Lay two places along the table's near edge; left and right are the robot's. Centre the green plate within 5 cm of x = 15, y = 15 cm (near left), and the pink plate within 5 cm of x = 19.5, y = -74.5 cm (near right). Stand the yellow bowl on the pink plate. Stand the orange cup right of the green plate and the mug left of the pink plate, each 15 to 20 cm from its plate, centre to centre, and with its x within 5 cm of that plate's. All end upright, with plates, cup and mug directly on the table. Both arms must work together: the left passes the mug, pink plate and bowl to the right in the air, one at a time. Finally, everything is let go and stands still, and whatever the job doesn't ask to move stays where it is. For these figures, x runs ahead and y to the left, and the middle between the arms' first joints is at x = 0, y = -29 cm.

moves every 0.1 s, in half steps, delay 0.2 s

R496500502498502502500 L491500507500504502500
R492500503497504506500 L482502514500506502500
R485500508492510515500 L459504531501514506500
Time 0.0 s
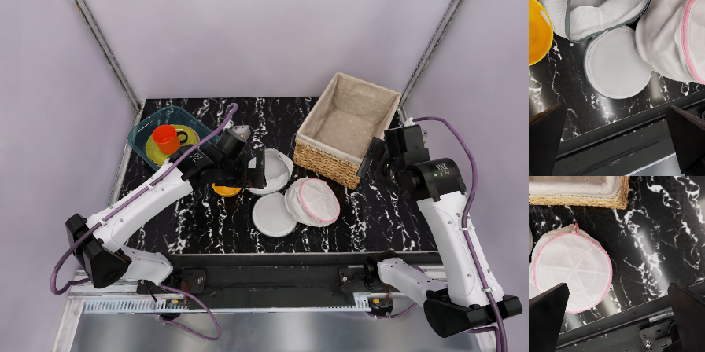C560 R575665352513577563591516461092 L489676354536579549593469480093

R477498509489514522500 L439506546501522510500
R479494507490514521500 L450506536501522510500
R479494507491516523500 L450506536501530512460
R476494505489518526500 L452502536503536510460
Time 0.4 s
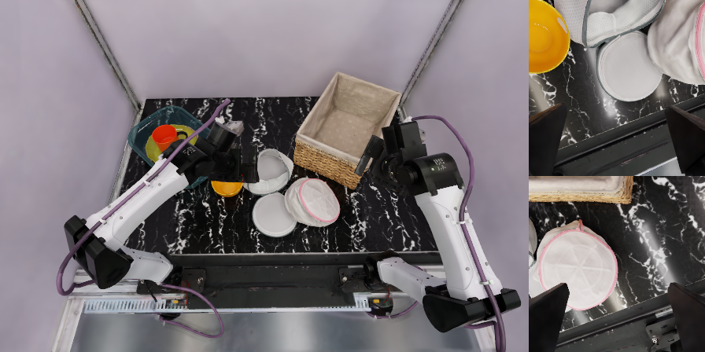C560 R573666353511580559589519458092 L482677359535580548593471479093

R475488507489520527500 L441498545505540509460
R471490510486522530500 L430492557507538509479
R469494510484524530500 L434490554509542507484
R468494506482524532500 L436492552509544507494
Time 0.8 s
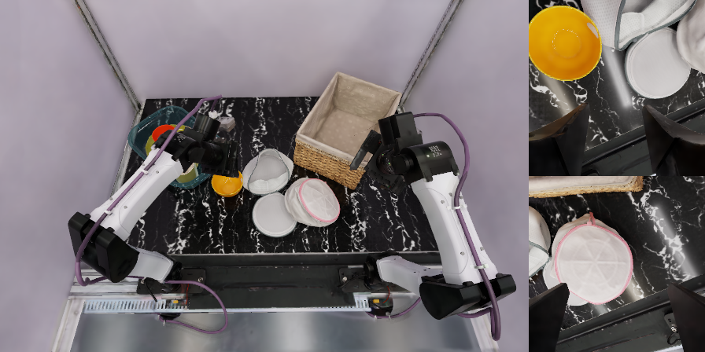C560 R570666355506584553583525451092 L472680365535583543592476470046

R476492503489518524500 L458492533509538505500
R478492501489518524500 L457494531509538505500
R476490503487518526500 L454494534508538503500
R471488508485522528500 L437494546508538503500
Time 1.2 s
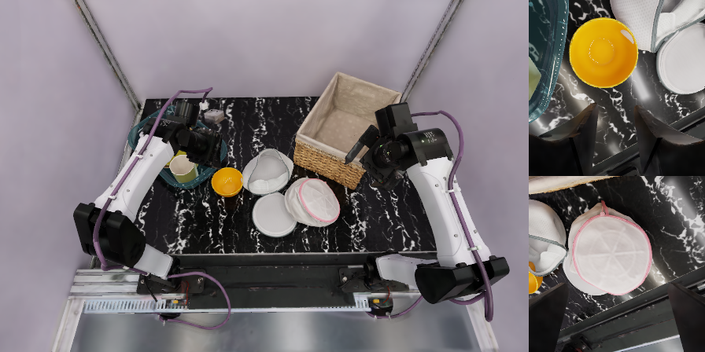C560 R566667358501588547576530442092 L462681372537584539589480460035

R478490505487518524500 L450494538506530503500
R476492503487518524500 L454496534508534503500
R474490501485518526500 L453496532508538503500
R471488508483522528500 L439498542510538501500
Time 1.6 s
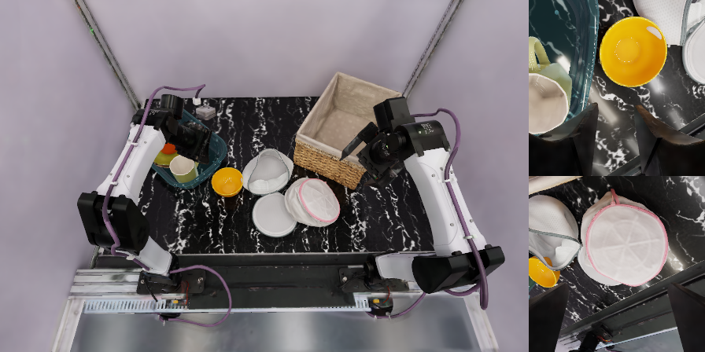C560 R562667359494591541567534434092 L452683379539585535584483448035

R476490505487518522500 L450498534508530501500
R476490505485518522500 L451502530506532501500
R474488503485518524500 L453500528508536501500
R471484508483520528500 L438500540510538501500
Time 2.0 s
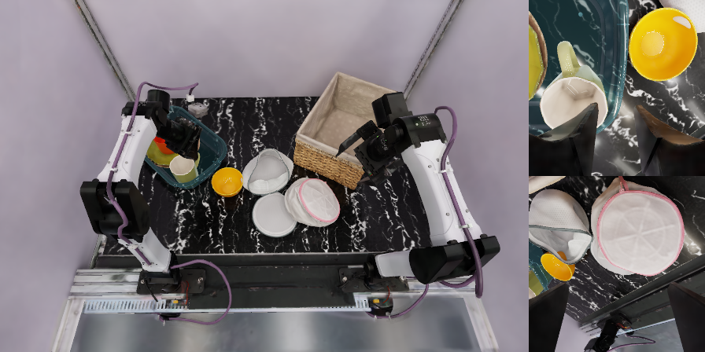C560 R559666361488593536559536427092 L442685384540586531578486439035

R463486511478524533500 L424508541510536501500
R461486511476528535500 L428510537508536501500
R467486508480524531500 L455504526508532499500
R465484508478526533500 L472496518508528497500
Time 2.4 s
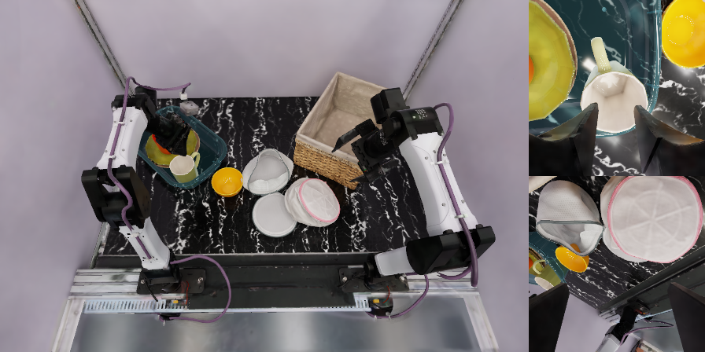C560 R555666363480593531548536420092 L432688391542586528569489429035

R461480511474526537500 L483494510507524495500
R467480508480522531500 L493488507505518495500
R467482508478522531500 L496490502503512494500
R468480504479520529500 L504490500501508494500
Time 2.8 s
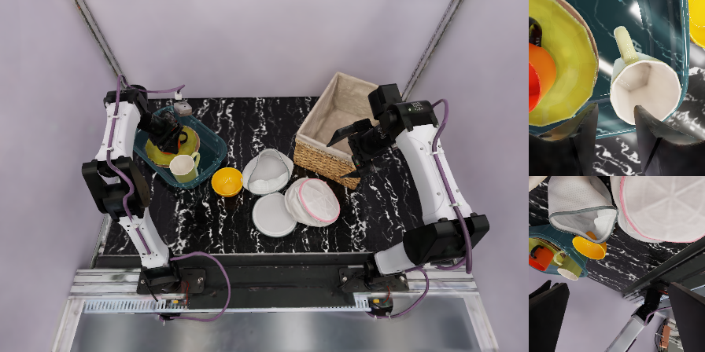C560 R551665366470592525534534413092 L425689394543587525561492422035

R468478506479520529500 L506488499503506494500
R476482505483516524500 L506488501503506494500
R480484502485514522500 L506488501503504494500
R482482502484514520500 L504488502501504494500
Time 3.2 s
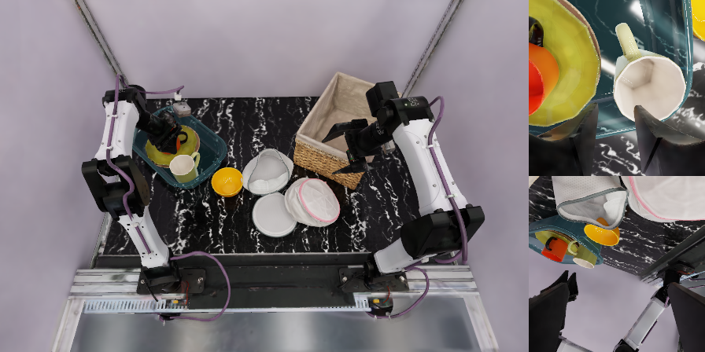C560 R546664368462590520523531408092 L425690394544587524559492420035

R480482504484514520500 L504494500
R481482506484514520500
R482484504486512518500
R482482502488512518500
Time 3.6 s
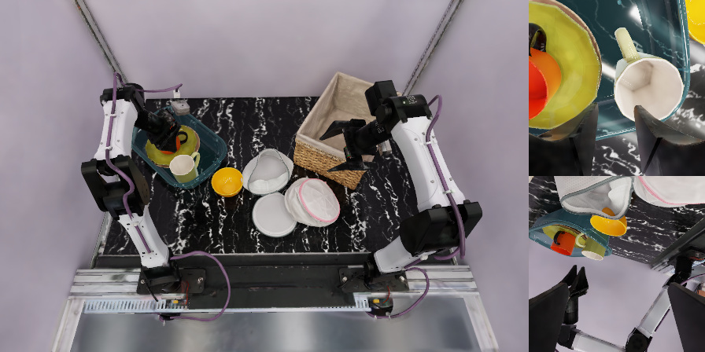C560 R544663369456588518516527405092 L425688394546585525557492419035

R488482501490508513500
R490484501493506511500
R494486501495504509500
R496490497495504507500
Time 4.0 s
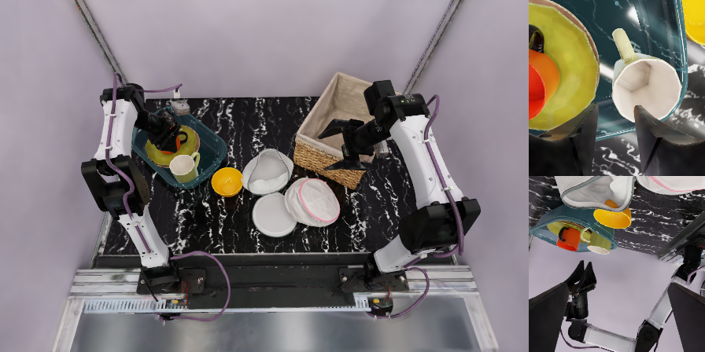C560 R543663370453587516511524403092 L425688394547585524557492418035

R496490497495504507500
R498490496495502507500
R498490496497502506500
R500492496
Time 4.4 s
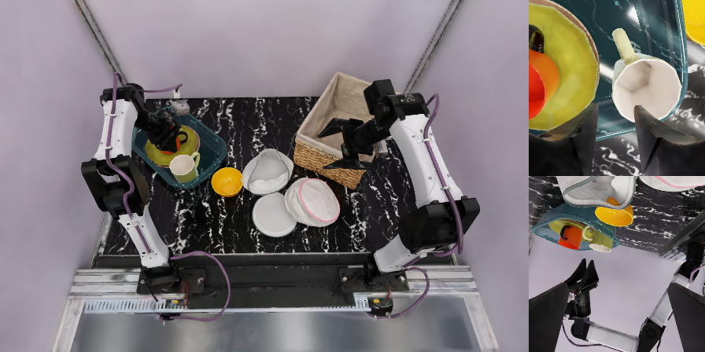C560 R542663370452586516510523403092 L425688394547585524557491418035

R500496496
hold
hold
hold
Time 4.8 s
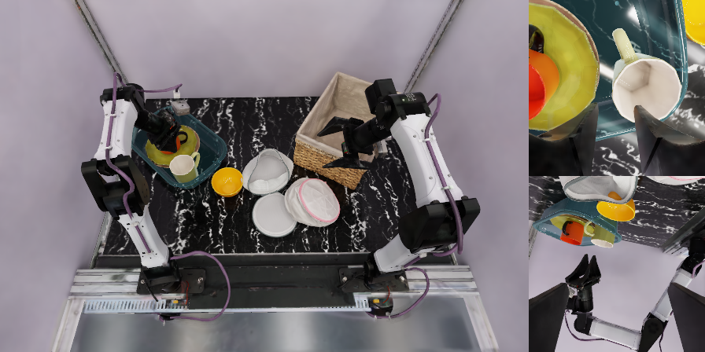C560 R542661370450585516508523403092 L425688394547585524557491418035

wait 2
L500508500
L500516502
L502534504
L503546508
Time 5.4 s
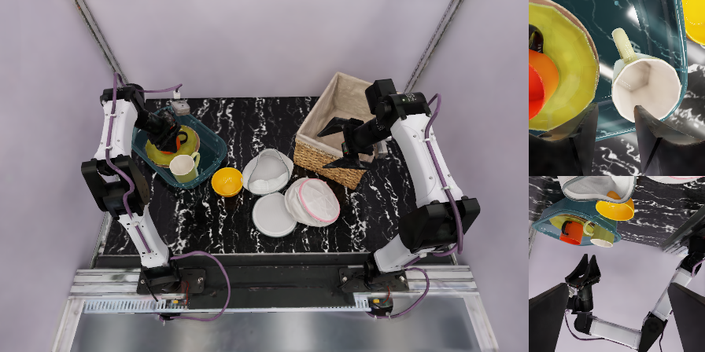C560 R542661370449585515508522403092 L425688394547585524557491418035

L503558510
L503560512508498501500
L502550516510498503500
L500538518512498503500
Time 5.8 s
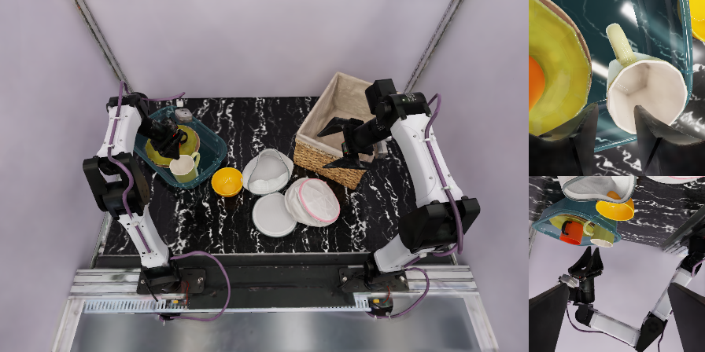C560 R542661370449585515508522403092 L426697392548585520557487419035

L499514522514498502500
L498504520512498503500
L500494516510498503500
L501490512508498503500
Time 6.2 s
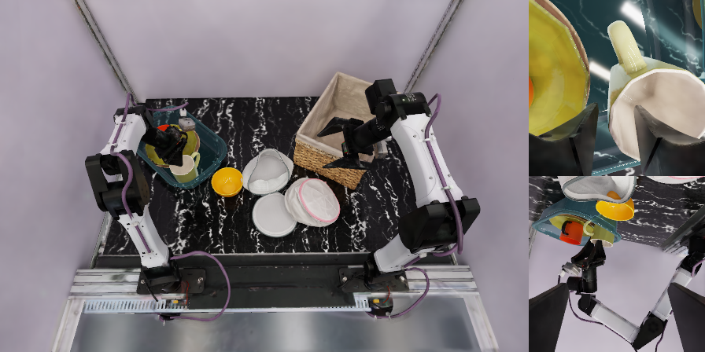C560 R542661370449585515508522403092 L426706392548585521557488419035

L501488508506498501465
L503488506506498501465
L502486504506500501478
L504486502504500502495
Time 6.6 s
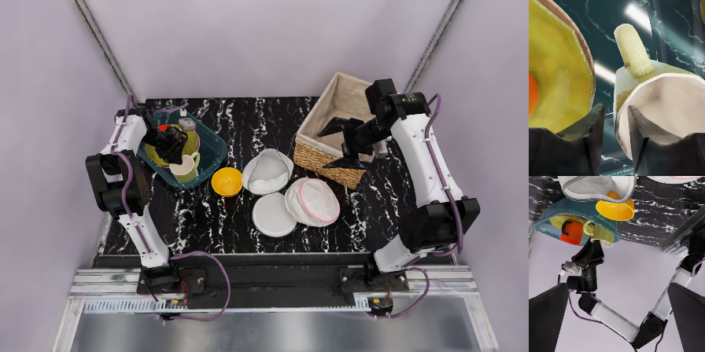C560 R542661370449585515508522403092 L425707394547585522557489419024

L504486502504500502495
L504486502504500502495
L504482502
L504476502
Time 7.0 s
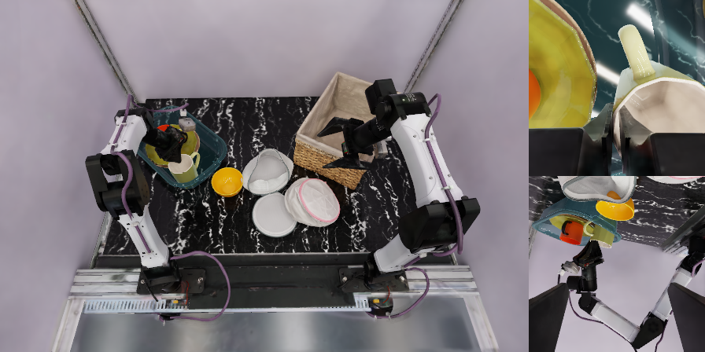C560 R542661370449585515508522403092 L425707394547585523558490419007

L502462502
L502448502
L502424502
L501402506
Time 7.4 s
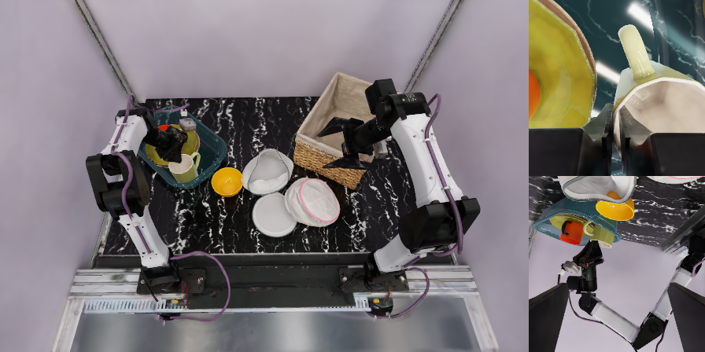C560 R542661370449585515508522403092 L425707394546586523558491419007

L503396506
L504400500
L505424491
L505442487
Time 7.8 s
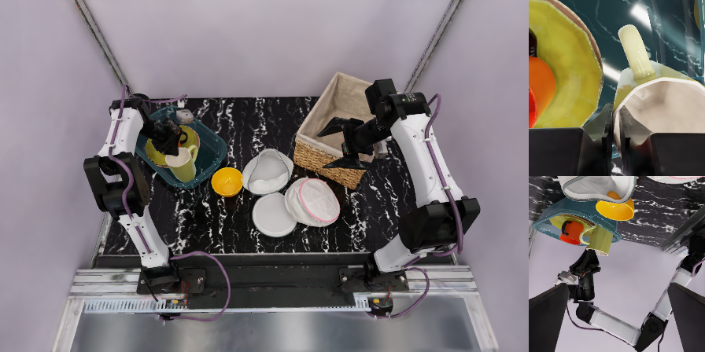C560 R542661370449585515508522403092 L425697396546585525558493419007

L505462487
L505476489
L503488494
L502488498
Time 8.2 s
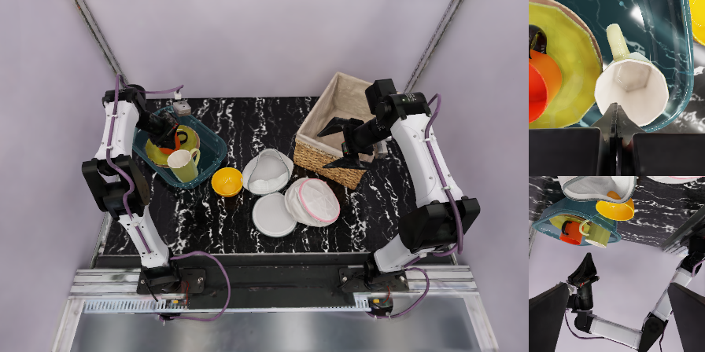C560 R542661370449585515508522403092 L425689395546585525558493419000

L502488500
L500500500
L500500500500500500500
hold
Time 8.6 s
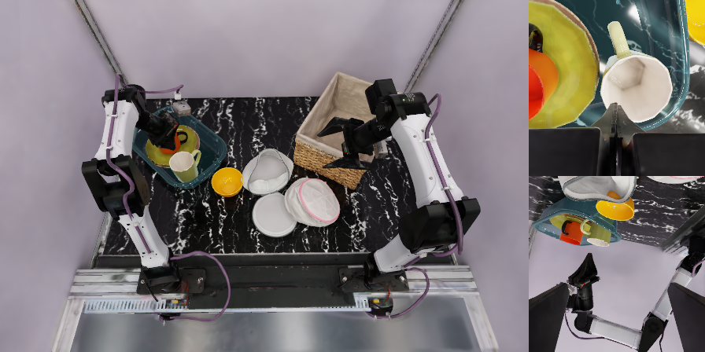C560 R542661370449585515508522403092 L426689394546585524558492419000

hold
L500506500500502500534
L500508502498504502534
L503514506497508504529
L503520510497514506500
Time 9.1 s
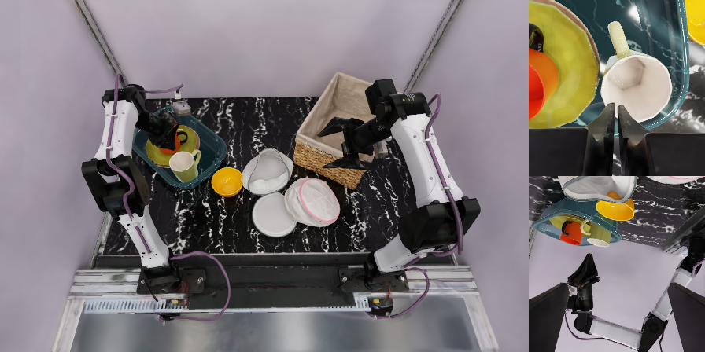C560 R542661370450585515508522403092 L426689394546585524558492419019

L504530514495520509500
L500544518492524513500
L496558519488526516500
L496560517488528516500
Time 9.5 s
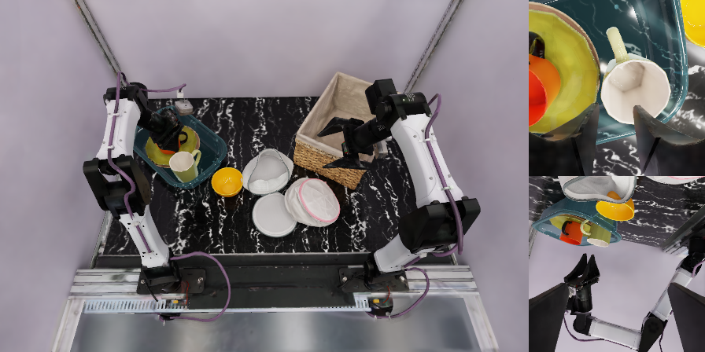C560 R542661370450585515508522403092 L427688395546586523555493417034

L494560513490526515500
L493560507492522513500
L492564503493516511500
L492570501493512509500
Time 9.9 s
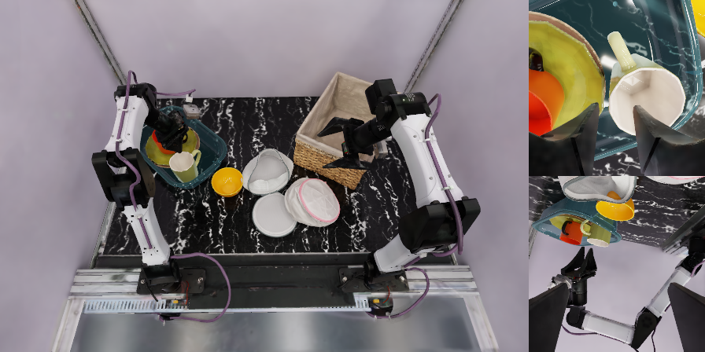C560 R542661370450585515508522403092 L428694398544588516547492412034

L492576501493508507500
L492574503495508505500
L493562507498506504500
L493556507498506504500
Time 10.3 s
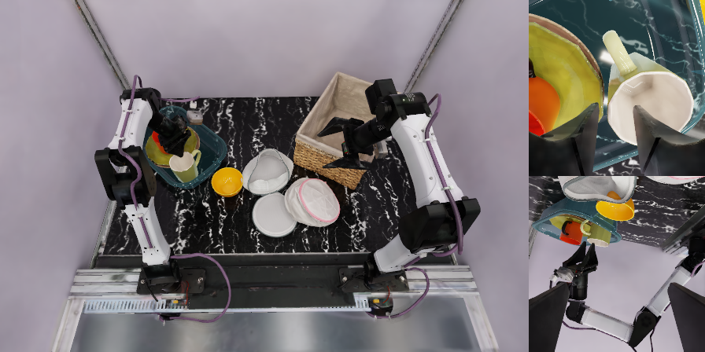C560 R542661370450585515508522403092 L428700397543590512543491410034

L493544505498506504500
L493536505498506504500
L492532503497506504500
L494530501497504504500
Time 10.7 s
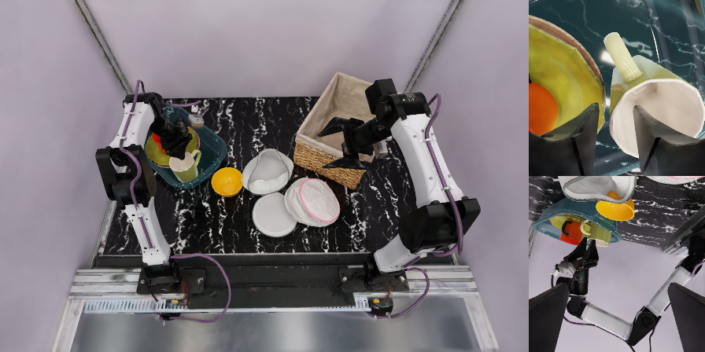C560 R542661370450585515508522403092 L428703397543590512542492410034

L494530499495504505466
L494530499495504505466
L494528499494504503478
L496526497494502503500
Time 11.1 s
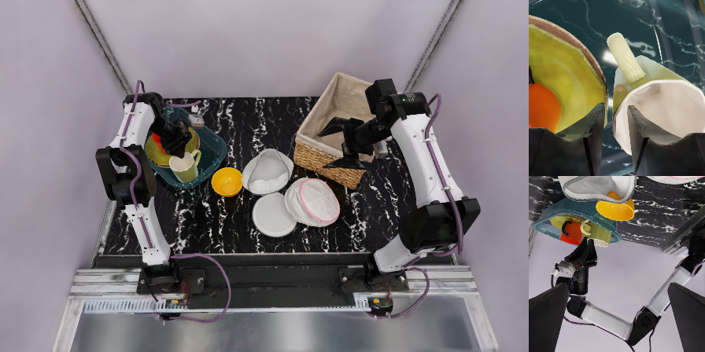C560 R542661370450585515508522403092 L428704398542590513542493409014

L496526497494502503500
L498526496494502501500
L497520494494502501496
L497516494494502501496
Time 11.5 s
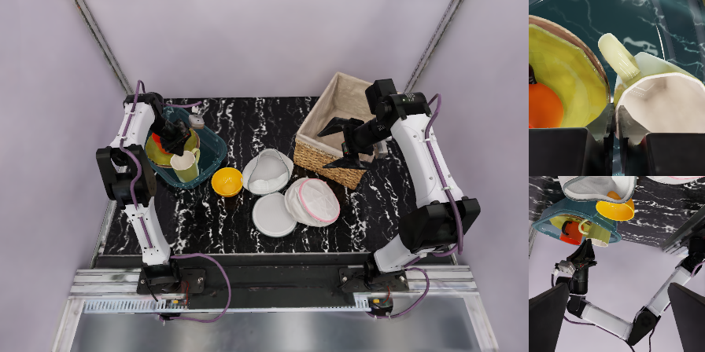C560 R542661370450585515508522403092 L428704398542590513541494409005

L497504494494502501496
L497494494494502501496
L497482494494502501496
L498470496
L498466496
L498462496
L499462494
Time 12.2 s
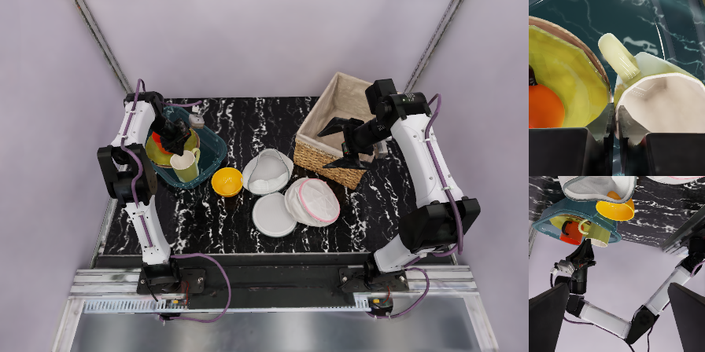C560 R542661370450585515508522403092 L427704399542590511540492409005

L502462496
L503462496
L504462498
L504464500
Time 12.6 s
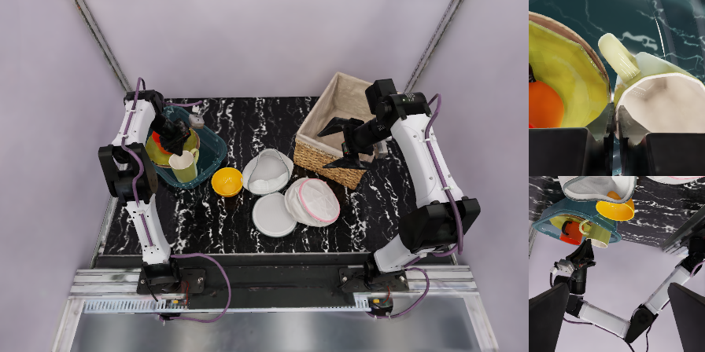C560 R542661370450585515508522403092 L427704398540591509539491409005

L504464500
L504466500
L506474497
L505480495
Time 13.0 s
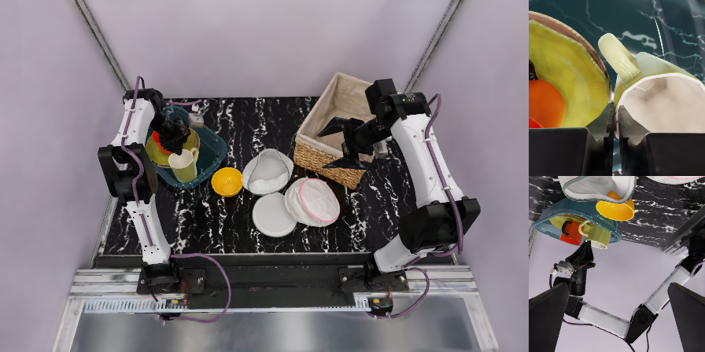C560 R542661370450585515508522403092 L427702399540591509539492408005

L506484497
L504486500
L504486503
L504486503
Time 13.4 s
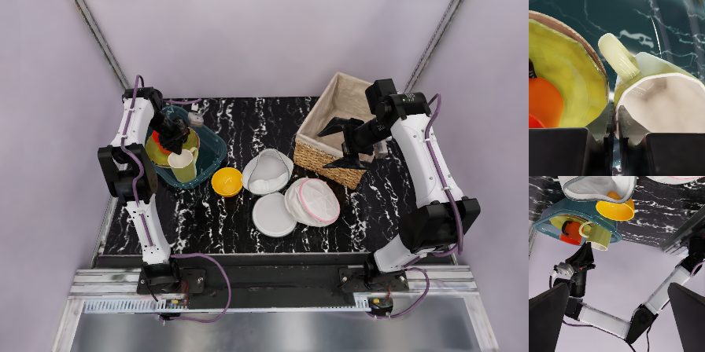C560 R542661370450585515508522403092 L427702398540591508539491409005

L502488504
L502492502
L500496502
hold
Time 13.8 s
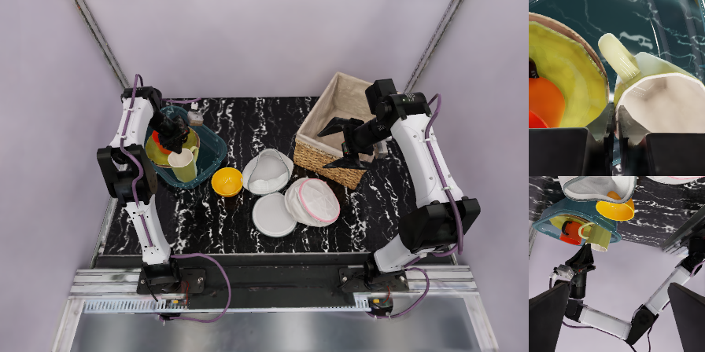C560 R542661370450585515508522403092 L427700398541591510539492408005

L498504502
L498504502
L498504502
L498504502
L498504502
L500504502
L500504502
hold
L498492500500500500496
L498480500504500502496
L500446502512498501496
L502418502518498502496
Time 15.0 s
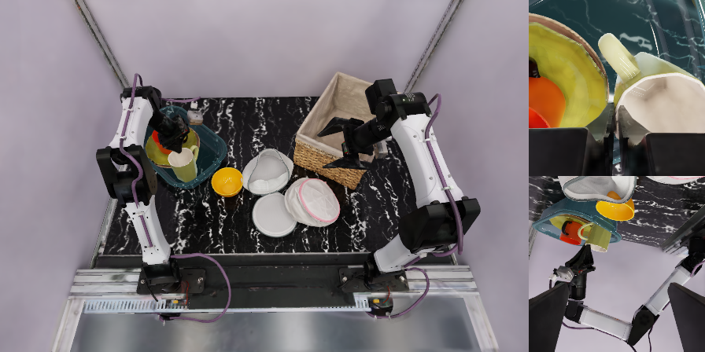C560 R542661370450585515508522403092 L427699398542590510540492409005

L516382498524492501496
L530356494528486501496
L559360487522474499496
L584376480516466496496
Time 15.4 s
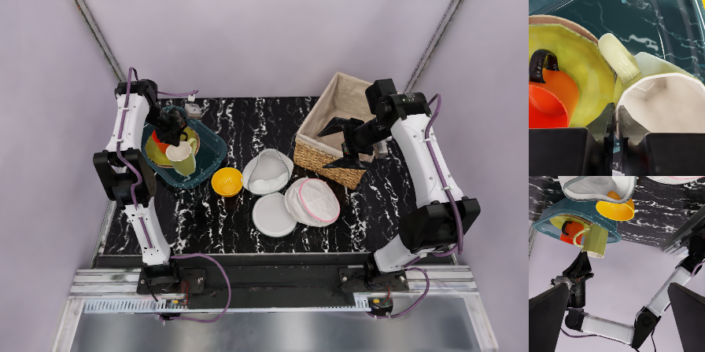C560 R542661370450585515508522403092 L427692400541590517541499409005

L596414476505462495496
L588446477500458496496
L574462483498456496496
L542476497500462500496
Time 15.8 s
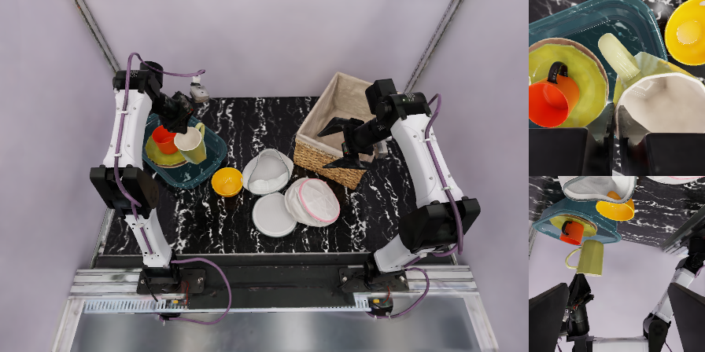C560 R542661370450585515508522403092 L441670396541586531552507415005

L544480501504464500496
L553482504508464501496
L568480500510462501496
L559484503510470499496
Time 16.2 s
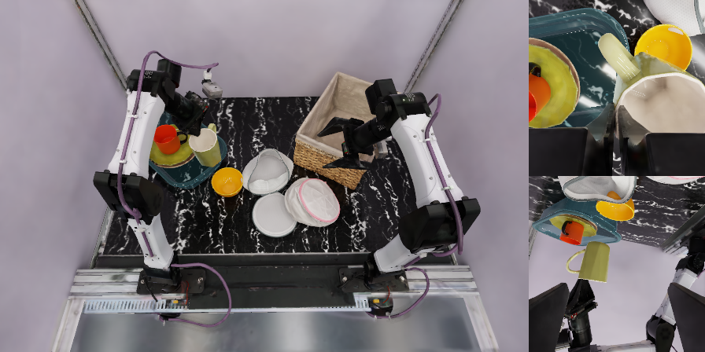C560 R542661370450585515508522403092 L451667392539587532563501422005

L559486503510468497496
L555488507510464497496
L567490506512460497496
L560488509512468499496
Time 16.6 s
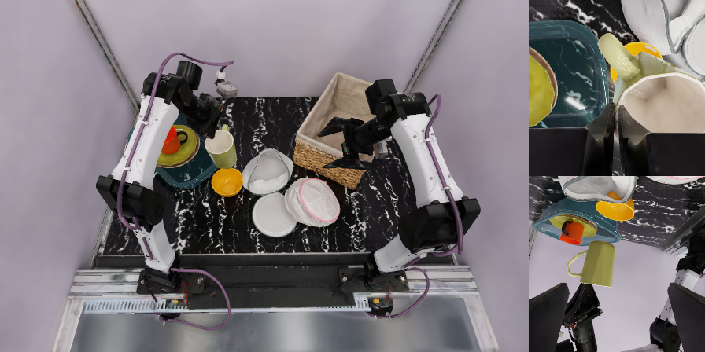C560 R542661370450585515508522403092 L463664387536586536572499431005

L563486506513466494496
L561484509515462494496
L571482505519458494496
L560482511519466494496
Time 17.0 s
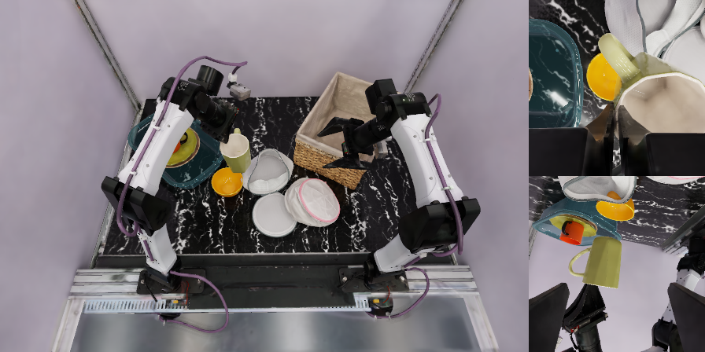C560 R542661370450585515508522403092 L473664383533587537578497438005

L563484508519464492496
L562486511519460492496
L573486507521456491496
L564486512521464491496
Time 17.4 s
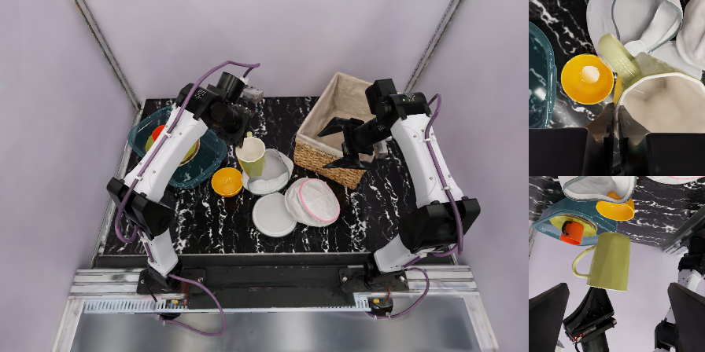C560 R542661370450585515508522403092 L484664378529586542586495450005

L570488510523464487496
L570490516523460487496
L576492515525456487496
L569494518523462489496
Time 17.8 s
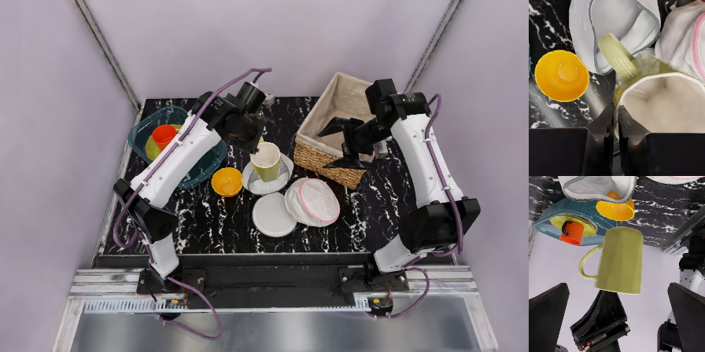C560 R542661370450585515508522403092 L493663372527585545591493458005

L565496522523466489496
L556498533523466489496
L553494538525468491496
L553488536525472489496
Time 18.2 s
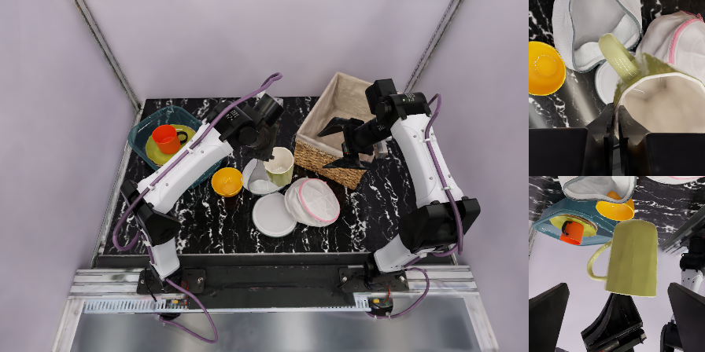C560 R542661370450585515508522403092 L502664367523584550595491471005

L549486536525476489496
L541486539525478491496
L537488540525480493496
L537488542525480493496
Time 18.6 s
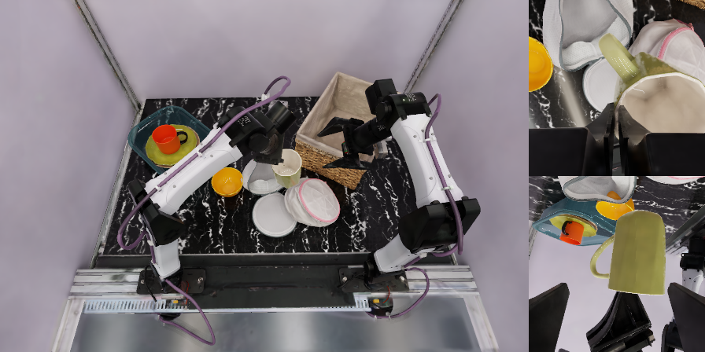C560 R542661370450585515508522403092 L506665365521583553597490478005

L539488540523482493496
L539488538523482493496
L533486540523484493496
L525488539522486495496
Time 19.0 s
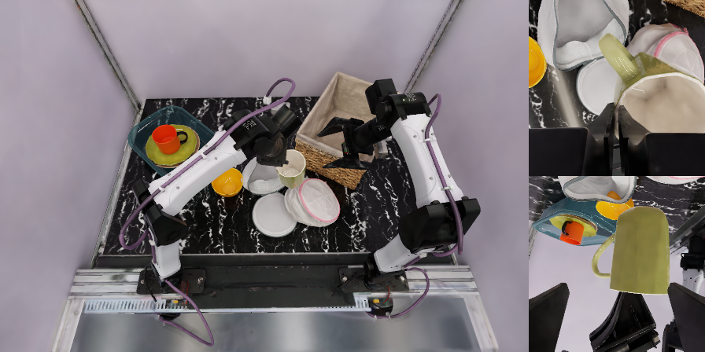C560 R542661370450585515508522403092 L509665364519581555598488483005

L519488542522488497496
L519488544522488497496
L519488542522488497496
L519490542522490497496
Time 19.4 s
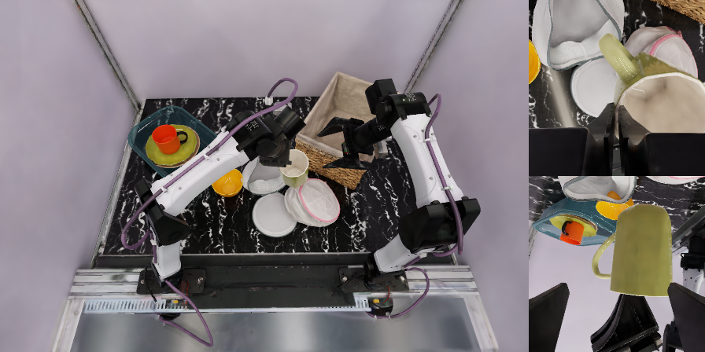C560 R542661370450585515508522403092 L510664364519581556598487484005

L517490540520490498496
L514488535518492498496
L509486527516494496496
L504486518512496497496
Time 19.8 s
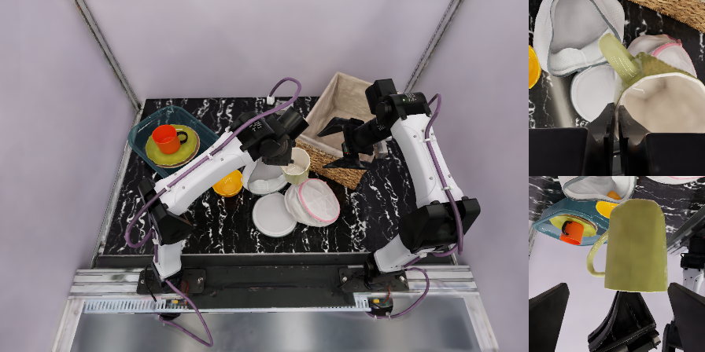C560 R542661370450585515508522403092 L512665366518579559598488486005

L501488508508498497496
L498494502
L496498497
L495500495
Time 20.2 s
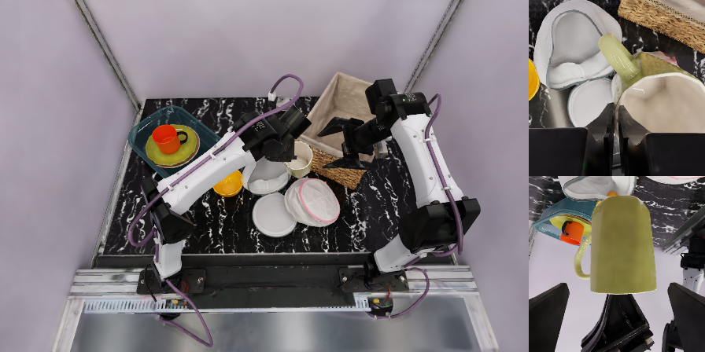C560 R542661370450585515508522403092 L513664370517575564598488488005

L495500495
L495500495
L493500495
L495500495
L495500495
L495496495
L496496497
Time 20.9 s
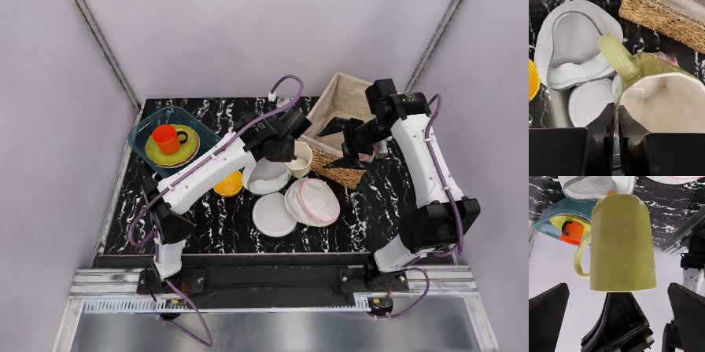C560 R542661370450585515508522403092 L513664370517575564599488488005

L498494496
hold
hold
hold
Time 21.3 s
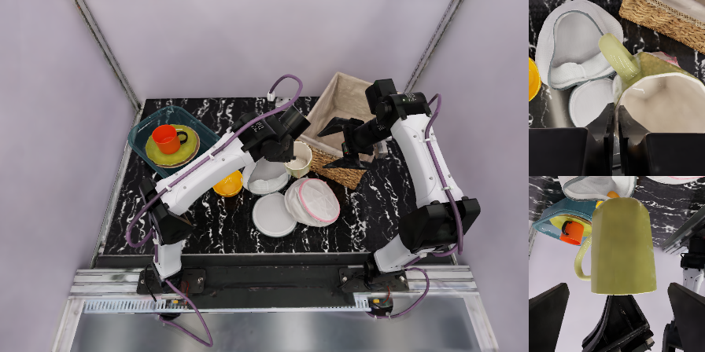C560 R542661370450585515508522403092 L513663369517574565599488488005

hold
R496504500
R492508499
R484516498502498498500
R475526497
R464536498504498498500
R452540502506498497500
R460530505508500499500
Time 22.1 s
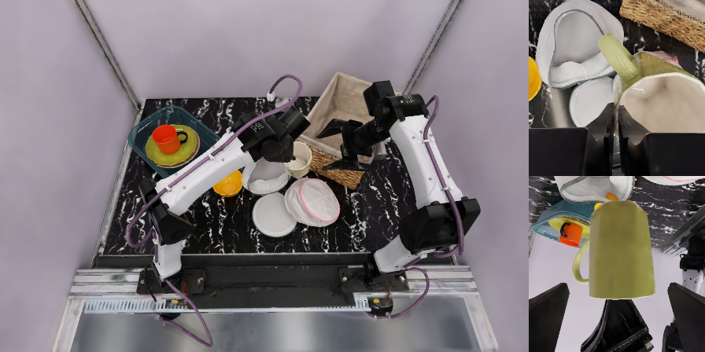C560 R541663369450585514509522403092 L513663369517575564599488488005

R461524511508502499500
R465520514508504499500
R463522513506502499500
R469520510
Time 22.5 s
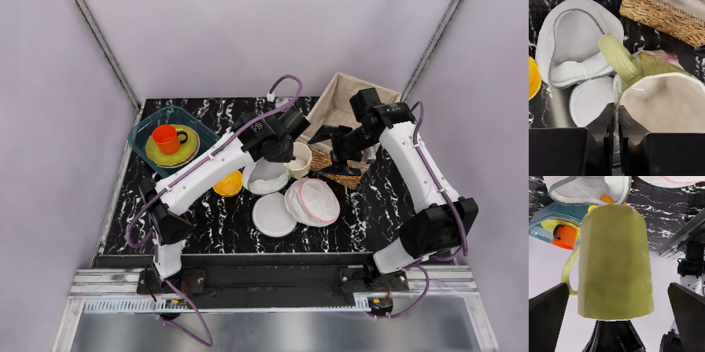C560 R535668368451586515510522403092 L513663369517575564599488488005

R473516509
R477516509
R475518507
R474518505
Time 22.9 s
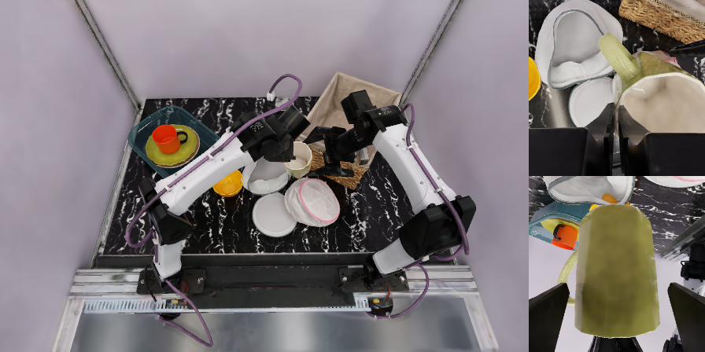C560 R531669369451586516510524403092 L513663369517575564598487488005

R478516505
R481518506
R481518506
R483518506
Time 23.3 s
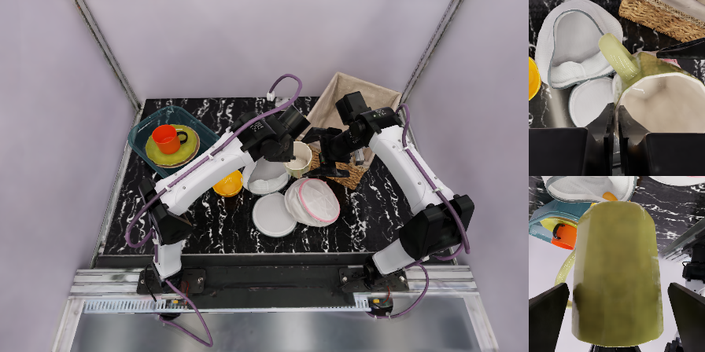C560 R529670369451585516510524404092 L513663369517575564598487488005

R486516504
R491516505
R493516505
R492514503
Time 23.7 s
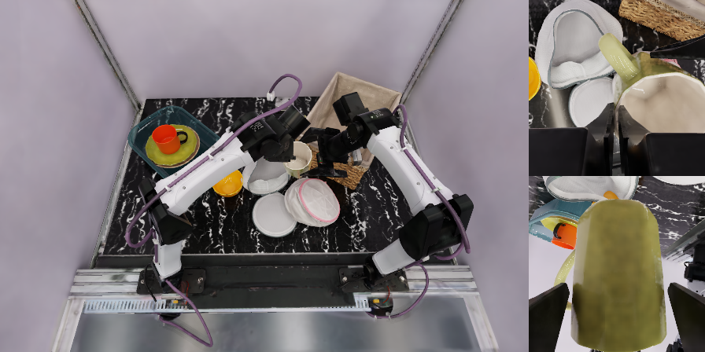C560 R528671369450585517510525404092 L513663369517575564598487488005

R492514503
R492512503
R494508503
R496506502
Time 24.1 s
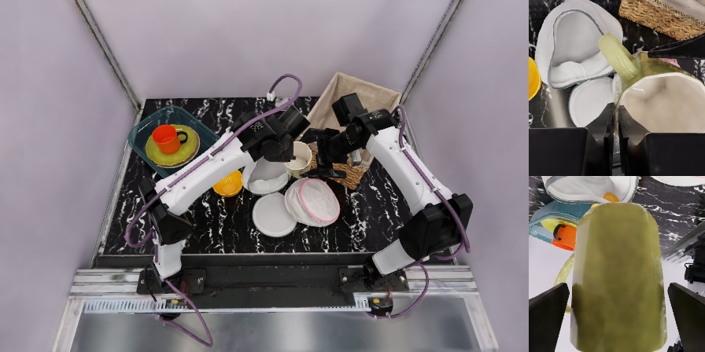C560 R527671369451585517510525404092 L513663369517575564598487488005

R498506502
R500506500
hold
hold
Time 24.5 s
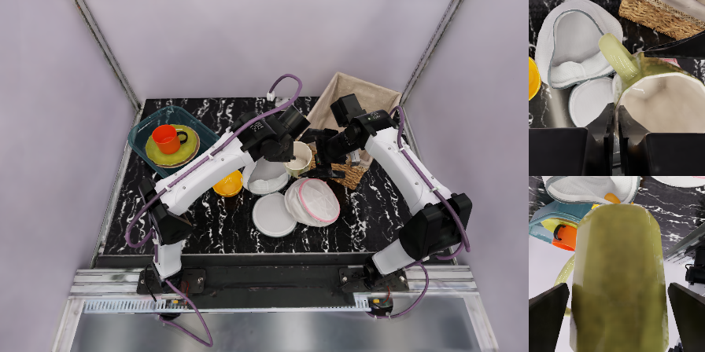C560 R527672370451585518510525404092 L513663369517575564598487488005

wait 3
R500500500500500500460
R500500500500500500460
R500500500500500500460
R500500500500500500460
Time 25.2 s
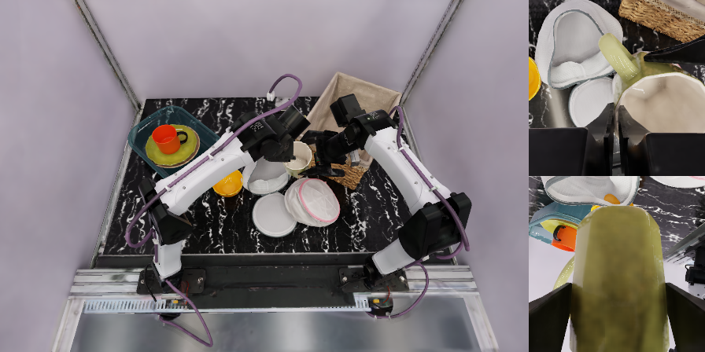C560 R526672370451585517510525404081 L513663369517575564598488488005

R500500502500500500460
R500500502500500500460
hold
hold
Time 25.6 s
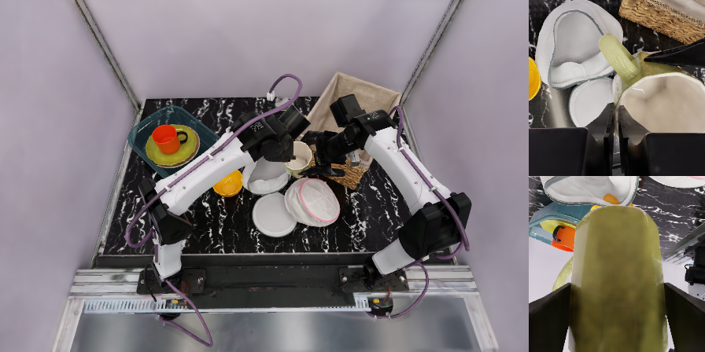C560 R526672370451585517510525404080 L513663369517575564598488488005

L500502500498500500520
L500502500498500500520
L500502500498500500518
R496486498 L493518495495500507500
R494476497505498507490 L489526493493500509500
R494476497505498507490 L489526493493500509500
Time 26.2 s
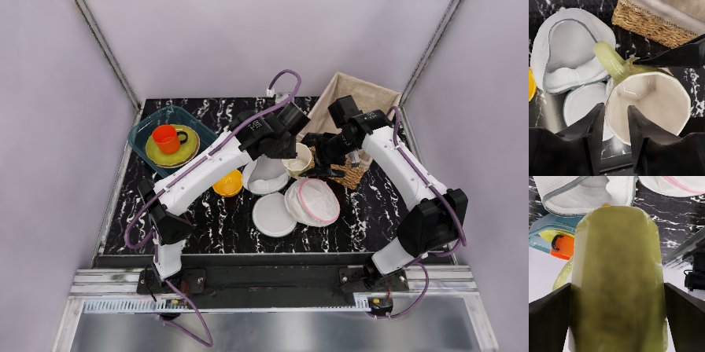C560 R527676370454587515510522403080 L514660370520572566598484487024

R494476497505498507490 L489526493493500509500
R494476497505498507490 L489518491493500509500
R494478497505498507490 L489508493495500507500
R496478497505498507490 L489486491497500504500
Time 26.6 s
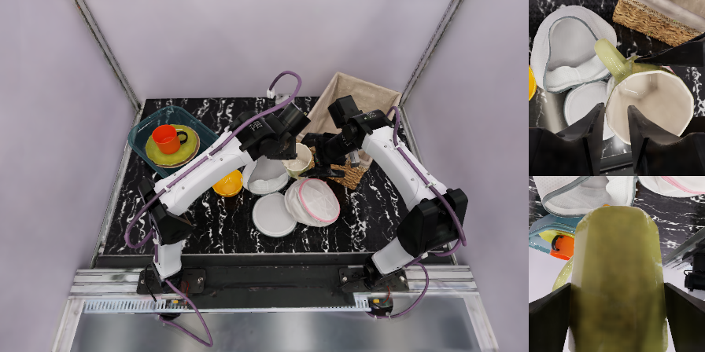C560 R527676370454587515510522403080 L514661370519573565598485487024

R496482498505498505490 L489464491
R508488497502500504490 L476444499500502500500
R520492498500502502490 L460440503498504502500
R545494490498506502490 L436456518495506507500
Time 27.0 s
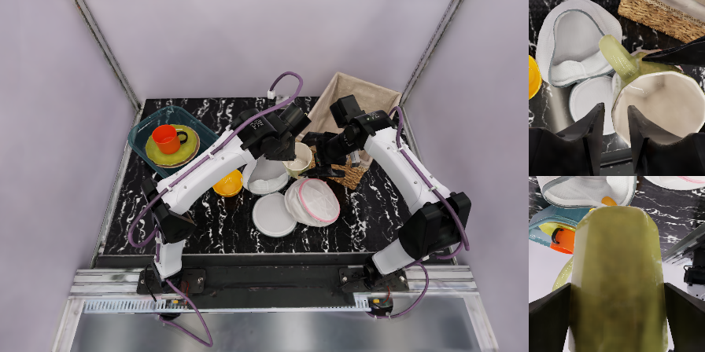C560 R527673369452586516510524403080 L513661369517575564598488488024

R566494482494510503490 L417472532491510511500
R570500477494510501490 L418490536492510513500
R575512467488510499490 L420496538489514511500
R576520461486508500490 L426500537491520509500
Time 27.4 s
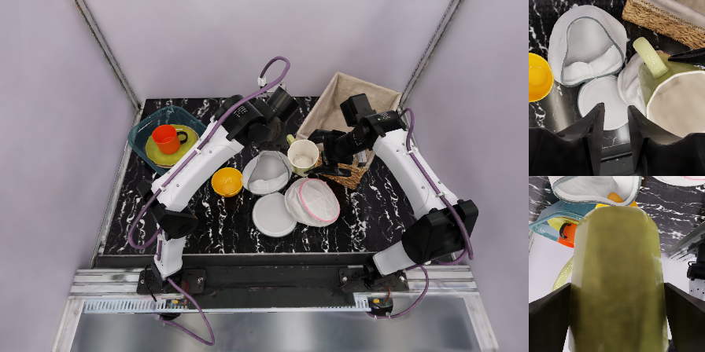C560 R531670369450584519507526404080 L508653370520575563598486486024

R585524457482510500490 L422500542491522509500
R566524464484506500490 L439496532495518507500
R564526460484506502490 L441502529495520507515
R563530456484504504490 L441510529493522507515
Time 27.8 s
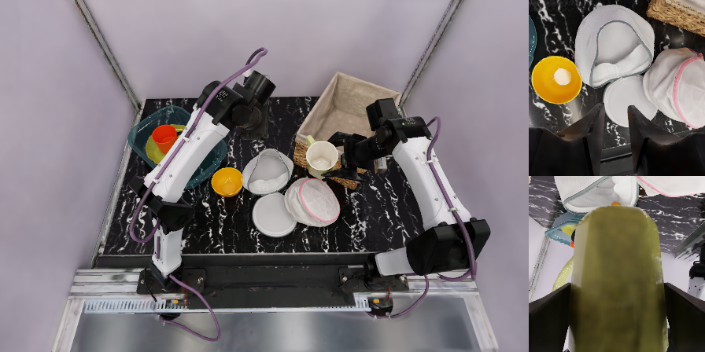C560 R545668366451584523497525403080 L494655379517581557598491483024

R575534451482508504490 L430516539493522507511
R561530458484506502490 L440512534495516507500
R555534455482504504490 L442518533495518507500
R553540451481504506490 L448520535495520505500
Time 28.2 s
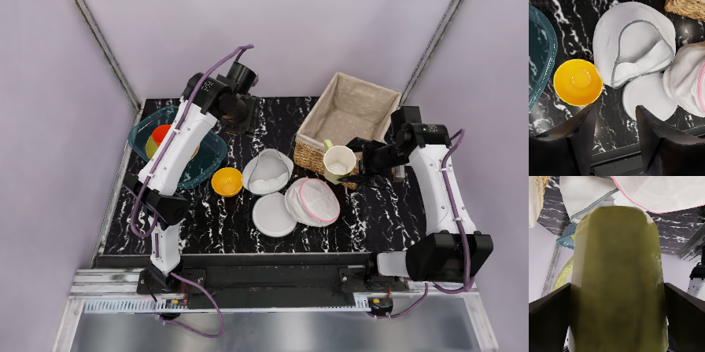C560 R557669362452584525490523403080 L485657384518584552597493477038

R564550446479508509490 L437532542493522505500
R551544454481506506490 L446526539495516505500
R540548451481504508490 L444530539495516505500
R534554450481502510490 L450530540497520504500
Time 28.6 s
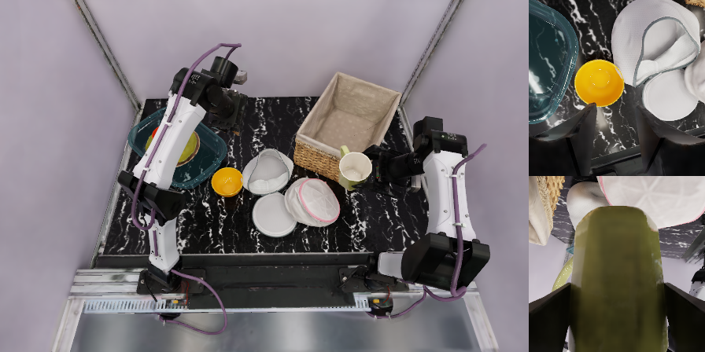C560 R567673358454585527483521404080 L475660389518586547596495472038

R543566442478506515490 L439534544497522504500
R534554452479506513490 L446526539498518502500
R521560453480502515490 L443530541498518502500
R508570453480500517490 L447530541498520502500
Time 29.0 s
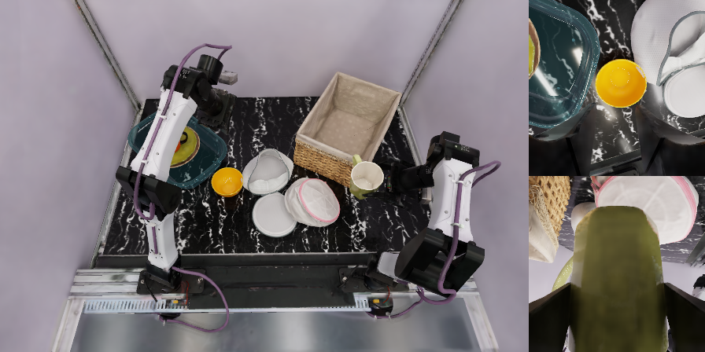C560 R575678354455585527479519404080 L468664393519588543594496467038

R510588448478504519490 L437536544498522502500
R507570459482504516490 L446530539498516502500
R498570466484504516490 L444530537500518502500
R488576469486502516490 L446530535500520502500
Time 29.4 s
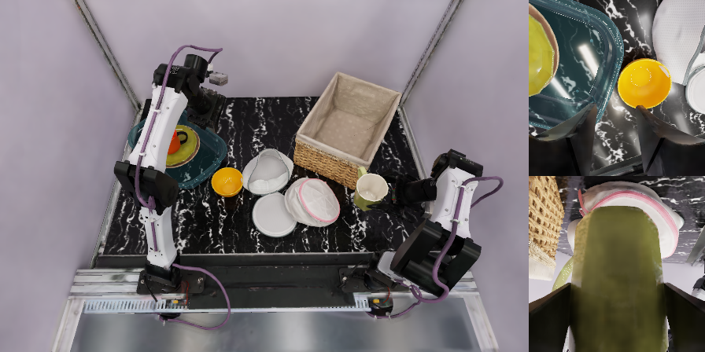C560 R580688349453585525474513404080 L457670398519591538592497462038

R485594463482506520490 L434534538500520502500
R484574468482504520490 L444530533500516500500
R485564476486504518490 L442534535500516500500
R481560480488502518490 L444532535502520500500
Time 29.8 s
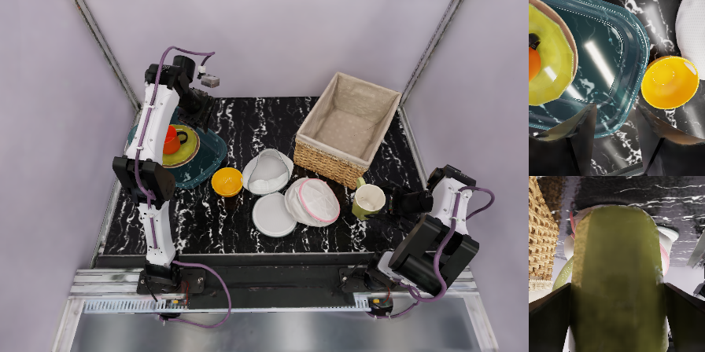C560 R580699346451584524471510405080 L448676403519592534590498457038

R477570475486504520490 L436536538502520500500
R477556473484504520490 L446526533504516500500
R479548476484502518490 L444526533506516499500
R482538482488502516490 L444522535508518499500
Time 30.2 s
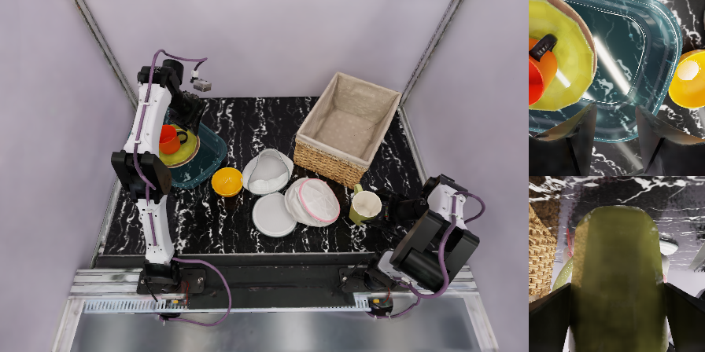C560 R580707345450583524470509405080 L438683406519594530588497452038

R479540478486502518490 L440526536508520499500
R475536475484502518490 L444528533506516499500
R475530473484502518490 L451524530506516499500
R477524475484502518490 L463512527508514499500
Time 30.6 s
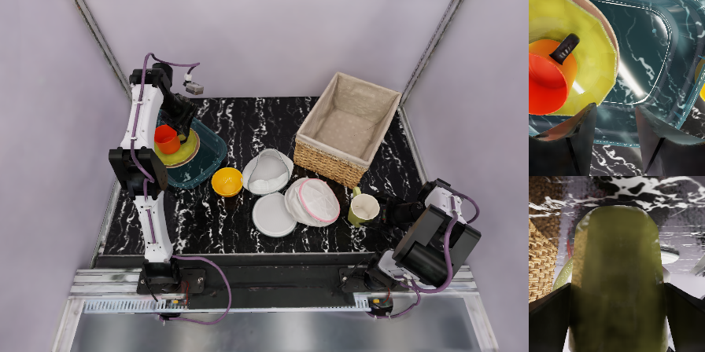C560 R581712345450583525470510405080 L430688409520594528585497448038

R477522473484502518490 L469504526510514497500
R474520471482502518490 L469504524508512497500
R472520471482502518490 L470502522508510497500
R472518469482502520490 L476502517508508497500
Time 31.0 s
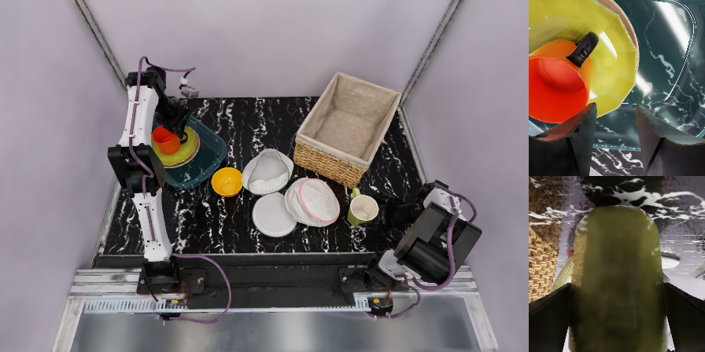C560 R581714346451583525470511405080 L424693412520594526583498444038

R472518469482502520490 L481502510506508497500
R472516469480502521490 L483500510505506495500
R474518467480502519490 L481504510503506496500
R476520467480500517490 L479506511503506496500
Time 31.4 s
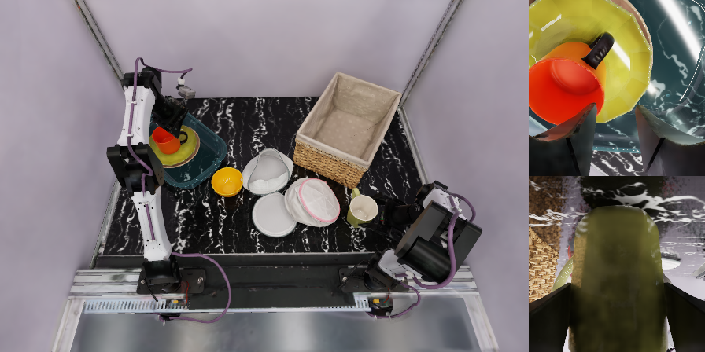C560 R581715346450583526469512405080 L421694413520594527581499441038

R476520467480500517490 L485504510503506496500
R476520467480500517490 L491496507503504496500
R476518467480500515490 L495490507505504495500
R478518464480500515490 L497488506505502495500
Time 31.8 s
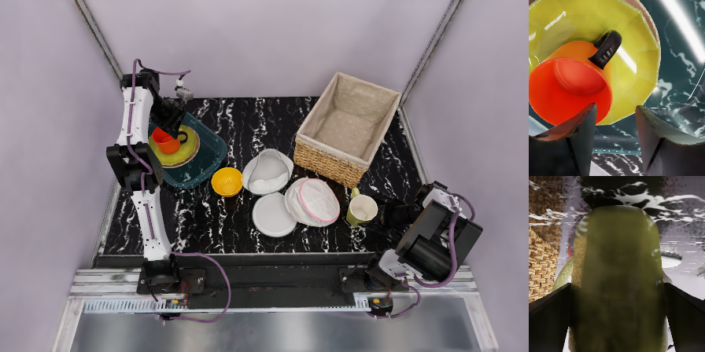C560 R580715346449582526469511406080 L418696414521594526580499440038

R478518464480500515490 L497492504503502496500
R480518466481500512490 L497492504503502496500
R484516470483500508490 L496492502
R491514473484498502490 L498496500
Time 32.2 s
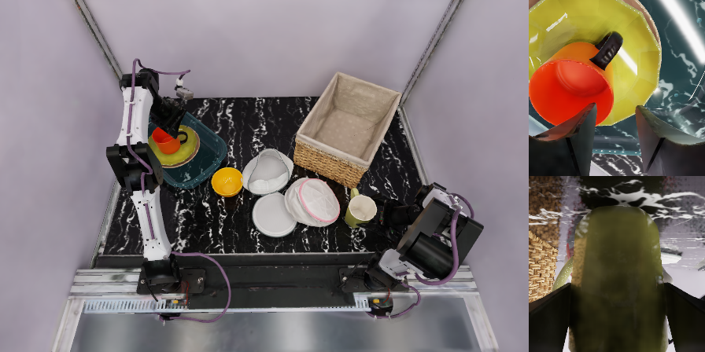C560 R579715346446580526468509406080 L418696414521594527580499440038

R497512478488496497490
R502512484491496495490
R504512485491496493490
R504510485491496493490
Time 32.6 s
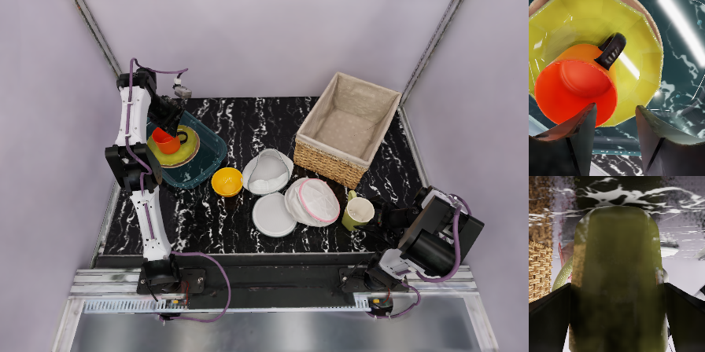C560 R577716344442578524467504406080 L418695415523593528580499439038

R503510488493496495490
R505510489493498495490
R505508493495498495490
R505508493497498494490
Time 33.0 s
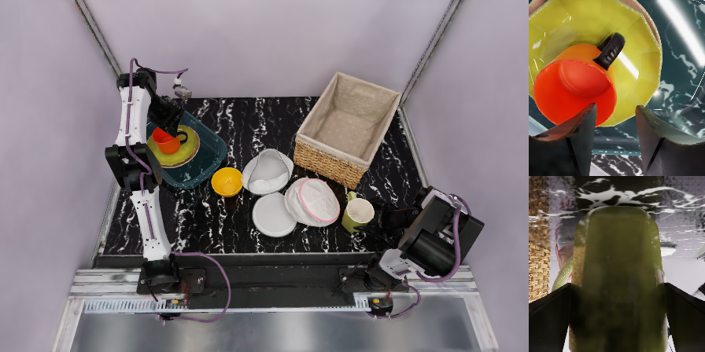C560 R577716343441578522467502406080 L418695415523593528579499439038

R505508495497498494490
R505508495497498494514 L500506500
R505508495497498494513 L498512498
R505508495497498494512 L496528498
R500498504 L494540499
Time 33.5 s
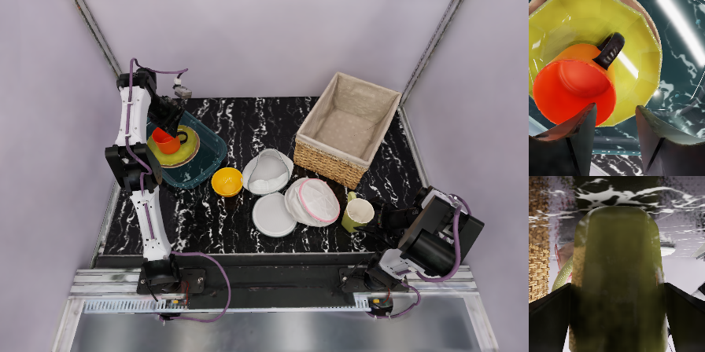C560 R577717342443579520468501405085 L418695415523593528579499439038

R501488510507504505500 L492542503
R505486509507504505500 L491534511512500503500
R519480506507504505500 L492520515516500502500
R530476500505504505500 L490510519519500504500
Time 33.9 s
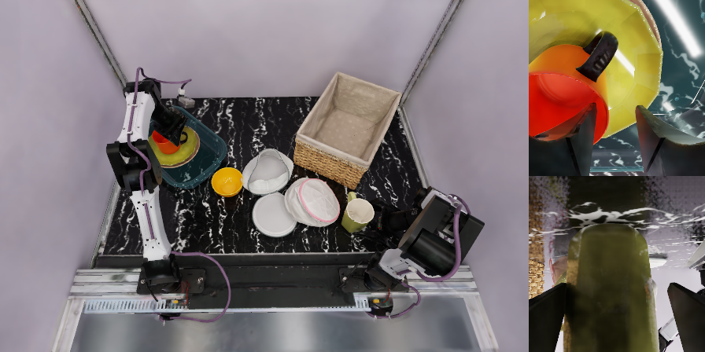C560 R578719341445582517470499405092 L418705413524595521579493439038

R546468496505502505500 L490496521519500504500
R556462495506500503500 L490490519516500502500
R554450493506498503500 L492480515514500502500
R545442490506498503500 L493476511512500503500
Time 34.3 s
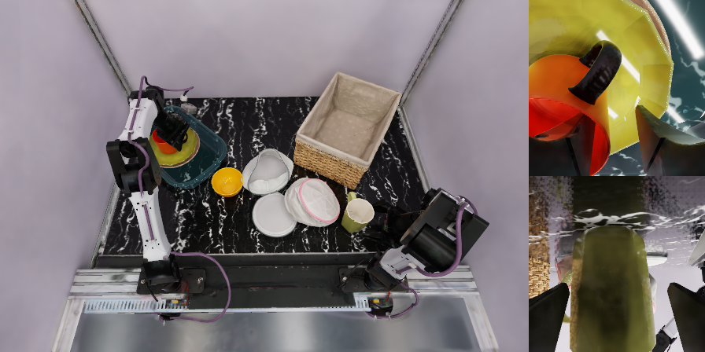C560 R582718339445581517468498405092 L418712413524595522579494439038

R529434492506496503500 L495478505510500503462
R517432494505498505500 L494478503510500501462
R506438499503498506500 L494476501508500501475
R500444502503500506500 L496476500508498501495
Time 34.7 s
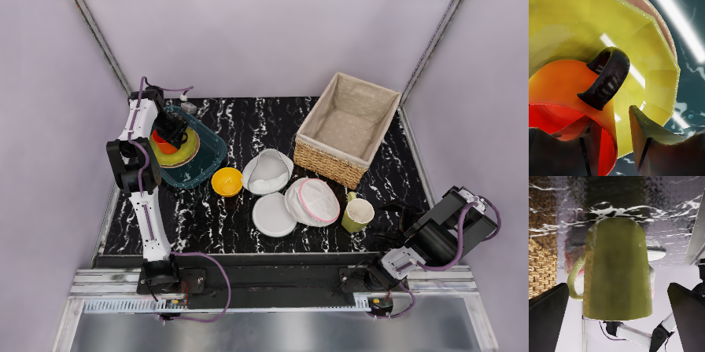C560 R591712338446582518468500405092 L418713414524594524579496439017

R498458504504502503500 L494476501506498501494
R499468506506504503500 L494476503506498501494
R501474508506504501500 L495472507508498501494
R503478512508504501500 L497470506506498501494
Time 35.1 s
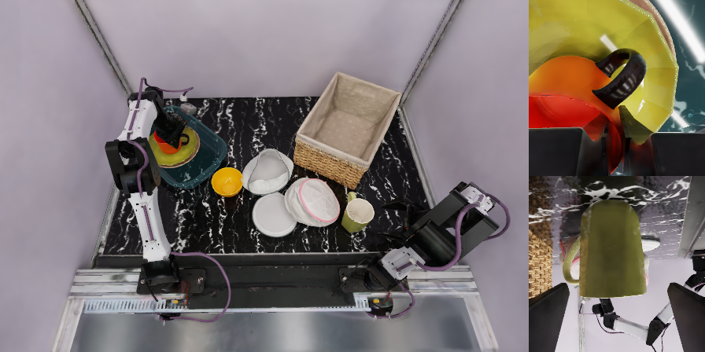C560 R591707336444581516470498405092 L417713414524594525579496439007

R504478514508504499500 L499458506
R506480513508504499500 L501452506
R504482514508506499500 L501454506
R501486510506506501500 L501458506
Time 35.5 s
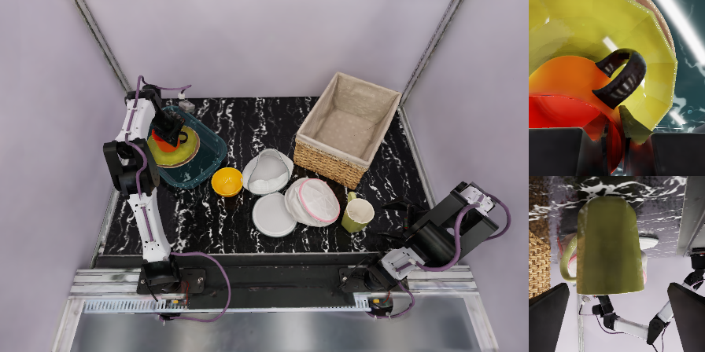C560 R591706336443581516471498404092 L417709414523594527579497439007

R499490508504504503500 L502470500
R499494506 L502474498
R499498506 L500478502
L500484502
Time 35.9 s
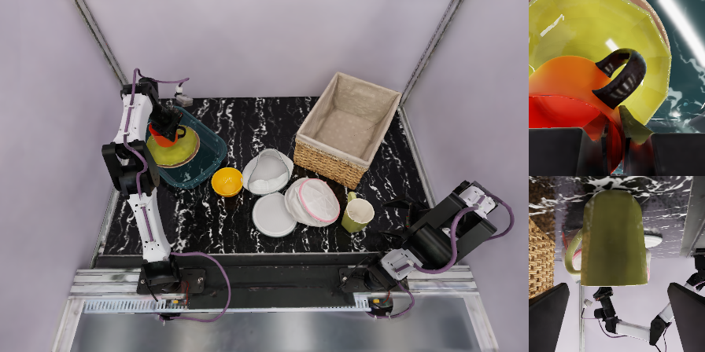C560 R591704337444581519469501405092 L417702414523593529579499439007

L500490502
L500498502
L500504502494500499494
L500514502492500499494
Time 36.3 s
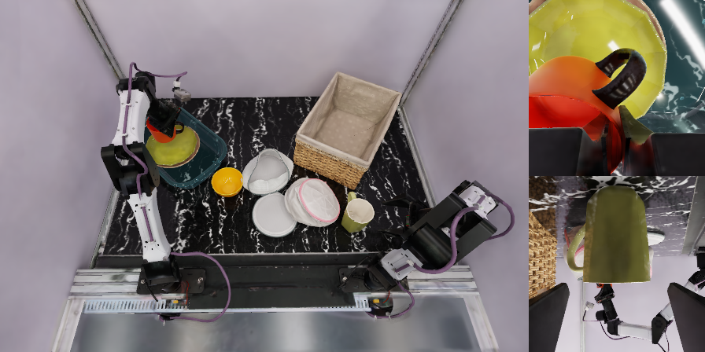C560 R591704338444580520469502405092 L417697414523592530579501439007

L500522504492500499494
L500530504492500499494
L501534506492500499494
L499532508494500499494
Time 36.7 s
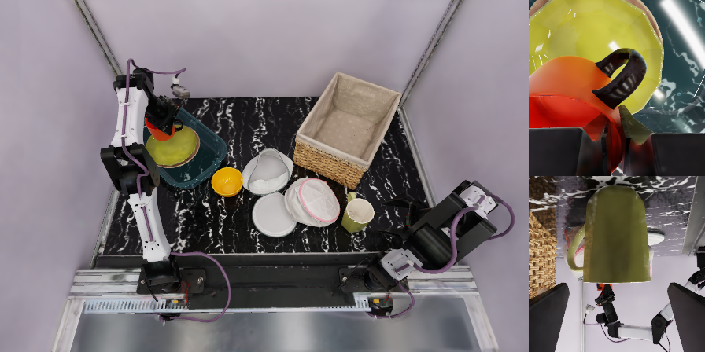C560 R591704338444580520469502405092 L417693414523592531579501439007

L499532508494500499494
L499530508494500501494
L501518506
L500502504
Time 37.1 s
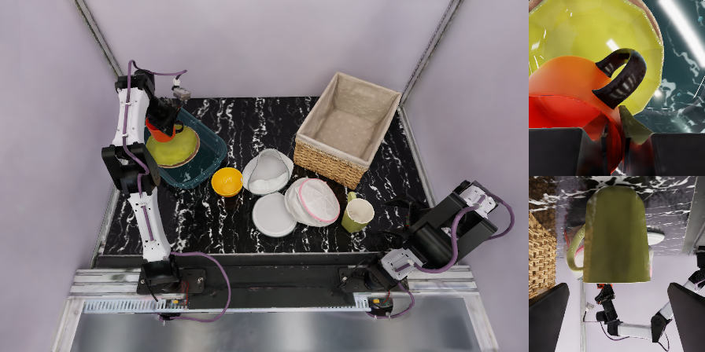C560 R591704338443580520469501405092 L417696414523593528579499439007

L500490502
L500488502
L500492500
L500492500
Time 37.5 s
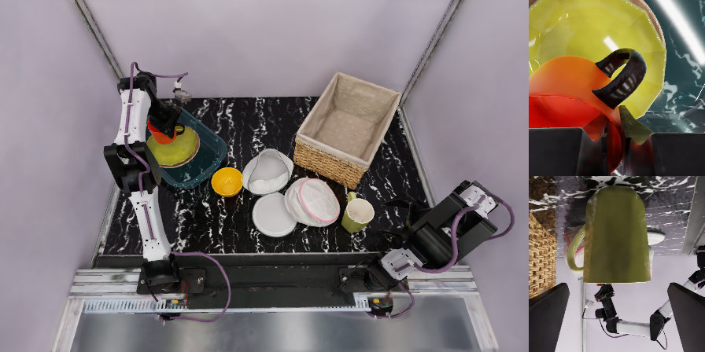C560 R591704338443580520468501405092 L417699415523593527579498439007

L500492500
L500492500
L500492500
L500492500
L500492500
L500492500
L500494500
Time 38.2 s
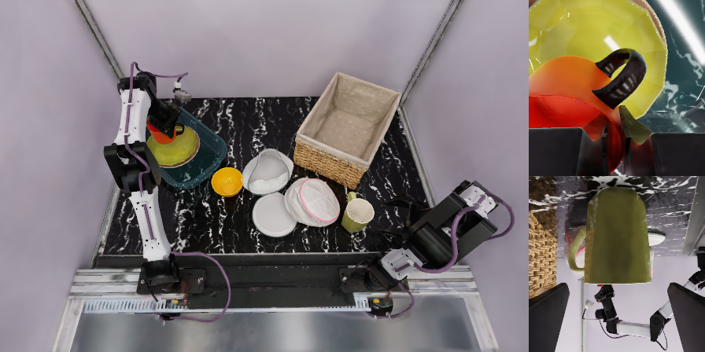C560 R591704338444580520468501405092 L416699415523594527579498439007

L500492500
L500494500
L500494500
L500492500
L500494500
L500496500
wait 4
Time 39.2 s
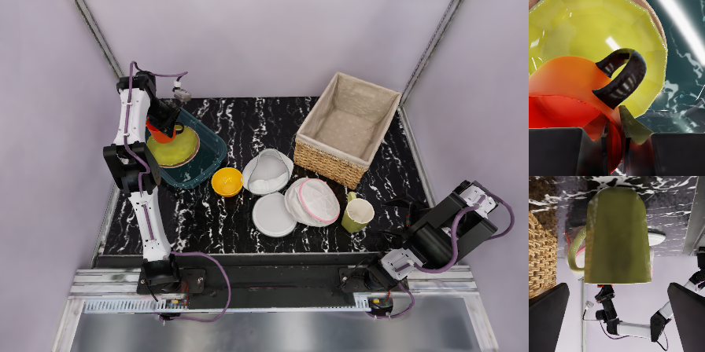C560 R591704338444580520468501405092 L416697415523593528579499439007

hold
L505500491
L510496481498498500494
L521486455496496500494
L526478434494494501494
L526484447496494500494
L531484444496494502494
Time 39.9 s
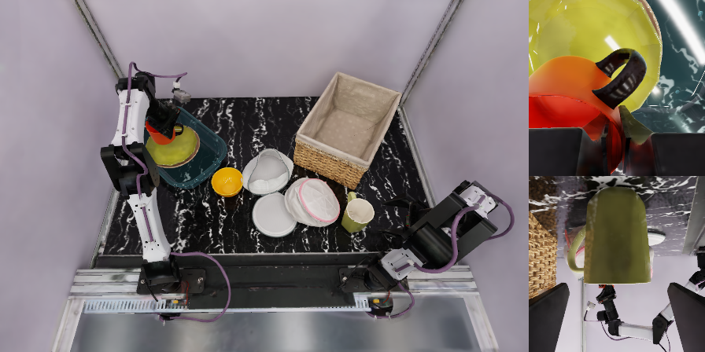C560 R591704338444580520468501405092 L417696411522594527580499440007

L533492442496494502494
L535502425492494503494
L536500417492492503494
L536496417496492502494
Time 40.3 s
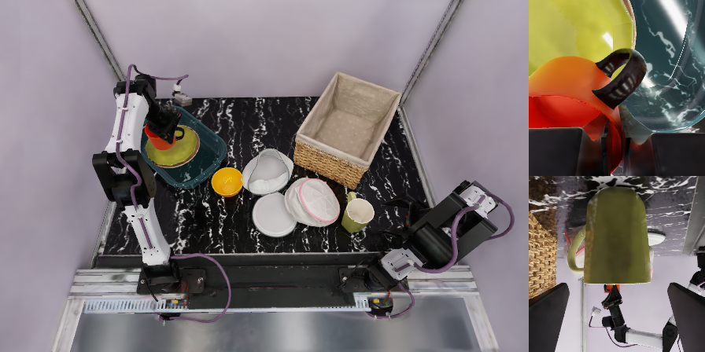C560 R591704338444580520468501405092 L421691401521594527581499442007

L535498419497490504494
L524508445496492502494
L522512447494492503494
L521520443494492503494
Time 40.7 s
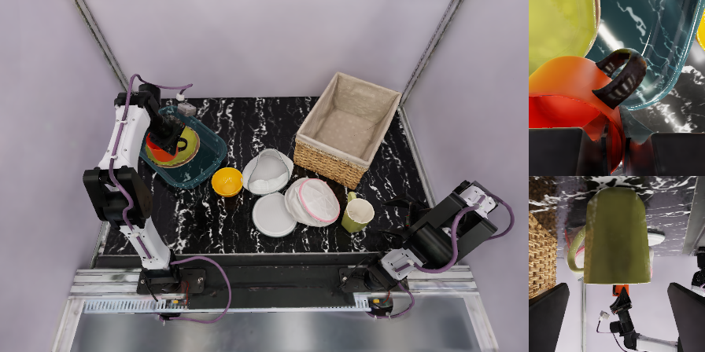C560 R591704338444580520468501405092 L427687387519594528583500444007

L527524422492492503494
L523518439492494503494
L523514441494494503494
L521520439494492503494
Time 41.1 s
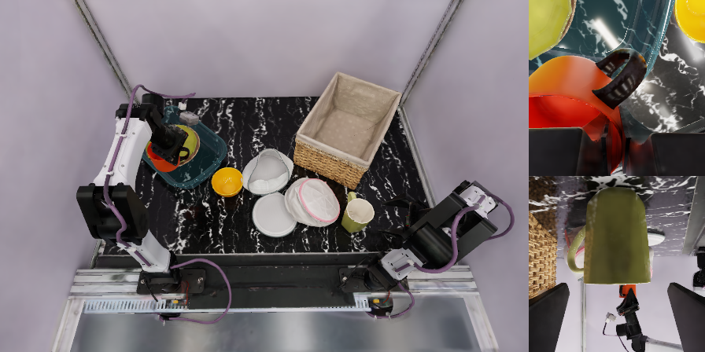C560 R591704338444580520468501405092 L430687378517594528584501446007

L526534418488490503494
L529538410488490503494
L528536414490490503494
L524544415490490503494
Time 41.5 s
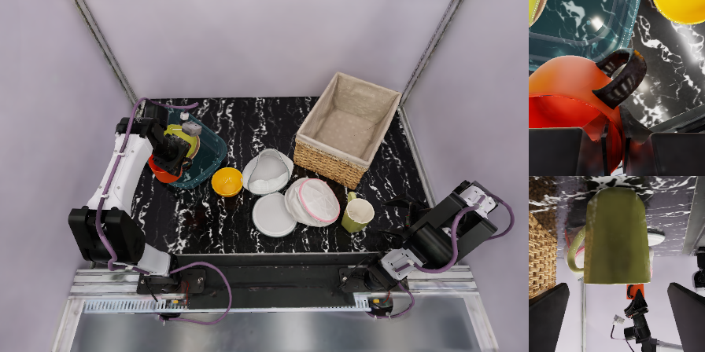C560 R591704338444580520468501405092 L434686366516594530585502447007

L523556421490490501494
L523566425490490501494
L524570431490488501494
L523576437490490503494
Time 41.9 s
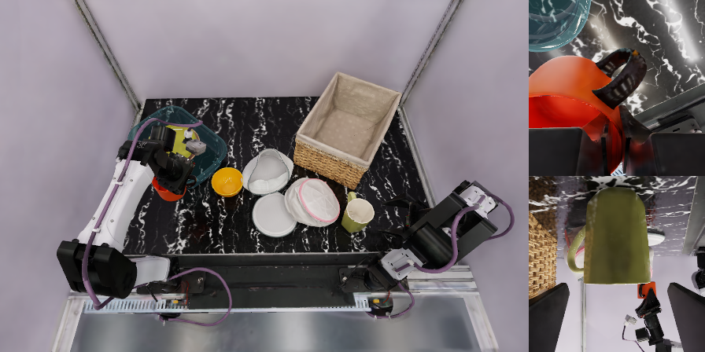C560 R591704338444580520468501405092 L439689351516594530586502449007

L521580443490488503494
L520584447490488503494
L519592453490488501494
L517592460490490501494
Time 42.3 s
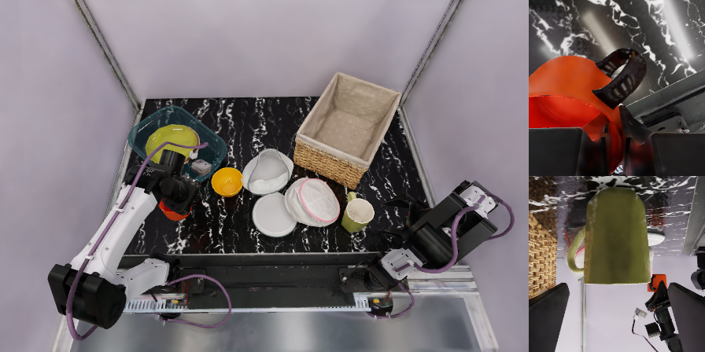C560 R591704338444580520468501405092 L443697340517594529587500451007

L512588468490490503494
L508564483492492503494
L505556491495492505494
L502552496495492505494
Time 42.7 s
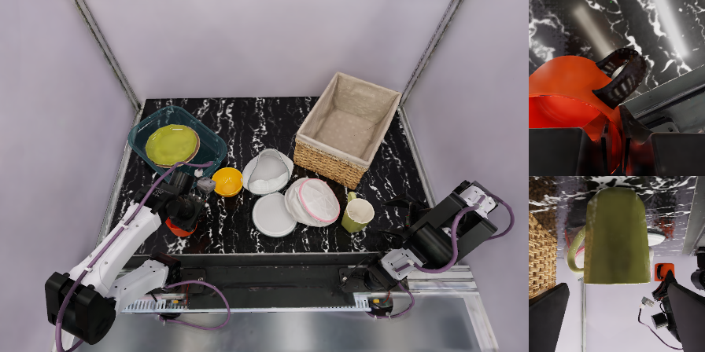C560 R591704338444580520468501405092 L445707333517595527588498452007

L501556492493494507494
L499556490491496507494
L497546492493496507494
L495542495493498507494
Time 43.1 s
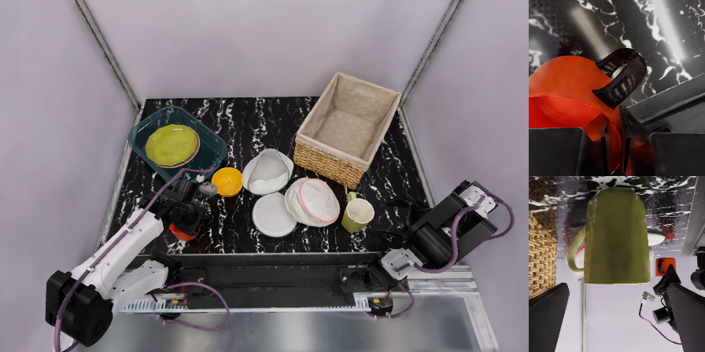C560 R591704338444580520468501405092 L447714331518594528589497454007

L493540495493498507494
L493540495493498507494
L493542493491498507494
L493540493491498507494
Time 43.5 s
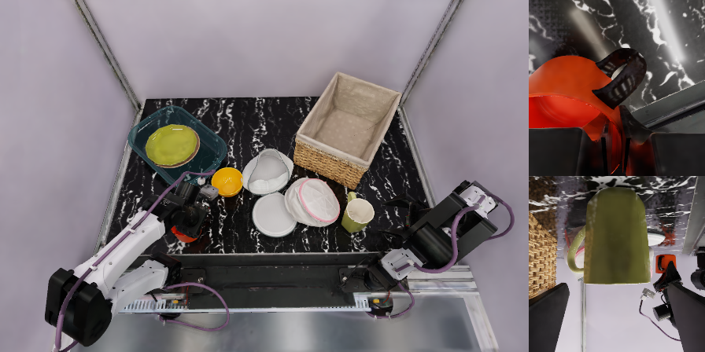C560 R591704338444580520468501405092 L447717331518594528589497455007

L493538493491498507494
L493534493491498509494
L493530491489498509494
L491528491489500509494
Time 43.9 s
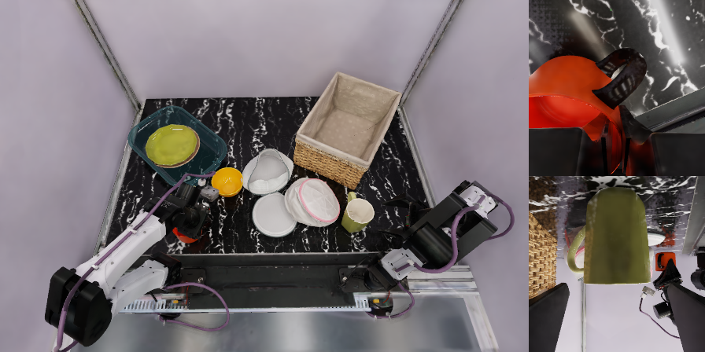C560 R591704338444580520468501405092 L447719331518594529589497455007

L491526489489500509494
L491526489489500509494
L491522489491500507494
L493516493493500505494
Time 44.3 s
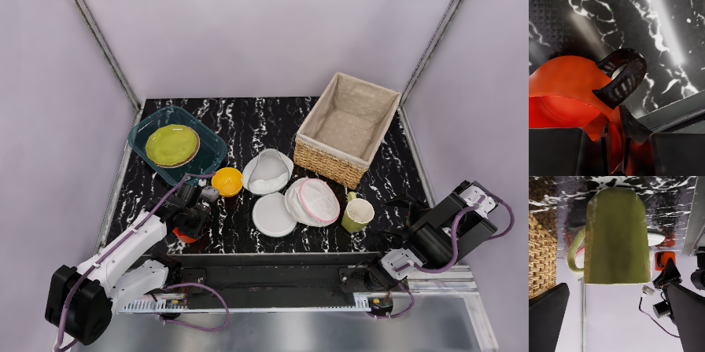C560 R591704338444580520468501405092 L447720331518594529589497455007

L495506495
L495506495
L495506495
L495506495498500502526
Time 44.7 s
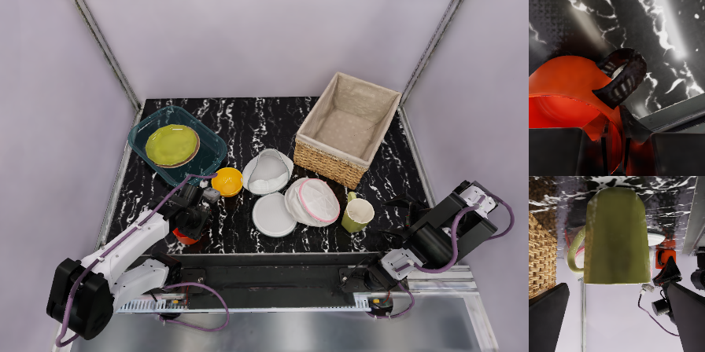C560 R591704338444580520468501405092 L447722331516595526589498455007

L495504495498498502526
L497504494498498502523
hold
L504496500
L504496500
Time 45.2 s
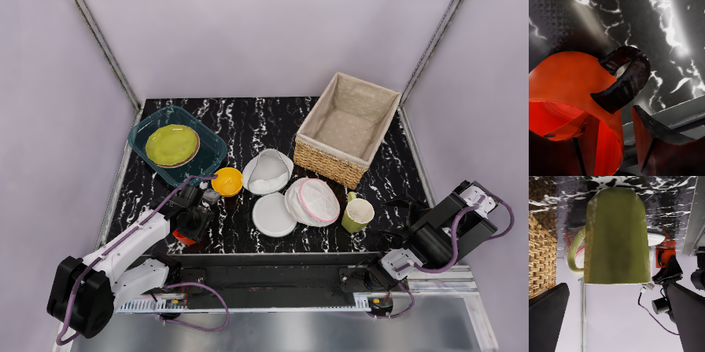C560 R591704338444580520468501405092 L446723330513596525590499456032

L504496500
L504490500
L504484500
L504466500
L504450502
L505428505
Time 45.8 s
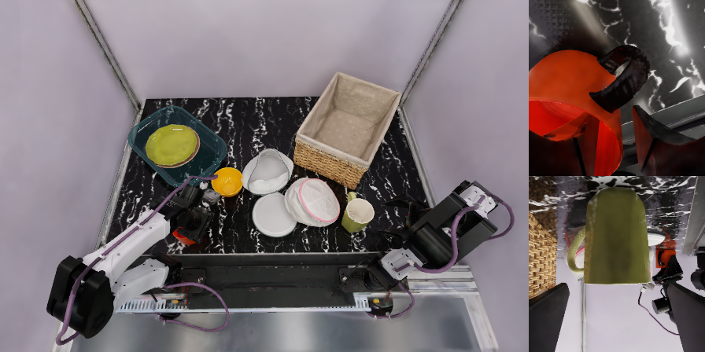C560 R591704338444580520468501405092 L446723330513596525590499456032

L502420502
L495420513502502502500
L491422523503502508500
L481434545506504513500
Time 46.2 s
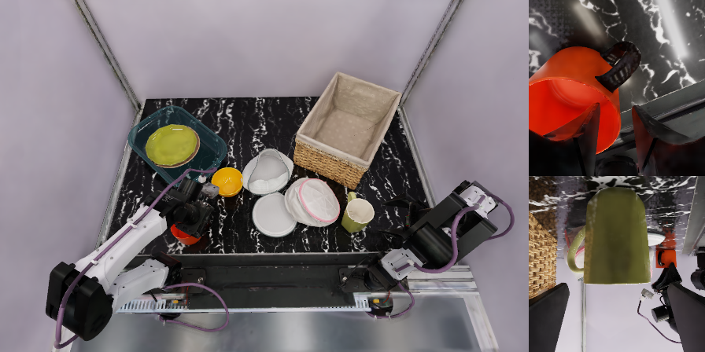C560 R591704338444580520468501405092 L447714332514595527590499456032

L475446563508506519500
L470460570509506521500
L467468581513508523496
L468466588517508522500
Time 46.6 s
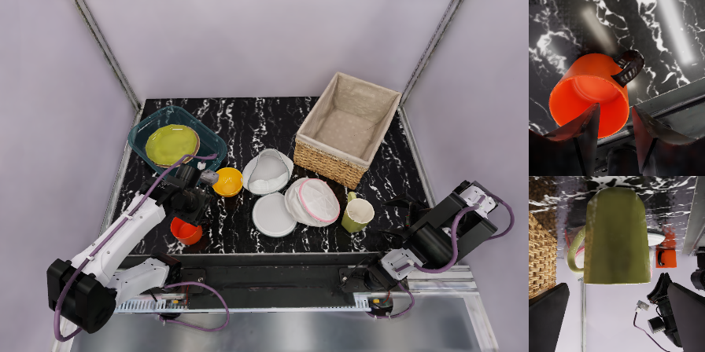C560 R591704338444580520468501405092 L447704338511595530589504455032

L468464601521510522500
L474468588520508518500
L475470592520508518500
L473470596523508519500
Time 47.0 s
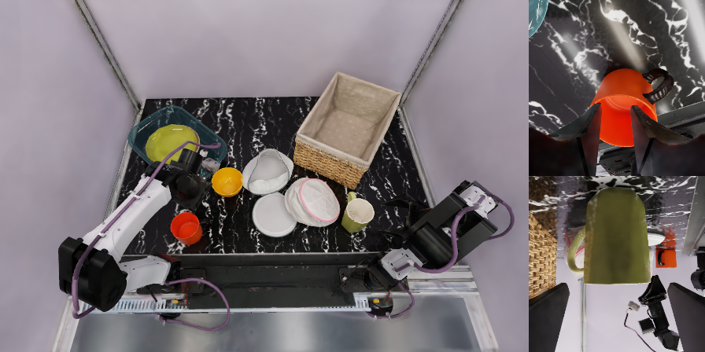C560 R591704338444580520468501405092 L443702349503595532587514453029

L471466608523508521500
L475470594522506517500
L473472596522506517500
L474474600523506519500
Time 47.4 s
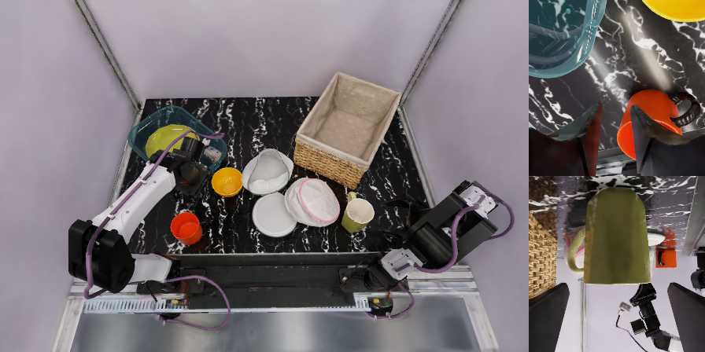C560 R591704338444580520468501405092 L441700359497593537585522452029

L472474614525506521500
L475476596523506519500
L475482596523506519500
L478488599523506521500
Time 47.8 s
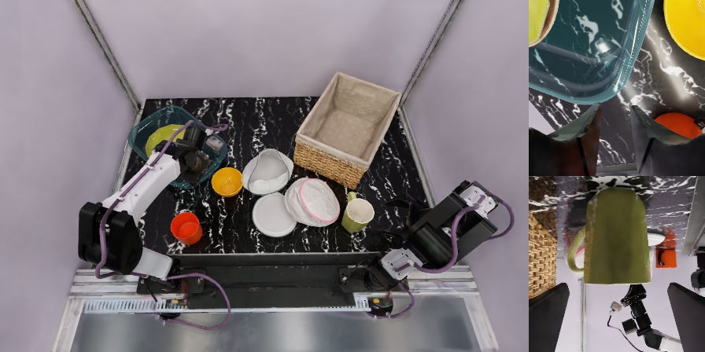C560 R591704338444580520468501405092 L439699372491590544581532451029

L478496614525506523500
L479494593522504517500
L481500591522504517500
L483504595524504519500
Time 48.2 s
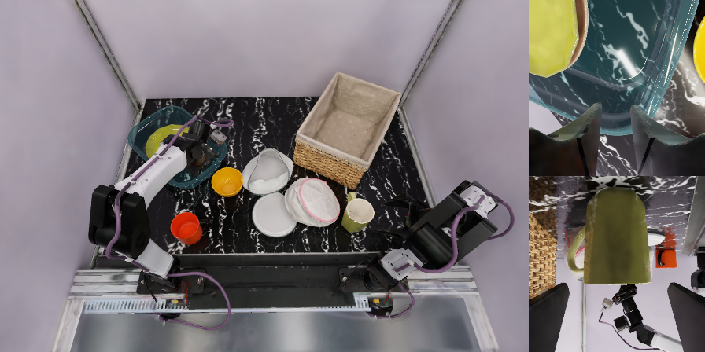C560 R591704338444580520468501405092 L438702383485586549576542450029

L484516605525504521500
L484528601523504519500
L483520589522502515500
L484508581522502511500
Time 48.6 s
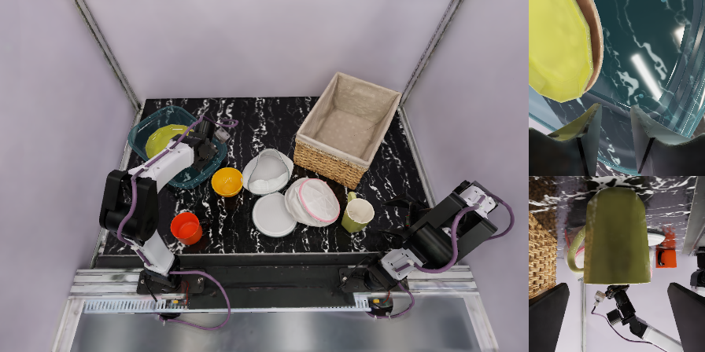C560 R591704338444580520468501405092 L437708392480582553571550450029

L482500569519500510500
L479498559517500508500
L476496551515498506500
L477492545515498504500
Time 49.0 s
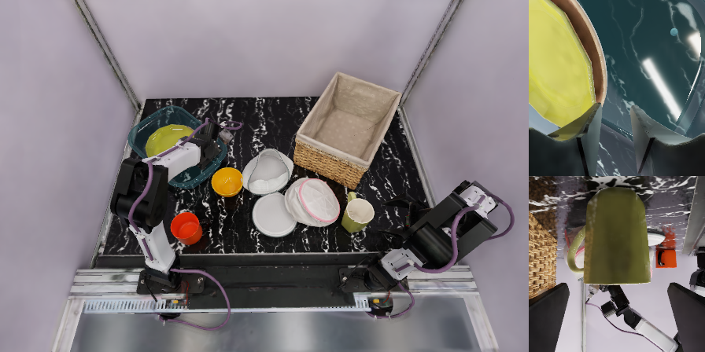C560 R591704338444580520468501405092 L437715400477579556567555450029

L477492541513498505500
L478492537511498505500
L480490533509498505500
L480492531509498505500
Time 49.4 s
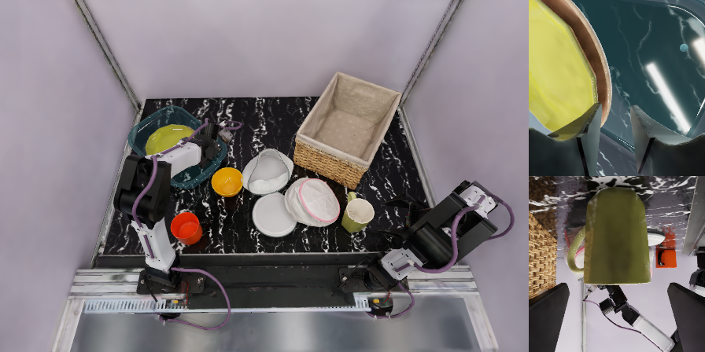C560 R591704338444580520468501405092 L436717403477578558567556452029

L478492533508498503500
L478488533510498503500
L480486531510498503500
L485482528510500503500
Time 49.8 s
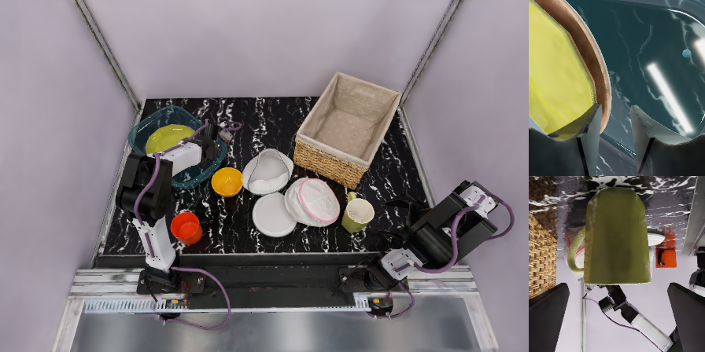C560 R591704338444580520468501405092 L435719404476578558567557452029

L487482524508500503500
L487484522508500503500
L486484520506500503500
L488486520506498501500
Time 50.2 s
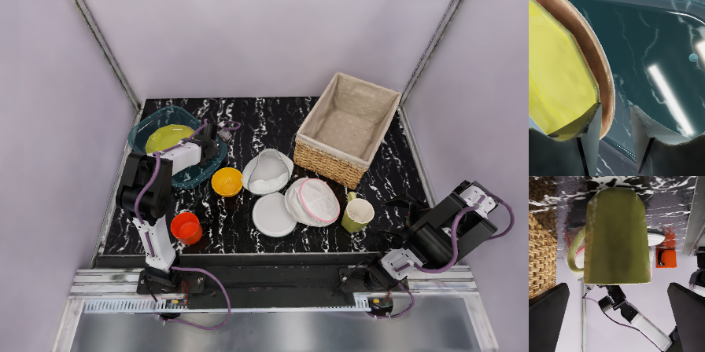C560 R591704338444580520468501405092 L435719405476577559567557452029

L492488515
L495492511
hold
hold
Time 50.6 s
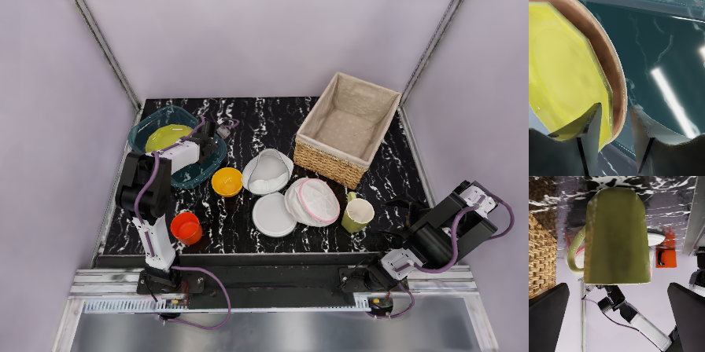C560 R591704338444580520468501405092 L433717408475575561566559454029

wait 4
L494500499
L490500499500498500500
L476500501502494500500
L468498502502492500500
L464504502502490500500
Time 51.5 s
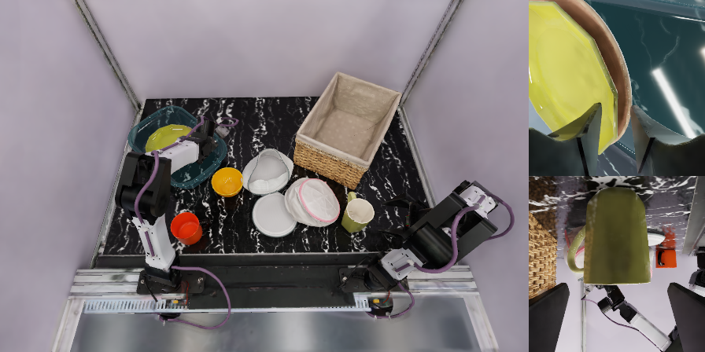C560 R591704338444580520468501405092 L432717408474575561567559455029

L464508502502492500500
L476524501496494500500
L484538498492496501500
L491542495492498501500
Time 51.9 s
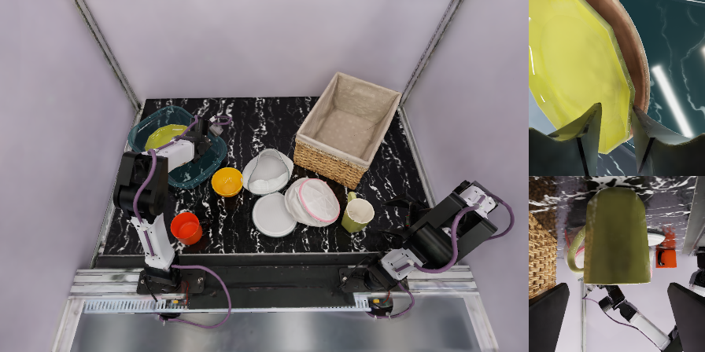C560 R591704338444580520468501405092 L427717408472575560569560459029

L497536494492500501500
L503524492494502499500
L505522487492502499500
L506520487492502497500
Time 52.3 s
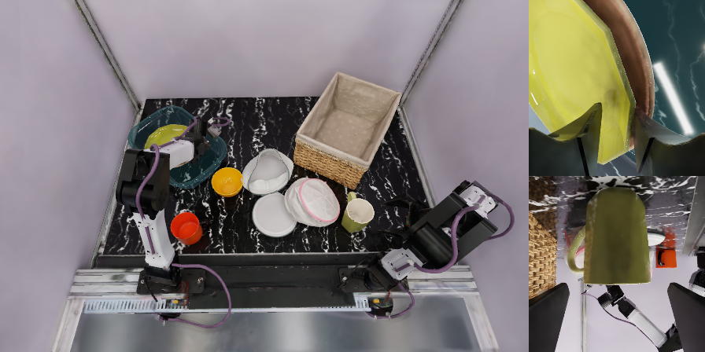C560 R591704338444580520468501405092 L424721409469575559568560459029

L506520485492502497500
L506520485492502497472
L506520485492502497472
L505518487494502497482
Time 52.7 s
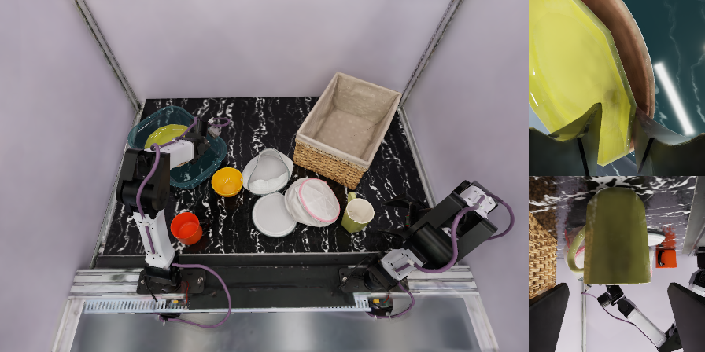C560 R591704338444580520468501405092 L424721409469575558568560459024

L508518485493502495491
L508518485493502495491
L508518485493502495491
L506512485493502495491
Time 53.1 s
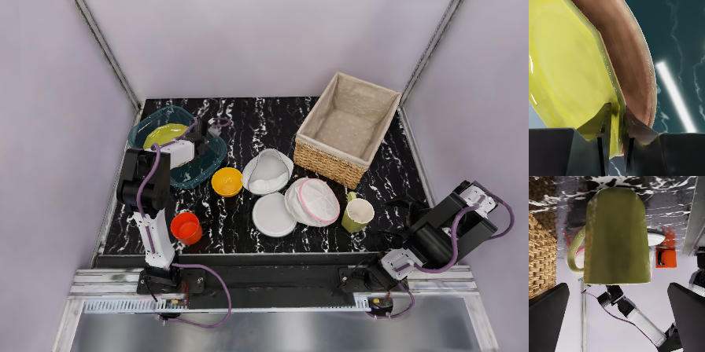C560 R591704338444580520468501405092 L424721410468575558568561459011

L506506485493502495491
L506490485494502497491
L506474485494502497491
L506450487498502502491
L507422489503500508491
L507410489508500513491
L501408490510500519494
L502418496512500519495
L497414504519498520495
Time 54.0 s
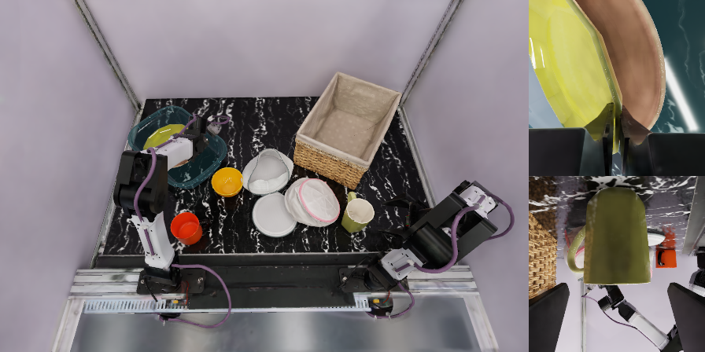C560 R591704338444580520469501405092 L424716408468575557567561457006

L491416511522496517495
L490416513524496517495
L488416516524494517495
L488416518524494517495
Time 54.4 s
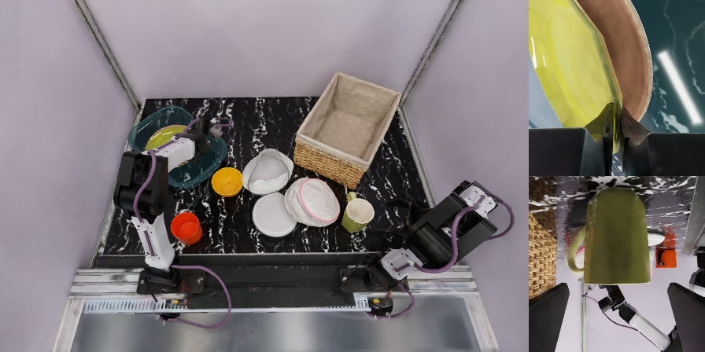C560 R591704338444580520469501405092 L426716406467577555565561454006

L486416518524494517495
L486416518526494517495
L484418520526494515495
L481422523526494515495
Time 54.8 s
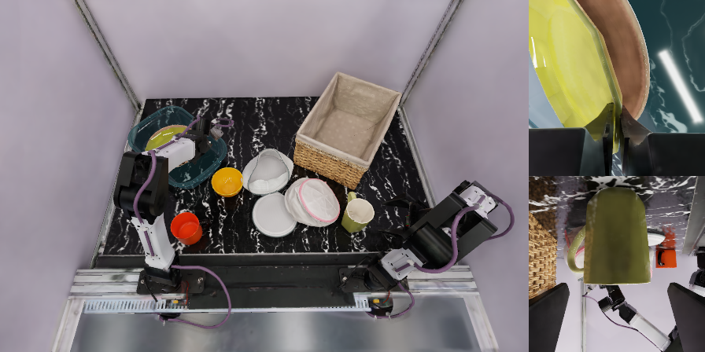C560 R591704338444580520469501405092 L426715405467577555564561453006

L478440521522492513495
L480464517514492512495
L485486512507494509495
L491496509503496506495
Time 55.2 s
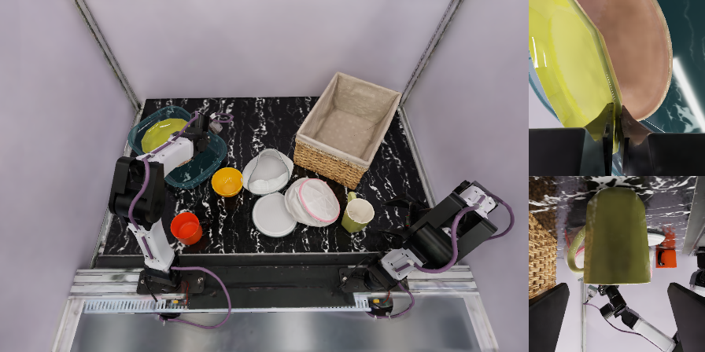C560 R591704338444580520469501405092 L426707407465571561562567459006

L497498508
L499502508
L501504506
L503506506
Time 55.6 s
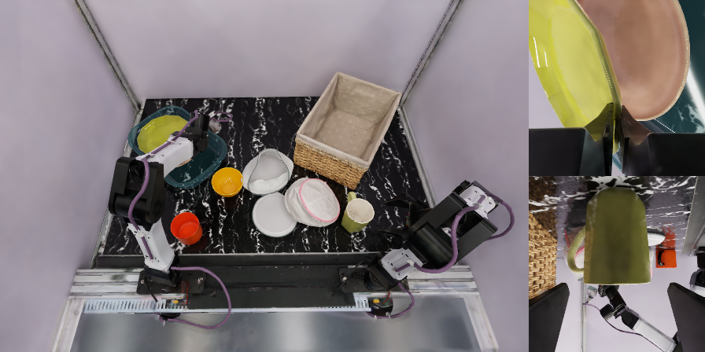C560 R591704338444580520468501405092 L424705407461568562560570462006

L503506506
L502508502
L502510500
L502508498
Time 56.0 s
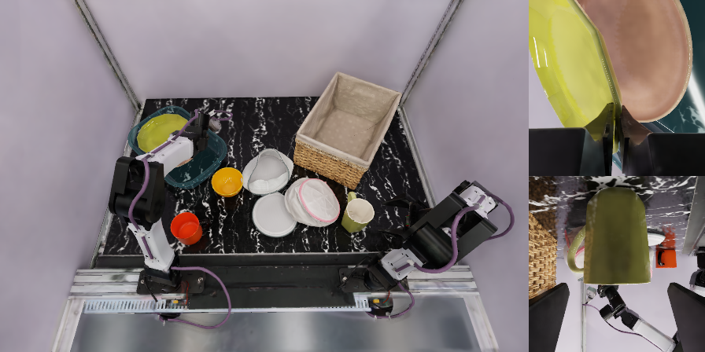C560 R591704338444580520468501405092 L424704408461567563560570463006

L500504498
hold
hold
hold
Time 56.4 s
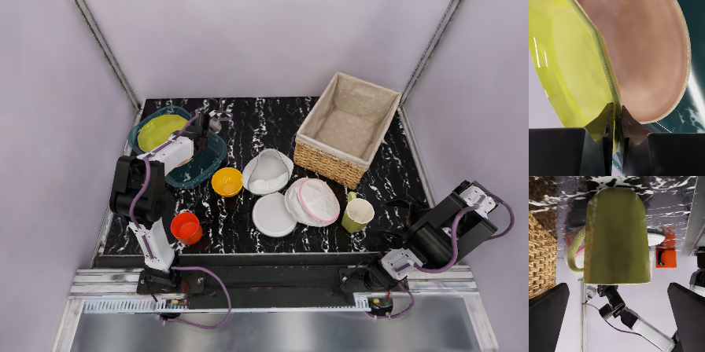C560 R591704338444580520469501405092 L424705408460567562560570462006

R500492502504498498500 L500492496
R498486502505496495500 L500480496500498498495
R495468507515492490500 L496458480502492498495
R490450513524488483500 L492438465502484498495
R480430519536482478500 L482424434503470496495
R471418526543480475500 L473412407505460495495
R461422529543478477460 L466416389507452495495
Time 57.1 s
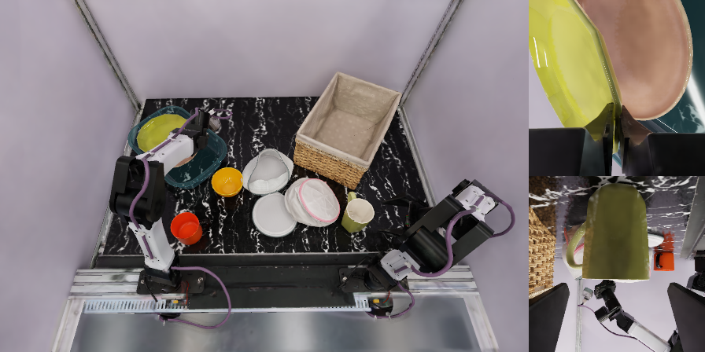C560 R591701338447582522472507404092 L424703407460569561562569463006

R457430527544478481460 L463432382505446495495
R463444525537482485460 L467456397502454498495
R465446526537484487486 L469480393498452496495
R463444529539484485490 L468492387495452495495
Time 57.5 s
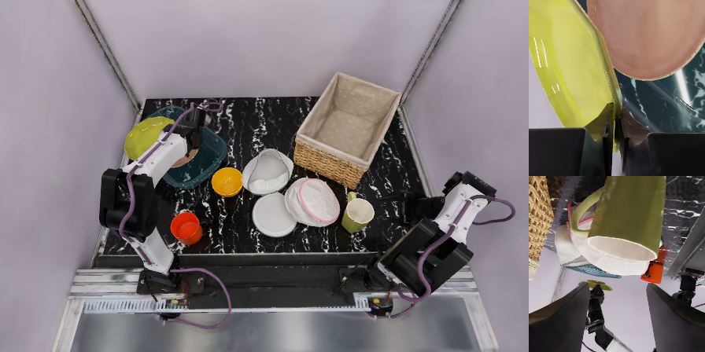C560 R586693340455584530484526405054 L421693397453568556569568476006

R469450528537486485500 L472494399496458497495
R470444532540486483500 L468498389496456497495
R472442536544486483500 L465508379494452497495
R478448535540488485500 L466516387490458499495
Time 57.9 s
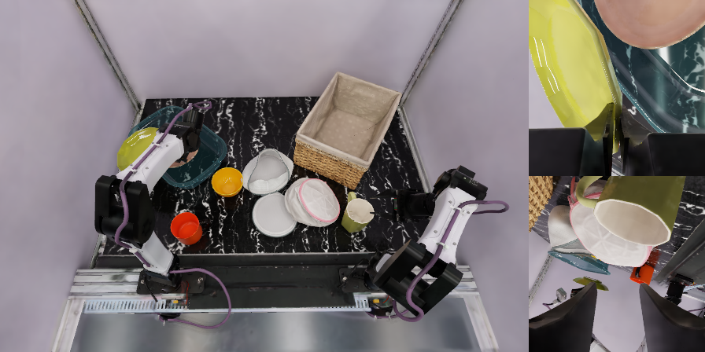C560 R579686341457582537497540408040 L419691387446570547577563493006

R476442535544486483500 L465528375486454500495
R474436535548486482500 L466536371484452498495
R478442535542486485500 L468532383484458500495
R476436535546486484500 L463536376482454500495
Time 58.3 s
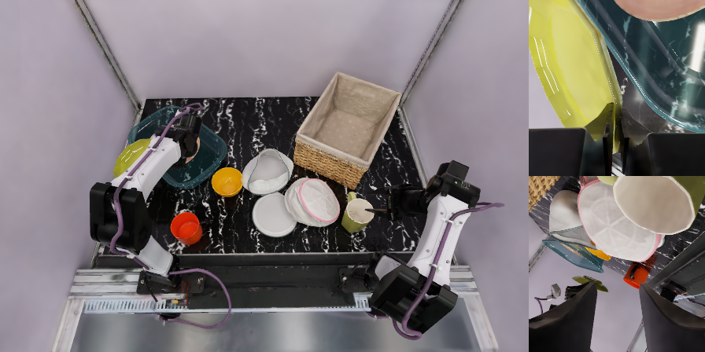C560 R573681342460580545507551414040 L418693377443573539581558509006

R474434535548484482500 L462538372482450498495
R478440533544486485500 L466534383480458500495
R478436533548486482500 L462540374478454499495
R480432535550488482500 L462542370475452495495
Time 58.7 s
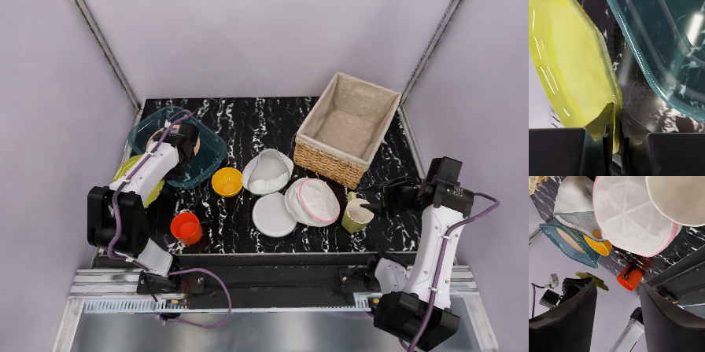C560 R568676343460575553519563424040 L416697368441575528580554525006

R484438534546490482500 L465538377475460497495
R484436534544488483500 L467544375473460495495
R490438535542492483500 L473548378473464493495
R492442533540494485500 L476546386473468493495
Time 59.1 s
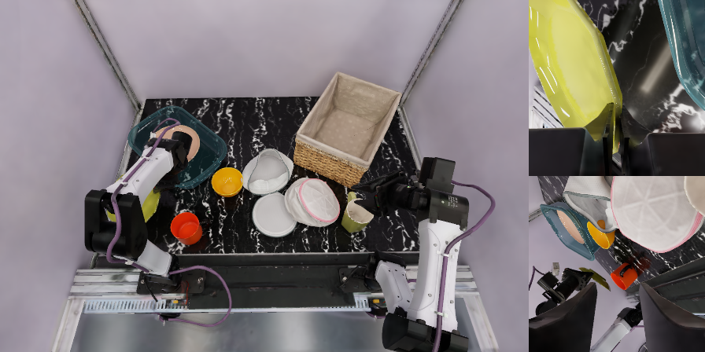C560 R563671343459569560529572437040 L411702360438577517576552540006

R496446531537496487500 L482548397473474493495
R501448528533500490500 L489544411475480495495
R501454528529500492500 L492544416475484495495
R501454528529500492500 L494540420475486495495
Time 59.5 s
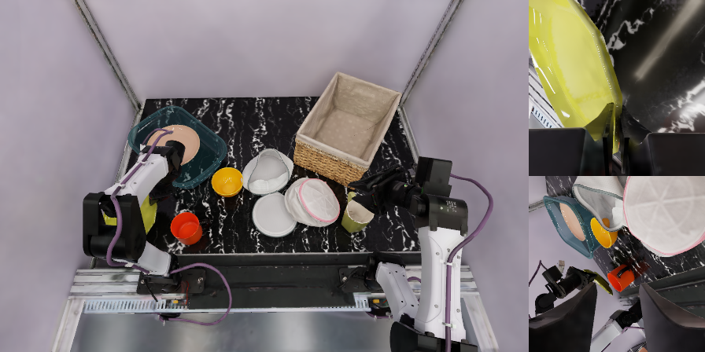C560 R560668344459565564535576445040 L408707353438578508571551548006

R503456526528500495500 L495536424475488497495
R503458526526500495500 L497532428473492497495
R505462524524500495500 L500532430473494497495
R505462524522500495500 L498532430471494497495
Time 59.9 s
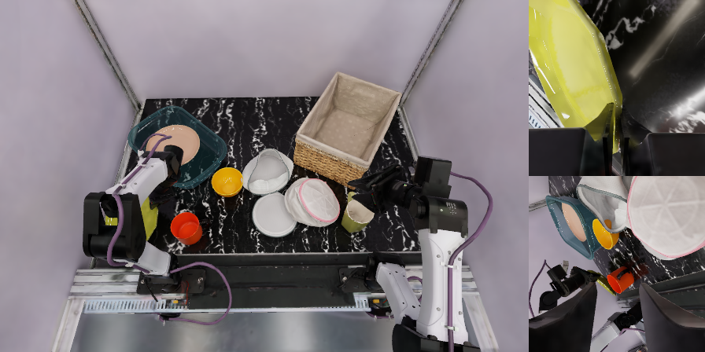C560 R560666345460564566537577448040 L407711351439579507570549553006

R505462524522500495500 L499532428469494498495
R505464522522502495500 L499530428469494498495
R504474518516502496500 L499530426468494498495
R501486512510500499500 L499528424468494498495
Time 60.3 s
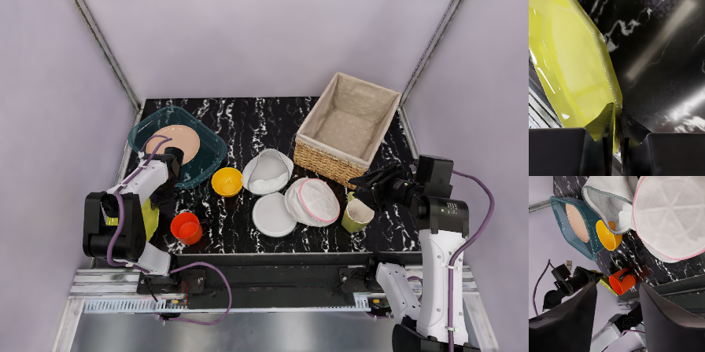C560 R560664346460561568537579451040 L407713352439579508569548554006

R501494506 L499526424468494498495
L499522424468494498495
L499520424468496498495
R498502498 L499520422466496498495
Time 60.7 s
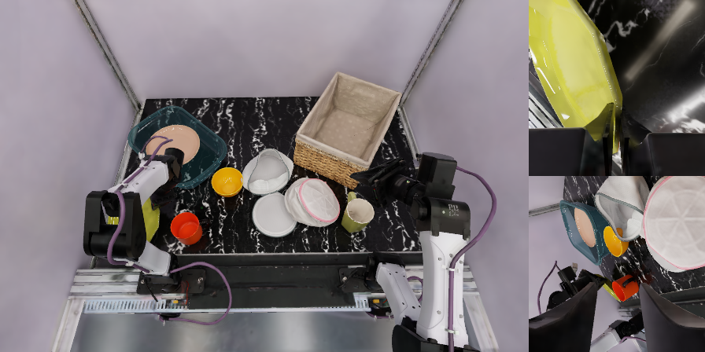C560 R561661348461557572538581456040 L407715352439579509569547555006

R498502496 L499520422466496498495
R496502497 L497516428468496498495
R496502497 L498510438471496497495
R496502497 L500504452477496497495
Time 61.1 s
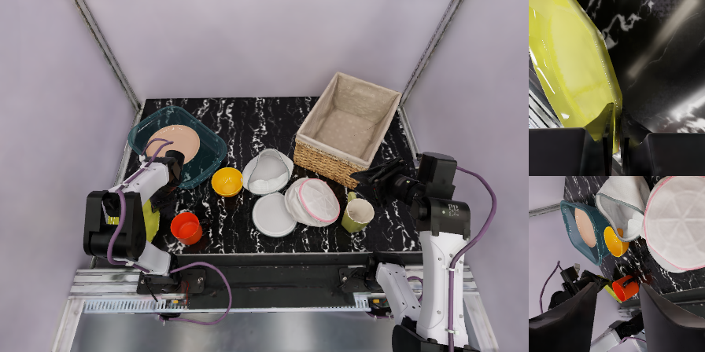C560 R561661348461557572538581456040 L407716349439579506569549553006

L502500464484498498495
L503498475488500497495
L502496484492500499495
L501496490
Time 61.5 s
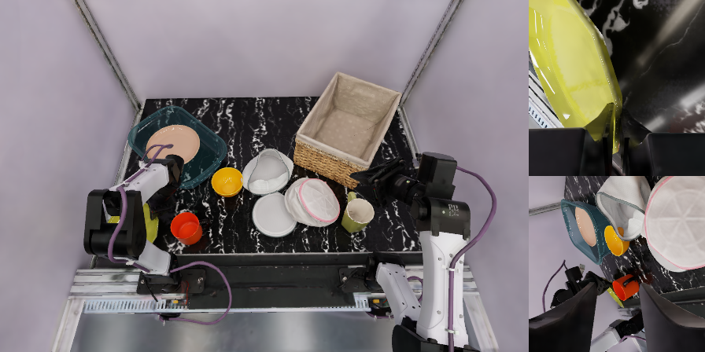C560 R560661348461557572538582456040 L407717344440580498569553550006

L498496496
L498496500
L497496504
L497496504
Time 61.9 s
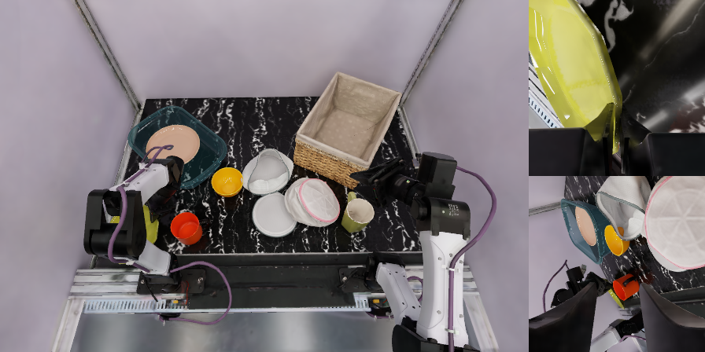C560 R560661348461557572538582456040 L407717342441580495569553549006

L497498504
L497496504
L497498504
L498498504
L498498504
L498498504
L498498504
L498498504
L498498504500500502517
L498498504500500502517
L498498504500500502515
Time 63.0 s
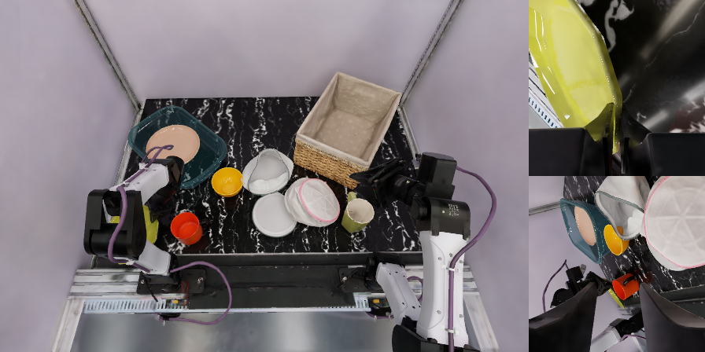C560 R560661347461557572538581456040 L407717342441580495569554549006

L505502505
L507504505
L507504505
L507504505
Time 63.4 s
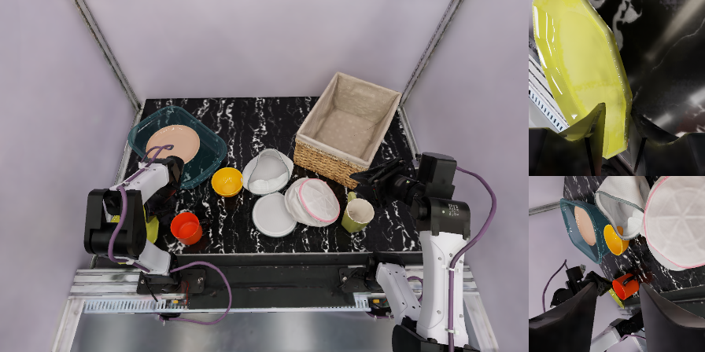C560 R560661347461557572538581456040 L406716342438579495567556548022

L511504507
L513502506
L522498511
L528496515
L537488524503504496500
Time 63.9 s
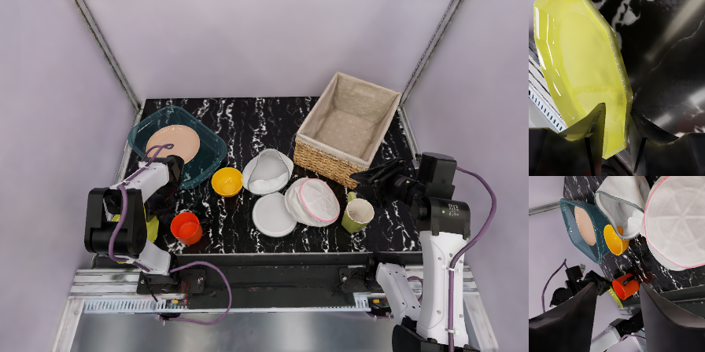C560 R560661347461557572538581456040 L406716342438579495567556548022

L540482527503508496500
L537468536503518496500
L534458544502526496500
L531450553502538496500
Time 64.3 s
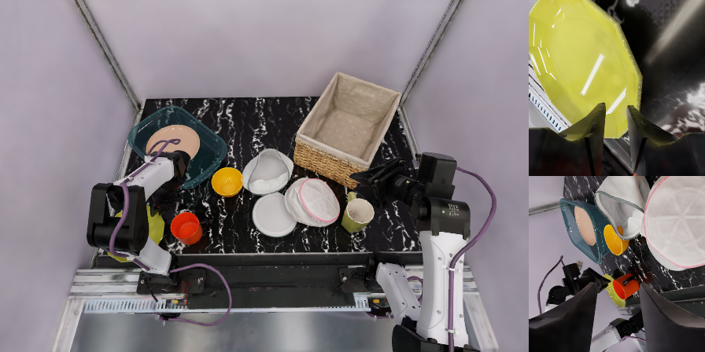C560 R560661347461557572538581456040 L410713347438579499570555546022

L529444557500546496500
L527442559500552496506
L526440565502556496506
L529444571503558496505
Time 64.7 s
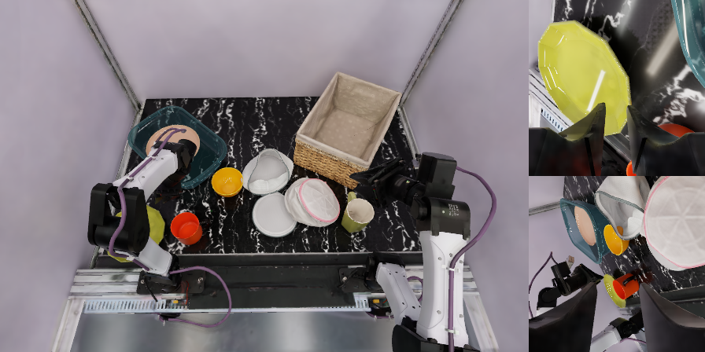C560 R560661347461557572538581456040 L414707354439579508576554537022

L533448577505560495500
L543462587507562493500
L550476597507562491500
L555494604509562491500
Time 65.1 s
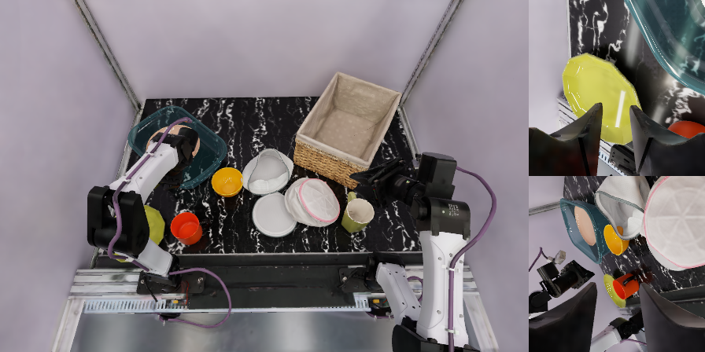C560 R560661347461557572538581456040 L416698364442579523582556513027

L560512610507564489500
L551520587507548489500
L553528588507548489500
L558532594511550489500
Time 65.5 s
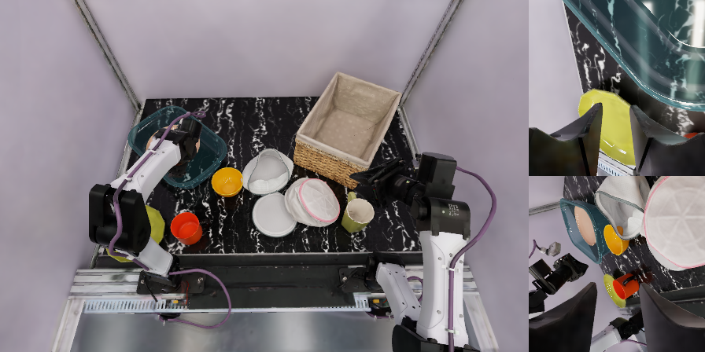C560 R560661347461557572538581456040 L419695374449578535582556494027

L555528584511544489500
L559540588511546489500
L559546588509550489500
L556544576508544487500
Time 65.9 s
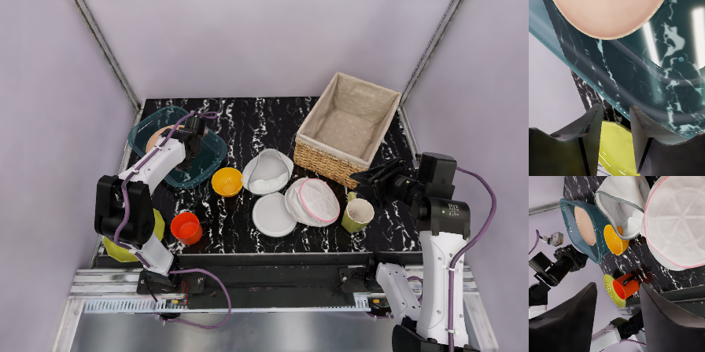C560 R560661347461557572538581456040 L424700384458579544579556475027

L556554576507548489500
L556558578509550489500
L550548564509540489500
L542554563509536489500
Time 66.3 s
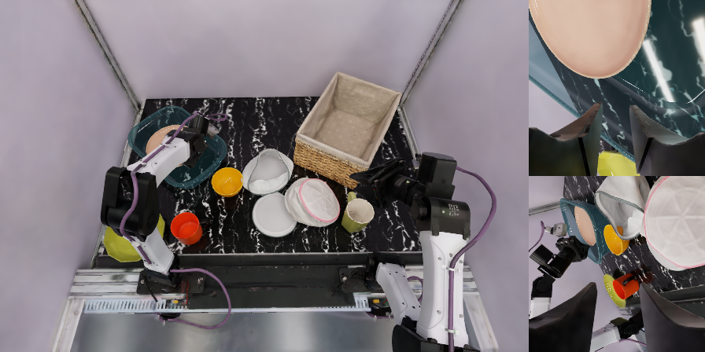C560 R560661347461557572538581456040 L427705392465579550575556464027

L534552560508532487500
L528544551510526487500
L519548542508522487500
L506544535508514487500
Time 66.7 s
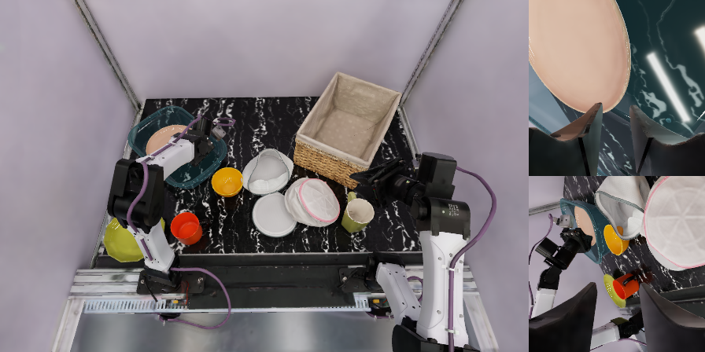C560 R560661347461557572538581456040 L431712401474580555567555451027

L502540534510510487500
L506534530509508489500
L509532523509508489500
L509526523509508489500
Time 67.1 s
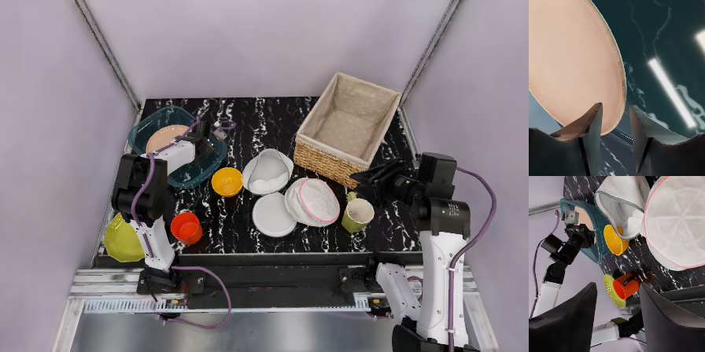C560 R560661347461557572538581456040 L430718404477580556565555448027

L507526521508508487500
L504528520506508487500
L506528517506506487500
L508526517506506487500
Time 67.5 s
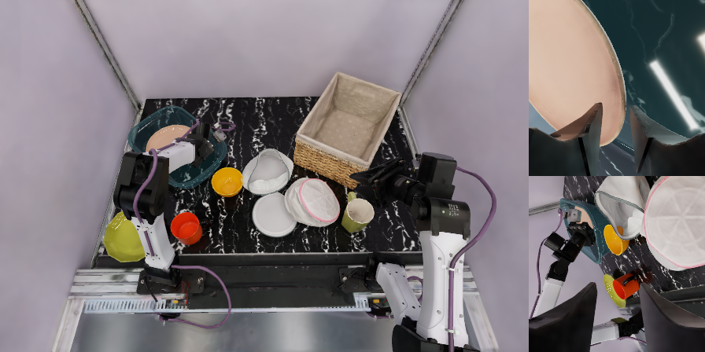C560 R560661347461557572538581456040 L429721405477579556565556448027

L510526517506506487500
L510522515507506489500
L512518513507506489500
L514514512509506489500
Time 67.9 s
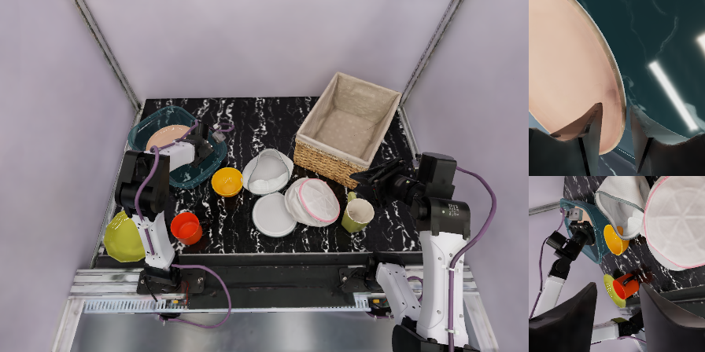C560 R560661347461557572538581456040 L428723406478580556565555448027

L513512510509506489500
L513512510507506489500
L511508511507506489500
L510500513507504491500
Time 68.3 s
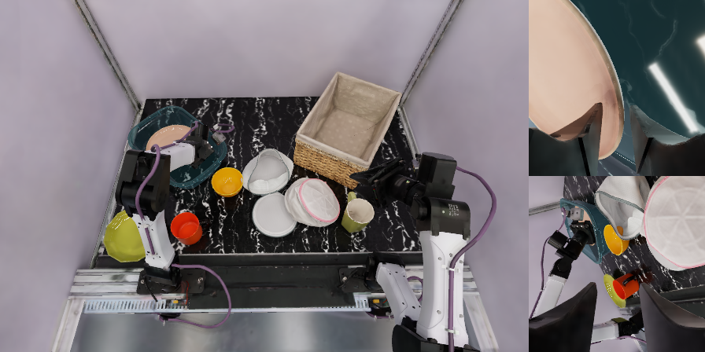C560 R560661347461557572538581456040 L428724407478579557565555448027

L505498509505502493500
L504498503
hold
hold
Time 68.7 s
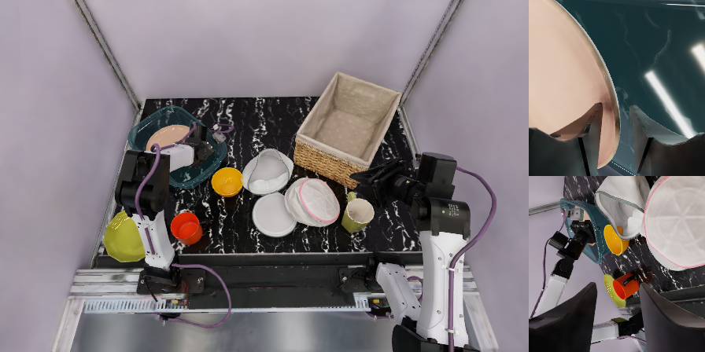C560 R560661347461557572538581456040 L430725408483579559566554448027

hold
hold
hold
L498500498498500502473
L498500498498500502473
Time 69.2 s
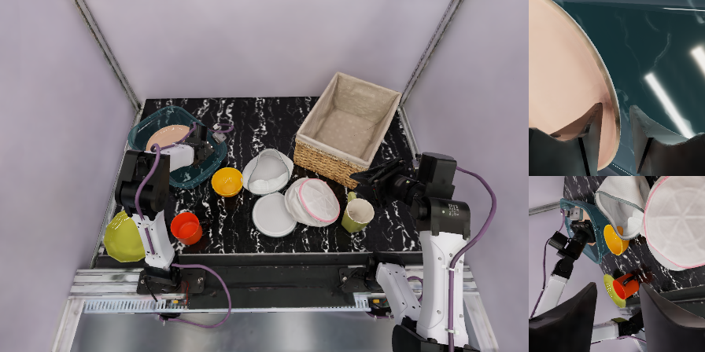C560 R560661347461557572538581456040 L430725408484579560566554448027

L500500498498500500482
L505508491494502499491
L503506492496502498491
L503506492496502498491
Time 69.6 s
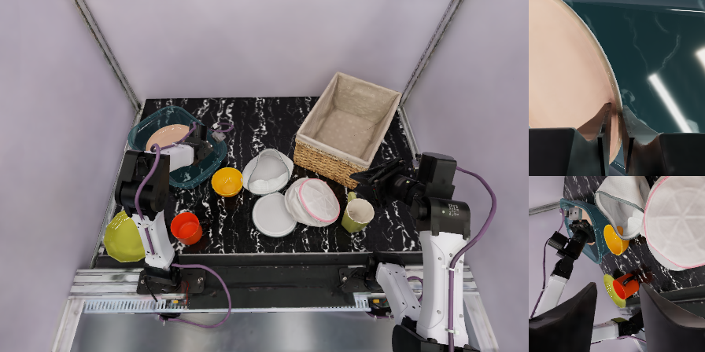C560 R560661347461557572538581456040 L429724409482577561566556449011

L503500492
L503496492
L503480492496502500491
L503462492498502504491
L503438494505502509491
L503418496510500517491
L500412498517500520493
L504412503519502524500
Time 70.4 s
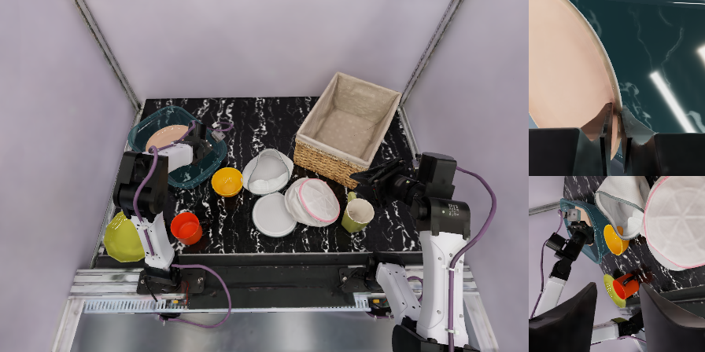C560 R560661347461557572538581456040 L428721408480577561565557450007

L509424507519502522500
L502424514523500523500
L494424519527498521500
L489424524526496517498
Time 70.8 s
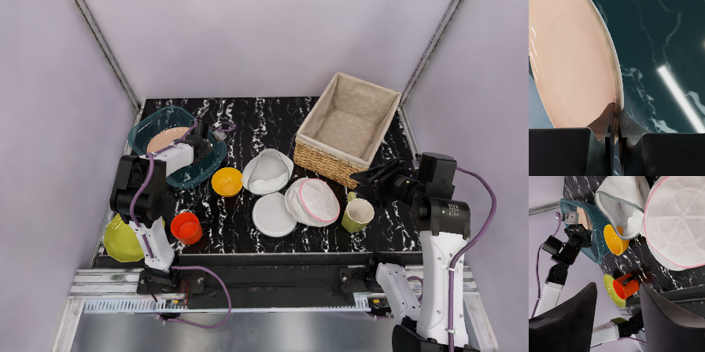C560 R560661347461557572538581456040 L430717405478577560561559447004

L487424526528496515498
L487424530528494515498
L487424530528494515498
L487424530528494515498
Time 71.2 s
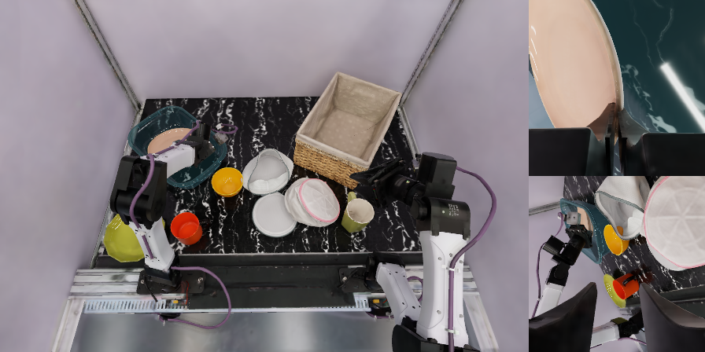C560 R560661347461557572538581456040 L430717404477577560559560446004

L487426530530494514498
L486430530528494513498
L483444528526492511498
L485464524519492508498
L488482518513492505498
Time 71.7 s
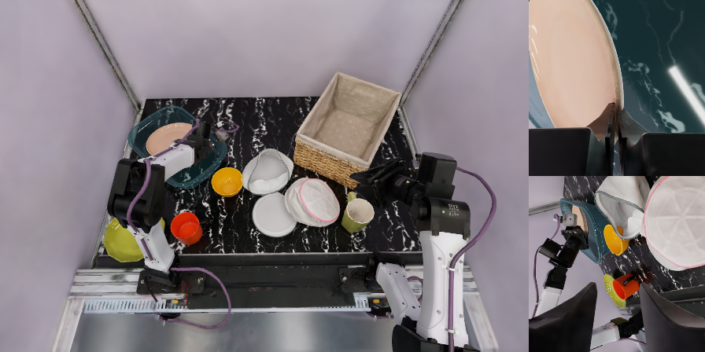C560 R560661347461557572538581456040 L431712405476574563557563448004

L494492513506496503498
L497498508
L501502506
L502504504
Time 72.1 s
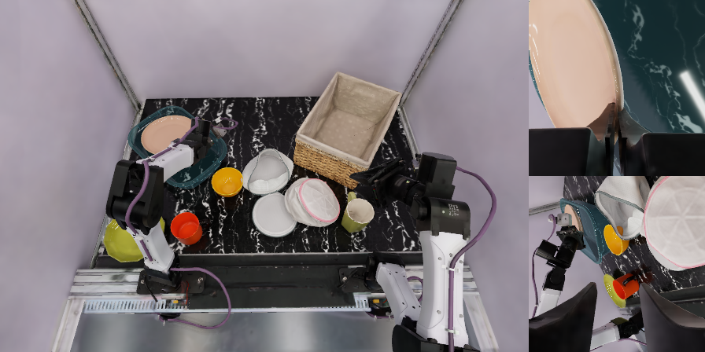C560 R560661347461557572538581456040 L429707408471567568556570455004

L502506504
L502506502
L502506502
L502506502
L502506502
L502506502
L502504502
hold
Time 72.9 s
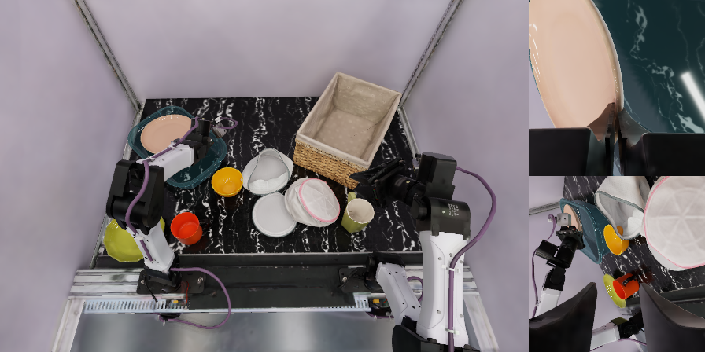C560 R560661347461557572538581456040 L429707408471567569556570455004

hold
hold
hold
hold
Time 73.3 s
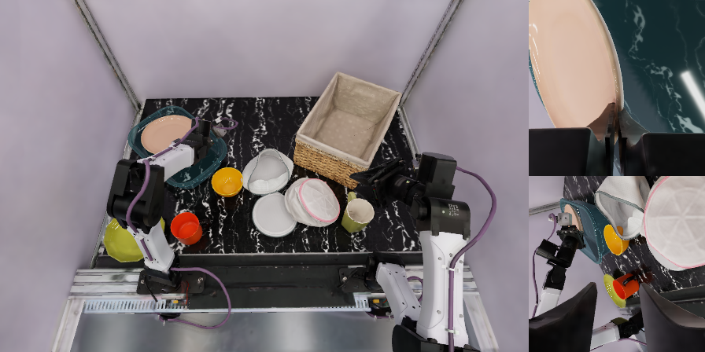C560 R560661347461557572538581456040 L429708408471567568556570455004

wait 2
L502492500
L502480498
L517458492500506498498
L532440484500510498498
L563426468500520498498
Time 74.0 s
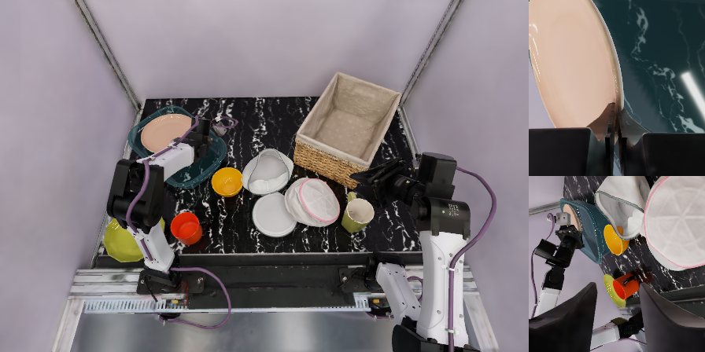C560 R560661347461557572538581456040 L429706409471567569556570455004

L589410455504530498498
L601410450505534495498
L596424448505534495498
L585444449502530498498
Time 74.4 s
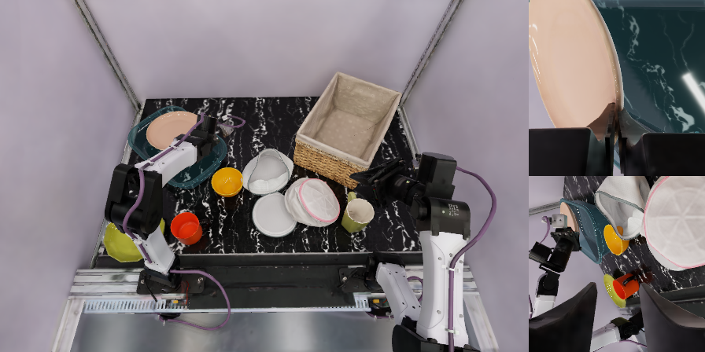C560 R560661347461557572538581456040 L435701406475568569552569451004

L553468459498522500498
L553474457498522500498
L557470455498524500498
L570462447502528500498
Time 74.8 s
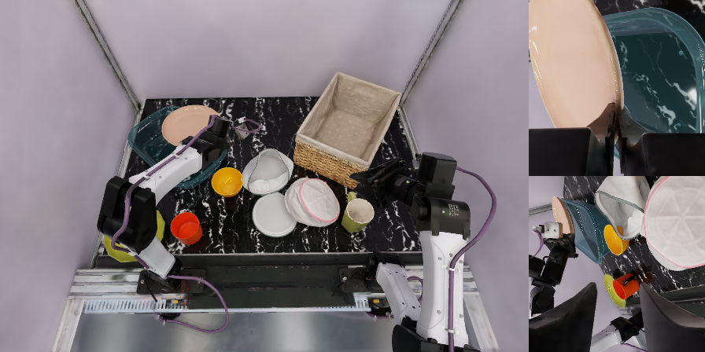C560 R560661347461557572538581456040 L451692400489566574545570444004

L559464457502524498498
L559464455502524498498
L557468455502524498498
L568466447500528498498
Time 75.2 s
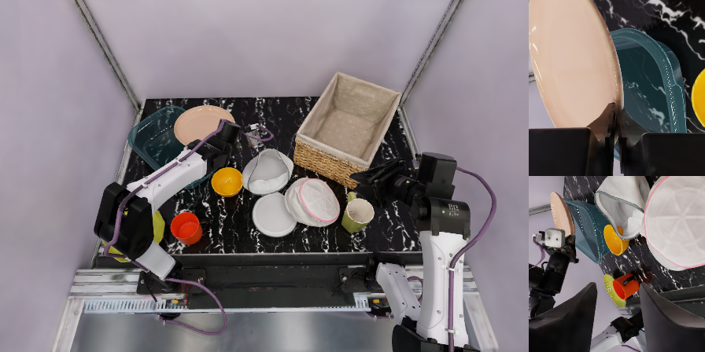C560 R560661347461557572538581456040 L461688395498566575537570439004

L557466455502524498498
L559462455503526496498
L557458457503526496498
L566452450505528495498
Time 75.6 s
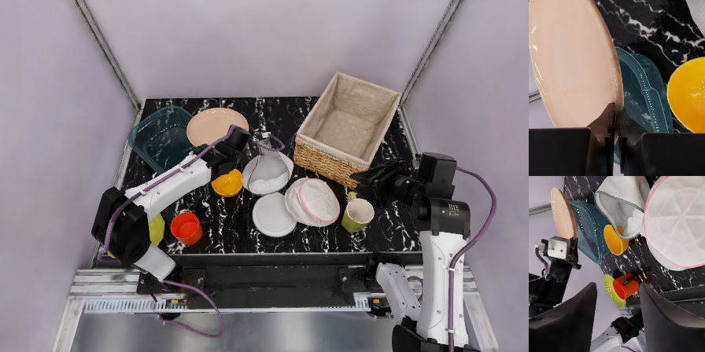C560 R560661347461557572538581456040 L471686389507567574530570435004

L557456459505524495498
L561454456505526495498
L559456455505526495498
L566454446503528496498
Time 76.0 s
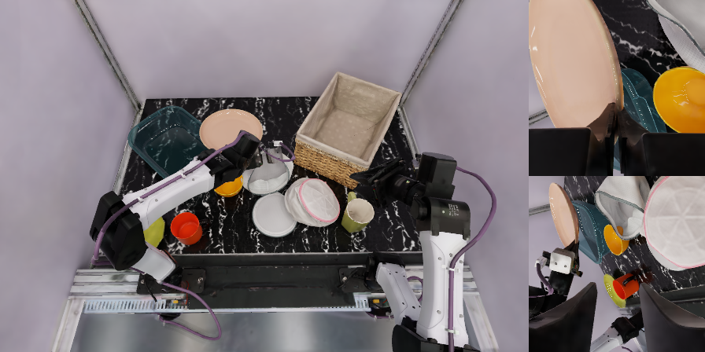C560 R560661347461557572538581456040 L481683383516566573522570432004

L553458453503524496498
L555456453503526494498
L555458453503526494498
L564458444503530496498
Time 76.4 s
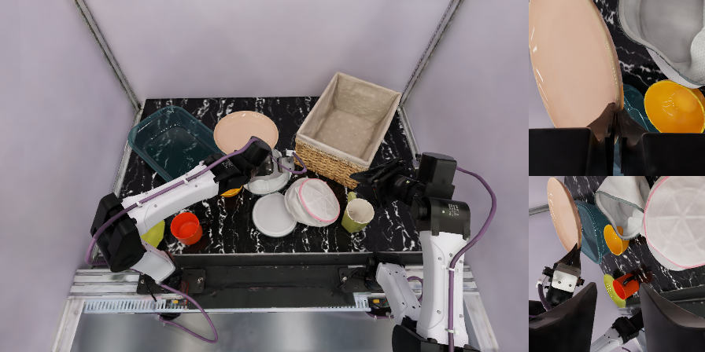C560 R560661347461557572538581456040 L490680377525566571513570430004

L555462451503526494498
L558464451503526494498
L558468451503526494498
L568466443502530496498
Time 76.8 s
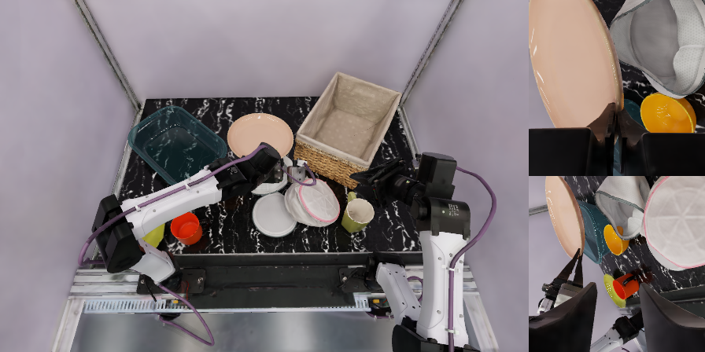C560 R560661347461557572538581456040 L499677370534566567504570429004

L559470453502526496498
L563474454502526496498
L565488454500526498498
L570496449498528500498
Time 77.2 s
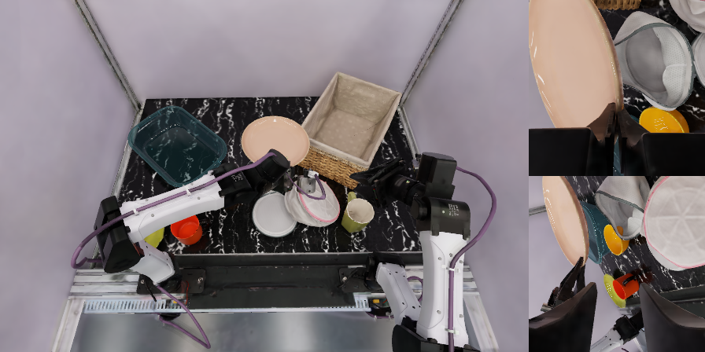C560 R560661347461557572538581456040 L508673363543564563497571430004

L563500454496526500498
L555498459496524498498
L544496466498520498498
L541496469498518498498
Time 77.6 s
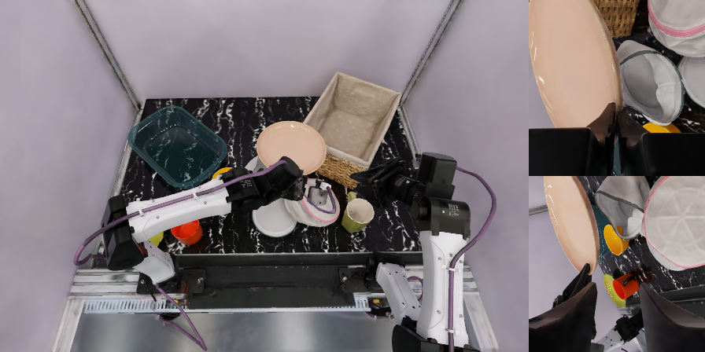C560 R560661347461557572538581456040 L517672357550565558489571430004

L541496471498518498498
L537496473498518498498
L532496478498514498498
L528496479498514498498
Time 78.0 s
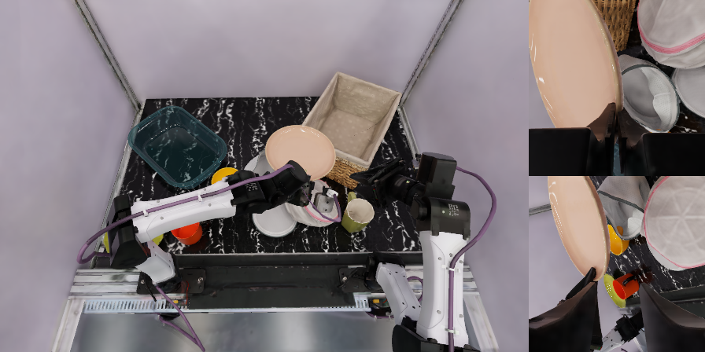C560 R560661347461557572538581456040 L522672353554565554484570431004

L528496479498512496498
L528496479498512496498
L528496479498512496498
L524494483500510496498
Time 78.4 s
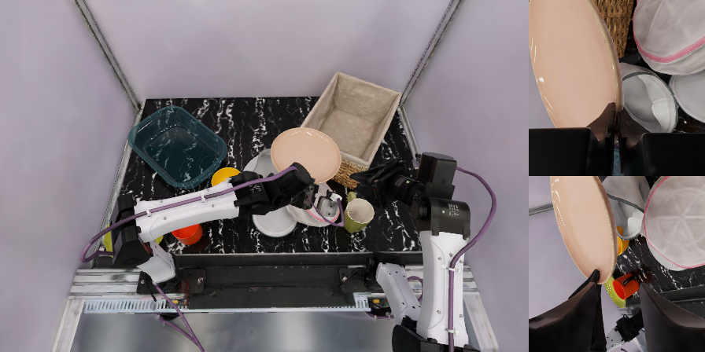C560 R560661347461557572538581456040 L524672351555566551481570431004

L518494486500510496498
L515494490500508496498
L513494492500506496498
L513494492500506496497
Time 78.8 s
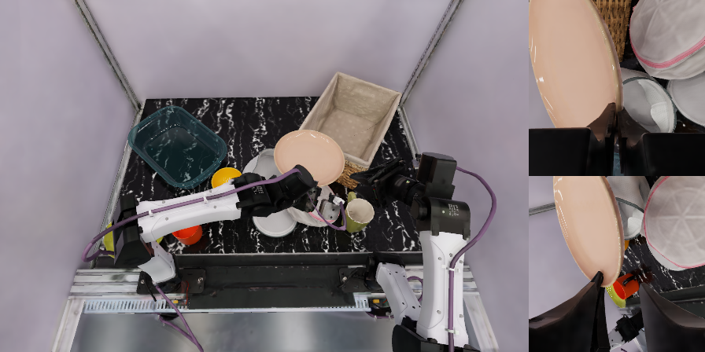C560 R560661347461557572538581456040 L526672350556566550479570431004

L513494492500506496498
L511494493500506496497
L511494495500504496498
L508494497
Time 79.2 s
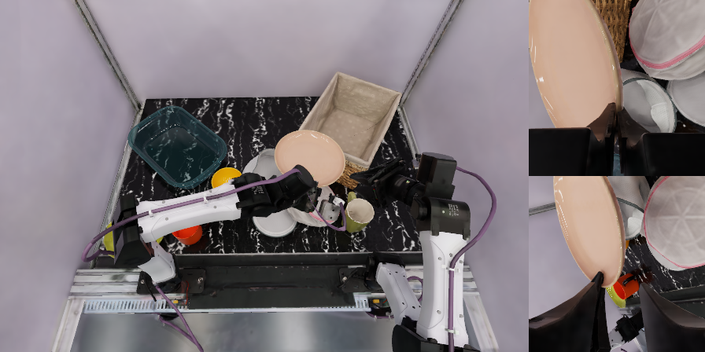C560 R560661347461557572538581456040 L526672349557566549478570432004

L506492499
L504494502
L504494502
L502496502
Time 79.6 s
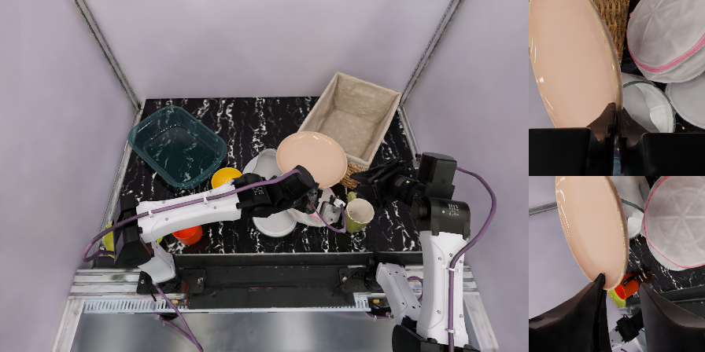C560 R560661347461557572538581456040 L527672348558566548478569431004

L502498502
hold
R496506502
R493512507
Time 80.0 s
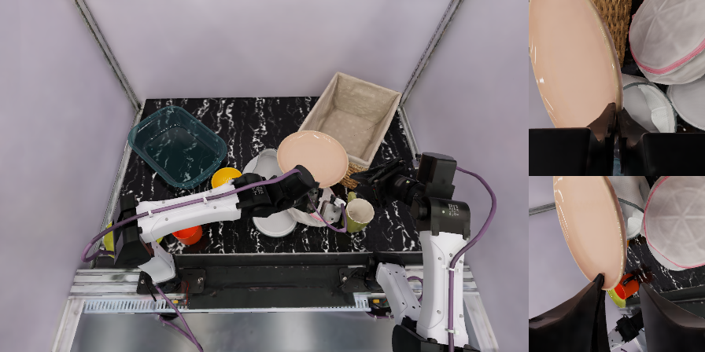C560 R560661347461557572538581456040 L528671349559565548478570432004

R484526514498500502500
R474532521
R469536530502502504500
R470530536504506503500
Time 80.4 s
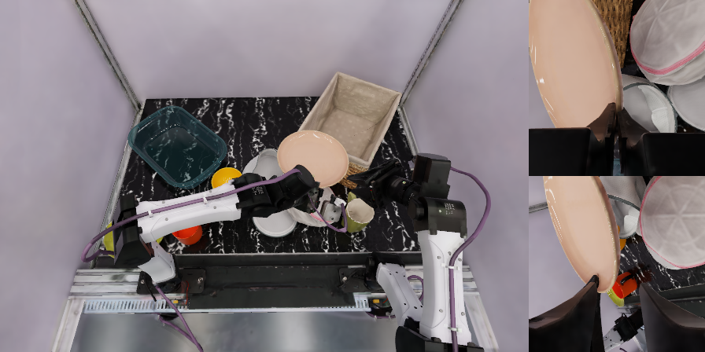C560 R559664348460559570538580454040 L528671349559565548478570432004

R477518539506508503500
R486504534508508503500
R490500533508508503500
R492502531506508501500
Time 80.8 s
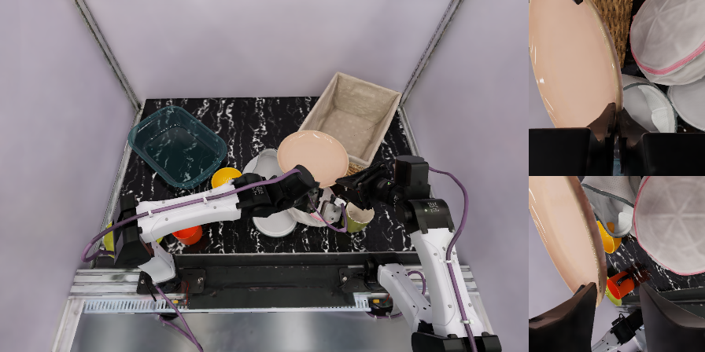C560 R553672350457560568538580453040 L528671349559565548478570432004

R489506526506504501500
R489506524504504500500
R491506523504504500500
R492500519
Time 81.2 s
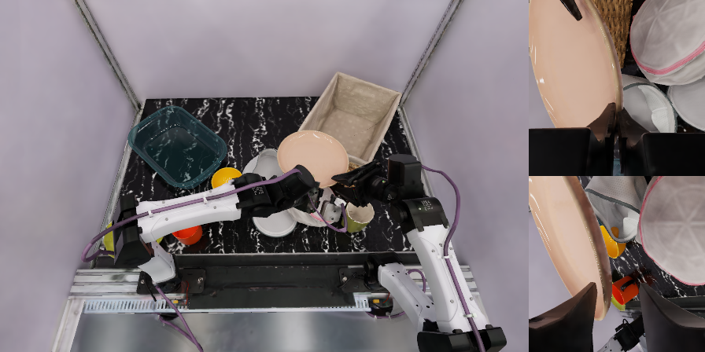C560 R551674353458559569536581453040 L528671349559565548478570432004

R494502519
R494502517
R494502515
R493500511
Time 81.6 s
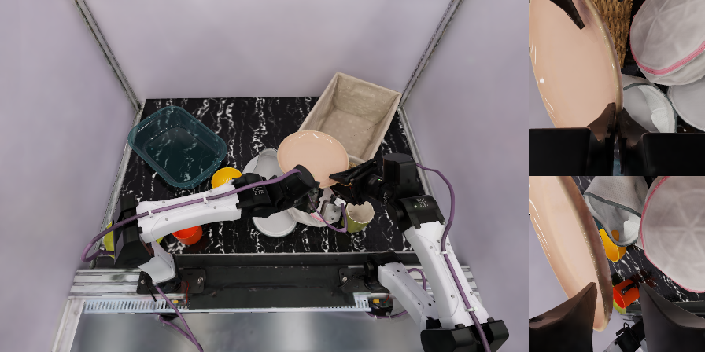C560 R550675355459559569536581453040 L528671349559565548478570432004

R497496510
R499494508
R499496506
R499496506
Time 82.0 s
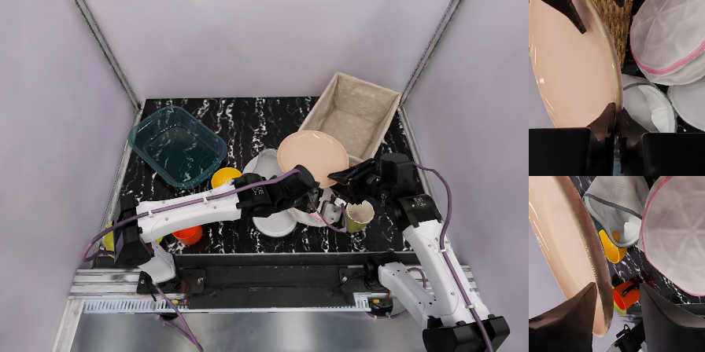C560 R549675356459559570536581453040 L528671349559565548478570432004

R499496506
R500498504
hold
hold
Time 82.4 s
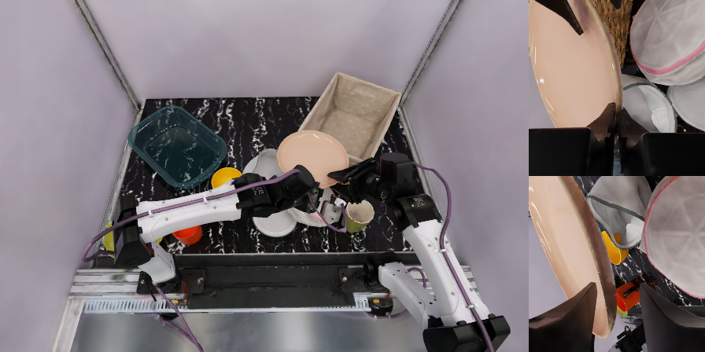C560 R549675356459558571536581454040 L528671349559565548478570432004

hold
hold
R500500500500500500460
R500500500500500500460
R500500498500500500472
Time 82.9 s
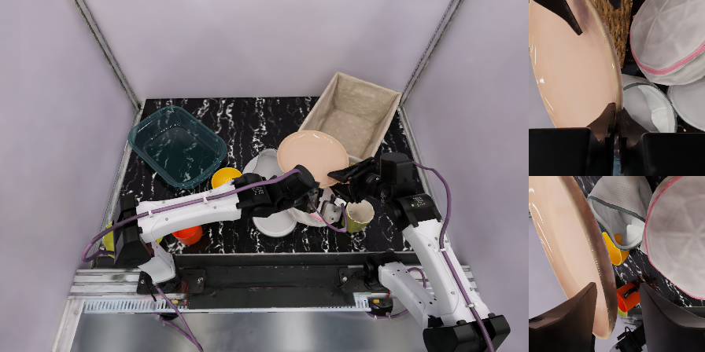C560 R549675357459558571536581454034 L528671349559565548479570432004

R503506496498500498493 L498496502
R503506496498500498493 L498498502
R503506496498500498493 L498498502
R502506496 L498498502
R502506496 L498498502
R502506496
R502506496 L498498502
R502506496 L498498502500500500525
R502506496 L498498502500500500525
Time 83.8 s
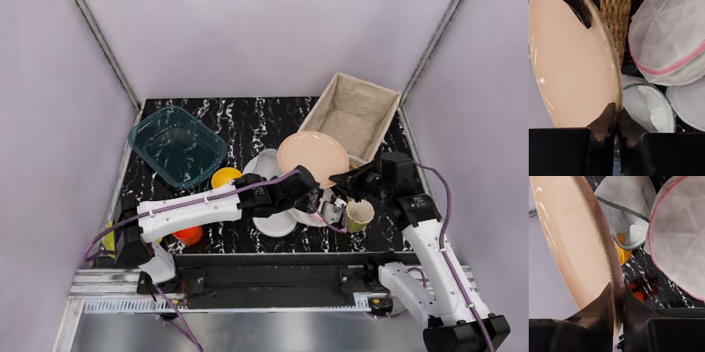C560 R549674357459556571535582455007 L528672348559565548478570432004

R502504496 L498500500500502500522
R497488504506496501493 L495504495
R495484505508496501493 L497504494
R495484505508496501493 L497504494
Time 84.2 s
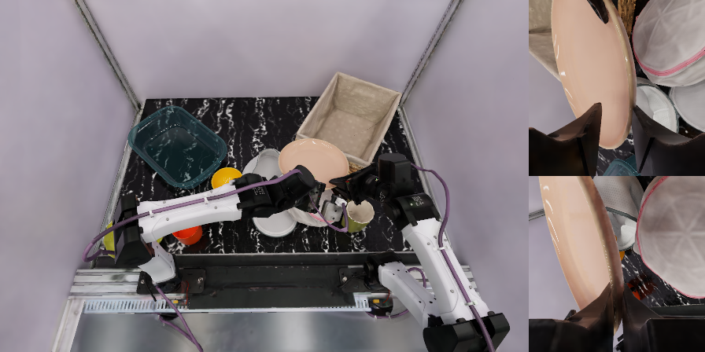C560 R550677356461561569535579450007 L528671349559564549479571432029

R495484505508496501493 L497504494
R495486505508496501493 L495500491
R497486504508496501493 L494496485
R495486505508498501493 L489484477
R497488504506498501493 L480474470
R508484501504502503493 L461466464494502503500
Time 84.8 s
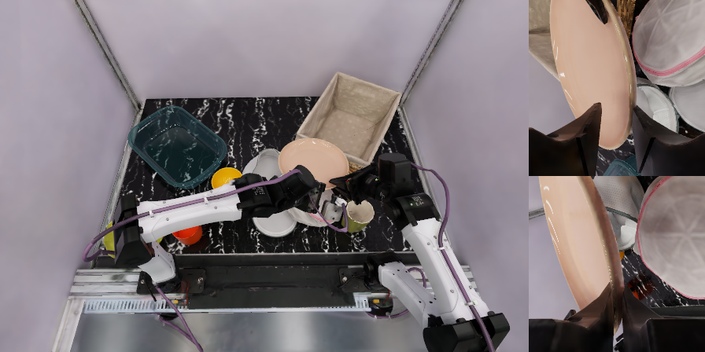C560 R550677356460560569536580451007 L528671349559564549479571432029

R522480501504508503493 L445462462493500505500
R546470494507516505493 L421476477487502510500
R565454490509524511493 L401518482478504521500
R557446491514520512493 L410558487473506529500
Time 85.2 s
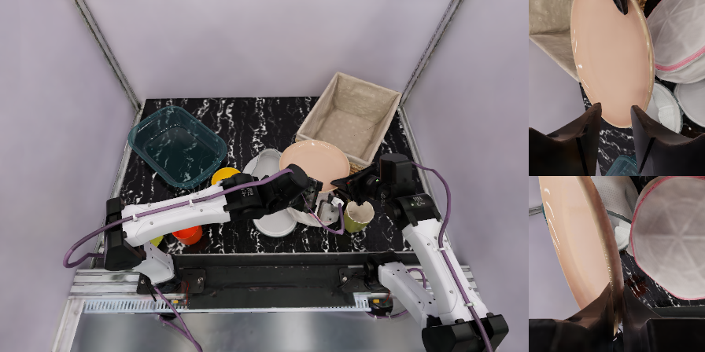C560 R552678355462562569540578451007 L525661346563559550483574435029

R557444487514520514493 L411596495468508536505
R552442484514518514493 L413622494463512541505
R558438481514520514493 L409636495459514543500
R543436487516516512493 L426618487462514537500
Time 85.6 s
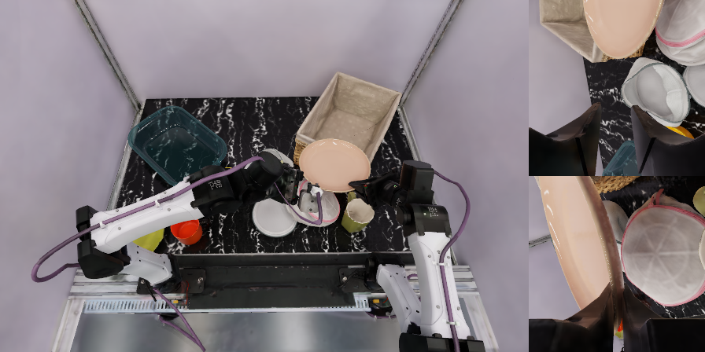C560 R565677353474561575533578447007 L514655348564558550485574434032

R539438485517514510493 L432616484462516535500
R540446483518512512493 L432620484460516533500
R552450478516516514493 L420634492456516534500
R539452485516514512493 L434622484459514531500
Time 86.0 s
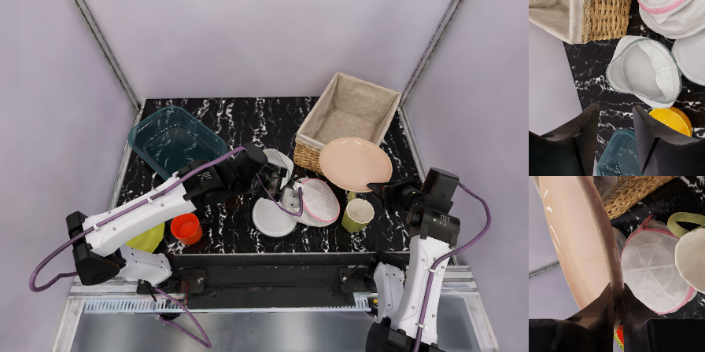C560 R577675351486560579525579445007 L504662352560566545478568430033

R530456484517510510493 L435618476457516527500
R526464483518508512493 L436616471457516525500
R540470479518514514493 L422626475453516526500
R533470488516512512493 L432614472457512525500
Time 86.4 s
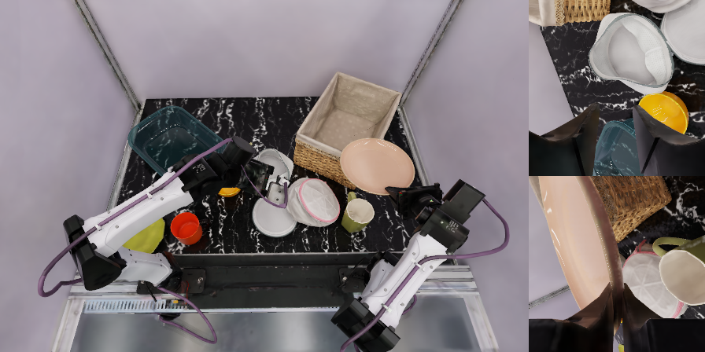C560 R588673347499558582518580443007 L496670357557573539472561426033

R527478487516508512493 L437614465455514524500
R524484485518506514493 L437616463452516522500
R534490478520514516493 L423628467448514522500
R525488487518510514493 L433620464450512520500
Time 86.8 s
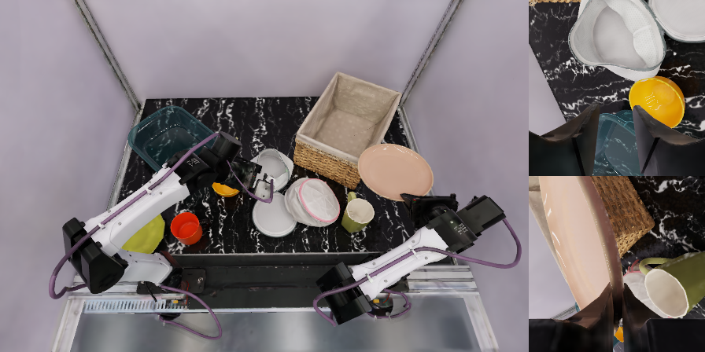C560 R599675342512558581512580441007 L487677361553577535468556424033

R515502488518506514493 L440622457448514518500
R510514487520506516493 L442622453446516517500
R518528480521512520493 L430630458444512517500
R515518488521512520493 L442618451445510515500
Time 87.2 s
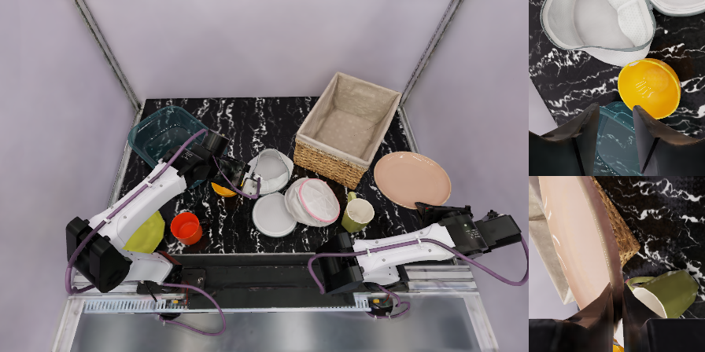C560 R608678336523559578509578438007 L478684365550582530464551422033

R507522493520506518493 L451610444445512513500
R505528495522506511493 L456602439447512508500
R511542489522508511493 L449604442445510509500
R508524497524508511493 L458596437446508507500
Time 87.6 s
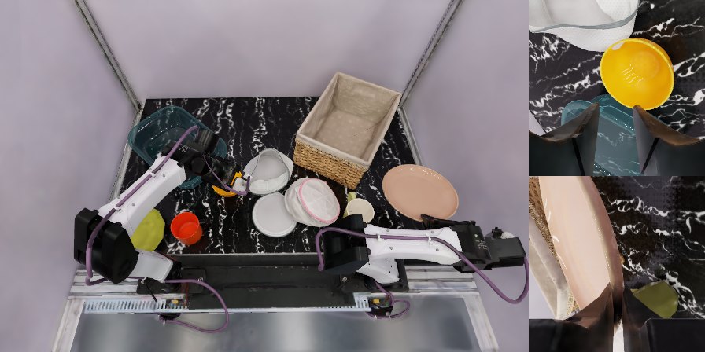C560 R614686330529561574502576436007 L470692369545586524459544420033

R505528505524504511493 L469586429448508504500
R501534510523504509493 L479578424450506502500
R499546508526506511493 L481574424450504500500
R495556513526506513493 L483574424450502500500
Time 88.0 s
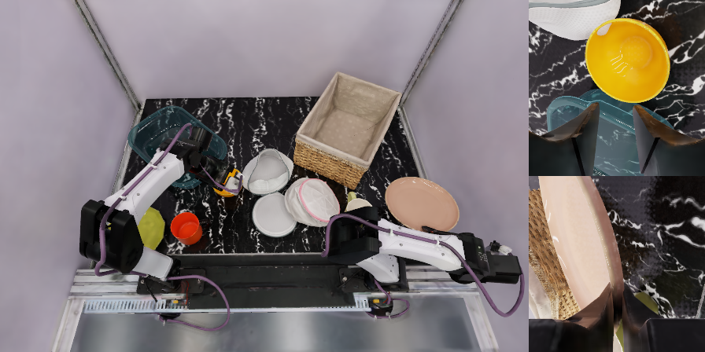C560 R617696326532563571500575434007 L464697371543588520456539419033

R496558517526504511493 L488570421450502500500
R493552523527502511493 L494564418452502500500
R493546525527502509493 L496560420452500500500
R495536525527504509493 L496560420451500498500
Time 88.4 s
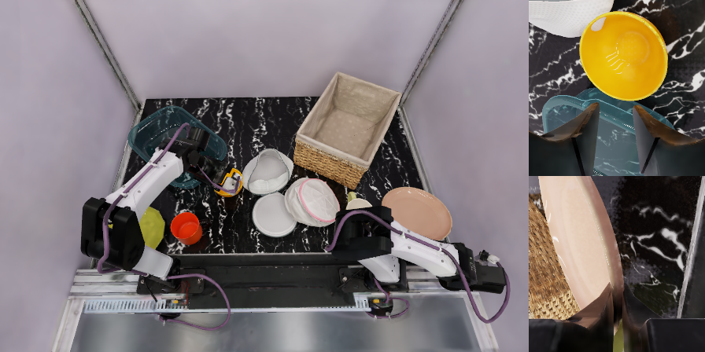C560 R618709324532564570498574433007 L462699372542589518455538419033

R495530525527504507493 L496560420451500498500
R493510525527504509493 L495554424456500499500
R493504525527504511493 L494536436466498500500
R491502523526504511493 L494516452476498499500
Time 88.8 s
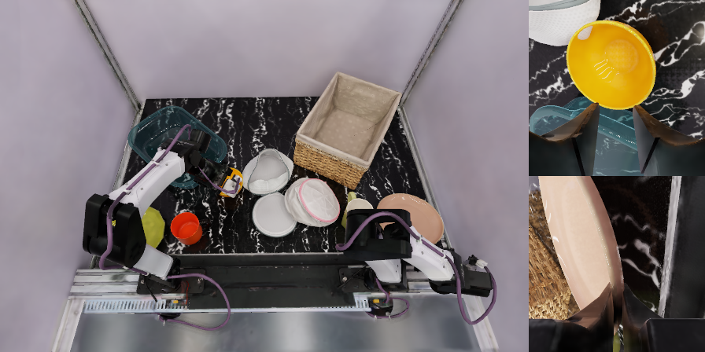C560 R618719324532564570499574433007 L463702370543590513454534418033

R487508522524504513493 L494506466484498500500
R482512520520506516493 L495502478490498501500
R482506516518506518493 L494500487494498503500
R480510515514506518493 L497500494
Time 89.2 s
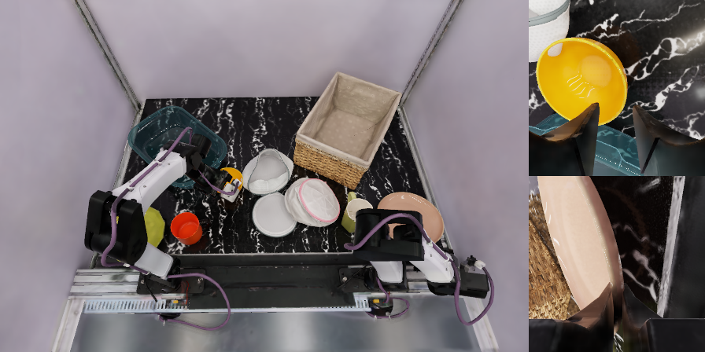C560 R619722325533559573502577437007 L462706363544590501454523414033

R479512513513506521493
R479518511512506519493
R479518511510506519493 L500498504
R479518509508504519493 L500498504
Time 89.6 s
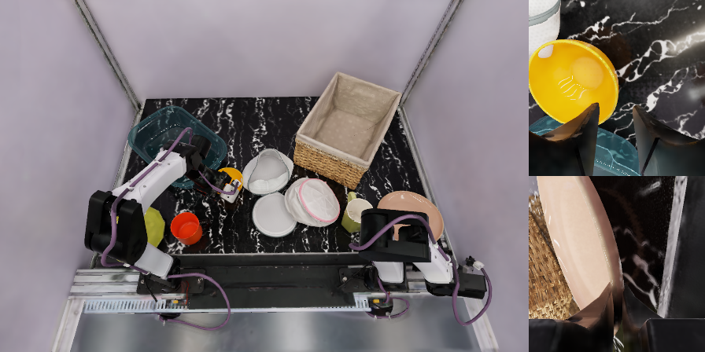C560 R620723326534557575502579439007 L462707361543590499455520413033

R478516505506504517493 L500498504
R478514505504504518493
R478512503504506518493 L498498504
R478510503502504516493 L498498504
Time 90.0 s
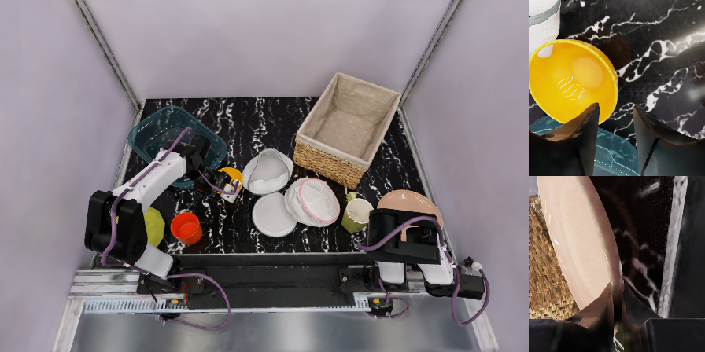C560 R620724326533555577501581442007 L462707361543590499455520413033

R478510503502504516493 L497498504
R478512503502504516493 L498498504
R478510503502504516493 L498498504
R480510502502504516493
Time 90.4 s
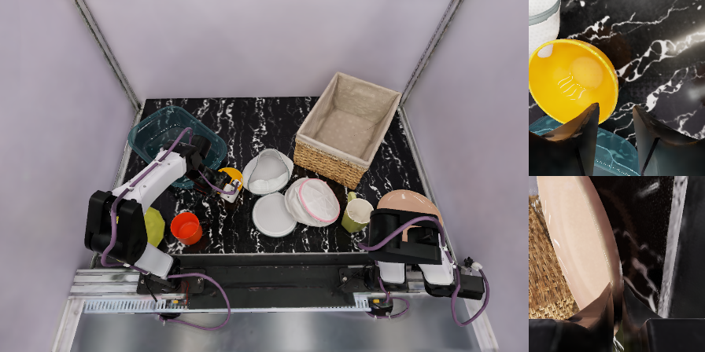C560 R620724326533555577501581442007 L462707361543590499455520413033

R484508502501502512493
R486506502499502512493
R488506501499502510493
R490504501499500506493
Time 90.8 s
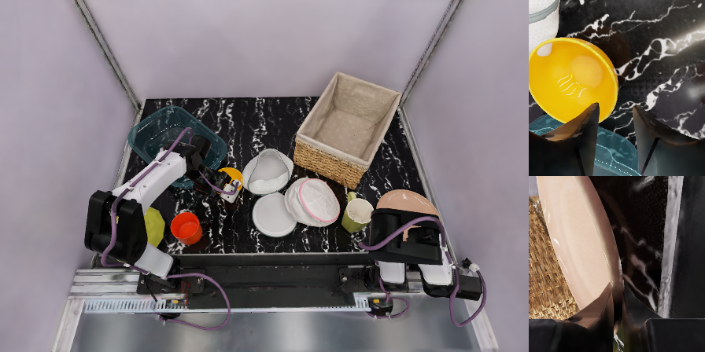C560 R618725327533555577497582443007 L461707362542591499455520413033

R494504499
R494504499
R494502499
R496502500
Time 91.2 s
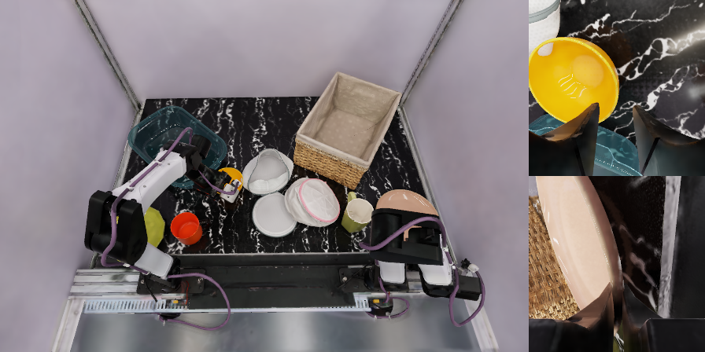C560 R618725327532555577496582443007 L462707362542591499455520413033

R496502500
hold
hold
hold
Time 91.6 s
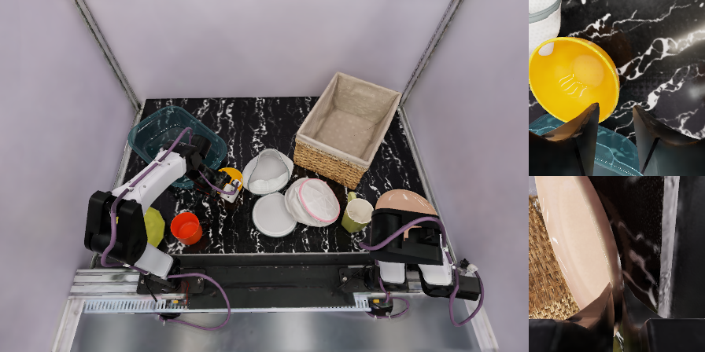C560 R617725327531555577495582443007 L462707362542591500455521413033

R502498502500502500514 L502506500
R502494504500502500512 L502512502
R502494504500500500511 L504530503
R509484507505500495500 L504546503
R510482503507500495500 L506562503
R510478499507500495500 L509572507
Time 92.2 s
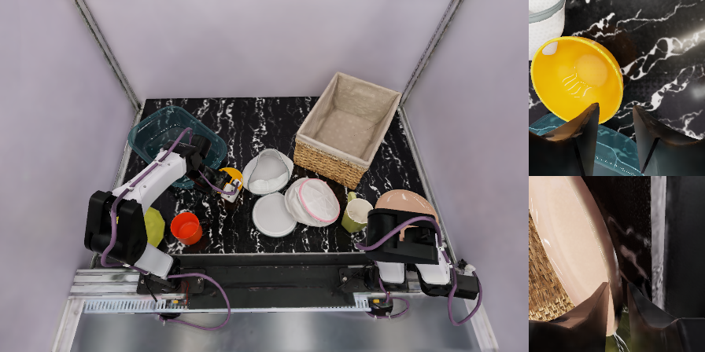C560 R616726326531559575493580440018 L462708363543590501455522413033

R508468487507500495500 L509572511
R511458474507498493500 L511568511
R516440466507498489500 L511552509
R512426464507496489500 L509540505
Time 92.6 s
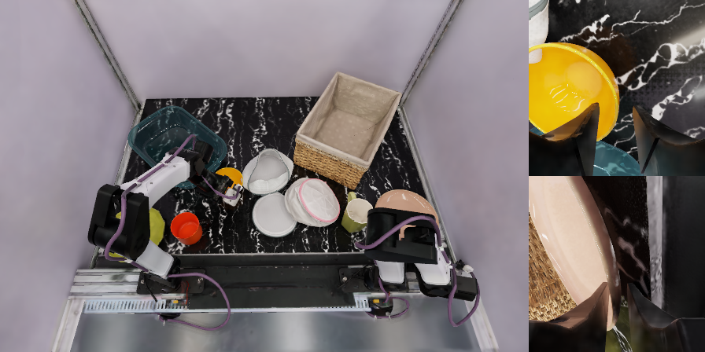C560 R615726325529560575490579440018 L462716364543590501455522413033

R503418475509494489500 L506530499
R500416486509494491500 L503524496
R500426498511494493500 L503522492494500501467
R502434504509496493500 L501522488492500503467
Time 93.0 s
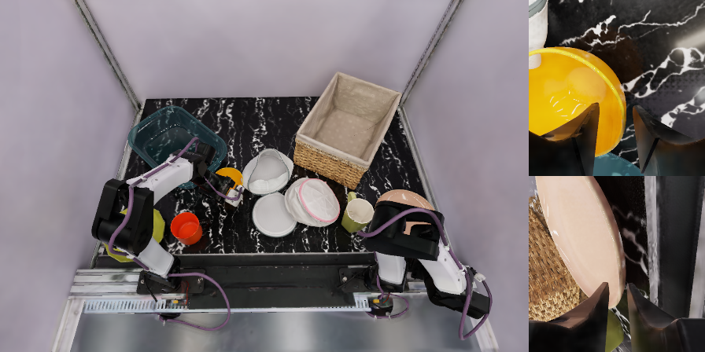C560 R616719319531560574491579439018 L463719366543590503455524414033

R507452505509498493500 L500522486490500503478
R512464503509500493500 L501520488492500503500
R516472502509502491500 L501520488492500503500
R520476500507504491500 L501518488492500503500
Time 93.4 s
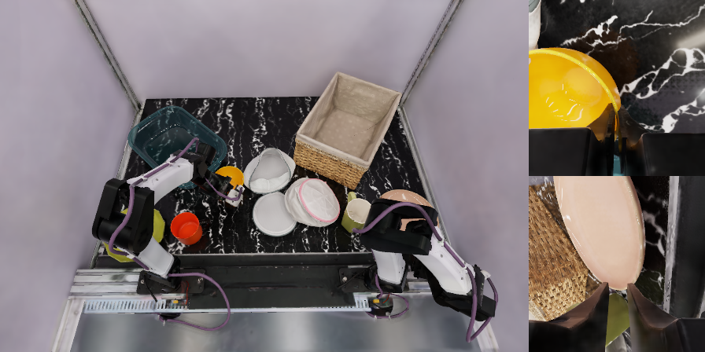C560 R614713319528560575492579440018 L463719366544590503455524414004

R524476499507504489500 L497514488492500503498
R526478499507504489500 L496508486492500503498
R524478499507504489500 L492494485492500503498
R518482502507504491500 L488482483492500503498
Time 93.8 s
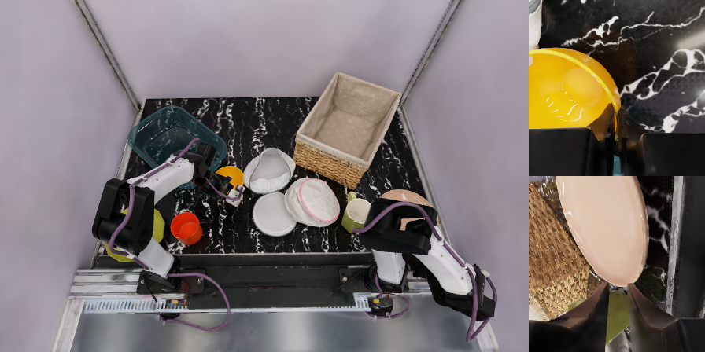C560 R613712319527560576492580440018 L464719366544590503456524414004

R513488505507502493500 L488480485492500503498
R506492503506502497500 L486470486494500501498
R504496502 L487464490
L487460492
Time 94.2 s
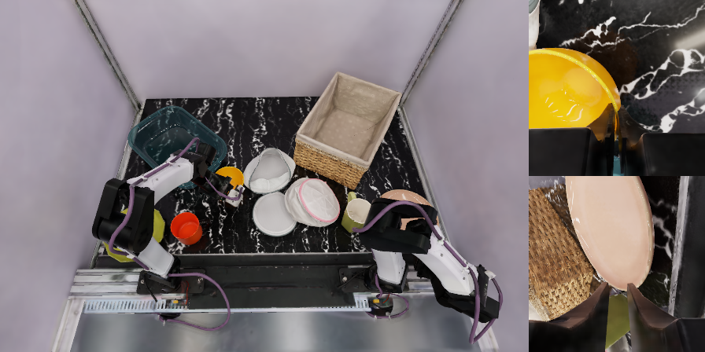C560 R615710318530557576494581442018 L463719365543590502455523414004

L489456495
L490454501
L493450507506500497498
L493446511508500497498
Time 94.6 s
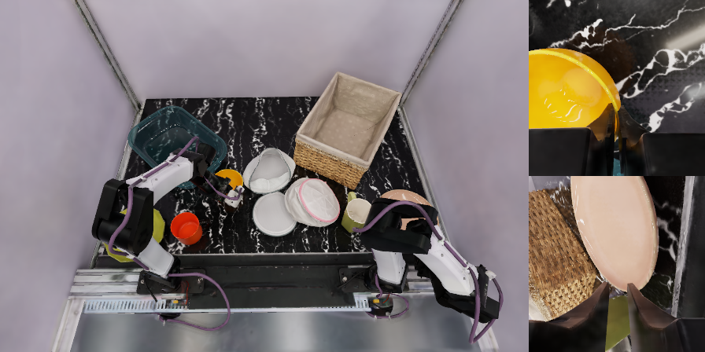C560 R616709319531556577494582443018 L462719363542591498455519413004

L496446515510500497498
L496448521511500495498
L497454523513500494498
L497458523513500494498
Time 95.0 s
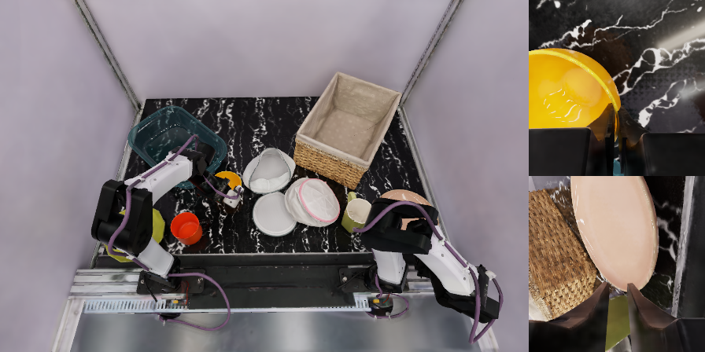C560 R616709319531556577494582443018 L461717360541591494455514412004

L499458522513502494498
L501458522515502494498
L501462522513502494498
L504474514509502495498
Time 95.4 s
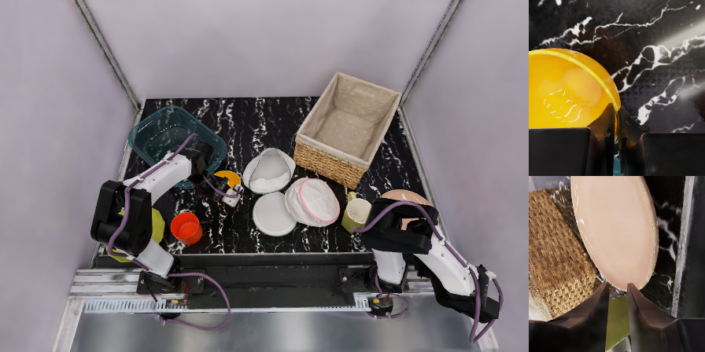C560 R616709319531556577494582443018 L461715361541591495455515412004

L503490506
L504502500
L504504498
L504504500
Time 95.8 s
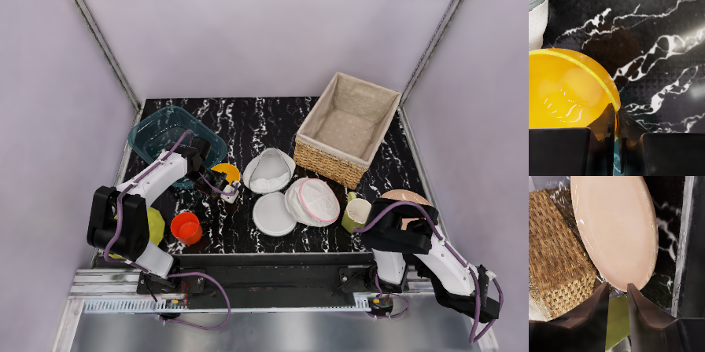C560 R616709319531556577494582443018 L461711363542591500455521413004

L504504500
L504504500
L502504500
L502504500
L502504500
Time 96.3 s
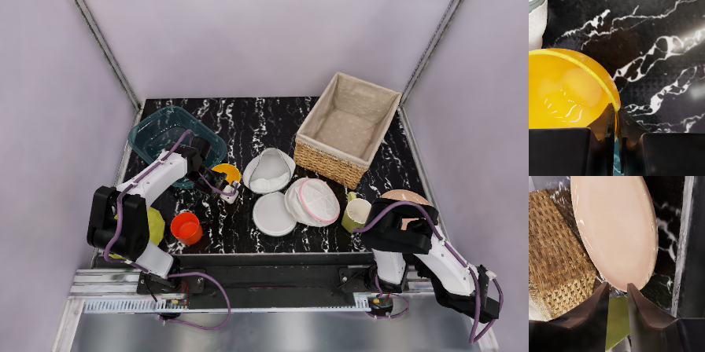C560 R616709319531556577494582443018 L461711363543590500455521413004

L500504500
L500504500
hold
hold
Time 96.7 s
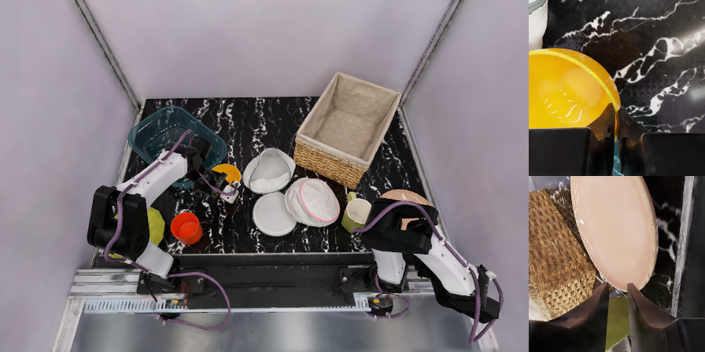C560 R616709319531556577494582443018 L461711363543590499455521413004

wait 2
R499498506498496498500 L502492496502502502498
R497494512497492494500 L505484491502506502498
R491482529495482489500 L518464480504514502498
R485472542494472483500 L528444468504520502498
R476464553494466481500 L544426462508530501498
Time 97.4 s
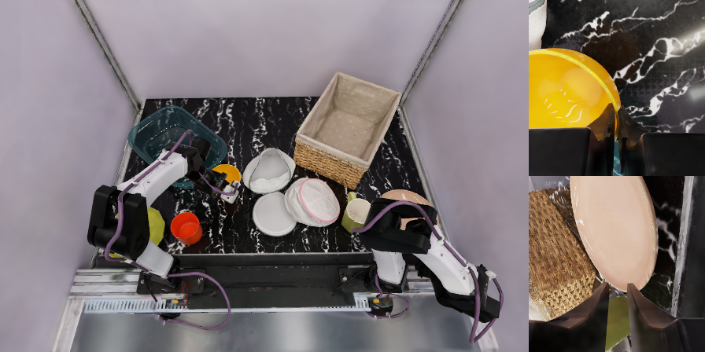C560 R616709319531556577494582443018 L461711363543590499455520413004

R473462556496466482500 L555416455510534501498
R474466552496472486500 L549424456508532501498
R470466550497472488500 L551432454504532503498
R468466548497472488500 L553438453505534505498
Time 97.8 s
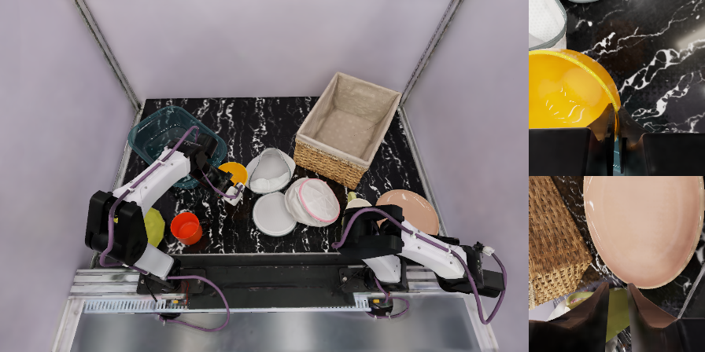C560 R612704327522557580516578440018 L468702360543590496445524420004

R469468544497474488500 L553444457505534505498
R461464545494470487500 L551450459505532505498
R455460548492468485500 L546458464505528507498
R463466541492474487500 L533472472503522508498
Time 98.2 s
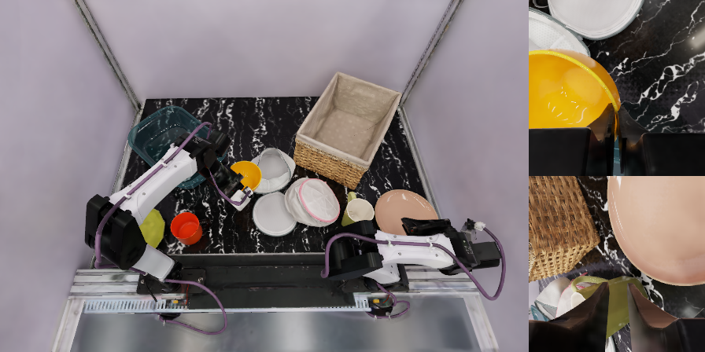C560 R606700334512557581530576442018 L477694355544590493434526430004

R460466539492476487515 L521482477503518508498
R458466537492478487515 L510488485503512508498
R464468535492480485512 L505492487503510508498
R458462537496476482500 L503494492503508508498
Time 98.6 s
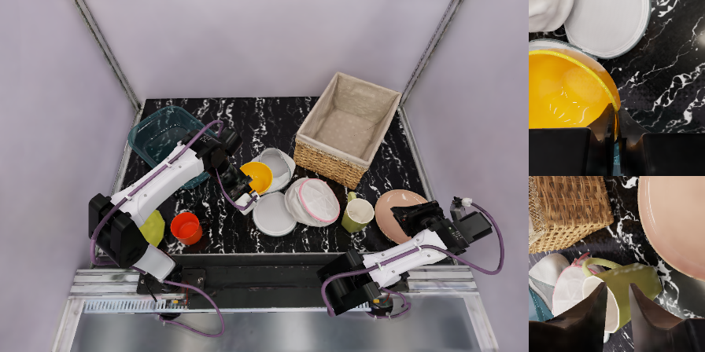C560 R598694340501559581545572447021 L484688352543590489426528438004

R458462537496478480500 L499496494503506508498
R460466535496480480500 L498498496503504508498
R452462538499478478500 L498498498505504505498
R454466540500480480500 L498498498505504505498
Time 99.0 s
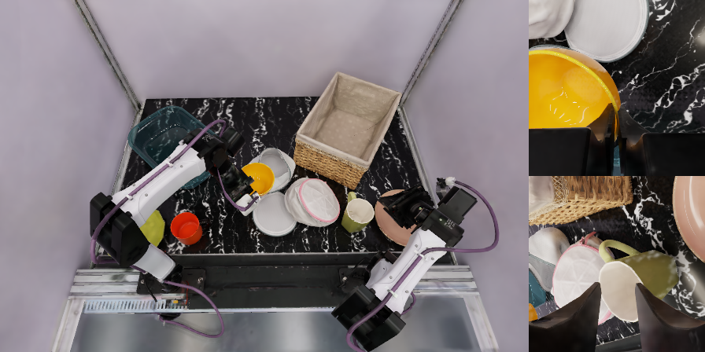C560 R586688345488563577560566455033 L485687350542590487425527440004

R456468540500482480500 L498498498505504505498
R449466541502480480500 L496498500
R447466541504482479500
R441466541506482479500
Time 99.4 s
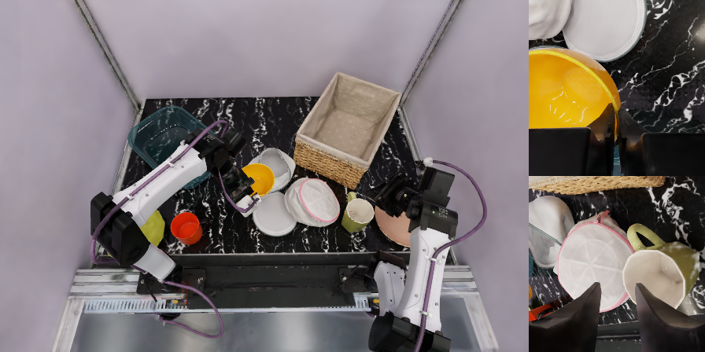C560 R576684349479567572572560465033 L485687350540591487423526442004

R437464542508482479500
R435466544510484479500
R431466545510484479500
R454470538510492485500
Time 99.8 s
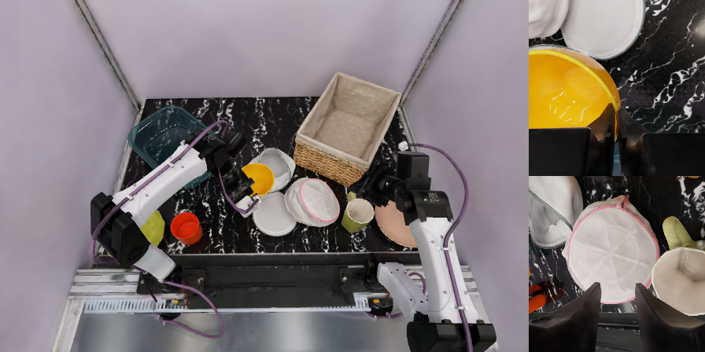C560 R563680352473570566582553478033 L485687350539591488422525442004

R452470538512494486500
R444470537512492486500
R426464537514486484500
R436468534513488488500
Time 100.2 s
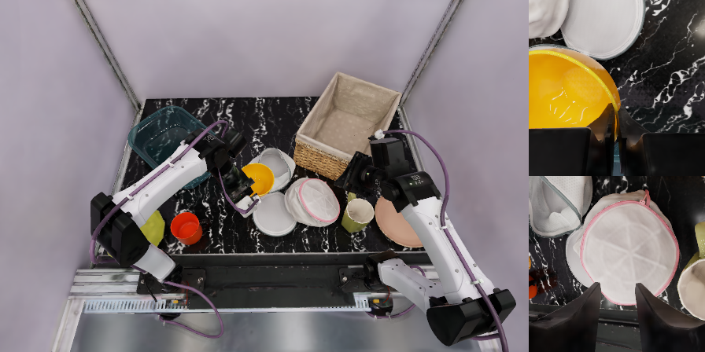C560 R554678355472574561588545486033 L485687350539591488422525442004

R440474534512490486500
R435474532514490486500
R420468534514486484500
R433476526512488486500
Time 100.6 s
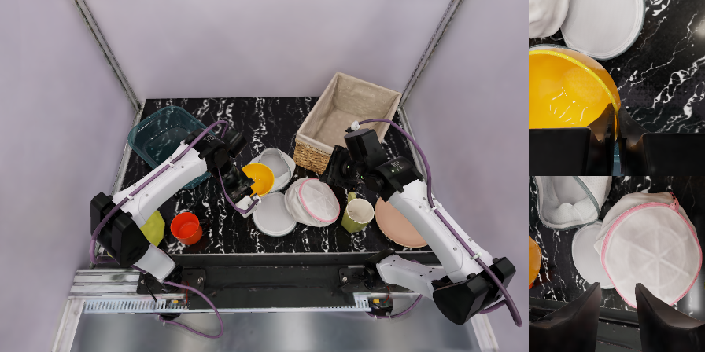C560 R542676358471575559592539496033 L485687350539591488422525442004

R437480526512492486500
R436482522512490486500
R422478522512488484500
R431484516510488487500
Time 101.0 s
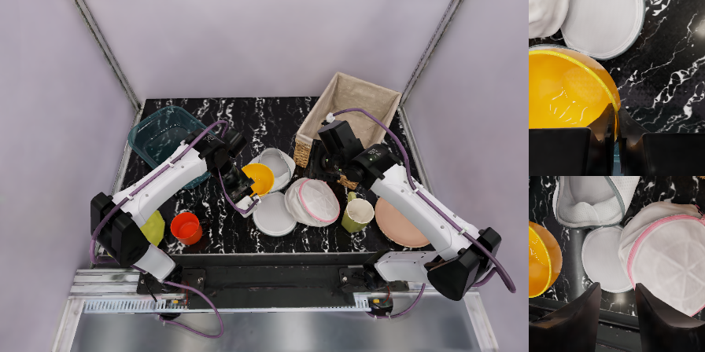C560 R530673361470576558594533506033 L485687350539591488422525442004

R447490514508492487500
R461492511508494487500
R461490509509494489500
R463492509509492489500
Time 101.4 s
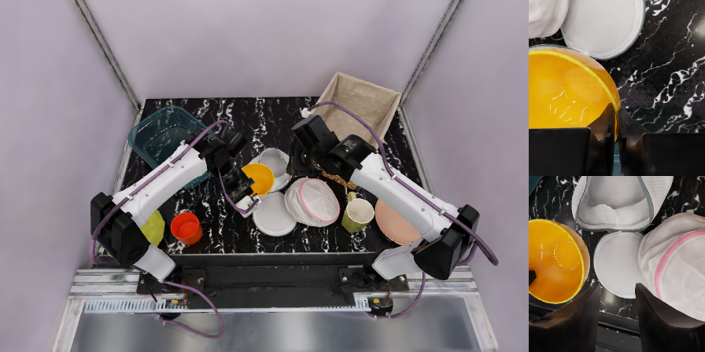C560 R519672363469576557595528514033 L485687350539591488422525442004

R470494506509494489500
R479494507509494491500
R482492504509494491500
R484492504509496493500
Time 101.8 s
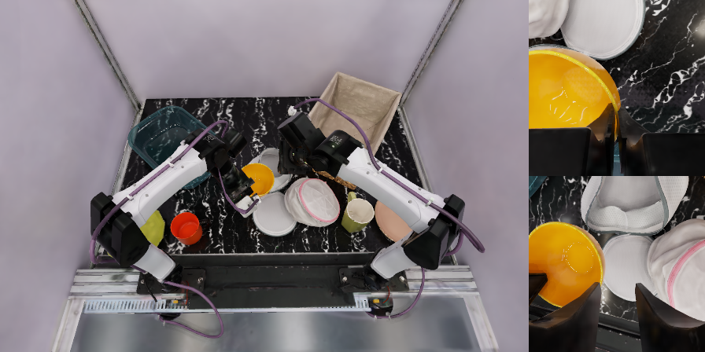C560 R513672364469577556595525517033 L485687350539591488422525442004

R483492506509496493500
R482494504509496493500
R486494504509496493500
R493496505507496493500
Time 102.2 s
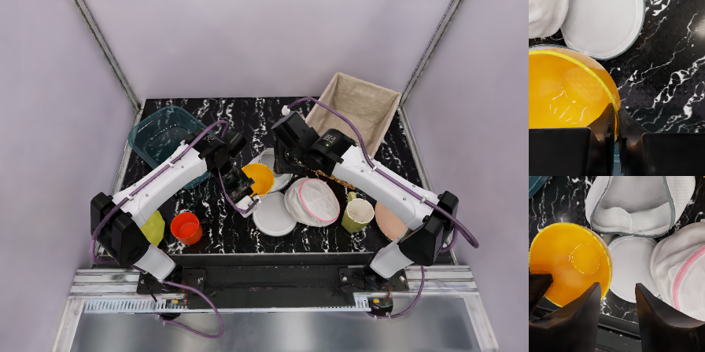C560 R510671364470577556595523520033 L485687350539591488422525442004

R497494504507498495500
R498494504507498495500
R498494504507500495500
R500494504507500495500
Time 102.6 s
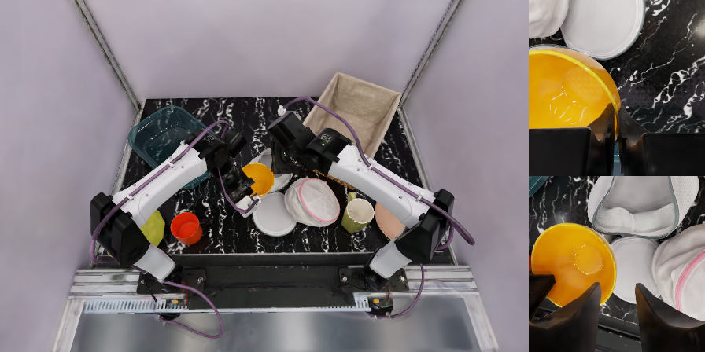C560 R508672364470577556595522521033 L485687350539591488422525442004

R498494504508500497500
R500496502
hold
hold
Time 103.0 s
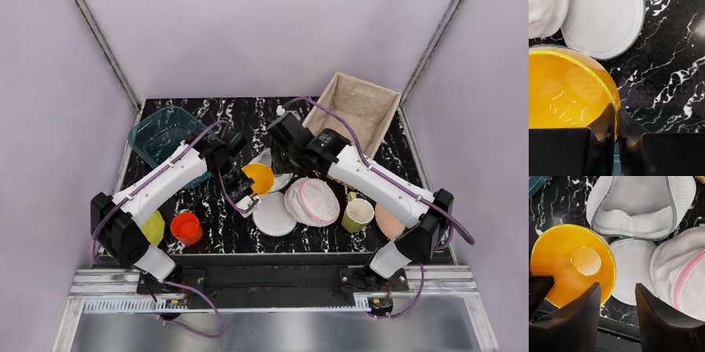C560 R508671364471577557596520522033 L485687350539591488422525442004

hold
hold
hold
R496502500
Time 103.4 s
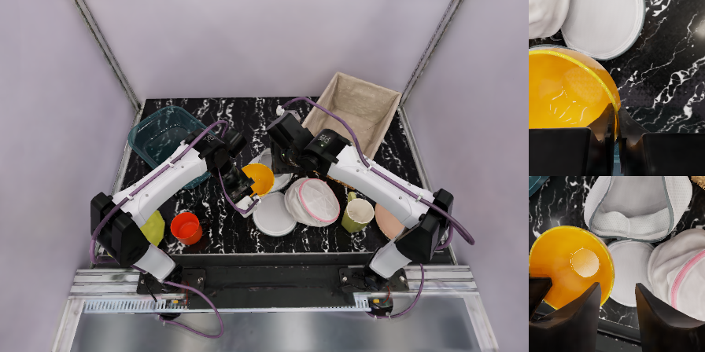C560 R509671365472576558596519522033 L485687350539591488422525442004

R494508501
R492520503498500504500
R490532503
R488546503497500504500
R484546504497500506500
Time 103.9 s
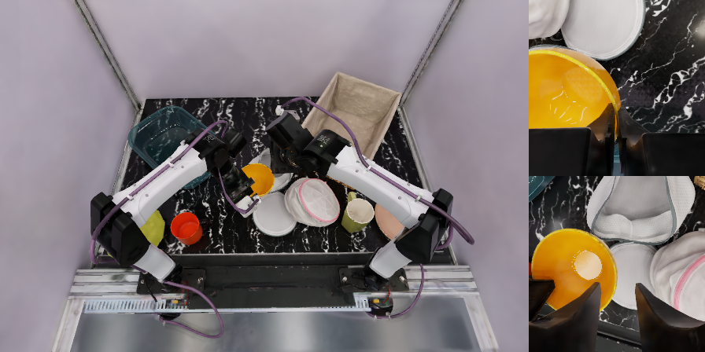C560 R508671365471575559596520522033 L485687350539591488422525442004

R482544504497500506500
R482536502497500508500
R482530502499498508500
R484530500497498506500
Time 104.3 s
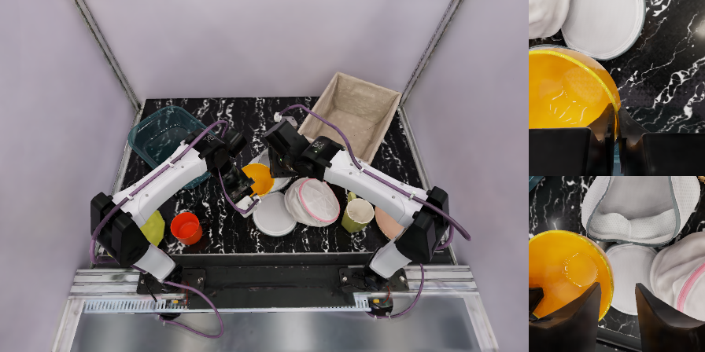C560 R507678366471576558596519522033 L485687350539591488422526442004

R486528498497498504500
R485524496497500504500
R487528494495498505500
R489532493494500503500
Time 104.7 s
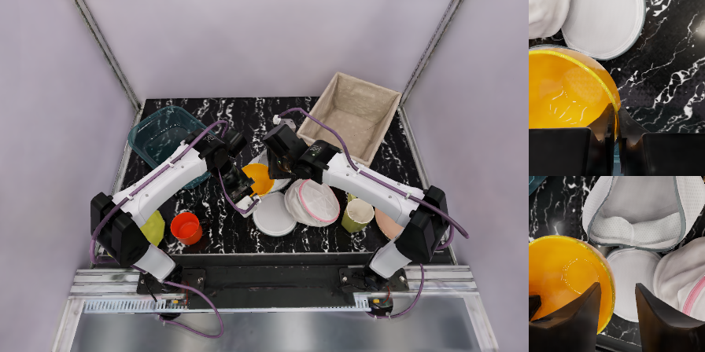C560 R506681367470575559595520523033 L485687350539591488422526442004

R491528495494500503500
R493522495494500503500
R493518495494500503500
R495518495494500503500
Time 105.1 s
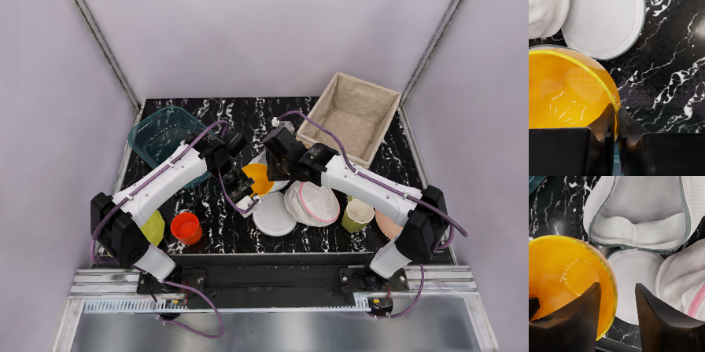C560 R505683366469574559595521523033 L485687350539591488422526442004

R495518495494500501500
R495518495492500501500
R495516495494500501500
R497512494
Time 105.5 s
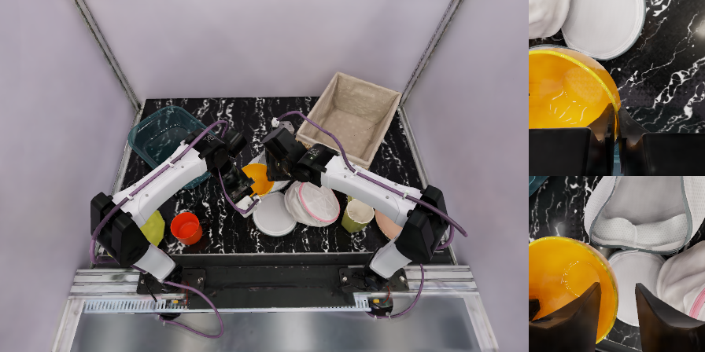C560 R505683367469574560595521523033 L485687350539591488422526442004

R500508496
hold
hold
hold
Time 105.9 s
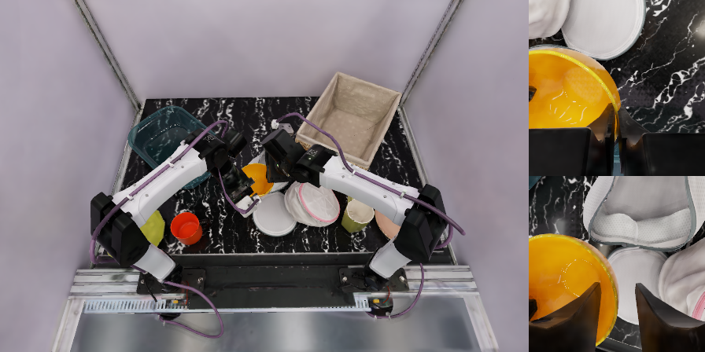C560 R504685366469575558595522522033 L485687350539591488422526442004

hold
R500500500500500500466
R500498500500500500466
R500500500500500500477
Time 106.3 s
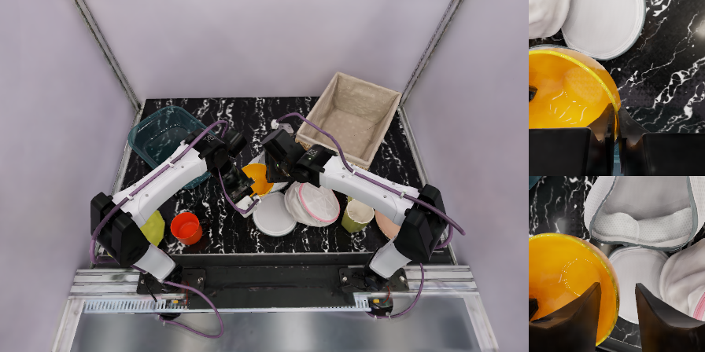C560 R504685366469575558595522522028 L485687350539591488422526442004

R502500502500500498494
R502500502500500500494
R502500502500500500494
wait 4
L500500498500500500526
L500500498500500500526
L500500498500500500522
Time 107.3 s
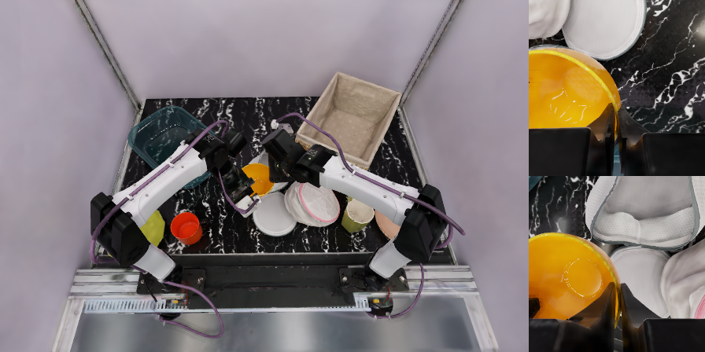C560 R504685366468575557595523523006 L485687350539591488422526443005

R498494500 L498504498
R498490500 L498508498
R498490500 L498508498
R498490500 L498508498
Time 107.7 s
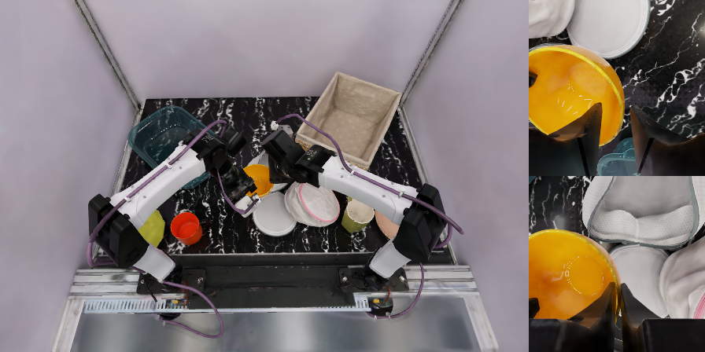C560 R504686365469576557595522522005 L485686350541591490423528443028

R498490500 L496502497
R498490502 L495498495
R498490502 L491484493
R498492502 L489468491
R508484499502504502495 L479454494498496502500
R518478498502508504495 L471448497498494502500
R546464494501516506495 L455458508496486502500
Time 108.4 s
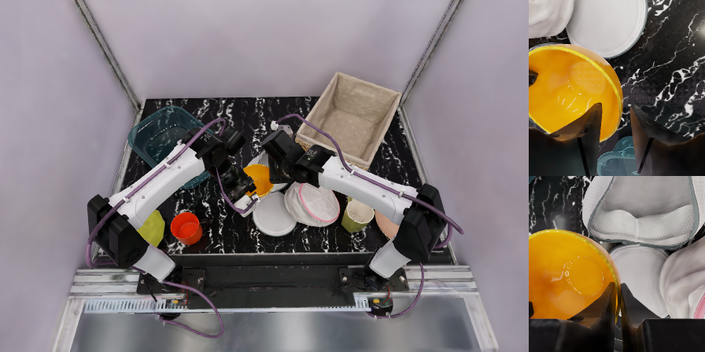C560 R504686365469576557595522522005 L485683350540591489423527443028

R569452492501524508495 L440468519496478502500
R572456493501524508495 L446478519496480502500
R584466492499528506495 L454486518496482502500
R589480489496532502495 L460486519500484500500
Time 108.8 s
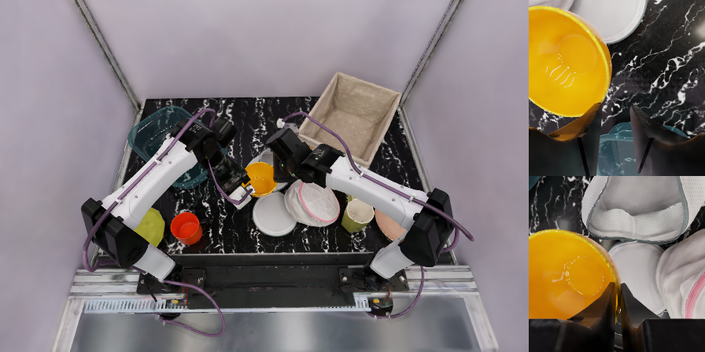C560 R507683364469575558595524520005 L481678352541591491426527438028

R599488488492534501495 L457488525500482500500
R583492490494530499495 L466490520500486500500
R585492490496530500495 L475490513500490500500
R587500487496532498495 L483492508
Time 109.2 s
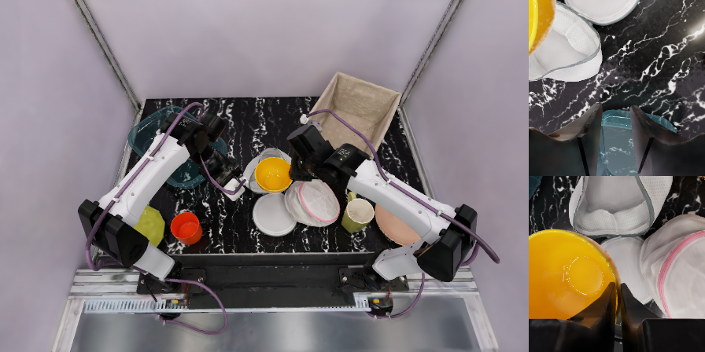C560 R520676363473574561595529508005 L473677356541591495433526430028

R603504485494534499495 L481494510500494500500
R585504490496530498495 L483494508
R587504489496530498495 L489494505
R587510485496530497495 L494494503
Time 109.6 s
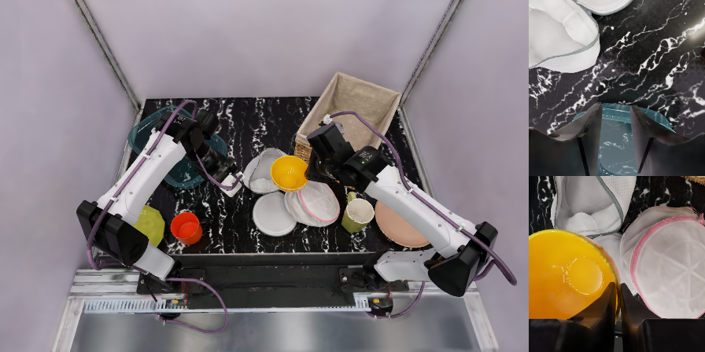C560 R532673361479574563595531496005 L471677358541591496436526427028

R599516484494534497495 L496494500
R583514484494528497495 L496494500
R582514482496530497495 L496494500
R582516482496530497495 L498496500
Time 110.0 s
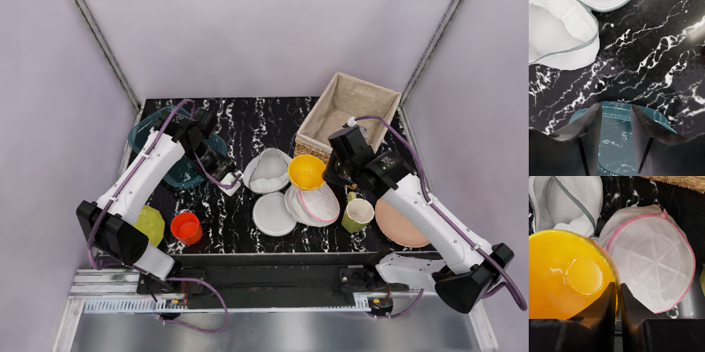C560 R544673359486575565593532483005 L470677358541591496437526427028

R596522478494534497495
R580518482494528497495
R580516480494528497495
R578518478494528497495
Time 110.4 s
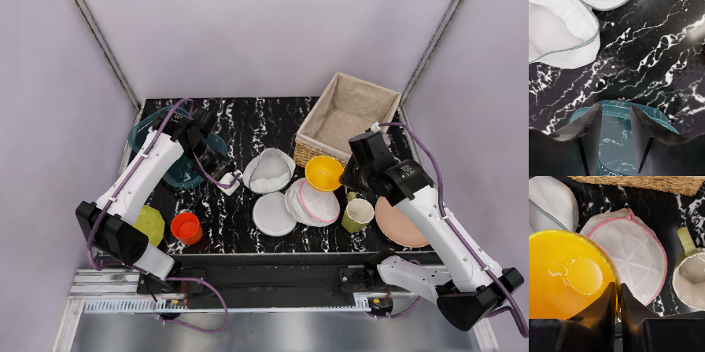C560 R554673357494575566591532473005 L470676358541591497437526427028

R589524473492532497495
R570522475492524497495
R567520474492524499495
R569522473492524499495
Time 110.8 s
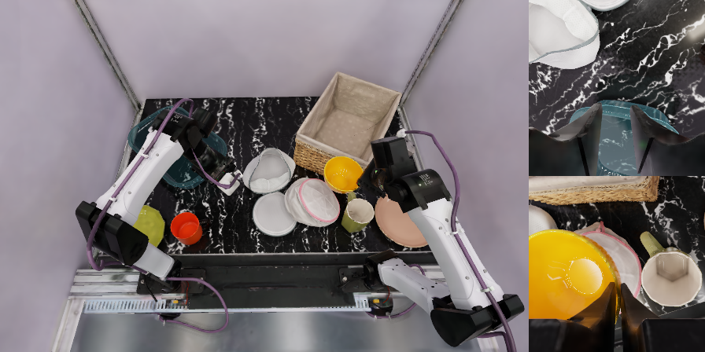C560 R567673354505575567585532458005 L470676358541591497437526427028

R581526472492530499495
R587528469492532497495
R583530470492532497495
R575534473492528499495
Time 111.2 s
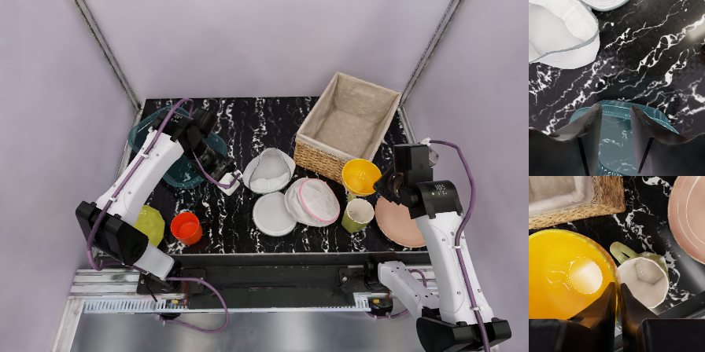C560 R581674350517575565575533443005 L470676358541591497437526427028

R574540475490530499495
R574544477492530499495
R569542484494528501495
R571544487496528500495
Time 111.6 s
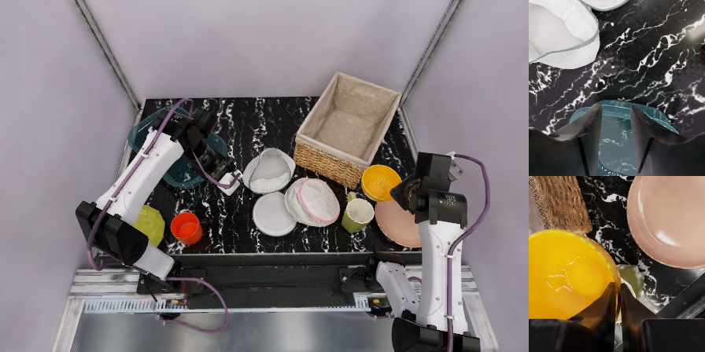C560 R594678345530576558563530428005 L470676358541591497437526427028

R573546491498526498495
R574548493498526498495
R571554491500526498495
R571556491500526498495
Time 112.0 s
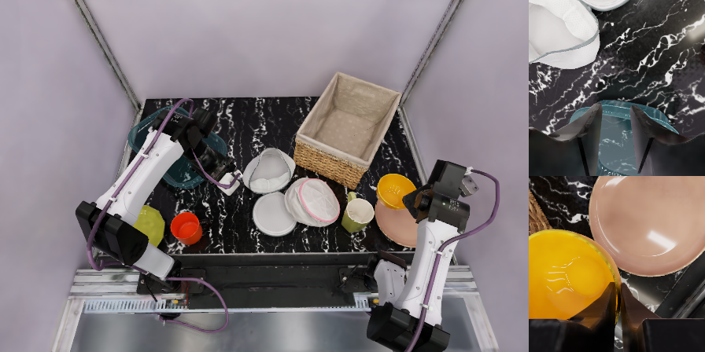C560 R605685341539578548548527416005 L470676358541591497437526427028

R571560489500528496495
R554544495502518496495
R548550498502516496495
R546556496502516496495
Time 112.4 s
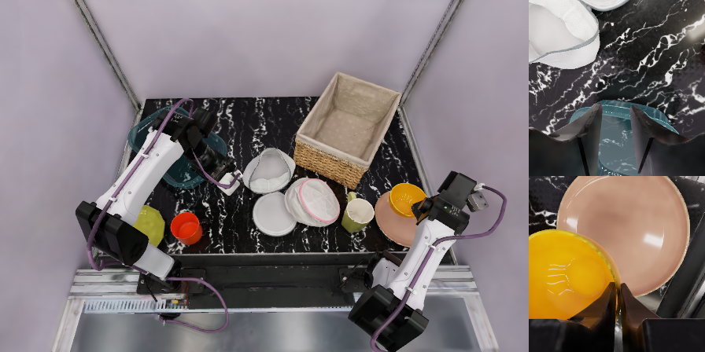C560 R615694337547579539534525409005 L470676358541591497437526427028

R547568492500518498495
R538550495500514498495
R531542502502508498495
R525534507503504496495
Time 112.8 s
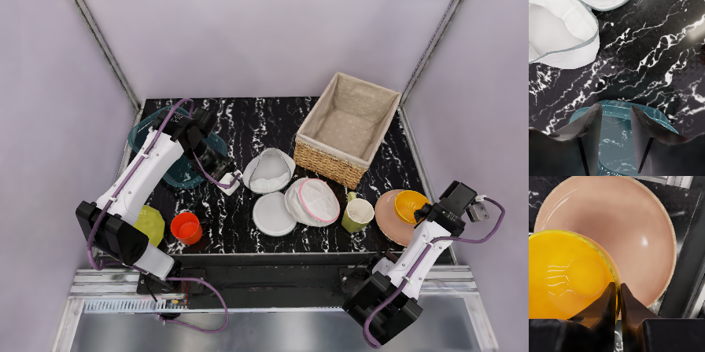C560 R620703334550580534525524406005 L470676358541591496437526427028

R523540503503504496495
R518538502
R516530502502504498495
R515524504
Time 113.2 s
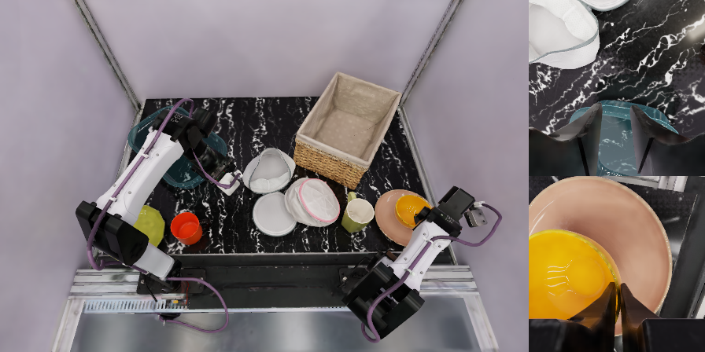C560 R622709334551580532523524406005 L470676358541591496437526427028

R511522505
R509524505
R506528503
R506522503
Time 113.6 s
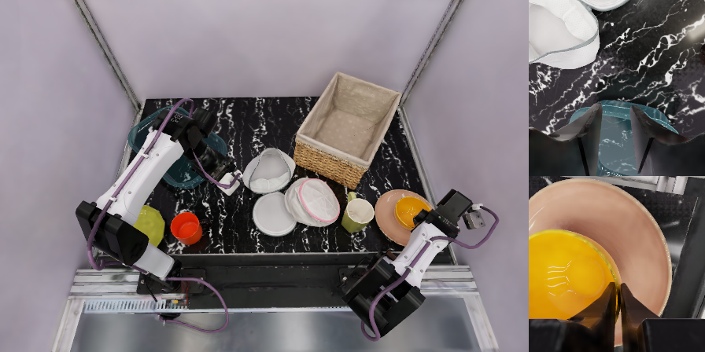C560 R623711334552579532522524406005 L470676358541591496437526427028

R506520503
R506516503
R506514503
R504514502
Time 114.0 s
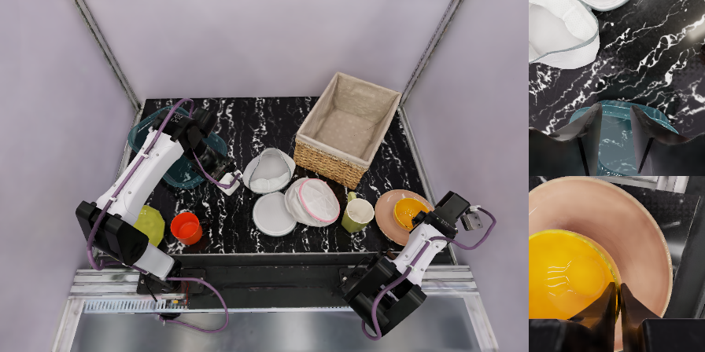C560 R623714334552579532522524406005 L470676358541591496437526427028

R504512500
R502512500
R502512500
R502512500
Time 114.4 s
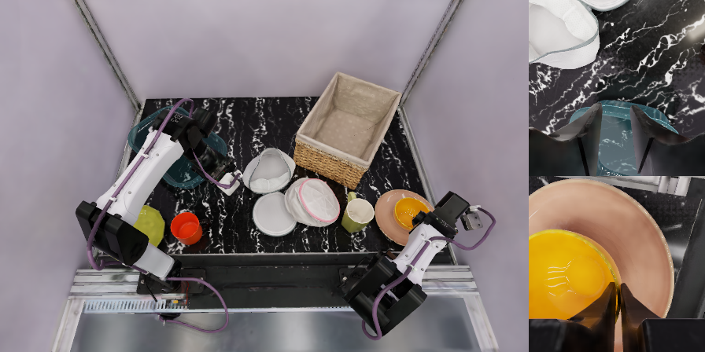C560 R624714334552578533523524406005 L470676358541591496437526427028

R502512498
R500510496
R497510494
R495510493
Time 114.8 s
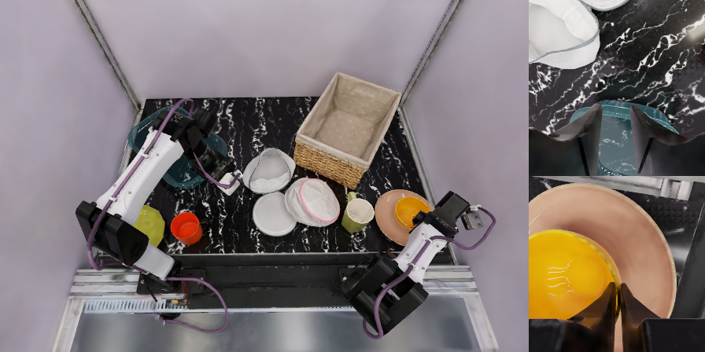C560 R625714335553578534523525406005 L470676358541591497437526427028

R495510493
R495508493
R495508495
R495508495
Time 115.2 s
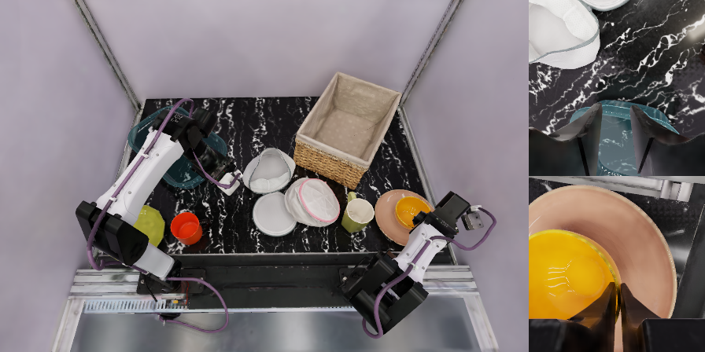C560 R625714335553578534522526406005 L470676358541591497437526427028

R495508495
R495506495
R495506495
R495506495
R495506495
R495506495
R495506495
R495506495
R495506495496500502523
R495504495496500502523
R495504495496500502521
R504492502
R509486507503500494500
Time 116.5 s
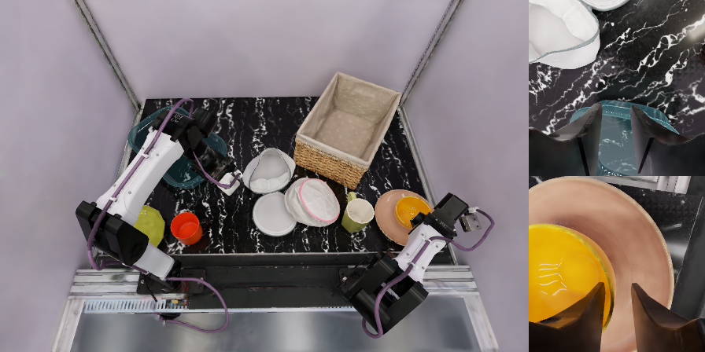C560 R624717334551580532522524405026 L470676358541591497437526427028

R509486507503500496500
R509486507503500496500
R509480505503500496500
R509474505503500496500
R510460501
R510450497
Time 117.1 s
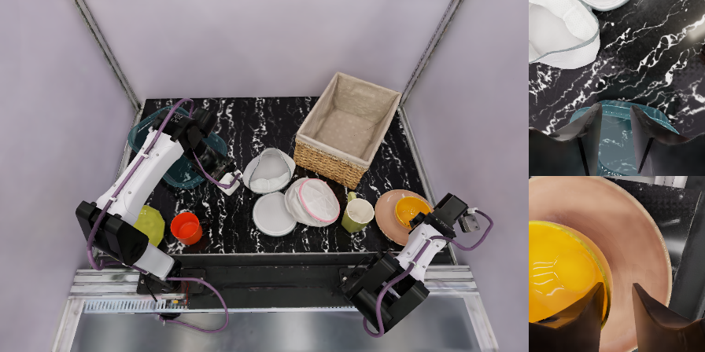C560 R623717333550580531521523405027 L470676358541591497437526427028

R509432491
R507422489
R501420492
R493424495500494502500
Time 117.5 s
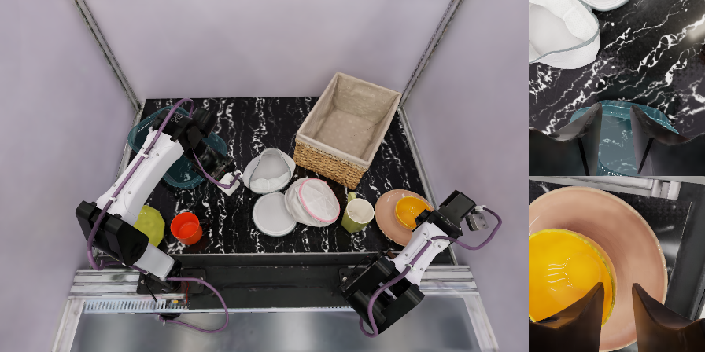C560 R625711333553579531520524405027 L470676358541591497437526427028

R488444497498494504500
R486460498499494506500
R488478497499494506500
R490490499501494506500
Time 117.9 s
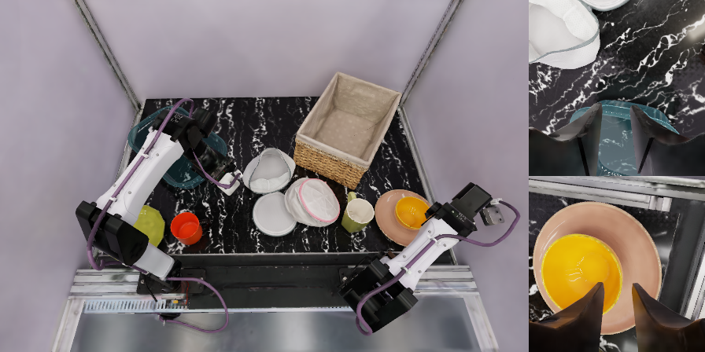C560 R627698332555577531520524405027 L470676358541591497437526427028

R492494503502494504500
R495494505502496504500
R497494508504496502500
R497492508504496502500
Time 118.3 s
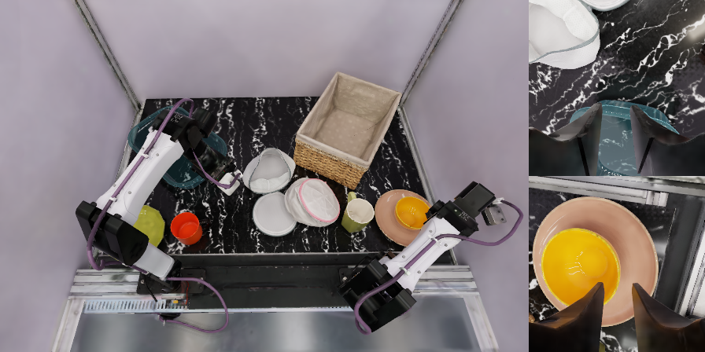C560 R626697331554579530520523405027 L470676358541591497437526427028

R499492508504496500500
R501492506
R500496504
hold
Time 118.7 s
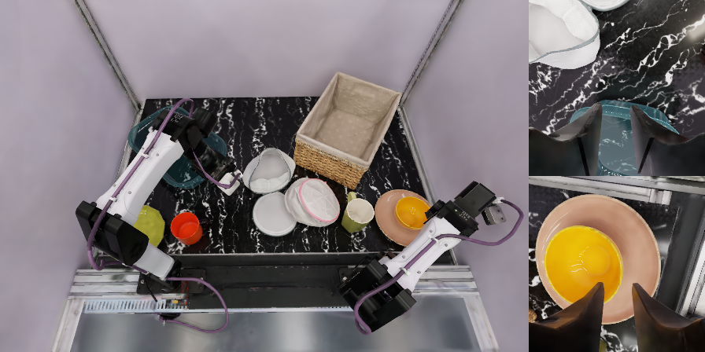C560 R625696331553579532521524405027 L470676358541591497437526427028

hold
hold
hold
hold
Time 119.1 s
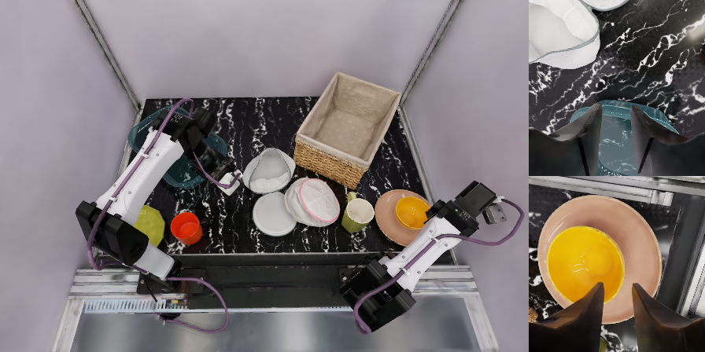C560 R625696332553579532522524405027 L470676358541591497437526427028

hold
hold
hold
hold
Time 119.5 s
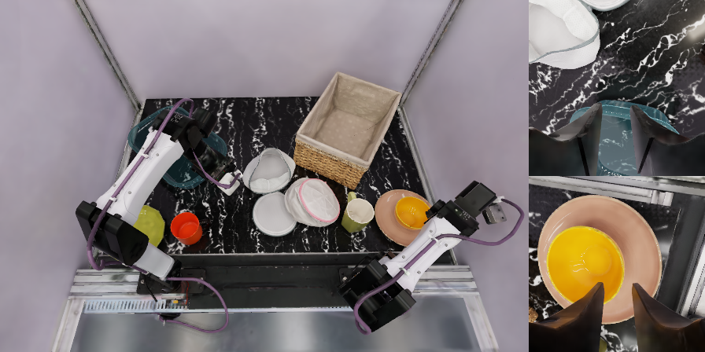C560 R625696332553579532522524405027 L470676358541591497437526427028

hold
hold
hold
hold
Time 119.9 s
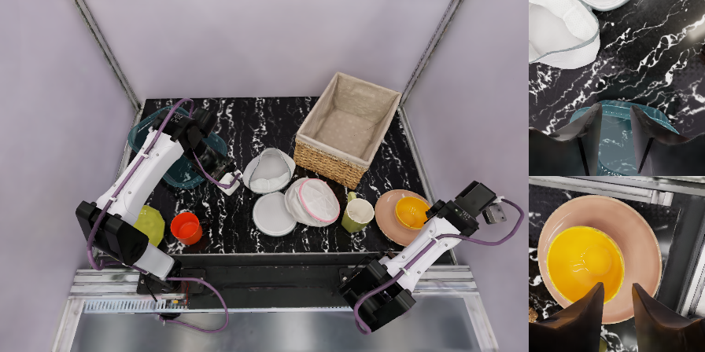C560 R625696332553579532522524405027 L470676358541591497437526427028

done
